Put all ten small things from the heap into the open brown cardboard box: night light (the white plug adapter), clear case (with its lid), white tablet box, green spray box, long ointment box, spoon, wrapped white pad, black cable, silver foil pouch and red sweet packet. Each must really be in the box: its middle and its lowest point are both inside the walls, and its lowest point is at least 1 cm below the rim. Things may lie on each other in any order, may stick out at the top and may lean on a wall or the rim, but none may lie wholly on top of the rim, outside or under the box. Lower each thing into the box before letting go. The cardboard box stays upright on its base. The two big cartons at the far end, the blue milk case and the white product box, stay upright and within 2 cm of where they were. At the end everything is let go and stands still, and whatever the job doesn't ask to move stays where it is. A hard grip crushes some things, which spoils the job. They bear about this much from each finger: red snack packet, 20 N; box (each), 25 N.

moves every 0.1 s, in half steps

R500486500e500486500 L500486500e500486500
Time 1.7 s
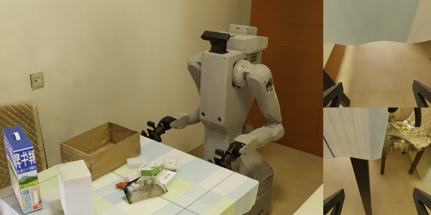C520 R475747773435536432427498568090e588739885 L568753689437538432427502569090e673738809 E500536

R499470501e499472501 L500470497e500472497
R499458501e499460501 L500456497e500460497
R499454501e500454500 L500452500e500456500
R500452500e500454500 L500452500e500454500
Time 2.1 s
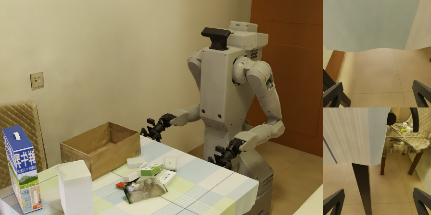C520 R475742773435536433427498568090e588734885 L568748689437539432427502569090e673732809 E500536

R500452500e500454500 L501452499e500454500
R500452500e500454500 L500452497e499454499
R500452500e500454500 L499452499e499456499
R500452500e500454500 L500452500e501454499
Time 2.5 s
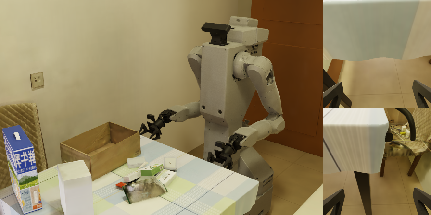C520 R475735773435536433427498568090e588727885 L568741689437539432427502569090e673725809 E500536

R500454500e500454500 L501452499e501454499
R500454500e500454500 L501452499e500454500
R500454500e500454500 L499452499e499456499
R500454500e500454500 L499452499e499456499
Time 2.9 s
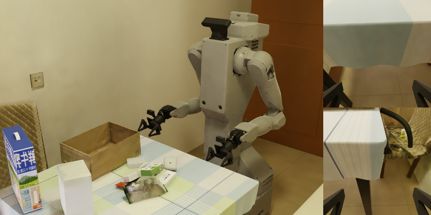C520 R475728773435536433427498568090e588720885 L568734689437539432427502569090e673718809 E500536

R500454500e500454500 L500452497e500454497
R500454500e500454500 L501452499e501454499
R500454500e500454500 L500452500e500454500
R500454500e500454500 L500454500e500454500
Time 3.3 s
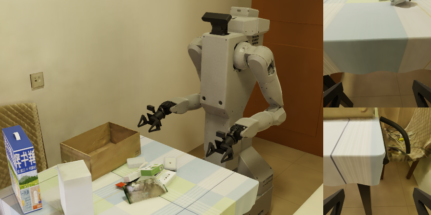C520 R475721773435536433427498568090e588713885 L568727689437539432427502569090e673711809 E500536

R500454500e500454500 L500454497e499456499
R500454500e500454500 L500452497e499456499
R500454500e500454500 L500452500e501454499
R500454500e500454500 L500452500e501454499
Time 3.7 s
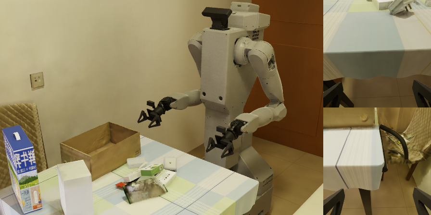C520 R475714773436536432427498568090e588706885 L568720689437539432427502569090e673704809 E500536

R500454500e500454500 L501452499e500454500
R500454500e500454500 L500452497e499456499
R500454500e500454500 L499452499e499456499
R500454500e500454500 L499452499e499454499
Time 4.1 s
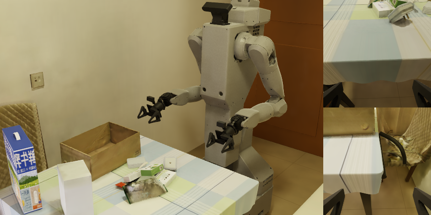C520 R475708773436536432427498568090e588699885 L568714689437539432427502569090e673698809 E500536

R500454500e500454500 L501452499e501454499
R500454500e500454500 L501452499e501454499
R500454500e500454500 L500452500e501454499
R500454500e500454500 L500452500e499454499
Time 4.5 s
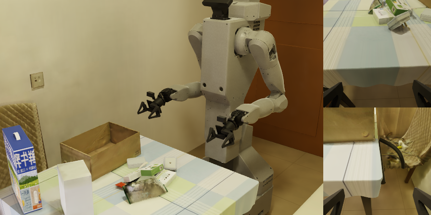C520 R475700773436536432427498568090e588692885 L568706689437539432427502569090e673690809 E500536

R500456500e500454500 L500452497e499456499
R500456500e500454500 L500452497e499456499
R500454500e500454500 L500452497e500454497
R500454500e500454500 L500454500e500454500
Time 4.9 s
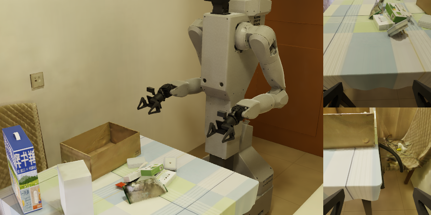C520 R475693773436536432427498568090e588685885 L568699689437539432427502569090e673683809 E500536

R500454500e500454500 L500452500e500454500
R500454500e500454500 L501452499e500454500
R500456500e500454500 L500452497e500456497
R500456500e500454500 L499452499e500456497
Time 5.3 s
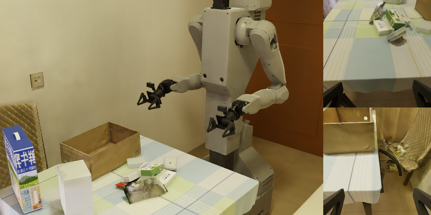C520 R475686773436536432427498568090e588678885 L568692689437539432427502569090e673676809 E500536

R500454500e500454500 L499452499e499454499
R500454500e500454500 L500452500e500454500
R500454500e500454500 L500452500e500454500
R500454500e500454500 L501452499e501454499
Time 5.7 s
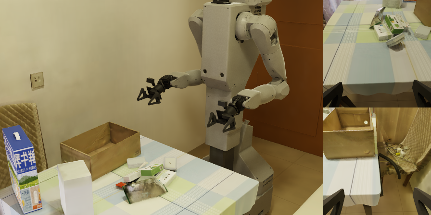C520 R475679773436536432427498568090e588671885 L568685689437539432427502569090e673669809 E500536

R500454500e500454500 L500452497e500456497
R500454500e500454500 L500452497e499456499
R500454500e500454500 L500452500e500454500
R500454500e500454500 L500452500e500454500
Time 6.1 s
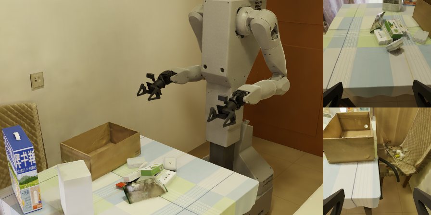C520 R475672773436536432427498568090e588664885 L568678689437539432427502569090e673662809 E500536

R500454500e500454500 L501454499e500454500
R500454500e500454500 L500452497e499456499
R500454500e500454500 L499452499e500454497
R500454500e500454500 L499452499e500454497
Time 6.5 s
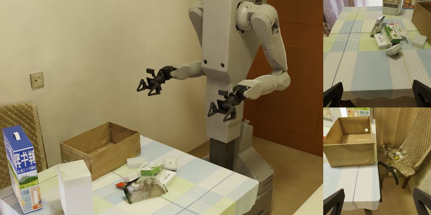C520 R475665773436536432427498568090e588657885 L568671689437539432427502569090e673655809 E500536

R500456500e500454500 L501452499e500454500
R500454500e500454500 L501452499e500454500
R500454500e500454500 L500452500e500454500
R500454500e500454500 L500452500e501454499
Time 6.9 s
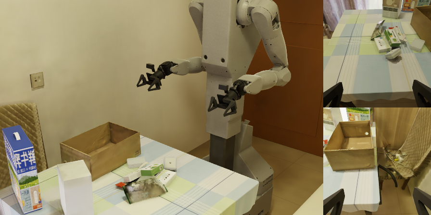C520 R475658773436536432427498568090e588650885 L568664689437539432427502569090e673648809 E500536

R500454500e500454500 L499452499e500456497
R500454500e500454500 L500452497e499456499
R500454500e500454500 L501452499e500454500
R500456500e500454500 L500454500e500454500
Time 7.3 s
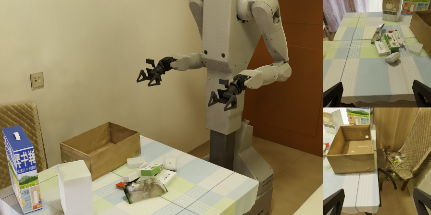C520 R475651773436536432427498568090e588643885 L568657689437539432427502569090e673642809 E500536

R500468500e500466500 L499466499e500466497
R500480500e500480500 L500478497e500482497
R500492500e500490500 L501490499e500492500
Re500494500 L500494500e500494500
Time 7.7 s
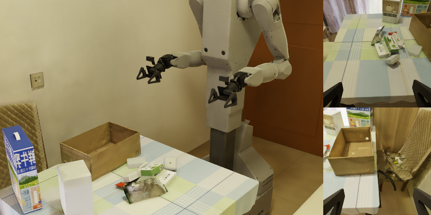C520 R475648773436536432427498568090e587640885 L568654689437538432427502569090e673639809 E500536

Re500494500 L500494500e500494500
Re500494500 L500494497e499496499
L500496500
L500496500
L500496500
R500496500 L500496500
R500496500
R500496500 L500496500
L500496500
L500496500
R500496500 L500496500
L500496500
L500496500
L500496500
L500496500
L500496500 B505499500
L500496500 B510497500
L500496500 B514496500
L500496500 B518495500
L500496500 B519494500
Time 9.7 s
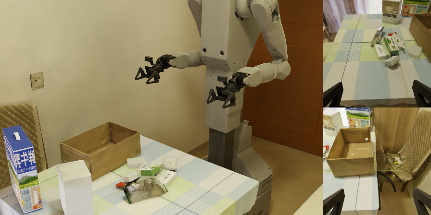C520 R472648772436536432427498568090e585640884 L565654688437538432427502569090e671639807 E500536

L500496500 B519494500
L500496500 B519494500
L500496500 B519494500
L500496500 B519494500
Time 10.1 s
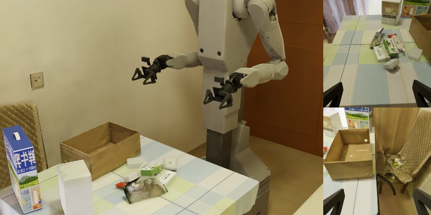C520 R468648769436536432427498568090e581640881 L561654685437538432427502569090e666639804 E500536

B519494500
B519494500
B519494500
B519494500
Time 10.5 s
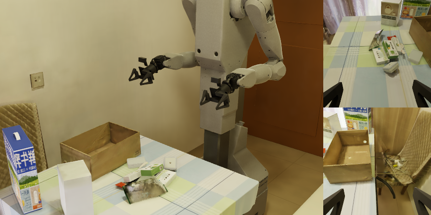C520 R464648766436536432427498568090e576640878 L557654682437538432427502569090e662639802 E500536

B519494500
L500496500 B519494500
L500496500 B519494500
B519494500
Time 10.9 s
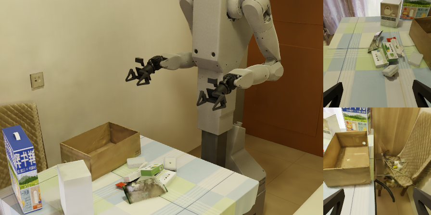C520 R459648764436536432427498568090e572640876 L552654680437538432427502569090e658639799 E500536

B519494500
B519494500
B519494500
B519494500
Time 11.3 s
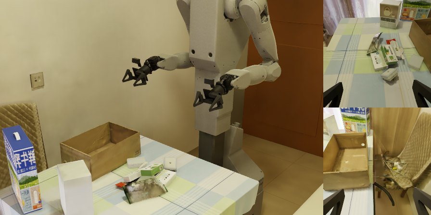C520 R455648761436536432427498568090e568640873 L548654677437538432427502569090e654639797 E500536

L500496500 B519494500
B519494500
B519494500
B519494500
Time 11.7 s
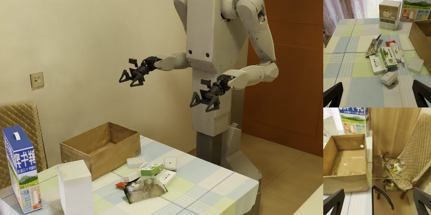C520 R451648758436536432427498568090e564640870 L544654674437538432427502569090e649639794 E500536

B519494500
B519494500
B519494500
B519494500
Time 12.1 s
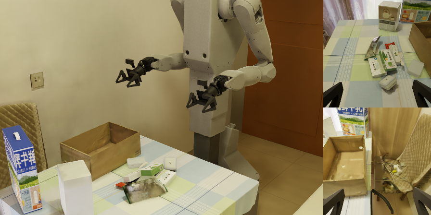C520 R447648756436536432427498568090e559640868 L540654672437538432427502569090e645639791 E500536

L500496500 B519494500
L500496500 B519494500
B519494500
B519494500
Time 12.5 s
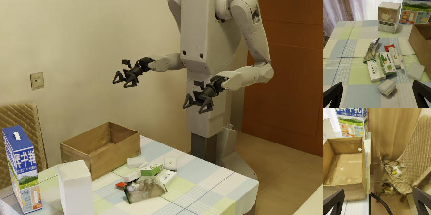C520 R442648753436536432427498568090e555640865 L535654669437538432427502569090e641639789 E500536

R500496500 B519494500
L500496500 B519494500
L499496499 B520494500
B520494500
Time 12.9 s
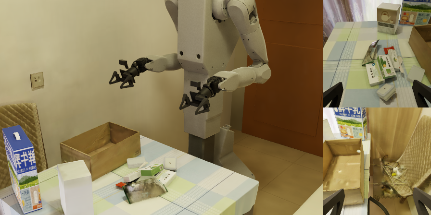C520 R438648751436536432427498568090e551640863 L531654667437538432427502569090e637639786 E500536

B520494500
B519494500
B519494500
B519494500
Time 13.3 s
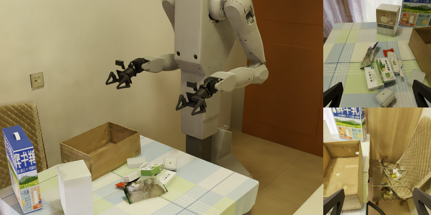C520 R434648748436536432427498568090e546640860 L527654664437538432427502569090e632639783 E500536

B519494500
L500496500 B519494500
L500496500 B519494500
L500496500 B519494500
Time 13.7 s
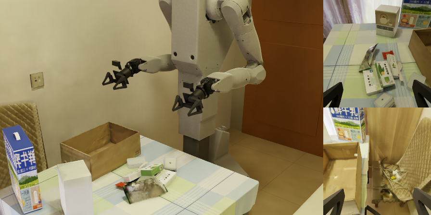C520 R429648745436536432427498568090e542640857 L522654661437538432427502569090e628639781 E500536

L500496500 B519494500
R500496500 L500496500 B519494500
L500496500 B519494500
L500496500 B519494500
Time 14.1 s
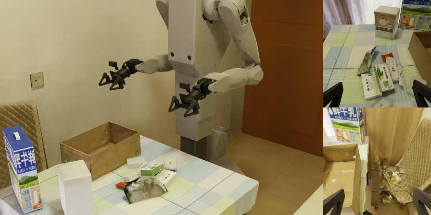C520 R425648743436536432427498568090e538640855 L518654659437538432427502569090e624639778 E500536

L500496500 B519494500
B519494500
B519494500
B519494500
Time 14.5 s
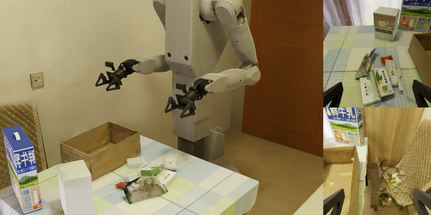C520 R421648740436536432427498568090e534640852 L514654656437538432427502569090e619639776 E500536

B519494500
L501496499 B519494500
L500496500 B519494500
B519494500
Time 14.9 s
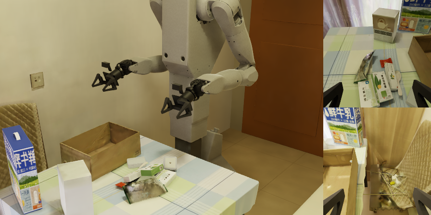C520 R417648737436536432427498568090e529640849 L510654653437538432427502569090e615639773 E500536

B519494500
B519494500
B519494500
B519494500
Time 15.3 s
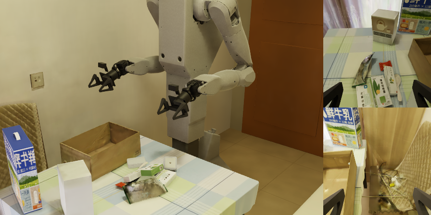C520 R412648735436536432427498568090e525640847 L505654651437538432427502569090e611639770 E500536

B519494500
B519494500
B519494500
L500496500 B519494500
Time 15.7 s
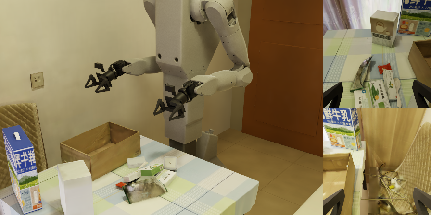C520 R408648732436536432427498568090e521640844 L501654648437538432427502569090e607639768 E500536

B519494500
L500496500 B519494500
B519494500
R500496500 B519494500
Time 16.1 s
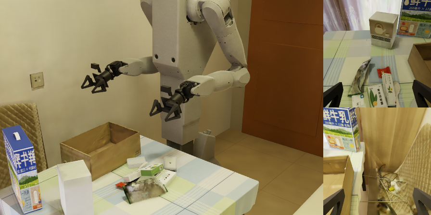C520 R404648730436536432427498568090e517640842 L497654646437538432427502569090e602639765 E500536

B519494500
R500496500 B520494500
B520494500
B520494500
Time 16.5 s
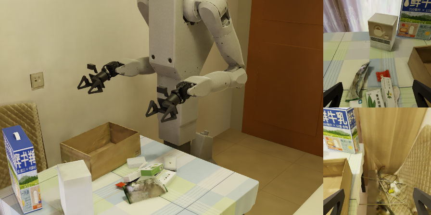C520 R399648727436536432427498568090e512640839 L493654643437538432427502569090e598639762 E500536

B519494500
R500496500 B519494500
L500496500 B519494500
R500496500 B514495500
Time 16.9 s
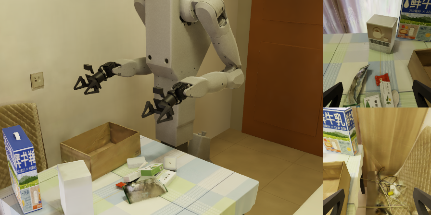C520 R395648724436536432427498568090e508640836 L488654640437538432427502569090e594639760 E500536

L501496499 B510497500
B505498500
hold
hold
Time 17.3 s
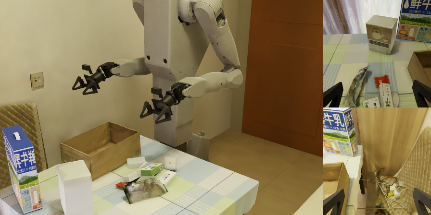C520 R394648723436536432427498568090e507640835 L487654639437538432427502569090e592639759 E500539

hold
hold
R500496500
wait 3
R500496500 L500496500
R500496500 L500496500
R500496500 E501662
E501663
E500616
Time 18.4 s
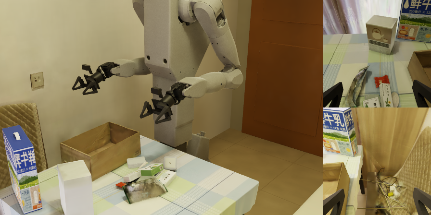C520 R394648723436536432427498568090e507640835 L487654639437538432427502569090e592639759 E500561

E500542
R500496500 E500505
L500496500
hold
R500496500 L500498500500506494500
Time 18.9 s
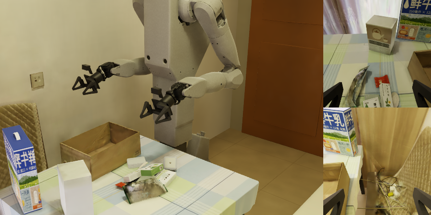C520 R394648723436536432427498568090e507640835 L487654640437539433428502569090e593639758 E500568

L500502500500512489500
L499504499501524477500
L499504496498532469500
R500496500 L500504492497538465500
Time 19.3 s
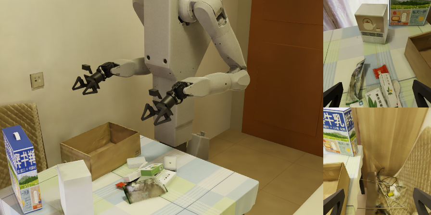C520 R394648723436536432427498568090e507640835 L487657640434550444441511580090e601638746 E500568

L502506490497542459500e576478353
L500510494500546456500e575466334
R500496500 L502512493499552452500e573454312
R500496500 L505514490498556448500e571438289
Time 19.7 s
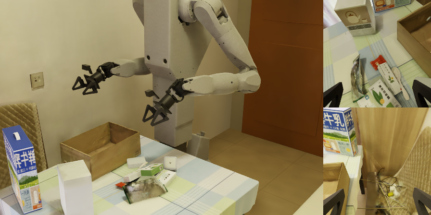C520 R394648723436536432427498568090e507640836 L486659641434563459463519591090e611635726 E500568

L508518488498560442500e565420267
R500496500 L512520486497566438500e556402249
R500496500 L515520484497570432500e542382234
R500496500 L519522479494576429500e528364222
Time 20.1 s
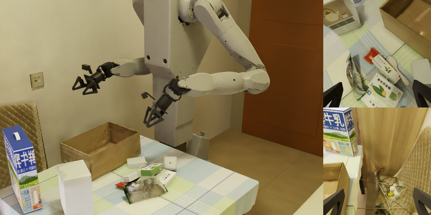C520 R394648724436536432427498568090e507640836 L485662643438574474488523597090e616629704 E500568

L525524474493582425500e510352220
L532526470491586423500e493344225
L538526462489590420500e475342239
R500496500 L545526455484592422500e461348261
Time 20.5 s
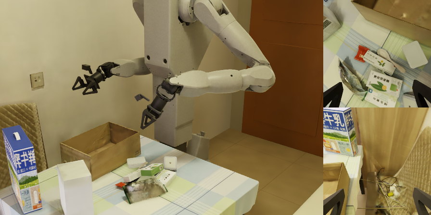C520 R394648724436536432427498568090e507640836 L483665646448585490520524595090e615620682 E500568

R500496500 L551526449483596420500e448360283
R500496500 L554528450482602422500e439370305
L557530444480606420500e430384325
R500496500 L560530441476612421500e425396343
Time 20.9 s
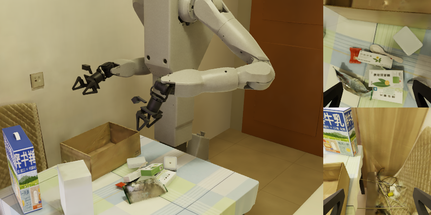C520 R394648724436536432427498568090e507640836 L482668647460592500548522585090e610613667 E500568

R500496500 L563530436474618423500e422408360
R500496500 L562530434473622427479e421420377
L560530433471626431479e422430392
L558528433470628438491e428438408
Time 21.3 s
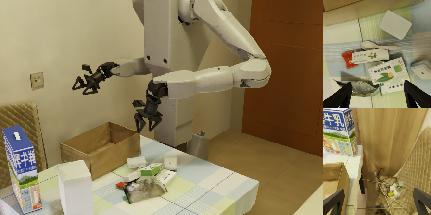C520 R394648724436536432427498568090e507640836 L484672647476597506578516560067e604608657 E500568

L553526434471630445500e435446421
L546522435472626455500e446454436
L536518439476620465500e458460449
L525516447480608478500e469468463
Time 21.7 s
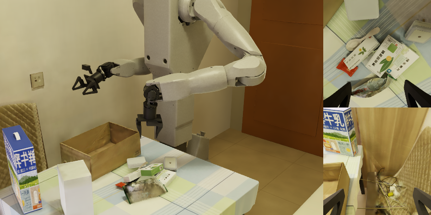C520 R394648724436536432427498568090e507640836 L489677642496600504600504505068e598604650 E500568

L514514459486592488500e480476475
R500496500 L507524475495578494500
R500496500 L501532486499562499500
L499542490499532501500
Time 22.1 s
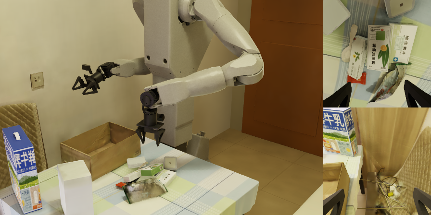C520 R394648724436536432427498568090e507640836 L491684637500600500590500456068e595602647 E500568

R500496500 L499548496499512501500
L499544501
L501540507
R500496500 L501526507
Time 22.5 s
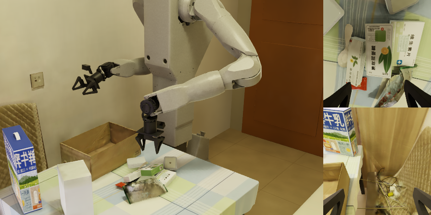C520 R394648724436536432427498568090e507640836 L491692636500600499589500454068e594605648 E500568

R500496500 L500514503
L501504501
L500500500
hold
hold
hold
hold
hold
R500496500
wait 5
L501504507492498494500
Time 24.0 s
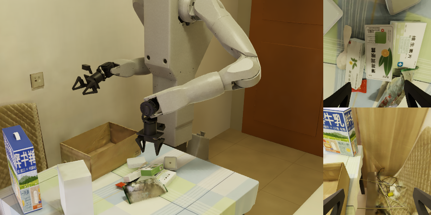C520 R394648724436536432427498568090e507640836 L491693636500600498589499454068e593606649 E500568

L501510513483498491500
L499522528472498488500
R500496500 L496532537464498485500
L499546528475500488500
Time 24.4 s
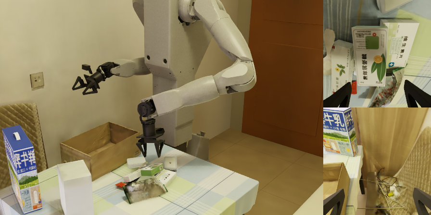C520 R394648724436536432427498568090e507640836 L492700639511597477588480457068e589611652 E500568

L497556517489500494500
L503546494494498497500
L509534481
L505526487
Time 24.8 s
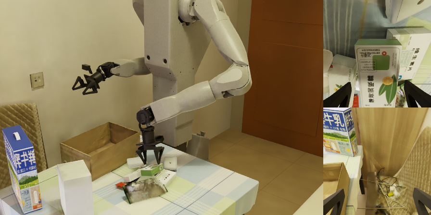C520 R394648724435536432427498568090e507640836 L493709639513595473588476458068e586615655 E500568

L505522487
R500496500 L502516496
L503514497
L500508497
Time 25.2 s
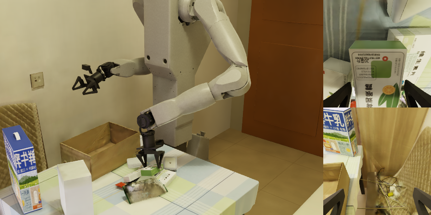C520 R394648724435536432427498568090e507640836 L493713638513595473588477458068e585616655 E500568

L500504497
L500500500500500500495
L500496500500500500495
L500496500500500500494
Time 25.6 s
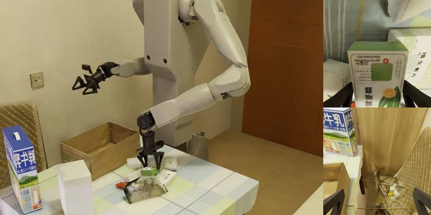C520 R394648724435536432427498568090e507640836 L493714638513595473588476458062e584617656 E500568

L500496500500500500494
L500496500500500500494
L500496500500500500494
R500496500 L500496500500500500494
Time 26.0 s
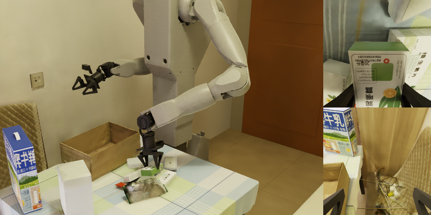C520 R394648724435536432427498568090e507640836 L493714638513596473588477458053e584617656 E500568

L501496499500500500494
L501496499500500500494
R500496500 L501496499500500500495
L500496500500500500495
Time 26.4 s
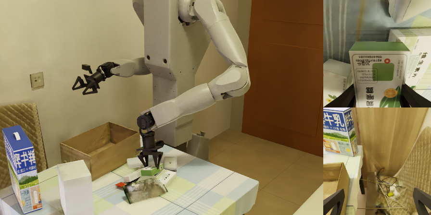C520 R394648724435536432427498568090e507640836 L493714638512596473588477458052e585617656 E500568

L499486501500500500507
L497476506
L494450511501498501500
L494428517
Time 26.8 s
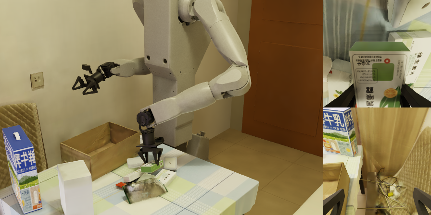C520 R394648724435536432427498568090e507640836 L493709641513596474588477458052e586615655 E500568

L494416508512488510500
L494414500523478516500
L500420489526474517500e541466492
L507430490525474515500e541470494
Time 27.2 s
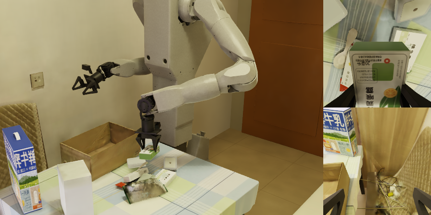C520 R394648724435536432427498568090e507640836 L490692641504600491595493469052e592610652 E500568

L511458503519482509500
L512476508514490506500
L506486503506496503500
L500492503
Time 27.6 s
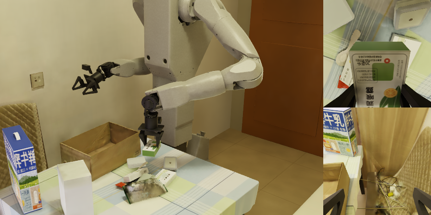C520 R394648724435536432427498568090e507640836 L492688642501600500597499475052e596607652 E500568

L497492500
L499494499
L497494497
L499494499
L499494499
L499494499
L499494499
L499496499
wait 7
L498480504501498499500
L496464507501496499500
L468456536503478494500
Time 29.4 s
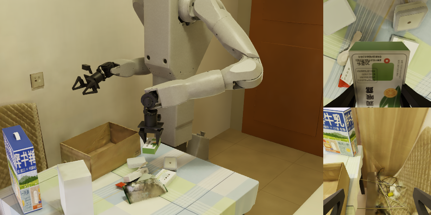C520 R394648724436536432427498568090e507640836 L492685643504600500598496480052e594608652 E500568

L443454562505460490500
L416470589507452490500
L404486603507450490500
L411496601506448486500
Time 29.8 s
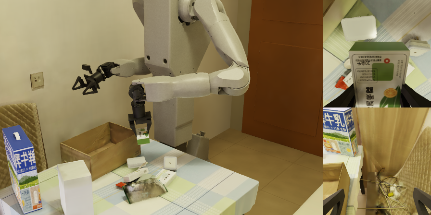C520 R394648723436536432427498568090e506640836 L481679656511599505599489510052e583616655 E500568

L410496600506446486500e392528507
L408492601508444485500e388514500
L404484594506442486500e387510501
L402482585505444487500
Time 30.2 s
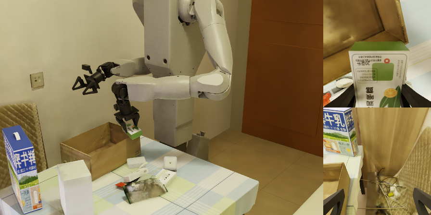C520 R394648723436536432427498568090e507640836 L464681677520597517581474552052e561622658 E500568

L409488587506448486500
L423516582509458492500
L453512543503476494500
R500494500 L460534548506474497500e472522619
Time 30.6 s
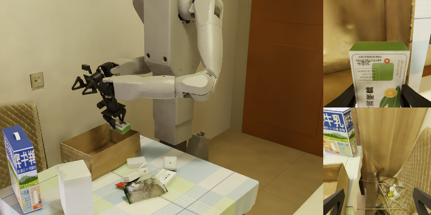C520 R393648724435535433427498569090e507636836 L450681688518595524565470570052e547625666 E500568

R501492501 L486526549503480489500
R501494501 L497552547503488489500e480502581
L496568537502494493500
R500508500 L497580517
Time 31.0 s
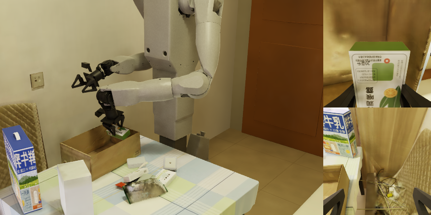C520 R393645724435535433427497569090e507630836 L448694694520595525558468575052e544627681 E500568

R500512500 L503586509
R501510499 L507586510
L505584512
L499560514
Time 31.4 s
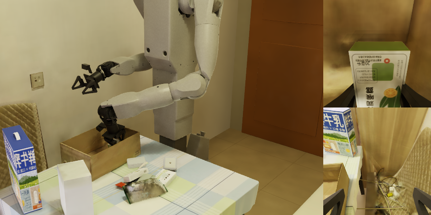C520 R393647724435535433427497568090e507630836 L449712692521595525557467576052e541630689 E500568

L498540515
L498520513
L498512504
L500502503503500500514
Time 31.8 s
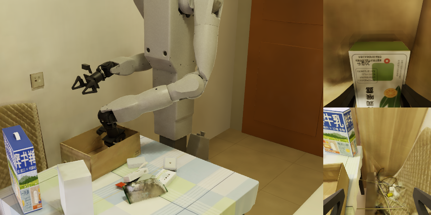C520 R393647724435535433427497568090e507630836 L449716694521594526557466575055e539631692 E500568

L498498504503500500513
R500496500 L500498503500500500507
R500496500 L500498503
L500496503
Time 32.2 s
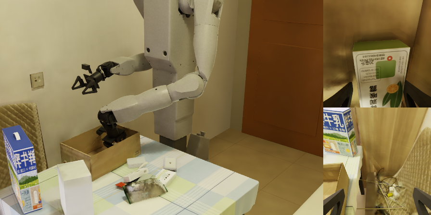C520 R393647724435535433427497568090e507630836 L449716694521594526557466575064e539631692 E500568

R500496500
R500496500
hold
R500496500
R500496500
R500496500
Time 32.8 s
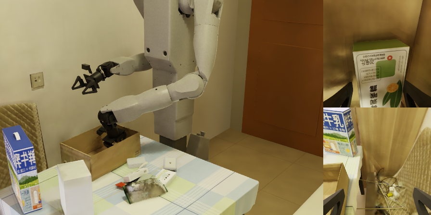C520 R393647724435535433427497568090e507630836 L449716694521594527557466575064e539631692 E500568

R500496500
R500496500
R500496500
R500496500
R500496500
R500496500
hold
R500496500
R500496500 L496486496501502499500
L493476493
R500496500 L489452485
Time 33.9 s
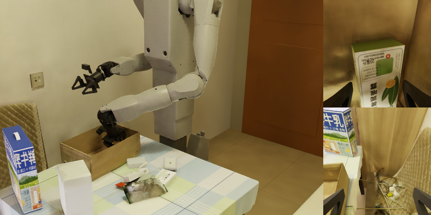C520 R393647724435535433427497568090e507630836 L449714695522593528557464574064e539631691 E500568

R500496500 L484432480
R500496500 L489410480
R500496500 L495396483
R500496500 L508390476498508504500
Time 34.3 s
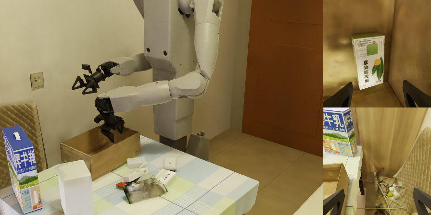C520 R393647724435535433427497568090e507630836 L447697694522593529558464573064e542628682 E500568

L518392464496516507500
L555430430494536511500
R500496500 L583468404495552515500e585450410
R500496500 L603496396495556513520e600440407
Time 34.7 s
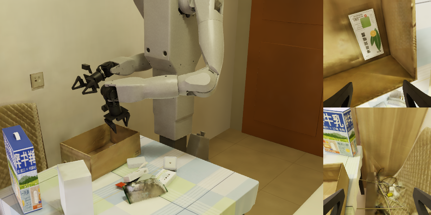C520 R393647724435535433427497568090e507630836 L454684685519596522575471559064e550623671 E500568

L614502388494564514520e611432411
L613496378494570520511e618426418
L616492373494574520500e624418422
R500496500 L626494369494578520500e631408430
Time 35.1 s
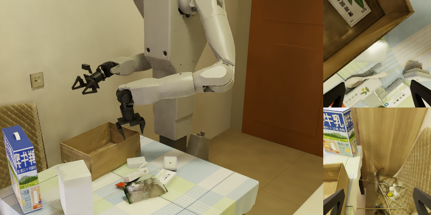C520 R393647724435535433427497568090e507630836 L472687665516598511595482524084e569612658 E500568

L635496366495580518500e638402437
L638498369495582518500e639398447
L610494398497562514500e609416461
L611494396497562514500e607412468
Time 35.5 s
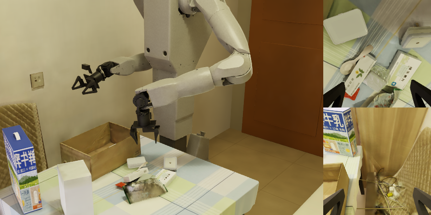C520 R393647724435535433427497568090e507630836 L488688649508600505599492486084e586600651 E500568

L580492425497542508500e574436480
L583504422494542508500e568440485
L585516418494550511500
L567540443497534506500
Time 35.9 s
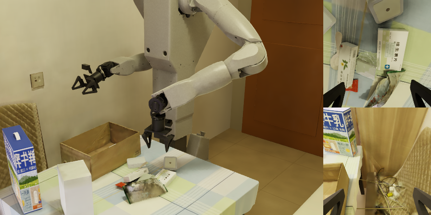C520 R393647724435535433427497568090e507630836 L502690634499600500589501454084e599590648 E500568

L548560463497512497500
R500496500 L516560491
R500496500 L495548513
R500496500 L493528510
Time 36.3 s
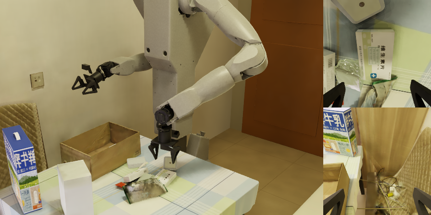C520 R394647723435536432427497568090e507630836 L506701632500600500588500452084e599592649 E500568

L497516503
L501506499
L503500497
hold
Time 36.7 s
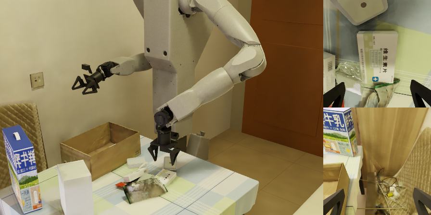C520 R394647723435536432427497568090e507630836 L506703632501600500587499451084e598593650 E500568

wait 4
R499496499
hold
R500496500
R500496500
R499496499
hold
R500496500 L503510506
L507524510
R500496500 L508546512
R500496500 L505562517501500501500
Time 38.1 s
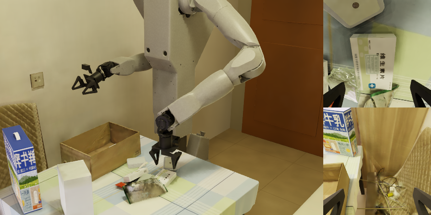C520 R394647723435536432427497568090e507630836 L508709632500600499587499451084e597595651 E500568

R500496500 L502558514
L500544508
R500496500 L496532501
L496526498
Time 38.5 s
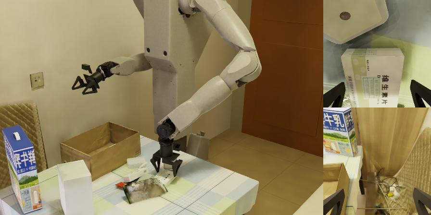C520 R394647723435536432427497568090e507630836 L508719634500600500587499451084e594600653 E500568

L496520501
L497516503
L499510501
L499506501
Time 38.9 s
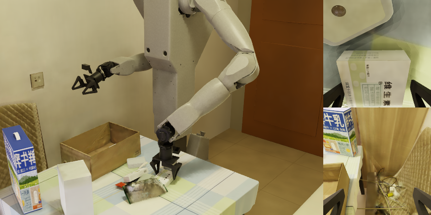C520 R394647723435536432427497568090e507630836 L508722633500600500587500451084e592602654 E500568

L499502501500498500495
L499498501500498500495
L499498501501500501494
L499496501501500501494
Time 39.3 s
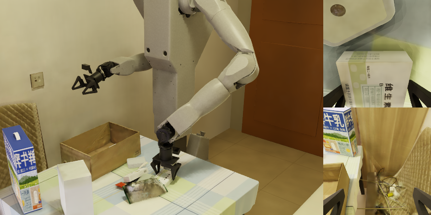C520 R394647723435536432427497568090e507630836 L508722634500600500588500452075e592602654 E500568

L500496500500500500494
L499496501500500500494
L500496500500500500494
R500496500 L500496500500500500494
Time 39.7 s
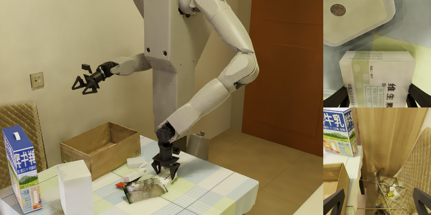C520 R394647723435536432427497568090e507630836 L508722634500600500588500452066e592602654 E500568

L500496500500500500494
L500496500500500500494
L500496500500500500494
L500496500500500500495
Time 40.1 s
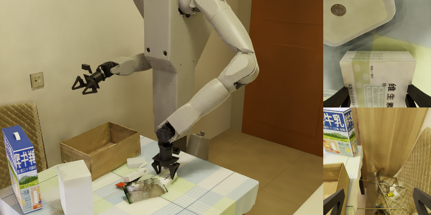C520 R394647723435536432427497568090e507630836 L508722634500600500588500452064e592602654 E500568

L499496499500500500507
L506496503
L511494506
L518488511
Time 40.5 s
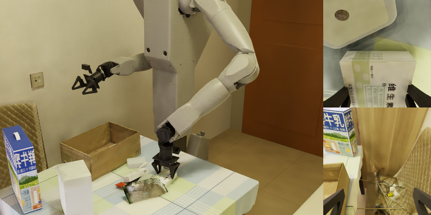C520 R394647723435536432427497568090e507630836 L508722635499600500587500452064e593601654 E500568

L526482514
L520458506
L513438502
L503412497500506500500
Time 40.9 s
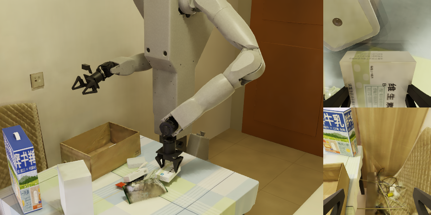C520 R394647723435536432427497568090e507630836 L512714638501600500587499451064e599596653 E500568

L500394494499512501500
L498386489499518501500e539444483
L499386487499518501500e537446484
L502418496499514501500
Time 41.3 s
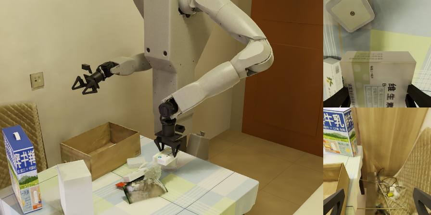C520 R394647723435536432427497568090e507630836 L511693636499600499581500441064e605588650 E500568

L506448503500510500500
L504476499
L500488500
L497492500
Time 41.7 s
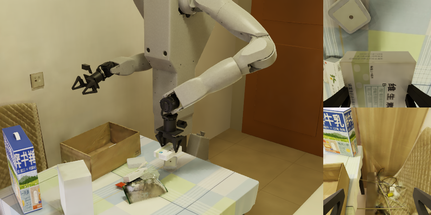C520 R394647723435536432427497568090e507630836 L512689636500600499579499439064e608584649 E500568

L497494500
L497494500
L497494500
L497494500
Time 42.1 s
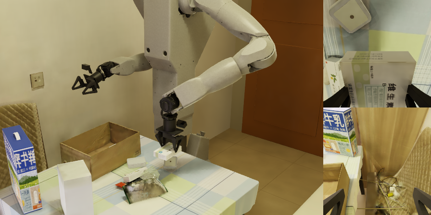C520 R394647723435536432427497568090e507630836 L512689636500600499579499439064e608584649 E500568

R499496501 L497496500
L499496501
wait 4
L494484503
L490470507
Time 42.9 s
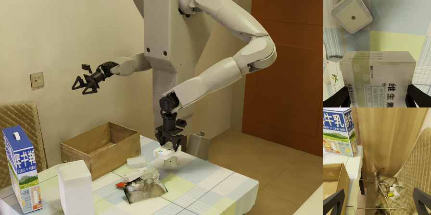C520 R394647723435536432427497568090e507630836 L511688637500600500579499439065e607585648 E500568

L452466528
L420470544
L390480561
L372488577504500504500
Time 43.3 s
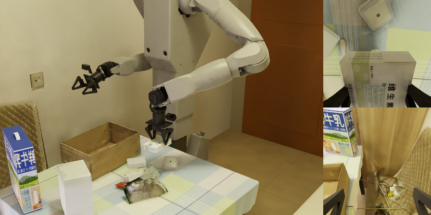C520 R394647723436536432427497568090e507630836 L498683645502600499579498439065e598591648 E500568

L377494573
L378494569
L381496569
L384494569
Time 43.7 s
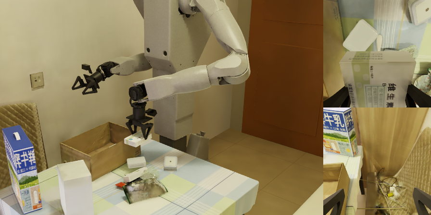C520 R394647723436536432427497568090e507630836 L475683658501600499580498439065e580603651 E500568

L425494545
L425494545
L416498548
L390496561e397542539
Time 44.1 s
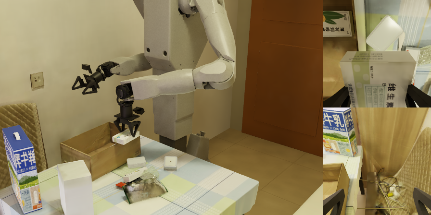C520 R394647724435536432427497568090e507630836 L461684667503600499580497440065e565610655 E500568

L372490580503502506500e387540545
L375494583
L378494572
L394518560e394514544
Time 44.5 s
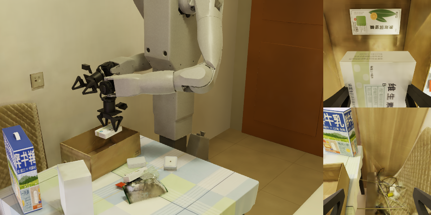C520 R394647724435536432427497568090e507630836 L439684681500600500580500439065e545616663 E500568

L410544550e406512546
L449566531
L481576512
L504586496
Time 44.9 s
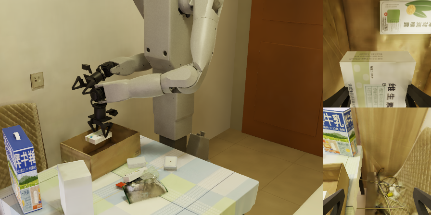C520 R393647724435536433427497568090e507630836 L428697687498600500579502439065e533619670 E500568

L512592495
L507586502
L500580506
L498558507
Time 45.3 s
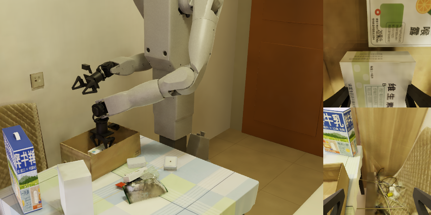C520 R393647724435536433427497568090e507630836 L430715685500600500580500440065e531621675 E500568

L498538507
L501522504
L501514501
L503506500499500499514
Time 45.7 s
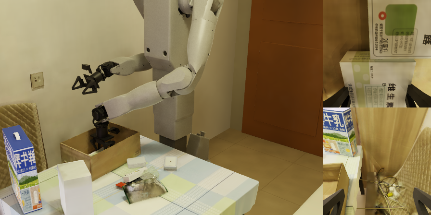C520 R393647724435536433427497568090e507630836 L429719686500600500580500440067e529622677 E500568

L501502501500500500513
L500500503500500500508
hold
hold
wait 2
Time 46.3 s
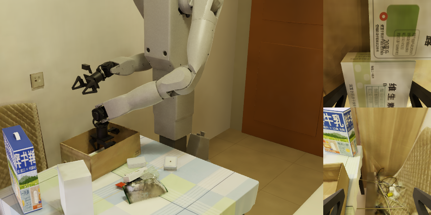C520 R393647724435536433427497568090e507630836 L429720686500600500580500440077e528622677 E500568

hold
hold
hold
L500496500
hold
L500496500
L500496500
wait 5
L501486499
L500474497500502500500
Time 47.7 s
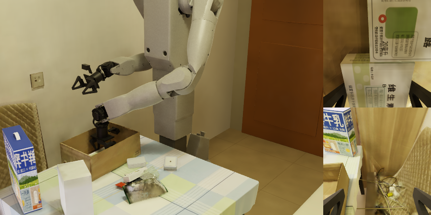C520 R393647724435536433427497568090e507630836 L429719687500600499579500439077e529622677 E500568

L499442501
L499418496
L497402494
L497398491
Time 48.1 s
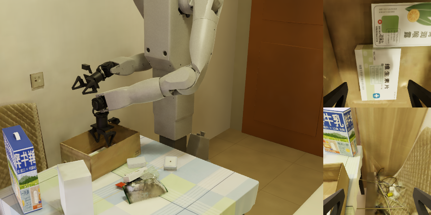C520 R393647724435536433427497568090e507630836 L430704688501600500579499438077e533620673 E500568

L500396492
L503396489
L541422467499502501500
L575446449
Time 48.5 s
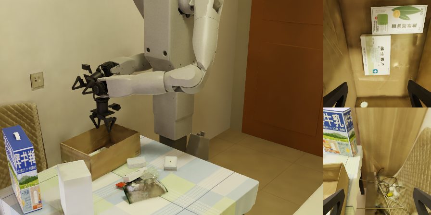C520 R393647724435536433427497568090e507630836 L433686686498600500578501437077e540617666 E500568

L609480429499502499495
L624504422499504496495
L624510428500504497494
L624506431500504497494
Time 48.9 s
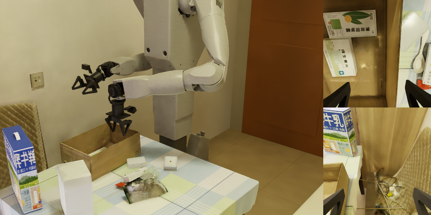C520 R393647724435536433427497568090e507630836 L454685672500600500576500435069e560612656 E500568

L624504431500504497494
L627504428499504499494
L619516428499504499494
L611530435499504499494e592458488
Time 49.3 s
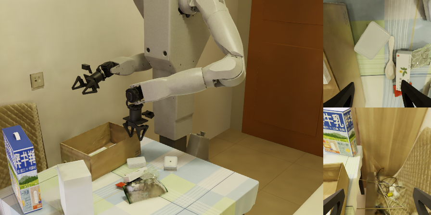C520 R393647724435536433427497568090e507630836 L476688660499600500573501432059e578604652 E500568

L574548459500502497494
L537562482500500497494
L503552503500500500494
L497540511503500500494
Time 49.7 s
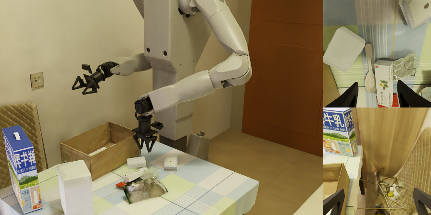C520 R394647723436536432427497568090e507630836 L484699655501600499574499432049e584604653 E500568

L495524510503500500494
L499514501500500500494
L499504499500500500494
L500500500500500500494
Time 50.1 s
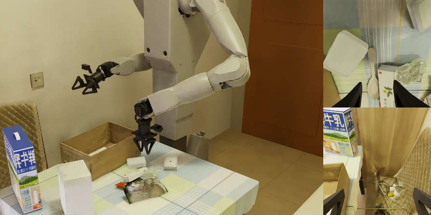C520 R394647723436536432427497568090e507630836 L483702656501600499574499432039e583605654 E500568

L500498500500500500494
L499496501500500500494
L499496501500500500494
L499496501
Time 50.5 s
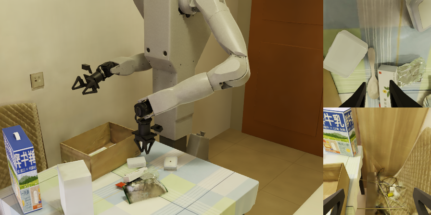C520 R394647723436536432427497568090e507630836 L483702656501600499574499432029e583605654 E500568

hold
hold
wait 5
L498498504500506503500
L498498507498512507500
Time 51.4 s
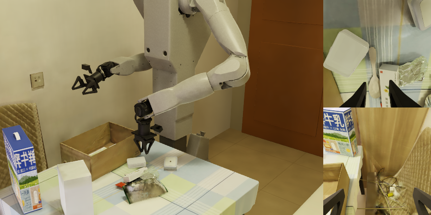C520 R394647723436536432427497568090e507630836 L482702656499600499572500431029e583605654 E500568

L499500517495526513540
L499500528494538517540
L505502528492542518528
L503500527492542518509e518468481
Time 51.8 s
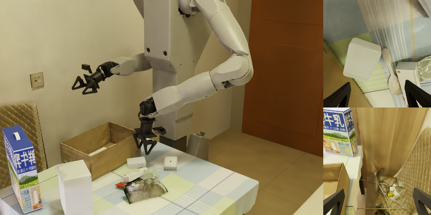C520 R394647723436536432427497568090e507630836 L481704663485599498550506413070e587603653 E500568

L502498523492540518500e512466478
L494490511491536519500
L489486500491528517500
L493492504494522511500
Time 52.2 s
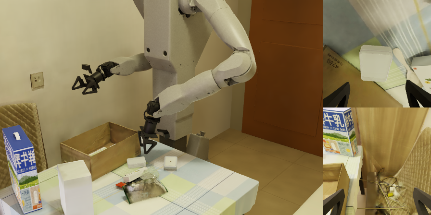C520 R394647723436536432427497568090e507630836 L481704668473596499526506404072e589599650 E500568

L497496506495514507500
L500494503497508506500
L499492496
L499494493e496486490
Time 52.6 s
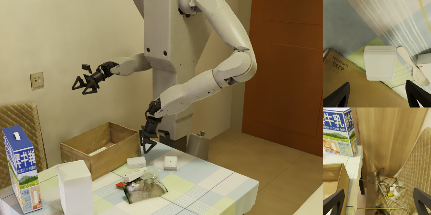C520 R394647723436536432427497568090e507630836 L481705670470596499520505402072e589598650 E500568

L499494493e495488491
L495492491
L496492493
L503496497
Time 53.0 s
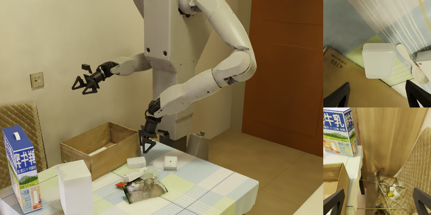C520 R394647723436536432427497568090e507630836 L480704669470595499520505402072e589598649 E500568

L504498499
hold
L499496499
L497494500
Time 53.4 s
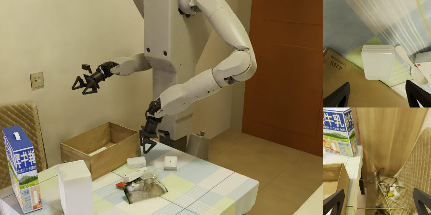C520 R394647723436536432427497568090e507630836 L480704668470595498520505402072e589597649 E500568

L499496501
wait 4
L493510498500502497500
L487524495
L479542495500502497500
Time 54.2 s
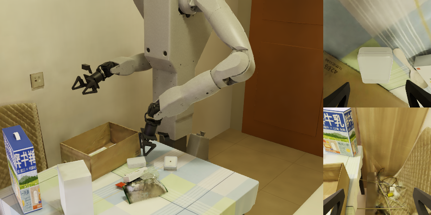C520 R394647723436536432427497568090e507630836 L480708667472596499521505402072e586599649 E500568

L473552500
L477548502
L481538504
L487528504
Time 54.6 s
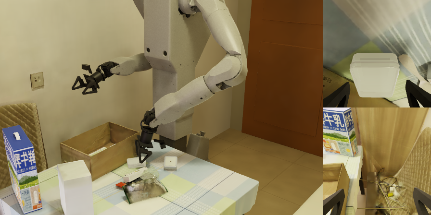C520 R394647723436536432427497568090e507630836 L475717667472596499520505402072e580603651 E500568

L491526505
L497522503
L497518506
L497510506
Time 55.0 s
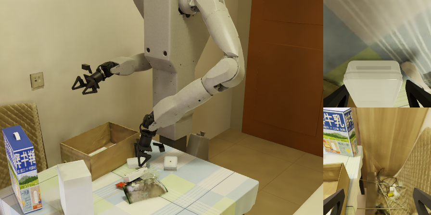C520 R394647723436536432427497568090e507630836 L475721667472596499520504402072e578605652 E500568

L498506504
L501504504501502499495
L503502503501502499495
L500500503500500500494
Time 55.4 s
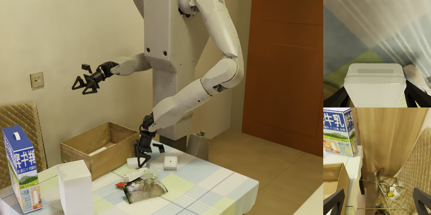C520 R394647723436536432427497568090e507630836 L474722667472596500520505402066e577606652 E500568

L499498501500500500494
L500498503500502500494
L501498501500500500494
L500496500500500500494
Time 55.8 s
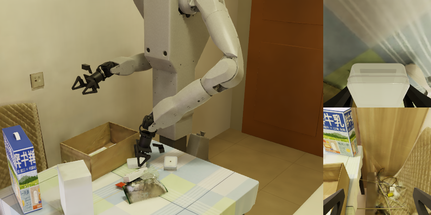C520 R394647723436536432427497568090e507630836 L474722667472596499519505402060e577606653 E500568

L501498501500500500495
L503498503500500500495
L504488502500500500507
L507476502
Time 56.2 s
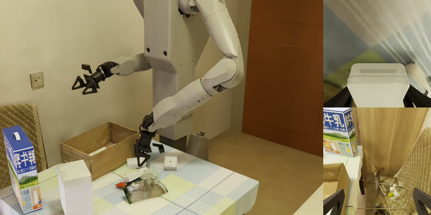C520 R394647723436536432427497568090e507630836 L474721668472596500519505402060e577605652 E500568

L513448502500500497500
L523424495500498497500
L514402492503486486500
L509392489502474473500
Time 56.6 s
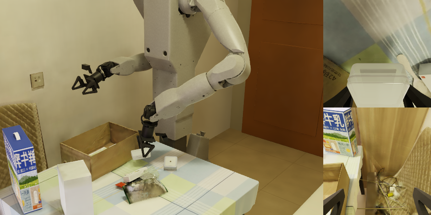C520 R394647723436536432427497568090e507630836 L480707667482598498527503404060e583601650 E500568

L492390494504474472500
L490396512508476473500
L495428513506482480500e470474473
L495450507502490487500e470466468
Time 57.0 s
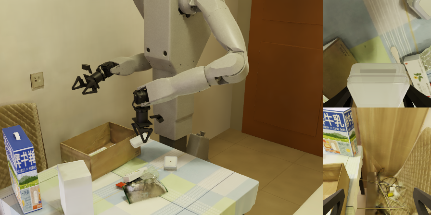C520 R394647723436536432427497568090e507630836 L480692670500600501542501409060e580599648 E500568

L489464491499494496500
L482474481
L490490490
L500496500
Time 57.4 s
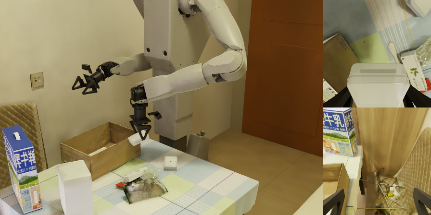C520 R394647723436536432427497568090e507630836 L478688667500600500544500410060e578597645 E500568

L500496500
L499496499
L499494499
L499496499
L499496499
L500496500
L500496500
hold
L500496500
L494480500
L487466501500498500500
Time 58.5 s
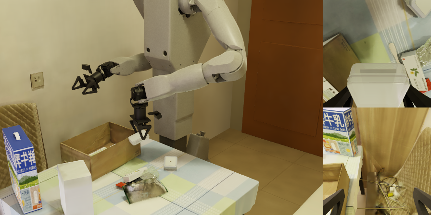C520 R394647723436536432427497568090e507630836 L478687668501600500544500410060e576597645 E500568

L443462498496490504500
L401464491493480510500e424498489
L366476496491476514500e397510497
L353480497489478515500
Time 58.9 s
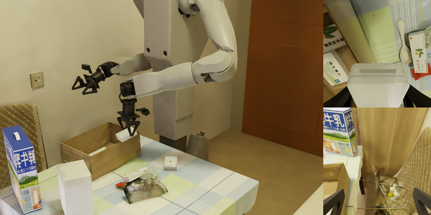C520 R394647723436536432427497568090e507630836 L460682666495600494557498418060e564598644 E500568

L356488500491476514500
L361496503491476511500
L368496502491476511500
L412492505494486508500
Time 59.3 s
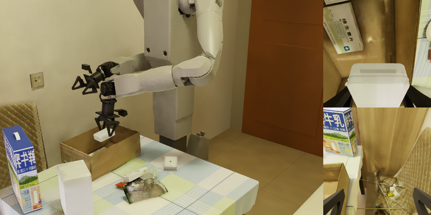C520 R394647723435536432427497568090e507630836 L435683666489598486570498429060e545604650 E500568

L411490504494486508500
L442494496496488504500
L432516492494486505500
L411530501494484508500
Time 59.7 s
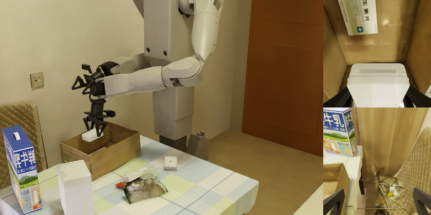C520 R394647724435536432427497568090e507630836 L421685664486597481577498436060e533607656 E500568

L435560498496488504500
L463576513
L490586510
L511598500
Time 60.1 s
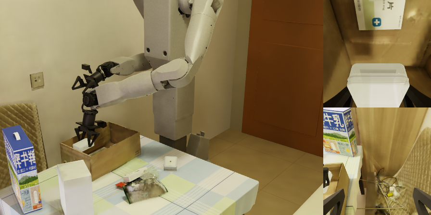C520 R393647724435536432427497568090e507630836 L413699665484597480578500438060e523610664 E500568

L510594502
L503586503e477522549
L497560508e479518542
L499542514
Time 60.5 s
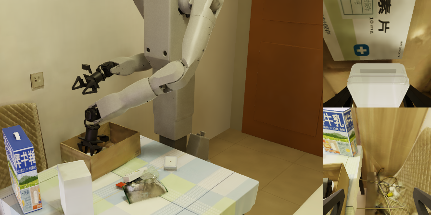C520 R393647724435536432427497568090e507630836 L415716664485597479579499439060e520614671 E500568

L500524508
L499514501
L500504500500500500514
L501500499500500500513
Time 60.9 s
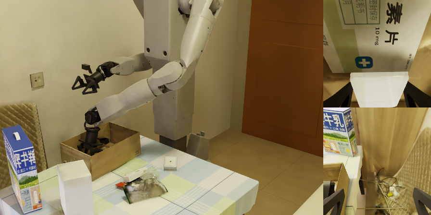C520 R393647724435536432427497568090e507630836 L414719664485597479579499439068e519615673 E500568

L501498499500500500508
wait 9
L500496500
hold
hold
hold
hold
hold
hold
L503486503499498501500
L503474506
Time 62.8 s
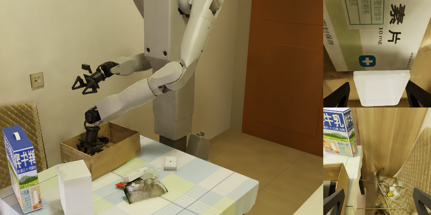C520 R393647724435536432427497568090e507630836 L414718665485597479579499439072e519615673 E500568

L505454512
L511442506
L508422503
L504406499
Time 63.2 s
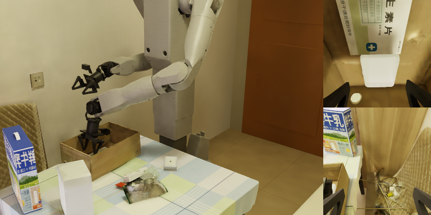C520 R393647724435536432427497568090e507630836 L416706668485597479579499439072e525614668 E500568

L503392494
L503388492
L547416483504500496500
L590444479509502492500
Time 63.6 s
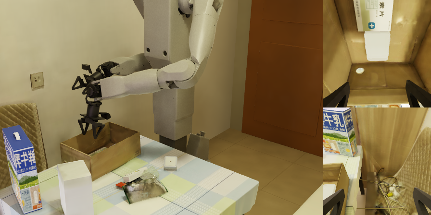C520 R393647724435536433427497568090e507630836 L419685667485597481579501438072e532610659 E500568

L623478468510502490495
L592502472504500493495
L600512478506500492494
R500496497 L609506488512502492494
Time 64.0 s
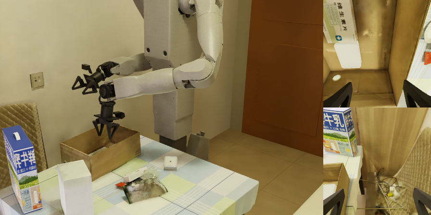C520 R394647724435536432427497568090e507630836 L439684662489598486578499438064e549607653 E500568

L579500494510502493494e570492490
R500496500 L599508474506500492494e580488489
R500496500 L617506476509502492494
L637502482513504491494
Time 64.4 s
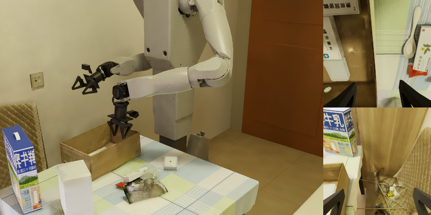C520 R393647724435536432427497568090e507630836 L457685660493600493577501436054e565604649 E500568

L644520470512502486494
R500496500 L634532468510502488494
R500496500 L586548483506500492494
L543562496502500496494
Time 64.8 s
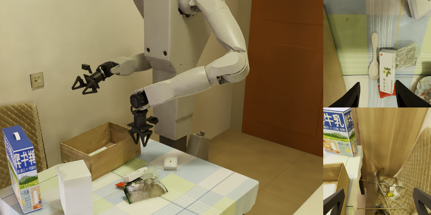C520 R394647724435536432427497568090e507630836 L479693653500600498577498436044e580599648 E500568

L508556509503502500494
R500496500 L500546511503500500494
R500496500 L500528506501500499494e494516517
L501518504501500499494
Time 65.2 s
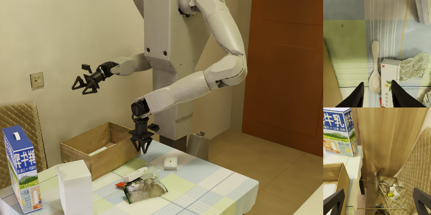C520 R394647723436536432427497568090e507630836 L480701654500600499576499435034e579603650 E500568

L501508504500500500494
hold
hold
L501498504
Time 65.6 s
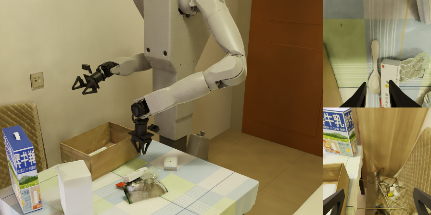C520 R394647723436536432427497568090e507630836 L480702654500600499576499435029e579604651 E500568

L501498504
hold
hold
R499496499
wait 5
L504510507497500503500
L507526513493500507500
L509550519493500507500
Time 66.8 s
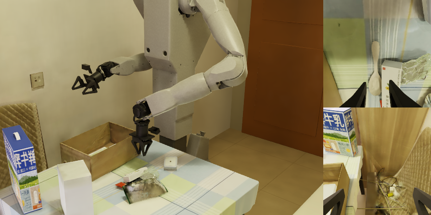C520 R394647723436536432427497568090e507630836 L480706655497600495576499435029e580605652 E500568

L511566520495500507500
L505562509
L500552500
L496540496
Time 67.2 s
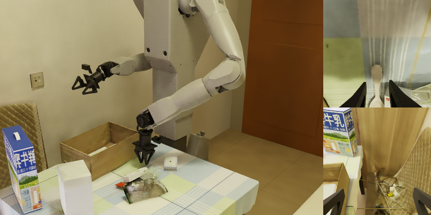C520 R394647723436536432427497568090e507630836 L482719658495600494576500435029e578609656 E500568

L492530494
L495522494
L496516498
L500510500
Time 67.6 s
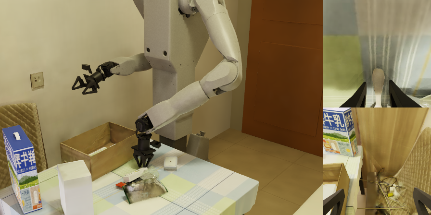C520 R394647723436536432427497568090e507630836 L480723657494600494576500435029e576611657 E500568

L500506500
L499502499500500500495
L500498497499500499495
L500496497500500500492
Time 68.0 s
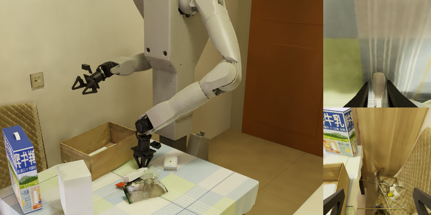C520 R394647723436536432427497568090e507630836 L480724657495600494576500435022e575611658 E500568

L499496499500500500492
L500496497500500500492
L500496497500500500493
L500496497500500500494
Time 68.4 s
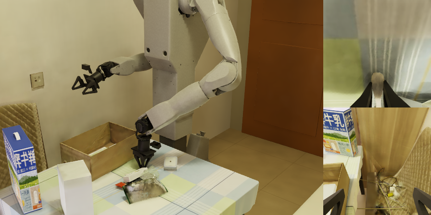C520 R394647723436536432427497568090e507630836 L480724657495600494576500435014e575611658 E500568

L500496497500500500495
L500496497500500500495
L499496499500500500506
L497486503
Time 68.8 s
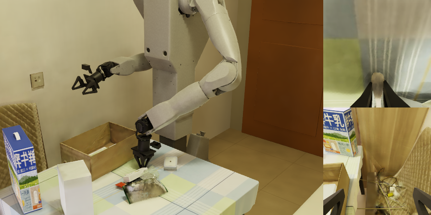C520 R394647723436536432427497568090e507630836 L481724657495600494576500435014e575611658 E500568

L495474507
L497446508
L497422511
L499398499501496499500
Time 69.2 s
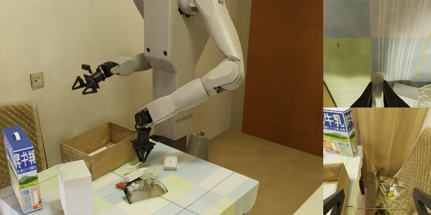C520 R394647723436536432427497568090e507630836 L480714660496600494576499435014e578609656 E500568

L499388493504494496500
L497388494507494496500e523470481
L496392496507496496500e520474484
L499424501506496497500
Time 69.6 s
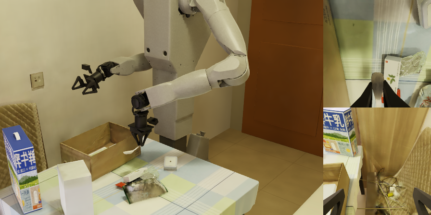C520 R394647723436536432427497568090e507630836 L479692658499600498579500439014e582604652 E500568

L503452506506498497500
L506478503
L500488500
L499492499
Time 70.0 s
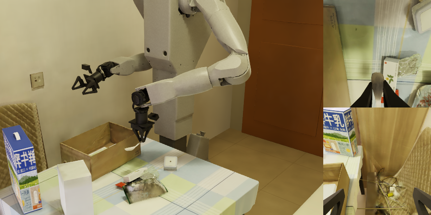C520 R394647723436536432427497568090e507630836 L480689659501600501580500440014e583602651 E500568

L499494499
L499494499
L499494501
L500494500
L500494500
L499496499
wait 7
L500496500
L496482501
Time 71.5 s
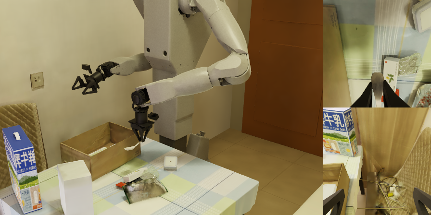C520 R394647723436536432427497568090e507630836 L480689659501600500580500440014e582602651 E500568

L492468500497500497500
L453462502493500493500
L450474502495500494500
L417474517493502493500
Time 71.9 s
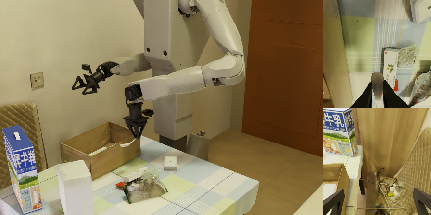C520 R394647723436536432427497568090e507630836 L474683658506600496579492439014e574604650 E500568

L399482517488502484500
L375490512482500481500
L348490524482500481500e311518525
L341492522480500475500e291502530
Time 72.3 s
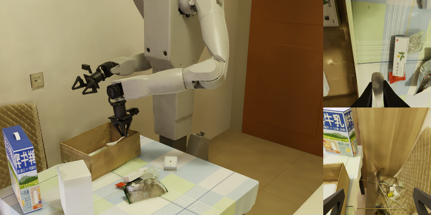C520 R394647723436536432427497568090e507630836 L458683660517598487577479440014e554608653 E500568

L352520520482500478500e300496538
L364544515481500479500e310494551
L396570512486500485500e348496551
L430592510490502490500e386502551
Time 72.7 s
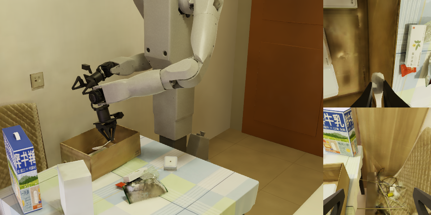C520 R394647723436536432427497568090e507630836 L442692661526595480575468442014e532609658 E500568

L459600508495500494500e420508549
L483592505
R500496500 L497580503
L504578504
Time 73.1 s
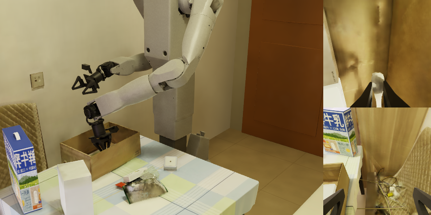C520 R394647724435536432427497568090e507630836 L438710661527594479575466443014e520611667 E500568

L504558504
L507542507
L501524510
L498514507
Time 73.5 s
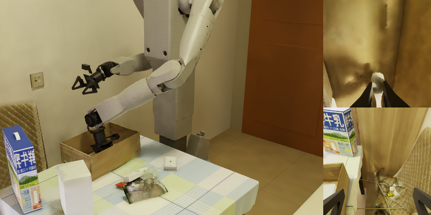C520 R394647724435536432427497568090e507630836 L439718661528594479575465443014e518613671 E500568

L500506506500502500514
L503502503500502500513
L503500503500500500508
hold
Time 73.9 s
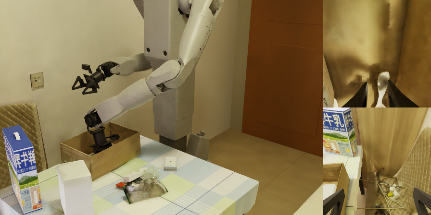C520 R394647724435536432427497568090e507630836 L438718661527594478574465443026e517613671 E500568

L503500503
L503500503
L503500503
hold
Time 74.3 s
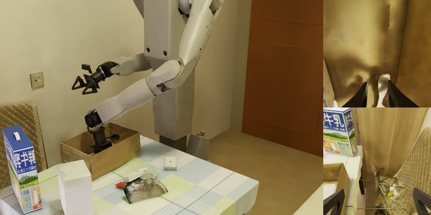C520 R394647724435536432427497568090e507630836 L439718662528594478574465443026e517613671 E500568

hold
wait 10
L497486503
L494474505
L487456509
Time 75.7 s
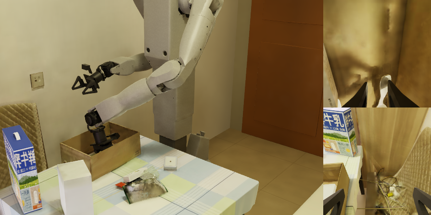C520 R394647724435536432427497568090e507630836 L438716664528593478573464442026e518613671 E500568

L483440511
L487418501
L490400493
L496392487501500504500
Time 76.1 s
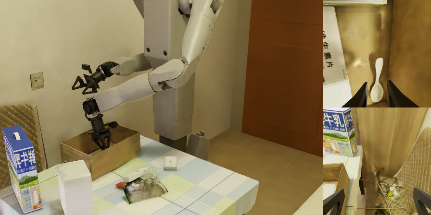C520 R394647724435536432427497568090e507630836 L436701666528594478573465442026e521610665 E500568

L501392486
L527412459505498509500
L548432431509498513500e580444415
L580466398512498516525e609440409
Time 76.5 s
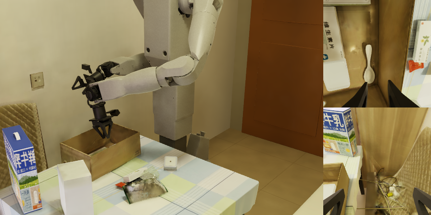C520 R393647724435536433427497568090e507630836 L440686661521596484576474440032e531604654 E500568

L597484372512496519525e632444418
L601494373515496522513e640454436
L581498405512498516500e608466457
L588500401514498517500e614464464
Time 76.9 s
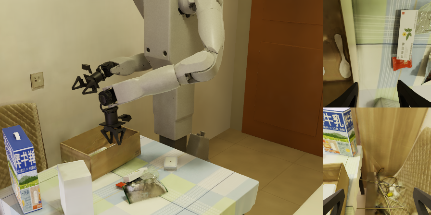C520 R393647724435536433427497568090e507630836 L453686643509599492579488439050e550597644 E500568

L591516401512498516500
L590530400512498516500
L565548434507498507500
L538562467
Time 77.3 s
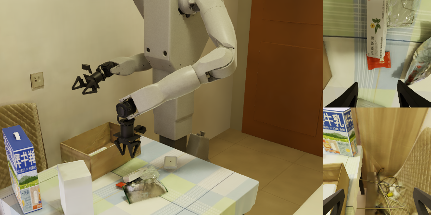C520 R394647724435536432427497568090e507630836 L468693624500600497580498441050e565594641 E500568

L506556503
L491546522
L491526511
L499516501
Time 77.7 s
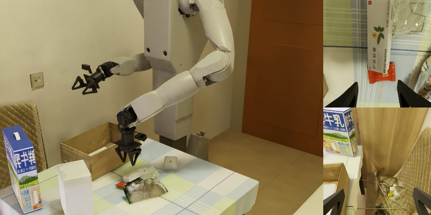C520 R394647723436536432427497568090e507630836 L467702628500600499579500439050e562598643 E500568

L499504499e492488494
L502498496e495486491
L497492494
L492488491
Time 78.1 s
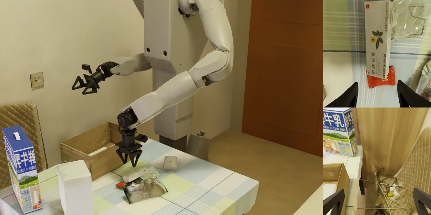C520 R394647723436536432427497568090e507630836 L468703628501600499579499439050e562597643 E500568

L495490494
L499492496
L497494497
L497494497
L497494500
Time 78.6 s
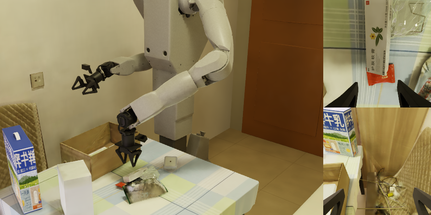C520 R394647723436536432427497568090e507630836 L467703628501600499579499439050e561597643 E500568

L500496500
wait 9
L500502506496500493500
L500506511489502485500
L493514522481504474500
L484522536477506469500
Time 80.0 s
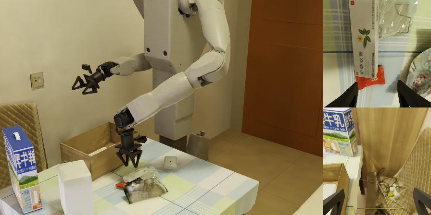C520 R394647723436536432427497568090e507630836 L470705627515598488578480441050e556599645 E500568

L482536539481506474500
L489548529485504478500
L503546506491502487500
L511540498496502496500
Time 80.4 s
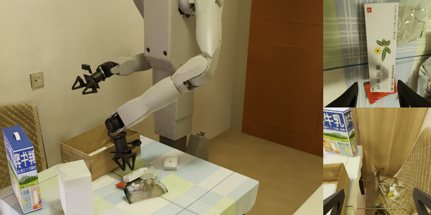C520 R394647724435536432427497568090e507630836 L466713632525594479573467440050e544604650 E500568

L516532494
L516526493
L511520498
L507518502
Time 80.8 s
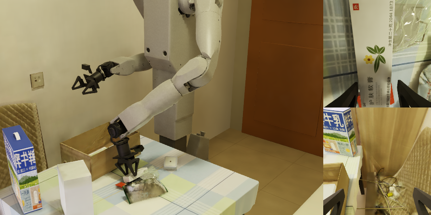C520 R393647724435536433427497568090e507630836 L469718629526594479574466441050e544605651 E500568

L504512504
L503508506
L503504503501500499495
L503502503500500497495
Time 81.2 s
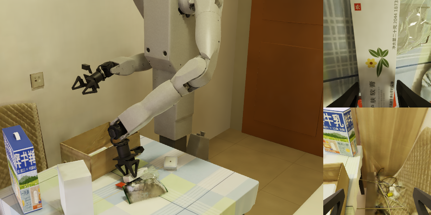C520 R393647724435536433427497568090e507630836 L469719629526594479574466441047e544606652 E500568

L503500503499502499494
L501500507500502500494
L503500506500502500494
L503500503500500500494
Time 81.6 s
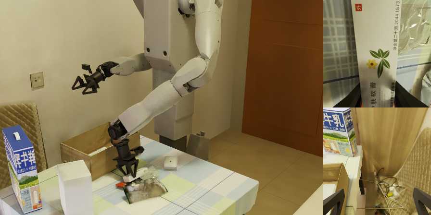C520 R393647724435536433427497568090e507630836 L470719629526594479573466441037e543606652 E500568

L501498501500500500494
L501498501500500500494
L501498501500500500494
L500498500500500500495
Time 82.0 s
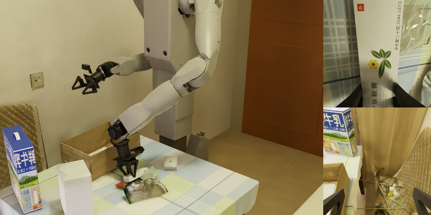C520 R393647724435536433427497568090e507630836 L470719629526594479573466441034e544606652 E500568

L501498501500500500495
L497488506500500500507
L491476508
L481448512
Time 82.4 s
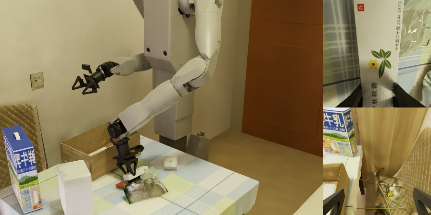C520 R393647724435536433427497568090e507630836 L469718632527594479572466440034e545605651 E500568

L478426512503500503500
L480406502512498516500
L486394488519496529500
L502396476522494532500
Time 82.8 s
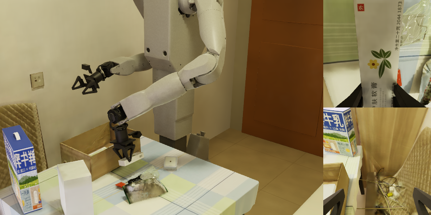C520 R393647724435536433427497568090e507630836 L464701636514599490576483438034e553600645 E500568

L512402475522494529500
L512428483515496519500
L506450489509498513500
L494472500505500509500
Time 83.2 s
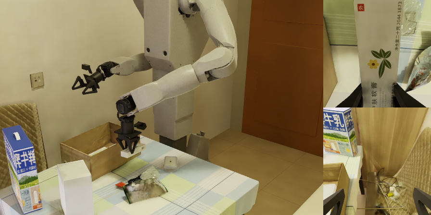C520 R394647724435536432427497568090e507630836 L467689632501600499580499440034e566593640 E500568

L496486504
L497492500
L496492498
L494492497
L494492497
L499492499
L499494499
L497494500
L499494499
L499494499
L499496499
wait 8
L496482504
L493470510
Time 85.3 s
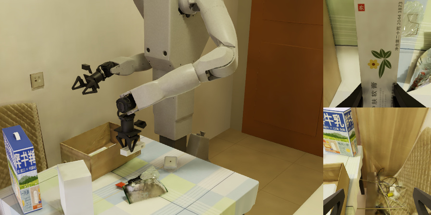C520 R394647724435536432427497568090e507630836 L466687634501600501580500439034e565593640 E500568

L462466538
L434468561
L413480583
L398490602501504504500
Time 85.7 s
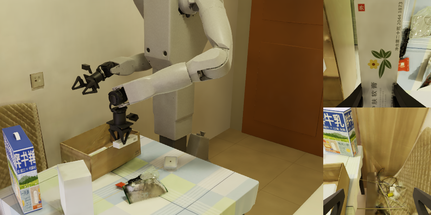C520 R394647723436536432427497568090e507630836 L455683644501600500580499440034e558595642 E500568

L401496599
L404494594
L410496591
L409496593
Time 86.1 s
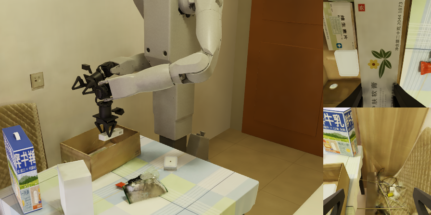C520 R394647723436536432427497568090e507630836 L437683662500600499580500439034e541601648 E500568

L409502593e410532556
L410508591500502500500e411532563
L436540570
L464570550
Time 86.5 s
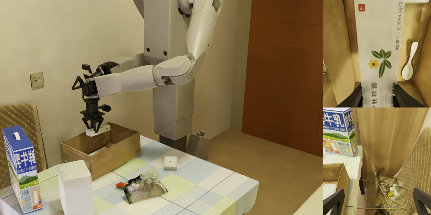C520 R394647724435536432427497568090e507630836 L420686677498600500579501438034e525606658 E500568

L491588525
L507590505
L507582502
L504578504
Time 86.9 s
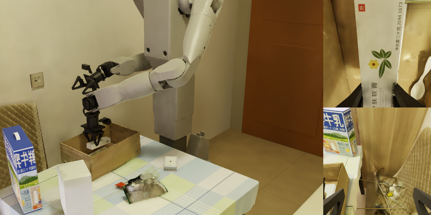C520 R393647724435536433427497568090e507630836 L420704677500600499579500439034e521610665 E500568

L501558507
L500540511
L501524507
L500514506
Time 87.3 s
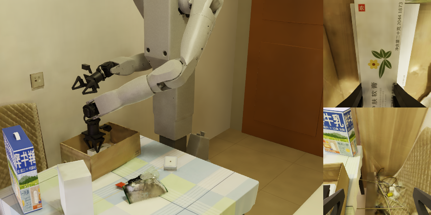C520 R393647724435536433427497568090e507630836 L421712678500600499579499439034e519612669 E500568

L501506501499500499514
L503502503499500499513
L501500504500500500507
L501500504
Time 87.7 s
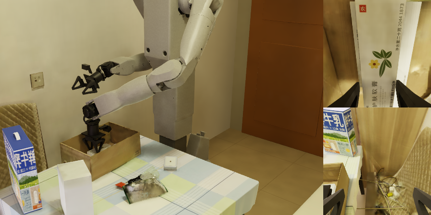C520 R393647724435536433427497568090e507630836 L420713678500600499579499439046e518612669 E500568

L503502503
L503500503
L503500503
hold
hold
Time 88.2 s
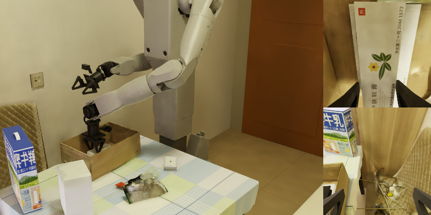C520 R393647724435536433427497568090e507630836 L421713678500600499579499439046e518612669 E500568

hold
hold
hold
L500496500
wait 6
L500486500
L500474500
L497440500
L499414496
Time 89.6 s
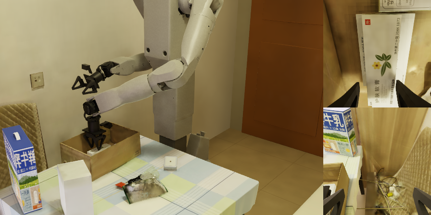C520 R393647724435536433427497568090e507630836 L421709680502600499578498438046e520612668 E500568

L498398489
L496392484
L516406458500496503500
L538424432
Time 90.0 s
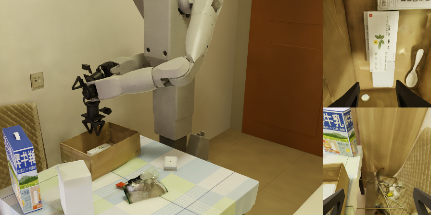C520 R393647724435536433427497568090e507630836 L422688677499600500579501439046e526607659 E500568

L562462396500494500530
L577492374499490499530
L579502374499490499516
L578500381499492499500e575482469
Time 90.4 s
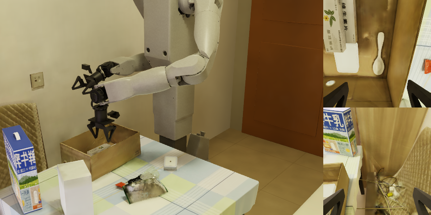C520 R393647724435536433427497568090e507630836 L437686654500600499582499443076e540602649 E500568

L575498387500492500500e570482476
L575500389500492500500
L580506390500492497500
L578506387500492497500
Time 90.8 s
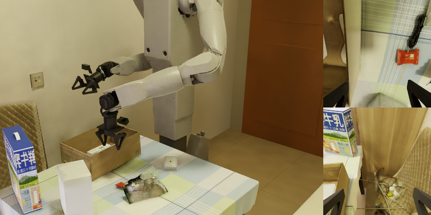C520 R393647724435536433427497568090e507630836 L450686634500600501585500447076e552599644 E500568

L575514389499492499500
L567522396497492500500
L543542435
L521556470
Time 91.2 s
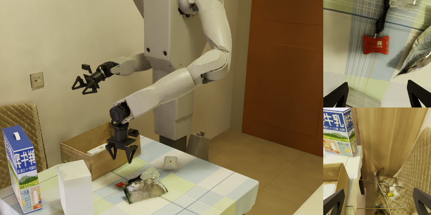C520 R393647724435536432427497568090e507630836 L462693614500600498587499452076e558597643 E500568

L501554501
L494548517
L493528510
L496514501e486492497
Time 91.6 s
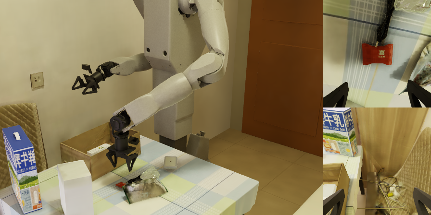C520 R394647724435536432427497568090e507630836 L461702617500600500587500450076e555600645 E500568

Le492488494
L499494493
L495488491
L495490494
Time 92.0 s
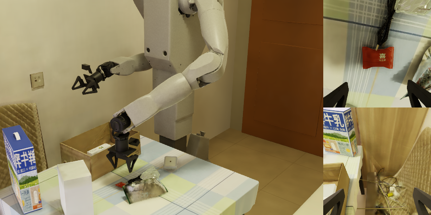C520 R394647724435536432427497568090e507630836 L462703617500600500586500450076e554599645 E500568

L497492497
L497492497
L497492497
L499494496
L500496497
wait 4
L500496500
hold
hold
hold
L500496500
L501512501
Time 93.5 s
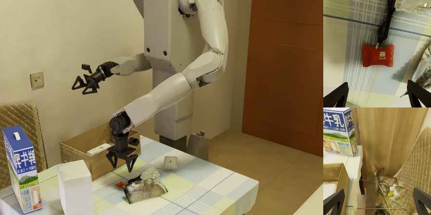C520 R394647724435536432427497568090e507630836 L461703617500600500587500450076e554599645 E500568

L503528500500504500500
L504550502
L503566509500506497500
L501564516
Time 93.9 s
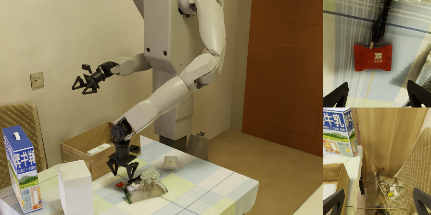C520 R394647724435536432427497568090e507630836 L462712614500600499586500449076e550601647 E500568

L499554514
L498540510
L501532504e474500508
L501526507e479496503
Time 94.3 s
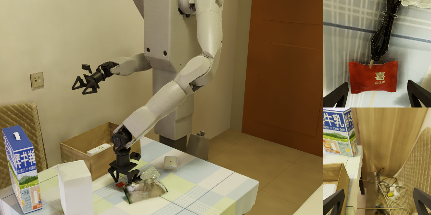C520 R394647724435536432427497568090e507630836 L463721616501600500585499448076e545604650 E500568

L499518501
L490506498
L493502501
L496500504500500500495
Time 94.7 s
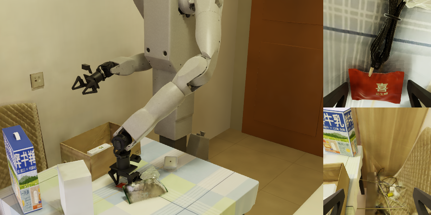C520 R394647724435536432427497568090e507630836 L463723616501600500586499448074e543604651 E500568

L499498501500500500495
L499500501500500500495
L500500503500500500495
L498498504500502500495
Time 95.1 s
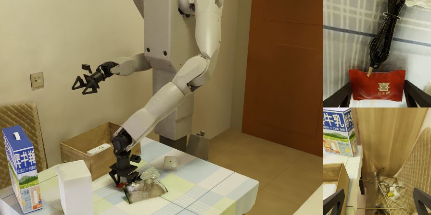C520 R394647724435536432427497568090e507630836 L463724616501600500586499449066e543605651 E500568

L498498504500502500495
L499498501500500500495
L499498501500500500495
L500498503500500500495
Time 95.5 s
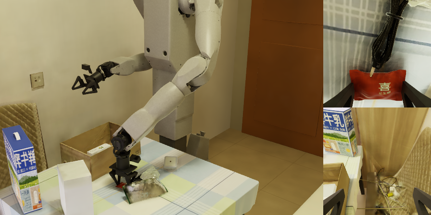C520 R394647724435536432427497568090e507630836 L462724616501600500586499448058e543605651 E500568

hold
L501496499
L501496499
L501496499
L499486496
L496476493
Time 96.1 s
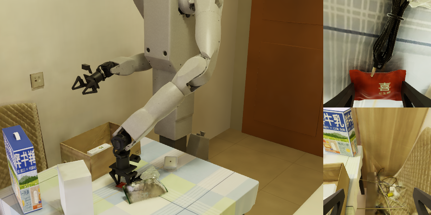C520 R394647724435536432427497568090e507630836 L462723617501600500585499448058e543604650 E500568

L496448493
L496422487e534458460
L498402486500488503500e544452456
L498390480499476501500
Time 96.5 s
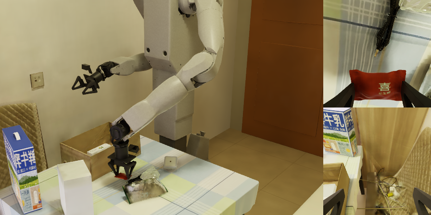C520 R394647724435536432427497568090e507630836 L461709616501600500588499453058e549599645 E500568

L500394489500472503500
L502400496499472501500
L504426499500480500500
L501450499500488500500
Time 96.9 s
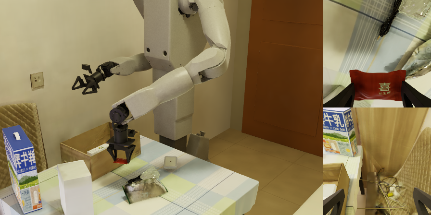C520 R394647724435536432427497568090e507630836 L461692615501600500595499469058e557593640 E500568

L502474496
L503490497
L501496501
L500496503
L499496501
L500496503
L499496501
L499496501
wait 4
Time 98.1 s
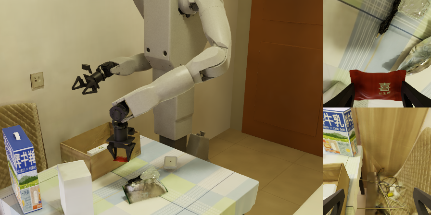C520 R394647724435536432427497568090e507630836 L462690615501600499596499471058e558593640 E500568

hold
L498482507500498500500
L497470511500494500500
L487466545500474500500
L478468570499456501500
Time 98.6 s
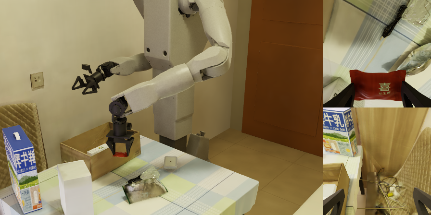C520 R394647724435536432427497568090e507630836 L460684619501600498599499485058e558593640 E500568

L471484598501452501500
L474504614503450500500
L474510619503450500500
L472506616503450500500
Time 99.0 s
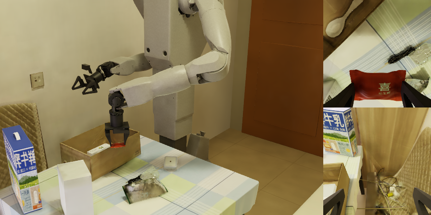C520 R394647724435536432427497568090e507630836 L454684639501600498597500523058e558599645 E500568

L472502611503448500500
L469500611503448500500e481552550
L472502614503448500500e479556557
L472506616503450500500
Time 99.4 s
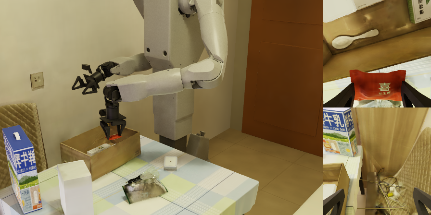C520 R394647724435536432427497568090e507630836 L448683659500600499580501560058e554609654 E500568

L474522614503452500500
L473534604501454501500
L482560569501472501500e491602653
L494590552503478500500e496592651
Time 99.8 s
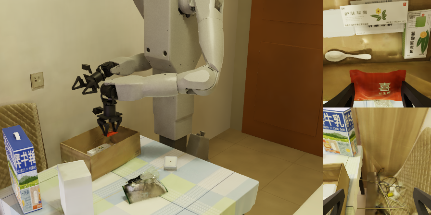C520 R394647724435536432427497568090e507630836 L441687672498600498565503576058e550621669 E500568

L508620544504484496500e493578643
L514632539506490495500e491564628
L514628536504496496500e486546608
L510608537504500496500
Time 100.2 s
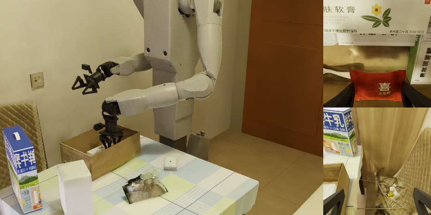C520 R394647724435536432427497568090e507630836 L443710676500600499561501579058e548631688 E500568

L505566523
L498536504
L494516497e489506532
L500512500e492508535
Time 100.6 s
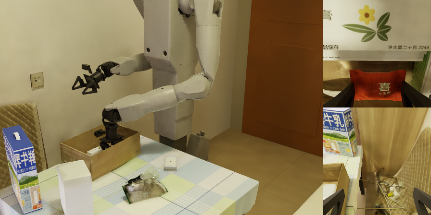C520 R394647724435536432427497568090e507630836 L443716674500600498561502579058e546633694 E500568

L502510511501500499513
L503506521504502499513
L504500510501500499508
L503498503
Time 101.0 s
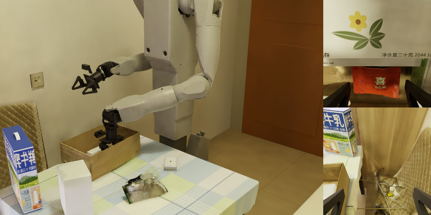C520 R394647724435536432427497568090e507630836 L443718677500600499561501579070e545634696 E500568

hold
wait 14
L501486499
L501472499
L500438497
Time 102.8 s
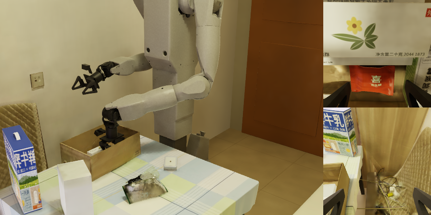C520 R394647724435536432427497568090e507630836 L443714679501600501561499579070e546634696 E500568

L500410492e522496488
L499394487e520494487
L495390488
L515398486
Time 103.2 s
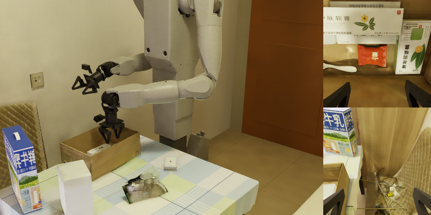C520 R394647724435536432427497568090e507630836 L444695679501600502561498579070e550633692 E500568

L534402457
L570442413496494501500e566486469
L593480392496492501500e583490483
L611510402496494498500
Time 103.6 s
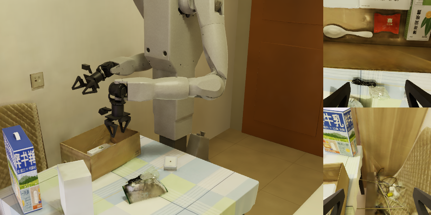C520 R393647724435536433427497568090e507630836 L455683661498600499558502582070e561630685 E500568

L620520424502496496500
L615512415500494497500
L610504403499494499500
L602514407499494499500
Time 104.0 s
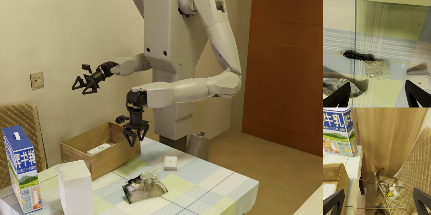C520 R393647724435536433427497568090e507630836 L477686644499600500554500584070e578627682 E500568

L596524416
L567550451500498497500
L536570483
L508562506
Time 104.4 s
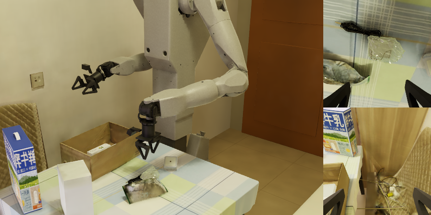C520 R393647724435536432427497568090e507630836 L489696633501600499552501585070e584625682 E500568

L498548510
L496528504
L497516503
L499506501
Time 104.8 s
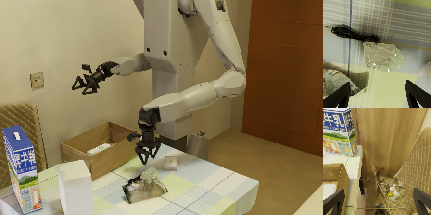C520 R394647724435536432427497568090e507630836 L489702635501600500552500585070e583627684 E500568

L500500500
hold
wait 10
L500496500500508500500
L500498500500516500500
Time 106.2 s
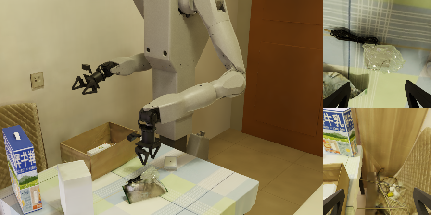C520 R394647724435536432427497568090e507630836 L489702636500600500556500583070e583627684 E500568

L501498501500532500500
L503496497499546499500
L503490492497554500500
L502490487497556500500
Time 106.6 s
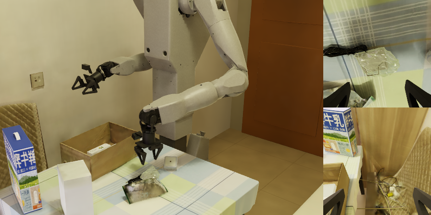C520 R394647724435536432427497568090e507630836 L489704638501600502581499559070e585624680 E500568

L503490489497556500500
L502490490497556500500
L502490490496556501500
L502490490496556501500
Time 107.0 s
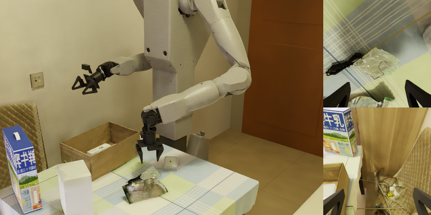C520 R394647724435536432427497568090e507630836 L490705638500600501598499521070e587620674 E500568

L502492490497556500500
L502490490497556500500
L500490489497556500500
L503490489497556500500
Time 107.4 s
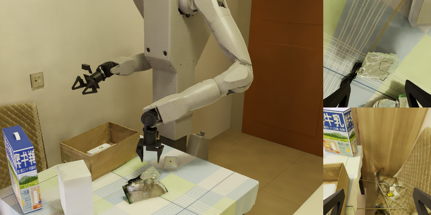C520 R394647724435536432427497568090e507630836 L491705639501600502598500479070e588616668 E500568

L500490489496552501500
L500490489496548501500
L499490490497538500500
L499490490497530500500
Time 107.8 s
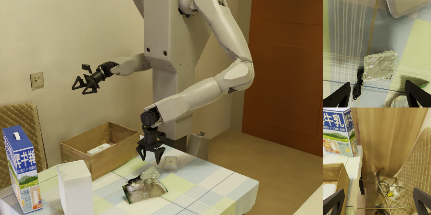C520 R394647724435536432427497568090e507630836 L491705639500600501586500449070e589612664 E500568

L496490490497520500500
L499490490497512500500e497472470
L497492491497506500500e497474473
L496486481
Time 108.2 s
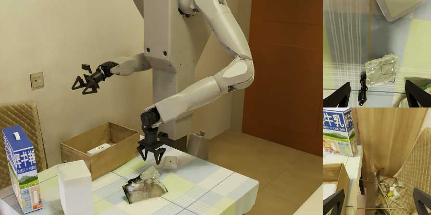C520 R394647724435536432427497568090e507630836 L492706640501600501581500441070e589610661 E500568

L494484481
L496490490
L499494496
L499494496
L499494496
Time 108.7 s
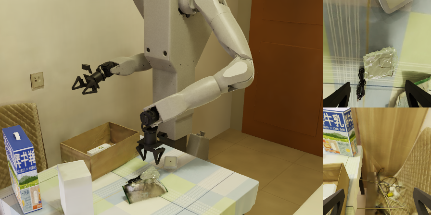C520 R394647724435536432427497568090e507630836 L491705638501600500581499441070e589609660 E500568

L499494499
L500496500
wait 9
L503512497500500500510
L507526493501500501510
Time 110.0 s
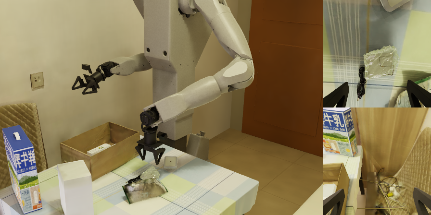C520 R394647724435536432427497568090e507630836 L491706637500600500581500442077e588609660 E500568

L509548492500500500506
L509562495e477502496
L500556506e473500495
L493538498
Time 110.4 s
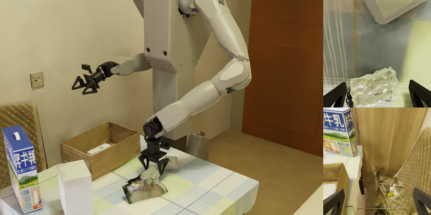C520 R394647724435536432427497568090e507630836 L494719638501600501581499441080e585610660 E500568

L488522487
L490522495
L494520503
L498518504e486492491
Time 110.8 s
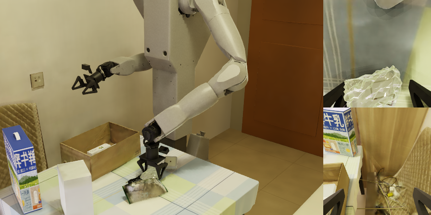C520 R394647724435536432427497568090e507630836 L493723637501600500581499442080e582612661 E500568

L497510503e489488485
L495500494
L492494491500500503495
L497496497501500501495
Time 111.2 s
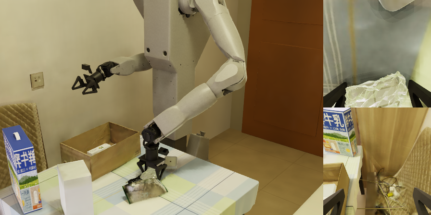C520 R394647724435536432427497568090e507630836 L492724637500600500581500441076e581611659 E500568

L499496501500500500492
L500498500500500500492
L500498500500500500492
L500496500500500500492
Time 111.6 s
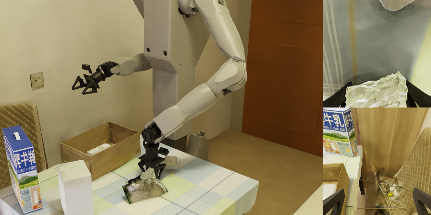C520 R394647724435536432427497568090e507630836 L492724637500600500581500441063e581611659 E500568

L500496500500500500492
L499498501500500500492
L499498501500500500492
L500496500500500500492
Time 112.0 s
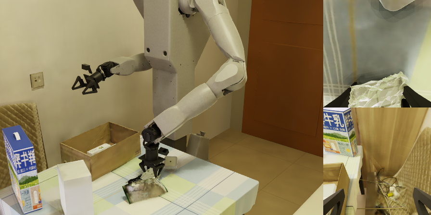C520 R394647724435536432427497568090e507630836 L492724637500600500581500441051e581611659 E500568

L501496499500500500492
L500498500500500500492
L500498500500500500495
hold
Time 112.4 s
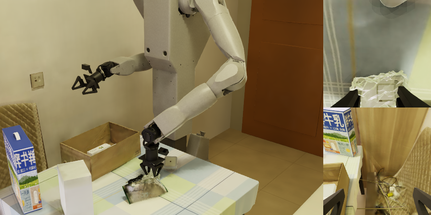C520 R394647724435536432427497568090e507630836 L492724637500600500581500441041e581611659 E500568

hold
hold
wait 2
L500486500
L500478500
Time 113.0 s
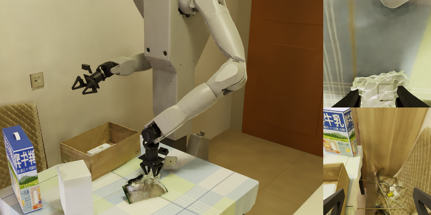C520 R394647724435536432427497568090e507630836 L492723637500600500581500441040e582610659 E500568

L501450499
L504428499
L503406494e534452466
L505398493500504500500e534446463
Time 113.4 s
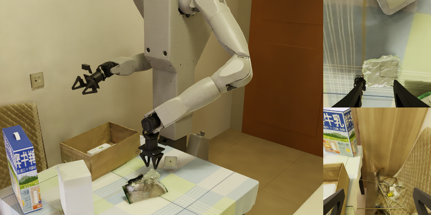C520 R394647724435536432427497568090e507630836 L492710638500600501581500441040e587605655 E500568

L502390487
L499392487497504500500
L500420494
L499446496
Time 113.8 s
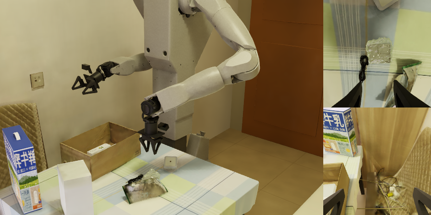C520 R394647724435536432427497568090e507630836 L492692636500600499580500440040e592597650 E500568

L503476497
L501490499e502484490
L503496500e499486493
L497492497
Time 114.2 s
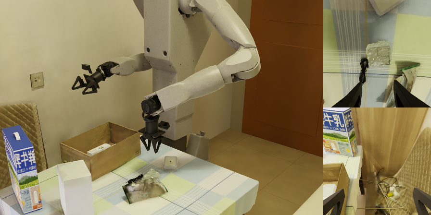C520 R394647724435536432427497568090e507630836 L493691638501600500579499439040e592596649 E500568

L497490491
L497492494
L501496499
hold
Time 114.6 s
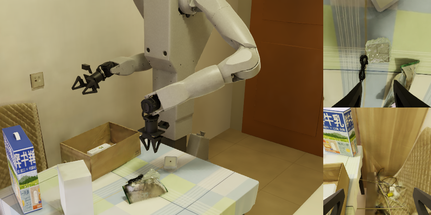C520 R394647724435536432427497568090e507630836 L492691637500600500579500439040e592596649 E500568

hold
hold
L499496501
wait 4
L500510500
L500522500
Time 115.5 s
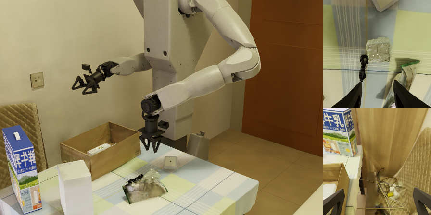C520 R394647724435536432427497568090e507630836 L492691636500600500579500439040e592596649 E500568

L501550499500500500536
L501572501500500500536
L505582506501498499521
L505582509
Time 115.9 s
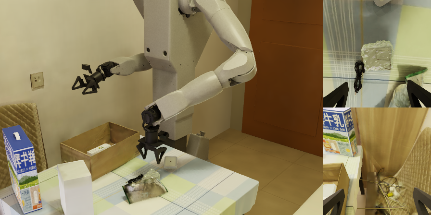C520 R394647724435536432427497568090e507630836 L492704635499600500580501440075e588600651 E500568

L504566504e471516507
L500554503e474510502
L497532497
L492512488
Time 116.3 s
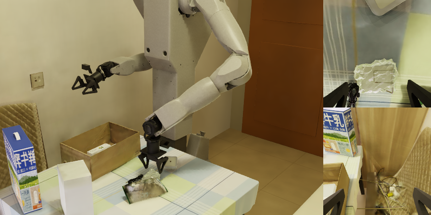C520 R394647724435536432427497568090e507630836 L494715636501600501580500440075e584604653 E500568

L496502493
hold
hold
hold
hold
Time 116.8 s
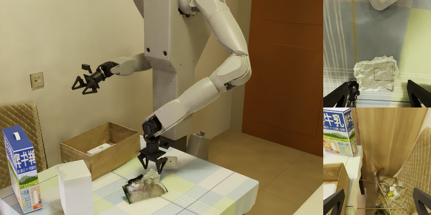C520 R394647724435536432427497568090e507630836 L493715636500600500580500440075e584604653 E500568

hold
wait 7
L497504500
L497514500
L499524501
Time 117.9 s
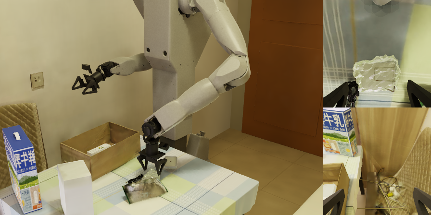C520 R394647724435536432427497568090e507630836 L492717635500600500580500440075e583605653 E500568

L500530503499500499500
L501528504
L500522506
L501514504
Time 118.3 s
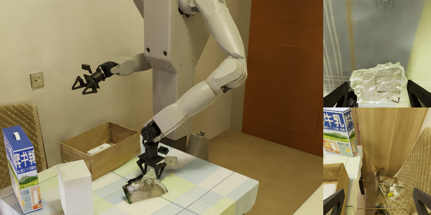C520 R394647724435536432427497568090e507630836 L492722635500600499580500440075e580607654 E500568

L503510500e489494494
L504506502e492490491
L500500497
L496496496500498500495
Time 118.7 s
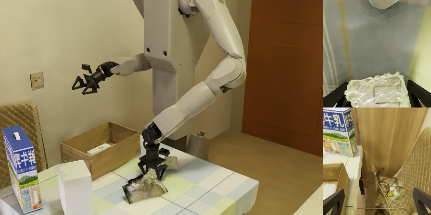C520 R394647724435536432427497568090e507630836 L493725636501600499580499440074e579606654 E500568

L499496499500498500495
L499496501503500500492
L500496500503500500492
L500494500500498500492
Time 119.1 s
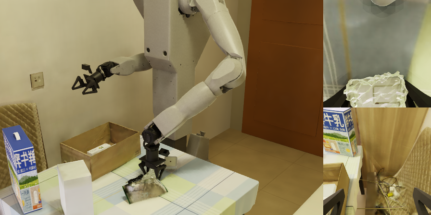C520 R394647724435536432427497568090e507630836 L493725636501600499580499440062e579607654 E500568

L499494499500500500492
L501496499500500500492
L500496500500500500492
L500496500500500500492
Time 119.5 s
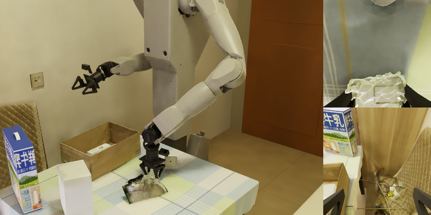C520 R394647724435536432427497568090e507630836 L493725636501600499580499440052e579606654 E500568

L500496500500500500492
L500496500500500500492
L500498500500500500492
L500498500500500500495
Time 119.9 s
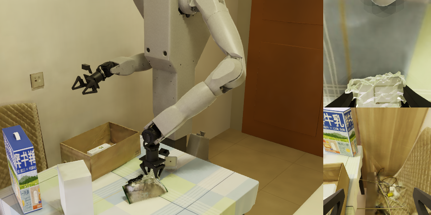C520 R394647724435536432427497568090e507630836 L493725636501600499580499440050e579606654 E500568

L500496500500500500506
L500496500
hold
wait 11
L500488500
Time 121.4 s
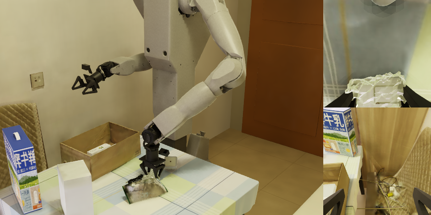C520 R394647724435536432427497568090e507630836 L493725636501600499580499440050e579606653 E500568

L500476500
L499450499
L502428493
L502406490
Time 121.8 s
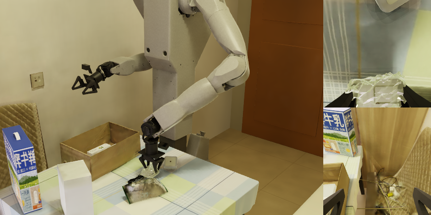C520 R394647724435536432427497568090e507630836 L492715637501600500580499440050e583603651 E500568

L502396490
L500394494499502501500
L503396494500504500500
L502424496
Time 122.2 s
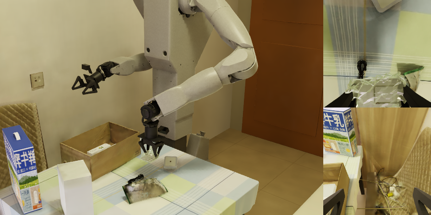C520 R394647724435536432427497568090e507630836 L492695637501600500580500439050e589595647 E500568

L500448494
L504476496
L504492502
L503498503
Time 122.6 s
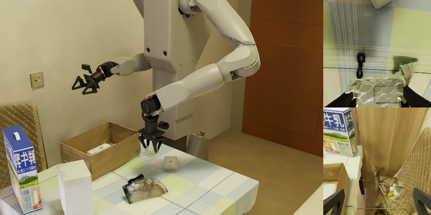C520 R394647724435536432427497568090e507630836 L492691635501600499580499440050e591593646 E500568

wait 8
L500496500
L499496499
L493482501
L487468504
L444464516
L404468523
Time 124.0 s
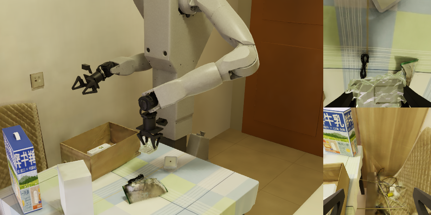C520 R394647723436536432427497568090e507630836 L489687637503600500580497440050e587594646 E500568

L366478537
L354486545500502506500
L355490547
L358492541
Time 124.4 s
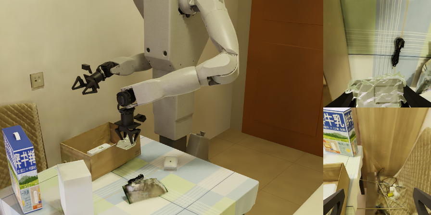C520 R394647723436536432427497568090e507630836 L463685645501600499579499439050e567602647 E500568

L357492543
L353492544e363522529
L348492548e357516534
L344490549e353510541
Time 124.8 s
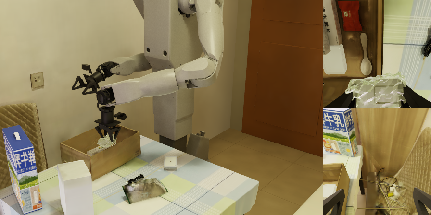C520 R394647723436536432427497568090e507630836 L440686652501600499579499439050e545606652 E500568

L340490550e347504549
L334492553e339496559
L352520547e350496568
L370550542e360496575
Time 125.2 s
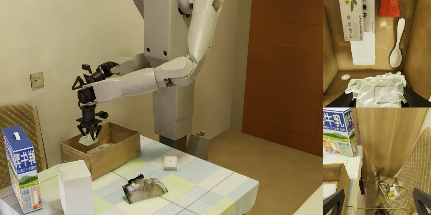C520 R394647723436536432427497568090e507630836 L418688658500600500580500440050e524607660 E500568

L411580531e391500571
L448598521e418504565
L480600511e441506557
L497588506
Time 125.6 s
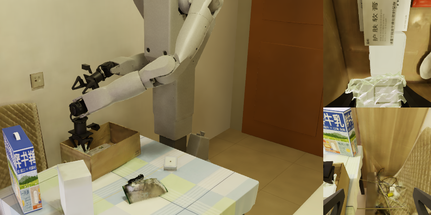C520 R394647724435536432427497568090e507630836 L408706663499600500579501439050e508608672 E500568

L504564496
L502542496
L500522500
L499512501
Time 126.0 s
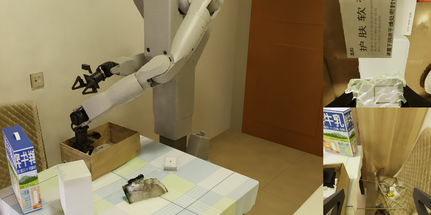C520 R394647724435536432427497568090e507630836 L409714660500600499580500440050e504609677 E500568

L500504503500500500514
L500500503500500500513
L501498499499500501508
hold
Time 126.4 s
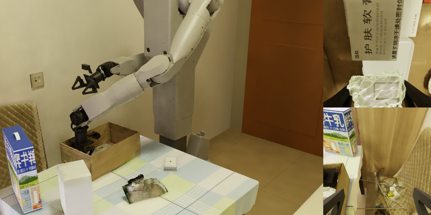C520 R394647724435536432427497568090e507630836 L409715662499600500579500439062e503609677 E500568

hold
L503500497
hold
hold
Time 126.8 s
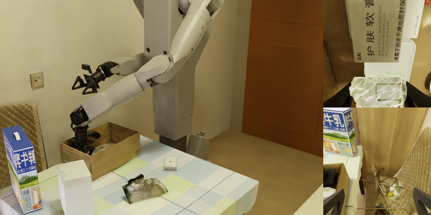C520 R394647724435536432427497568090e507630836 L409715662499600500579500439062e504609677 E500568

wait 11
L503486500501500499500
L503472500
L501440499
L499412499
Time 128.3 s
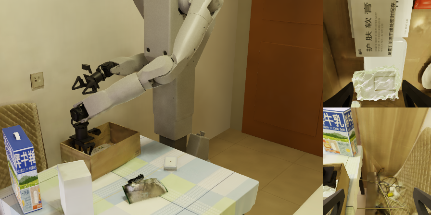C520 R394647724435536432427497568090e507630836 L410708663501600500579499439062e508609673 E500568

L499398496
L500392492
L530398494500496500500
L558408495500492500500
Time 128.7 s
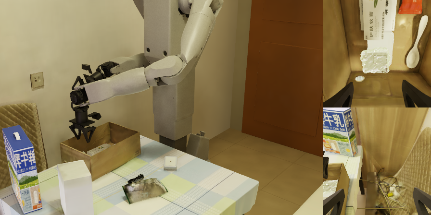C520 R394647724435536432427497568089e507630836 L412687663500600500580500440062e517607664 E500568

L592450494500488500500
L581492493500490500500
L596512498500490497500
L569506504500492497500
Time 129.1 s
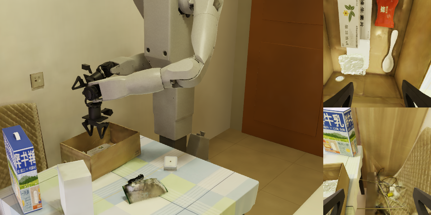C520 R394647724435536432427497568089e507630836 L429684661500600499585499447062e534608657 E500568

L580496510503490500520
L559496502501492499520
L589494502501490499510
L622498496500482497500
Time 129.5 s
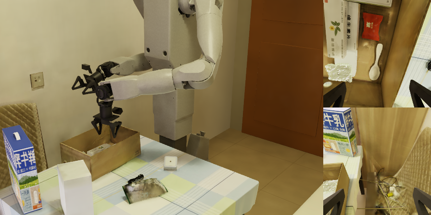C520 R393647724435536432427497568089e507630836 L442683663499600499588500453081e548609654 E500568

L646498504501482499500
L656504497500482497500e644476484
L606502497500488497500e597480489
L603496499501486499500e595476493
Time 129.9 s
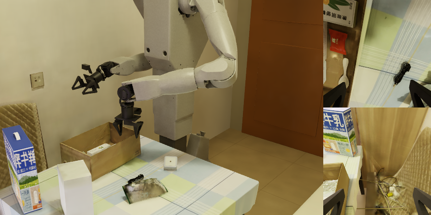C520 R393647724435536432427497568089e507630836 L466684663501600499593498463081e570606652 E500568

L565494505501490501500
L580494507500490500500
L564498498500492497500
L585498503501492499500
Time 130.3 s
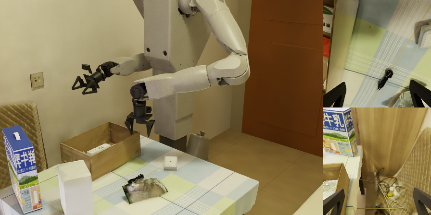C520 R393647724435536432427497568089e507630836 L479683663500600499595500469081e584602651 E500568

L562498497500492500500
L585496503501490499500
L568498500500490497500
L586498505500490497500
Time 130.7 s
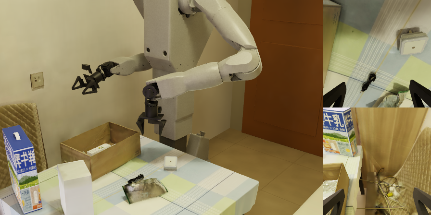C520 R393647724435536433427497568089e507630836 L493683663500600499597500476081e596597651 E500568

L564496501500492497500
L585502506501490499500
L610508501501484499500
L597532505501488499500
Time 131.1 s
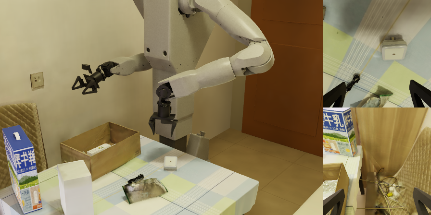C520 R393647724435536433427497568089e507630836 L508684664499600499599501484081e607590652 E500568

L574556500500494494500
L524556505
L503544509e492526518
L493526507e492522515
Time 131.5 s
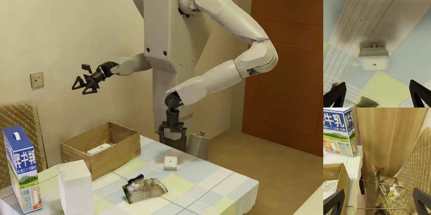C520 R394647723436536432427497568089e507630836 L516695664501600499599499486081e611590655 E500568

L495516507
L498506504
hold
hold
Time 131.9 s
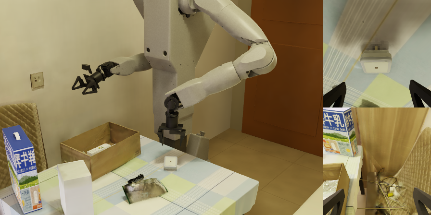C520 R394647723436536432427497568089e507630836 L515696664500600500599500486081e611592656 E500568

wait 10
L497510494501498499500
L496524490
L492544488500496500500
L489556488
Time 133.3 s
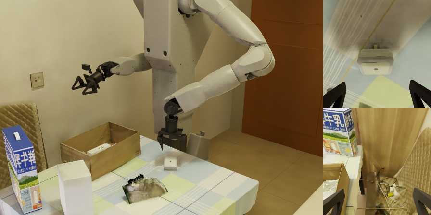C520 R394647723436536432427497568089e507630836 L515703661501600500599499488081e609595657 E500568

L493562495
L497560503
L497546506
L497534506
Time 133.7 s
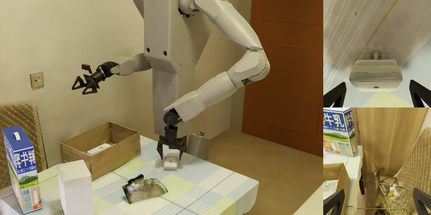C520 R394647723436536432427497568089e507630836 L515714660501600500599499488081e605600660 E500568

L497524503
L497522503
L500520503
L498516504
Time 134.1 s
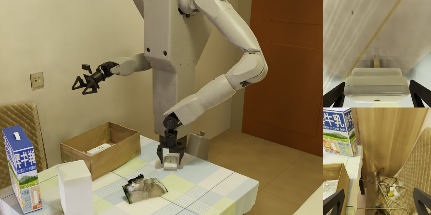C520 R394647723436536432427497568089e507630836 L514719660501600500599499488081e603602661 E500568

L498510504
L498504504
L499500501500498500495
L497498503500498500495
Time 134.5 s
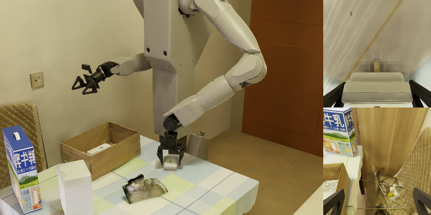C520 R394647723436536432427497568089e507630836 L514720661501600500599499488078e603603661 E500568

L498498504500500500491
L498498504501500501491
L499498501500500500491
L500496500500500500491
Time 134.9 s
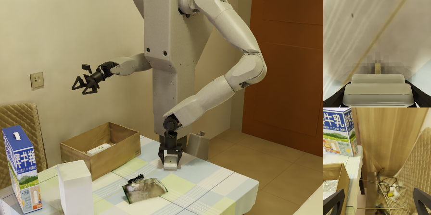C520 R394647723436536432427497568089e507630836 L514721661501600500599499488064e602603661 E500568

L499496501500500500491
L500496500500500500491
L500496500500500500495
L500496500500500500495
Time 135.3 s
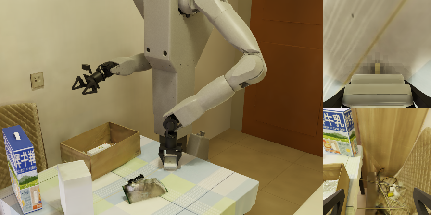C520 R394647723436536432427497568089e507630836 L514721661501600500599499488062e603603661 E500568

L500486500500500500495
L500478500500500500506
L499450499
L502428496
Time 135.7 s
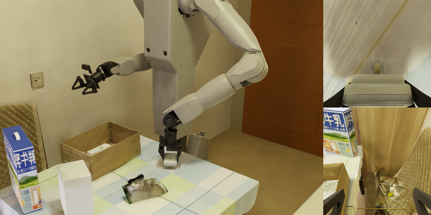C520 R394647723436536432427497568089e507630836 L514715663501600501599499488062e604601660 E500568

L503406492499486501500
L500394489499476501500e539458492
L502392493499474501500e537458493
L508402506500472500500
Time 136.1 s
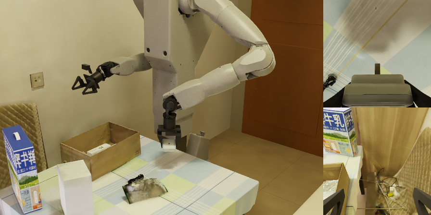C520 R394647723436536432427497568089e507630836 L512694660500600499600501505062e610594658 E500568

L514432512503480497500
L507452505501488499500
L502474496
L503490497
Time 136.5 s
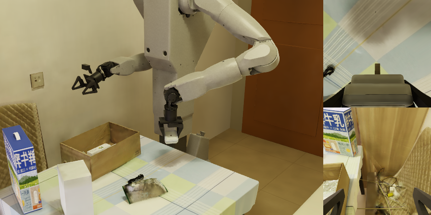C520 R394647723436536432427497568089e507630836 L514687661501600500599500513062e613590657 E500568

L500496500
L500496500
L500496500
L501496501
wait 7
L496480501
L490466504500498500500
L453460519500484497500
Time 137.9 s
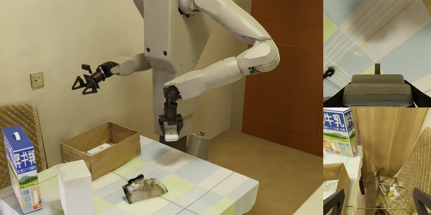C520 R394647723436536432427497568089e507630836 L514684663503600501599497516062e612591657 E500568

L415460529502472496500
L372472547504466499500
L358484558506464500500
L358494555504458496500e369592526
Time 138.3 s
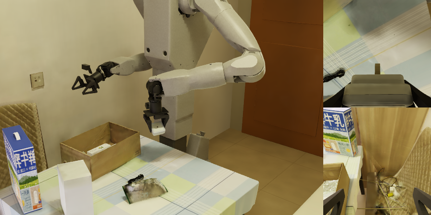C520 R394647723436536432427497568089e507630836 L496680671506600504593493537062e597603659 E500568

L349494558505454493500e355586528
L339492565505450493500e339580532
L325490572505448493500e325572534
L316490578506446492500e313564539
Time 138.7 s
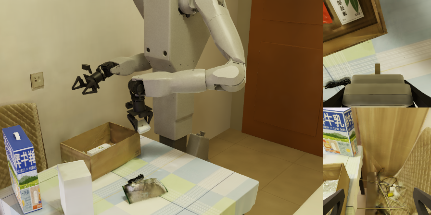C520 R394647723436536432427497568089e507630836 L477681679510599508581488558062e579615663 E500568

L309490579506442492500e311586596
L326520571505448493500e331588624
L340552572506452495500e346588648
L380590568509462495500e378580648
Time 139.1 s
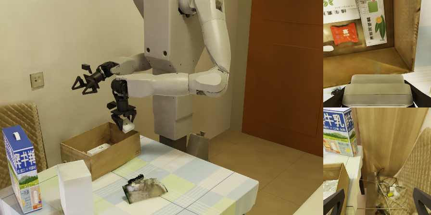C520 R394647723436536432427497568089e507630836 L458682683510599509569487572062e561624673 E500568

L414616560509472495500e405568645
L444632552507480493500e428556635
L469636543506488495500e447544620
L487608533504494496500e465530592
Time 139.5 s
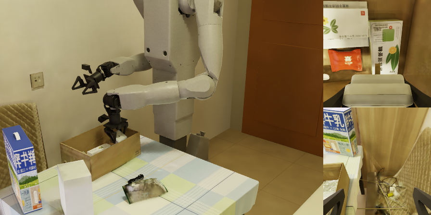C520 R394647723436536432427497568089e507630836 L449702688510599512560484578062e550632690 E500568

L500570527e482516560
L499528514
L496510496
L495500488499500501514
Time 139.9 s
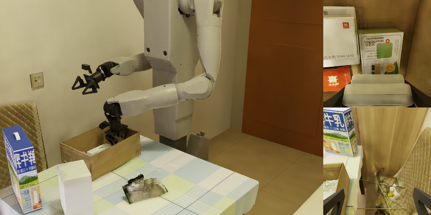C520 R394647723436536432427497568089e507630836 L450710692512598515560481578065e549634698 E500568

L497498494499500501513
L499496496499500501508
L499496496
L499496496
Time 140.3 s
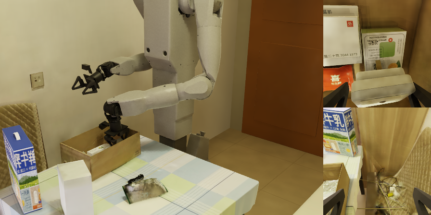C520 R394647723436536432427497568089e507630836 L450710691511598514560482578074e548634697 E500568

L499496496
L499496499
L499496499
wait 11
L500486497
L499476496500500497500
L496456496
L492440486
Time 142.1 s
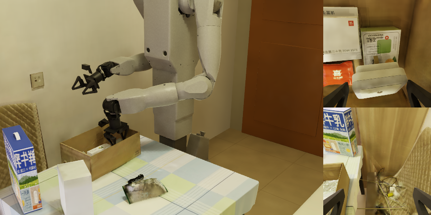C520 R394647723436536432427497568089e507630836 L449705691512598515560481578074e549634695 E500568

L493418487e507490478
L498404489499502501500e510488472
L508412473500522506500
L522426447498542507500
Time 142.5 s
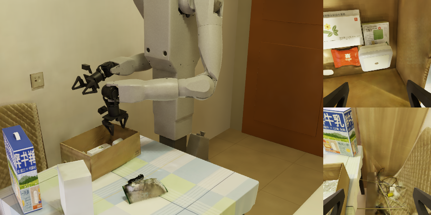C520 R394647723436536432427497568089e507630836 L450688688511599513569483570074e551631689 E500568

L533458426497550506500
L537486419498554504500
L535498424500556506495e536454418
L535500426500556506495e539448412
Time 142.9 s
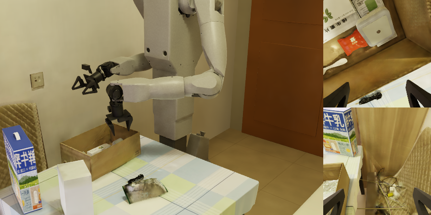C520 R394647723436536432427497568089e507630836 L456686675511599509592486537071e557626676 E500568

L539496412497556506491
L535492405495554507491
L536496418497556506491
L537498428498556504491e536444436
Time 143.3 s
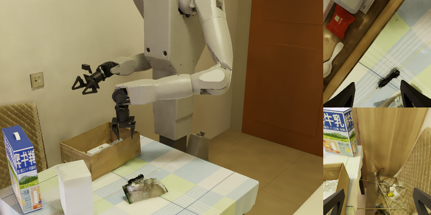C520 R394647723435536432427497568089e507630836 L462686658508600503600492495056e565617663 E500568

L537498428498556504491e536440436
L536492415497556506491
L536490409498554507491
L539494415497554506491
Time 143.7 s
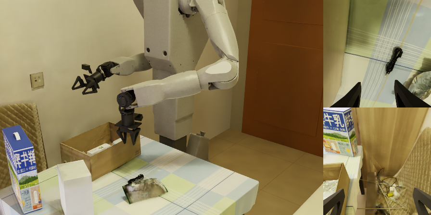C520 R394647723435536432427497568089e507630836 L468686644503600501589498454041e571608653 E500568

L538512424496554504491
L537526428498552504491
L527544447499532501495
L518554470499514499500e488482484
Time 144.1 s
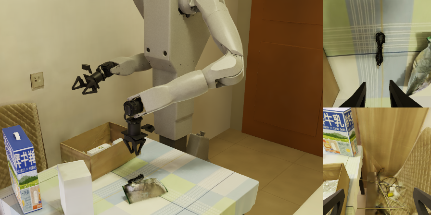C520 R394647723436536432427497568089e507630836 L474694632500600499571499430030e575603649 E500568

L507552493e481484485
L494536497
L486512488
L489506497
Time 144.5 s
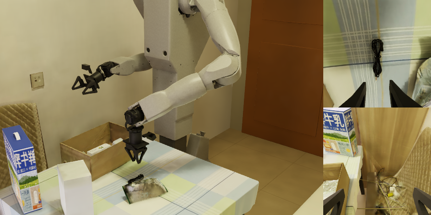C520 R394647723436536432427497568089e507630836 L475702632501600500570499428030e572602648 E500568

L497504500e491482487
Le492482486
L495492494
L493490490
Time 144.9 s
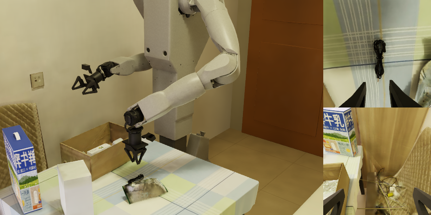C520 R394647723435536432427497568089e507630836 L474703632501600500569499428030e571601647 E500568

L497494497
L501496499
hold
hold
hold
L500496500
L500496500
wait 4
L500512497
L500528494
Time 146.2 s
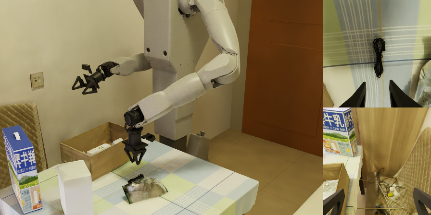C520 R394647723435536432427497568089e507630836 L474704631500600500570500429030e570601647 E500568

L502550493
L500566500e467506503
L498562507e466502502
L496546501
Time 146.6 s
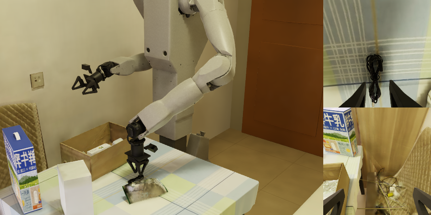C520 R394647723435536432427497568089e507630836 L477717632502600501570499428030e565603648 E500568

L488528492
L490526495
L497522503
L500520506e482492495
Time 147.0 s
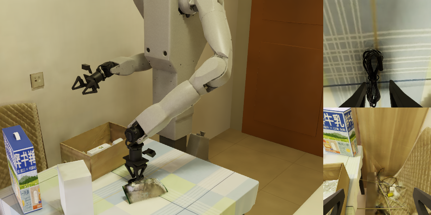C520 R394647723435536432427497568089e507630836 L475722630500600499570499429030e562605649 E500568

L498514504e486486491
L493502498
L486492494498498504495
L492494500500500503495
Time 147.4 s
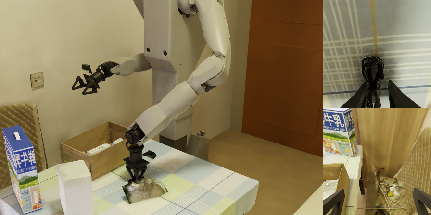C520 R394647723435536432427497568089e507630836 L475724630500600499570499429026e560604648 E500568

L500498503500500500492
L500498503500500500492
L501498504501502499492
L501500504501502499493
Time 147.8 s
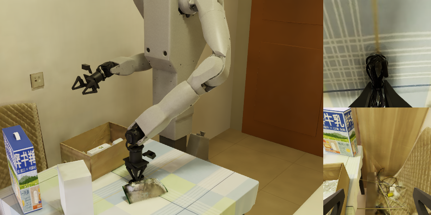C520 R394647723435536432427497568089e507630836 L475724630500600499570499429016e560604648 E500568

L500498503500500500493
L500498503500500500495
L500498503500500500495
L500486500500500500506
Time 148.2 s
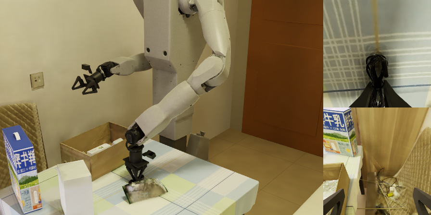C520 R394647723435536432427497568089e507630836 L475723630500600499570499429015e560603648 E500568

L497476500
L499452501
L503430494e527456467
L502404487499492501500e535446462
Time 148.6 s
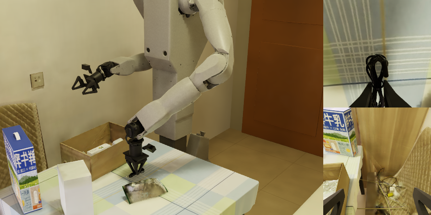C520 R394647723435536432427497568089e507630836 L475715633501600501570500429015e564600645 E500568

L497388479497486503500
L496390487500484503500
L502398493499484501500
L502424496499488501500
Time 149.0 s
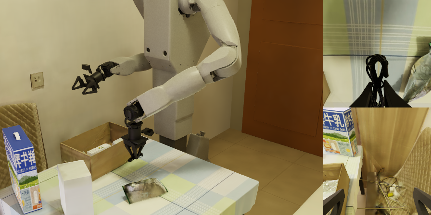C520 R394647723435536432427497568089e507630836 L474694631500600500578500437015e571592640 E500568

L500448497500492500500
L503476494
L502490496
L500494500
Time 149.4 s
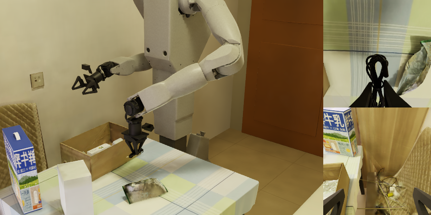C520 R394647723435536432427497568089e507630836 L475691630501600499579499439015e572590639 E500568

L499496501
L499496501
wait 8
L496482501
L493468504
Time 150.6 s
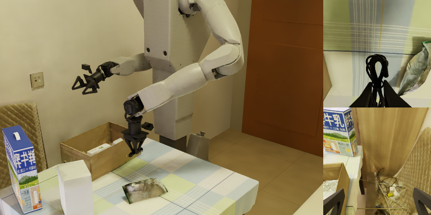C520 R394647723435536432427497568089e507630836 L474689631501600500579499439015e571590639 E500568

L458462522493500493500
L425462534488500487500
L396474555489504488500
L412486555496504496500
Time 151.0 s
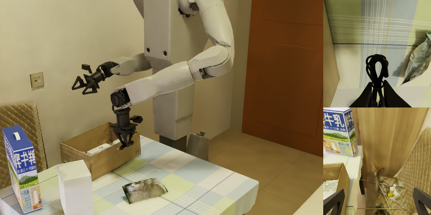C520 R394647723436536432427497568089e507630836 L461683637508599492579489440015e560592639 E500568

L429496547495502491500
L458500522493500490500
L434500534489502488500
L405494553488502484500
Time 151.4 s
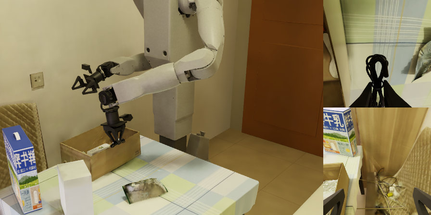C520 R393647724435536432427497568089e507630836 L453684642517598486578478441015e545595643 E500568

L383504568486502483500e351522557
L375518575487502483500e339520573
L406550557489502485500e366522573
L430578543492502488500e391528576
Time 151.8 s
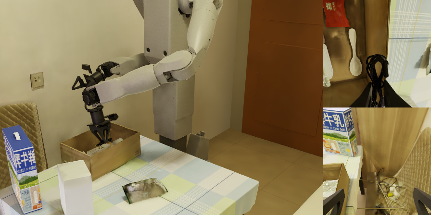C520 R394647723435536432427497568089e507630836 L437689651525595481575469442015e525599652 E500568

L458594528495502494500e422532572
L480598516e448534565
L504594513
L510584507
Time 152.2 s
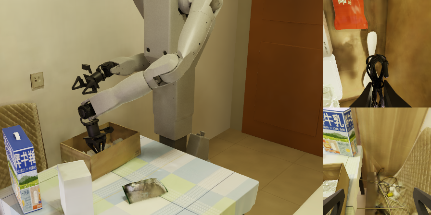C520 R394647724435536432427497568089e507630836 L433707653526594479575467442015e515605663 E500568

L504558502
L503538503
L500522506e490514528
L497512506e495512524
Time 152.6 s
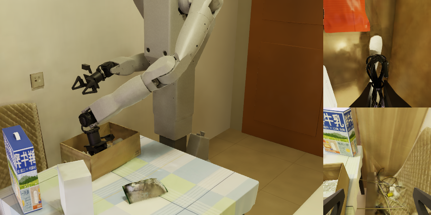C520 R394647724435536432427497568089e507630836 L433714652526594479575467443015e512608668 E500568

L503510509500500497514
L508508506500500497513
L504502504500500500508
hold
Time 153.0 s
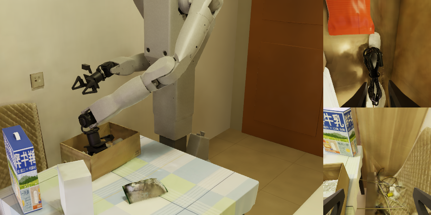C520 R394647724435536432427497568089e507630836 L433715653526594479575466443027e511609670 E500568

hold
hold
hold
hold
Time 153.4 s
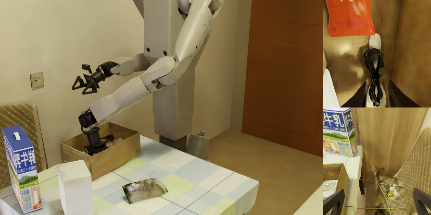C520 R394647724435536432427497568089e507630836 L433715653526594479575466443027e512609670 E500568

hold
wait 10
L497486503500502497500
L494474505
L488454508
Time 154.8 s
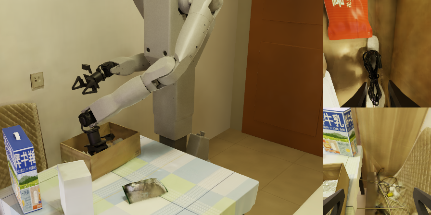C520 R394647724435536432427497568089e507630836 L433713655528593478573464442027e512609669 E500568

L483438511
L485412498
L492396491
L504390480
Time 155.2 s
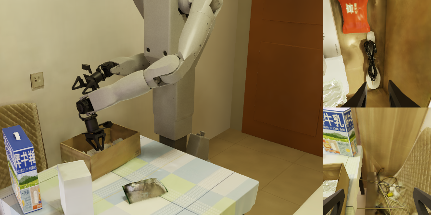C520 R394647724435536432427497568089e507630836 L431697657528594479573465441027e516605662 E500568

L515392472
L549424444500506503500
L578454417501512504500
L604478395501514501540e603446417
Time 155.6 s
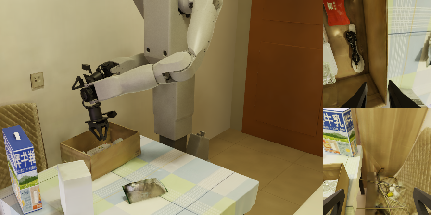C520 R393647724435536433427497568089e507630836 L439684649524595479571468437035e528599651 E500568

L619488384500514500540e612440421
L619486381501514501534e616440431
L615478377501514504514e618442442
L618480377501516504505e618442450
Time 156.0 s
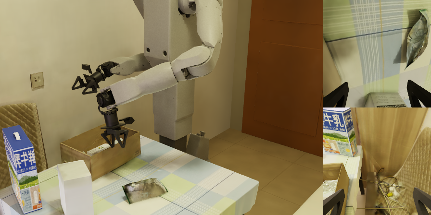C520 R393647724435536433427497568089e507630836 L458684630521595478565470430075e547591640 E500568

L625484378501516501500e619442458
L627492381500516500500e612446467
L622496384500514500500e601450477
L586520417500508500500
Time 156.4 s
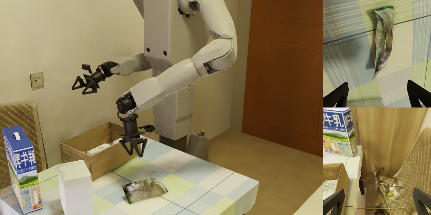C520 R393647724435536432427497568089e507630836 L479684610517596477557472423075e564584635 E500568

L550544451
L510550490
L495548515
L491530514
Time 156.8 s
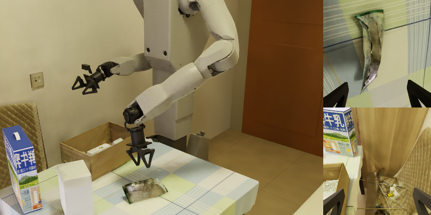C520 R394647723436536432427497568089e507630836 L484694607517596477556472422075e566585636 E500568

L494516503
L499506499
L500498494
L500496497
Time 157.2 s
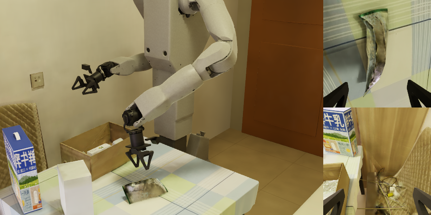C520 R394647723436536432427497568089e507630836 L483695607517596477556472422075e565587636 E500568

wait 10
L500510494503504503500
L503524489507506505500
L511542479507504505500
L516558479507506505500
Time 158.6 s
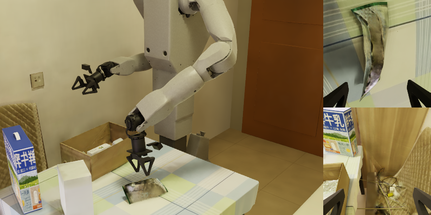C520 R394647723436536432427497568089e507630836 L484701603512597481555477420075e564587637 E500568

L513566488504504502500
L510564493
L501550499
L500538500
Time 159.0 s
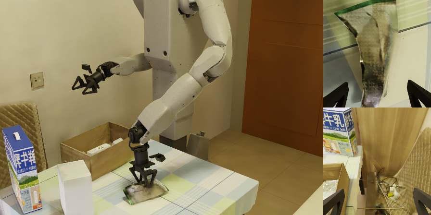C520 R394647723436536432427497568089e507630836 L486713601511598482554479419076e560592639 E500568

L501530499
L503526497e491522517
L503520500e495520515
L508520506
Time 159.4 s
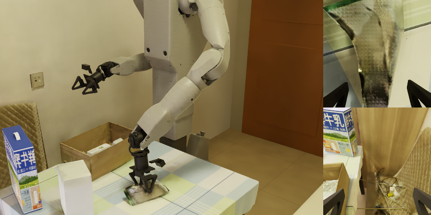C520 R394647723436536432427497568089e507630836 L486718599511598481555479419076e558595642 E500568

L505514506
L501508501
L499502501503502500495
L498500504503502500495
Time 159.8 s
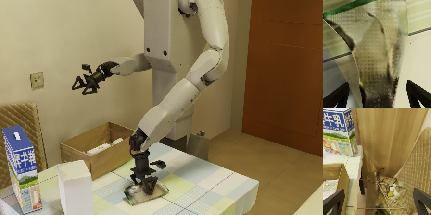C520 R394647723436536432427497568089e507630836 L486720600511598483554480418072e557596642 E500568

L500498503500500500490
L500496500499500499490
L500496500500500500490
L497496503500500500490
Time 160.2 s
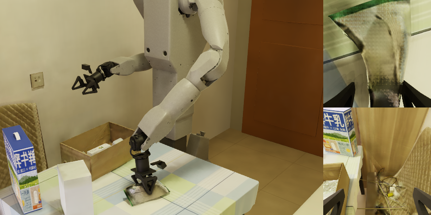C520 R394647723436536432427497568089e507630836 L487720600511598482554479418057e557596642 E500568

L499496501500500500490
L500496500500500500490
L499496501500500500490
L499498501500500500490
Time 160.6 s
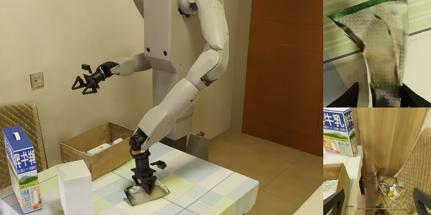C520 R394647723436536432427497568089e507630836 L487720599512598482554478418048e557596642 E500568

L500498500500500500490
L499496501500500500495
L499496501500500500495
L499488501500500500495
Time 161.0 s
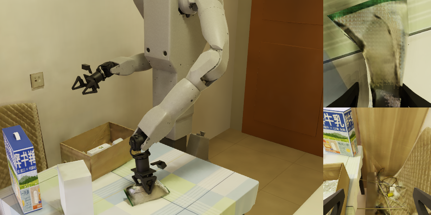C520 R394647723436536432427497568089e507630836 L487720600512598482554478418048e557596642 E500568

L498478504500500500505
L495450510
L497426506
L500402494499486501500
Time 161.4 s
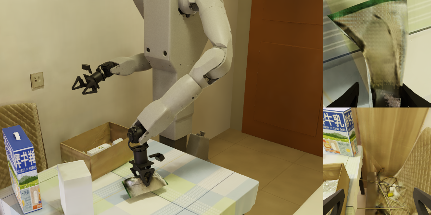C520 R394647723436536432427497568089e507630836 L485711604512598483555479419048e562593640 E500568

L502388487499476501500
L506390489500472500500
L507396493500472500500
L504424496500480500500e521450475
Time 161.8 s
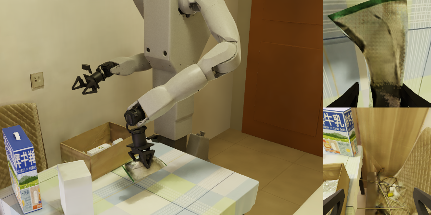C520 R394647723436536432427497568089e507630836 L485691603515598486569479431048e569587637 E500568

L503448494499488501500e509452478
L501464486497494500500
L498478489
L499492496
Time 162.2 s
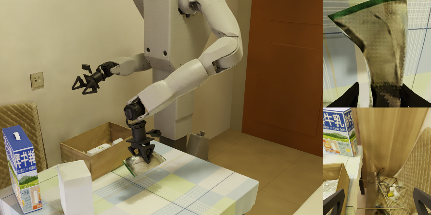C520 R394647723436536432427497568089e507630836 L485686602515598486572479434048e570582634 E500568

L501494499
L501494499
L503496497
L501496499
L501496499
L501496499
L501496499
hold
L500496500
hold
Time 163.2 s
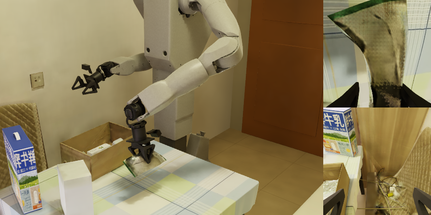C520 R394647723436536432427497568089e507630836 L486686602516598486572479434048e570582634 E500568

hold
L497482503
L496466504
L468456530500500503500
L440450550501498504500
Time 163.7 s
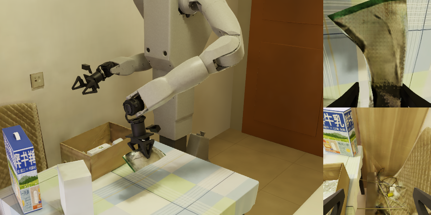C520 R394647723436536432427497568089e507630836 L484680605517598486573478435048e570581633 E500568

L418468576504498507500
L400486592505500509500
L400498598505500506500
L403500598505498506500
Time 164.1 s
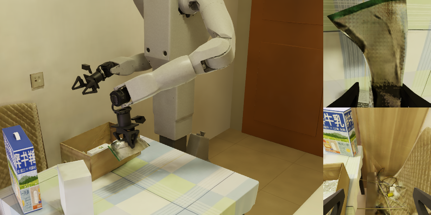C520 R394647723436536432427497568089e507630836 L466677621512599489575483436048e560584634 E500568

L404500597505498506500
L407502597505500506500
L408502598505500506500
L408500598505498506500
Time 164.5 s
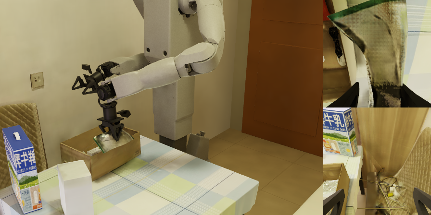C520 R394647723436536432427497568089e507630836 L448677639508599492576488437048e546589638 E500568

L408500598505498506500
L407500597505498506500
L408500598505498506500
L408500598504498504500
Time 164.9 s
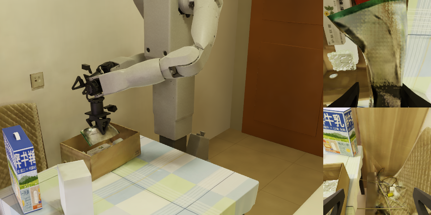C520 R394647723436536432427497568089e507630836 L430677657505600494578493438048e531594645 E500568

L416518592506498503500
L423534585506498503500
L454562556e455538558
L482580530e475538553
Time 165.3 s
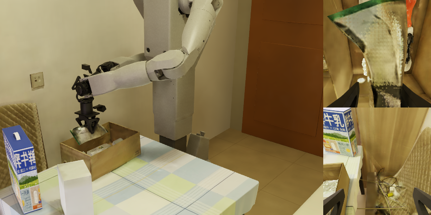C520 R394647724435536432427497568089e507630836 L416685670502600497579497439047e518599655 E500568

L504592513
L508588503
L503562506
L500542508
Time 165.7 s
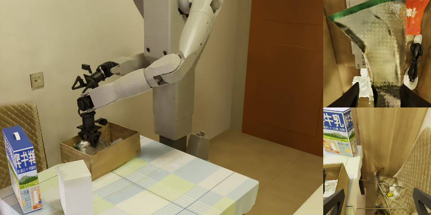C520 R393647724435536432427497568089e507630836 L418701669504600497580495440047e516605662 E500568

L497522511
L497512506
L500506503501502501514
L500502500499502501513
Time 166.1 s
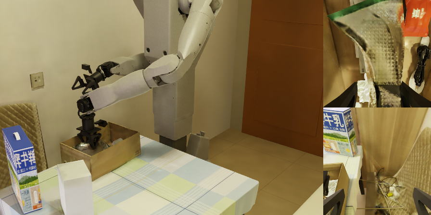C520 R393647724435536432427497568089e507630836 L417703670503600497579496439056e515605663 E500568

L501500501500500500508
hold
hold
hold
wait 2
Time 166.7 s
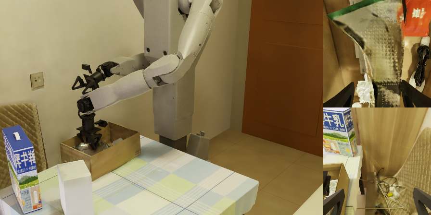C520 R393647724435536432427497568089e507630836 L417703670503600497579496439060e515605663 E500568

hold
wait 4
L500486500
L499472501
L496446501
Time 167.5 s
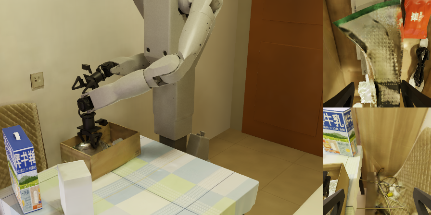C520 R393647724435536432427497568089e507630836 L418701672504600498579496439060e516605662 E500568

L496428498
L493414490
L493410487
L496424490
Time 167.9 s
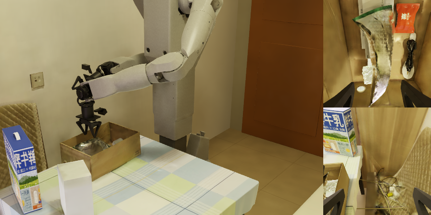C520 R393647724435536432427497568089e507630836 L417686672503600498579496439060e518601657 E500568

L497438494
L497458497
L497470497
L500484497
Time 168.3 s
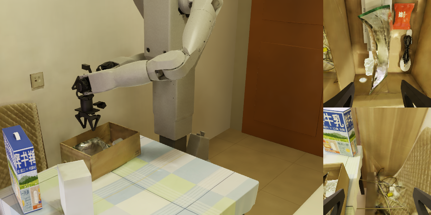C520 R393647724435536432427497568089e507630836 L417679672503600498579496439060e519599655 E500568

L499490496
L499492496
L497494497
L499492496
L499492499
L499494496
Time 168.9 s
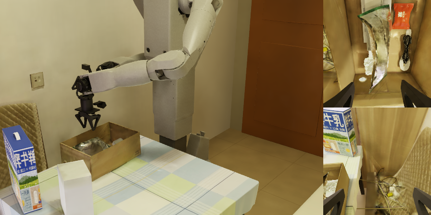C520 R393647724435536432427497568089e507630836 L417679671503600498579496439060e519599654 E500568

L500496497
hold
hold
hold
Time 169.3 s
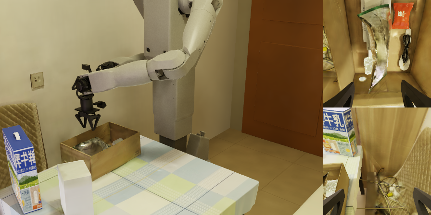C520 R393647724435536432427497568089e507630836 L417679671503600497579496439060e519599654 E500568

hold
hold
hold
hold
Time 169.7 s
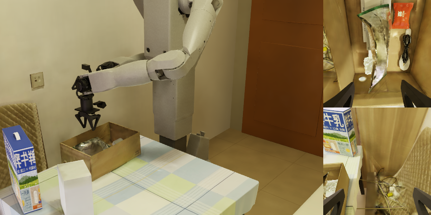C520 R393647724435536432427497568089e507630836 L417679671503600497579496439060e519599654 E500568

L499496501
hold
hold
hold
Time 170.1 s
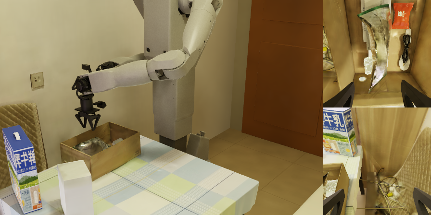C520 R393647724435536432427497568089e507630836 L417679671503600498579496439060e519599654 E500568

done
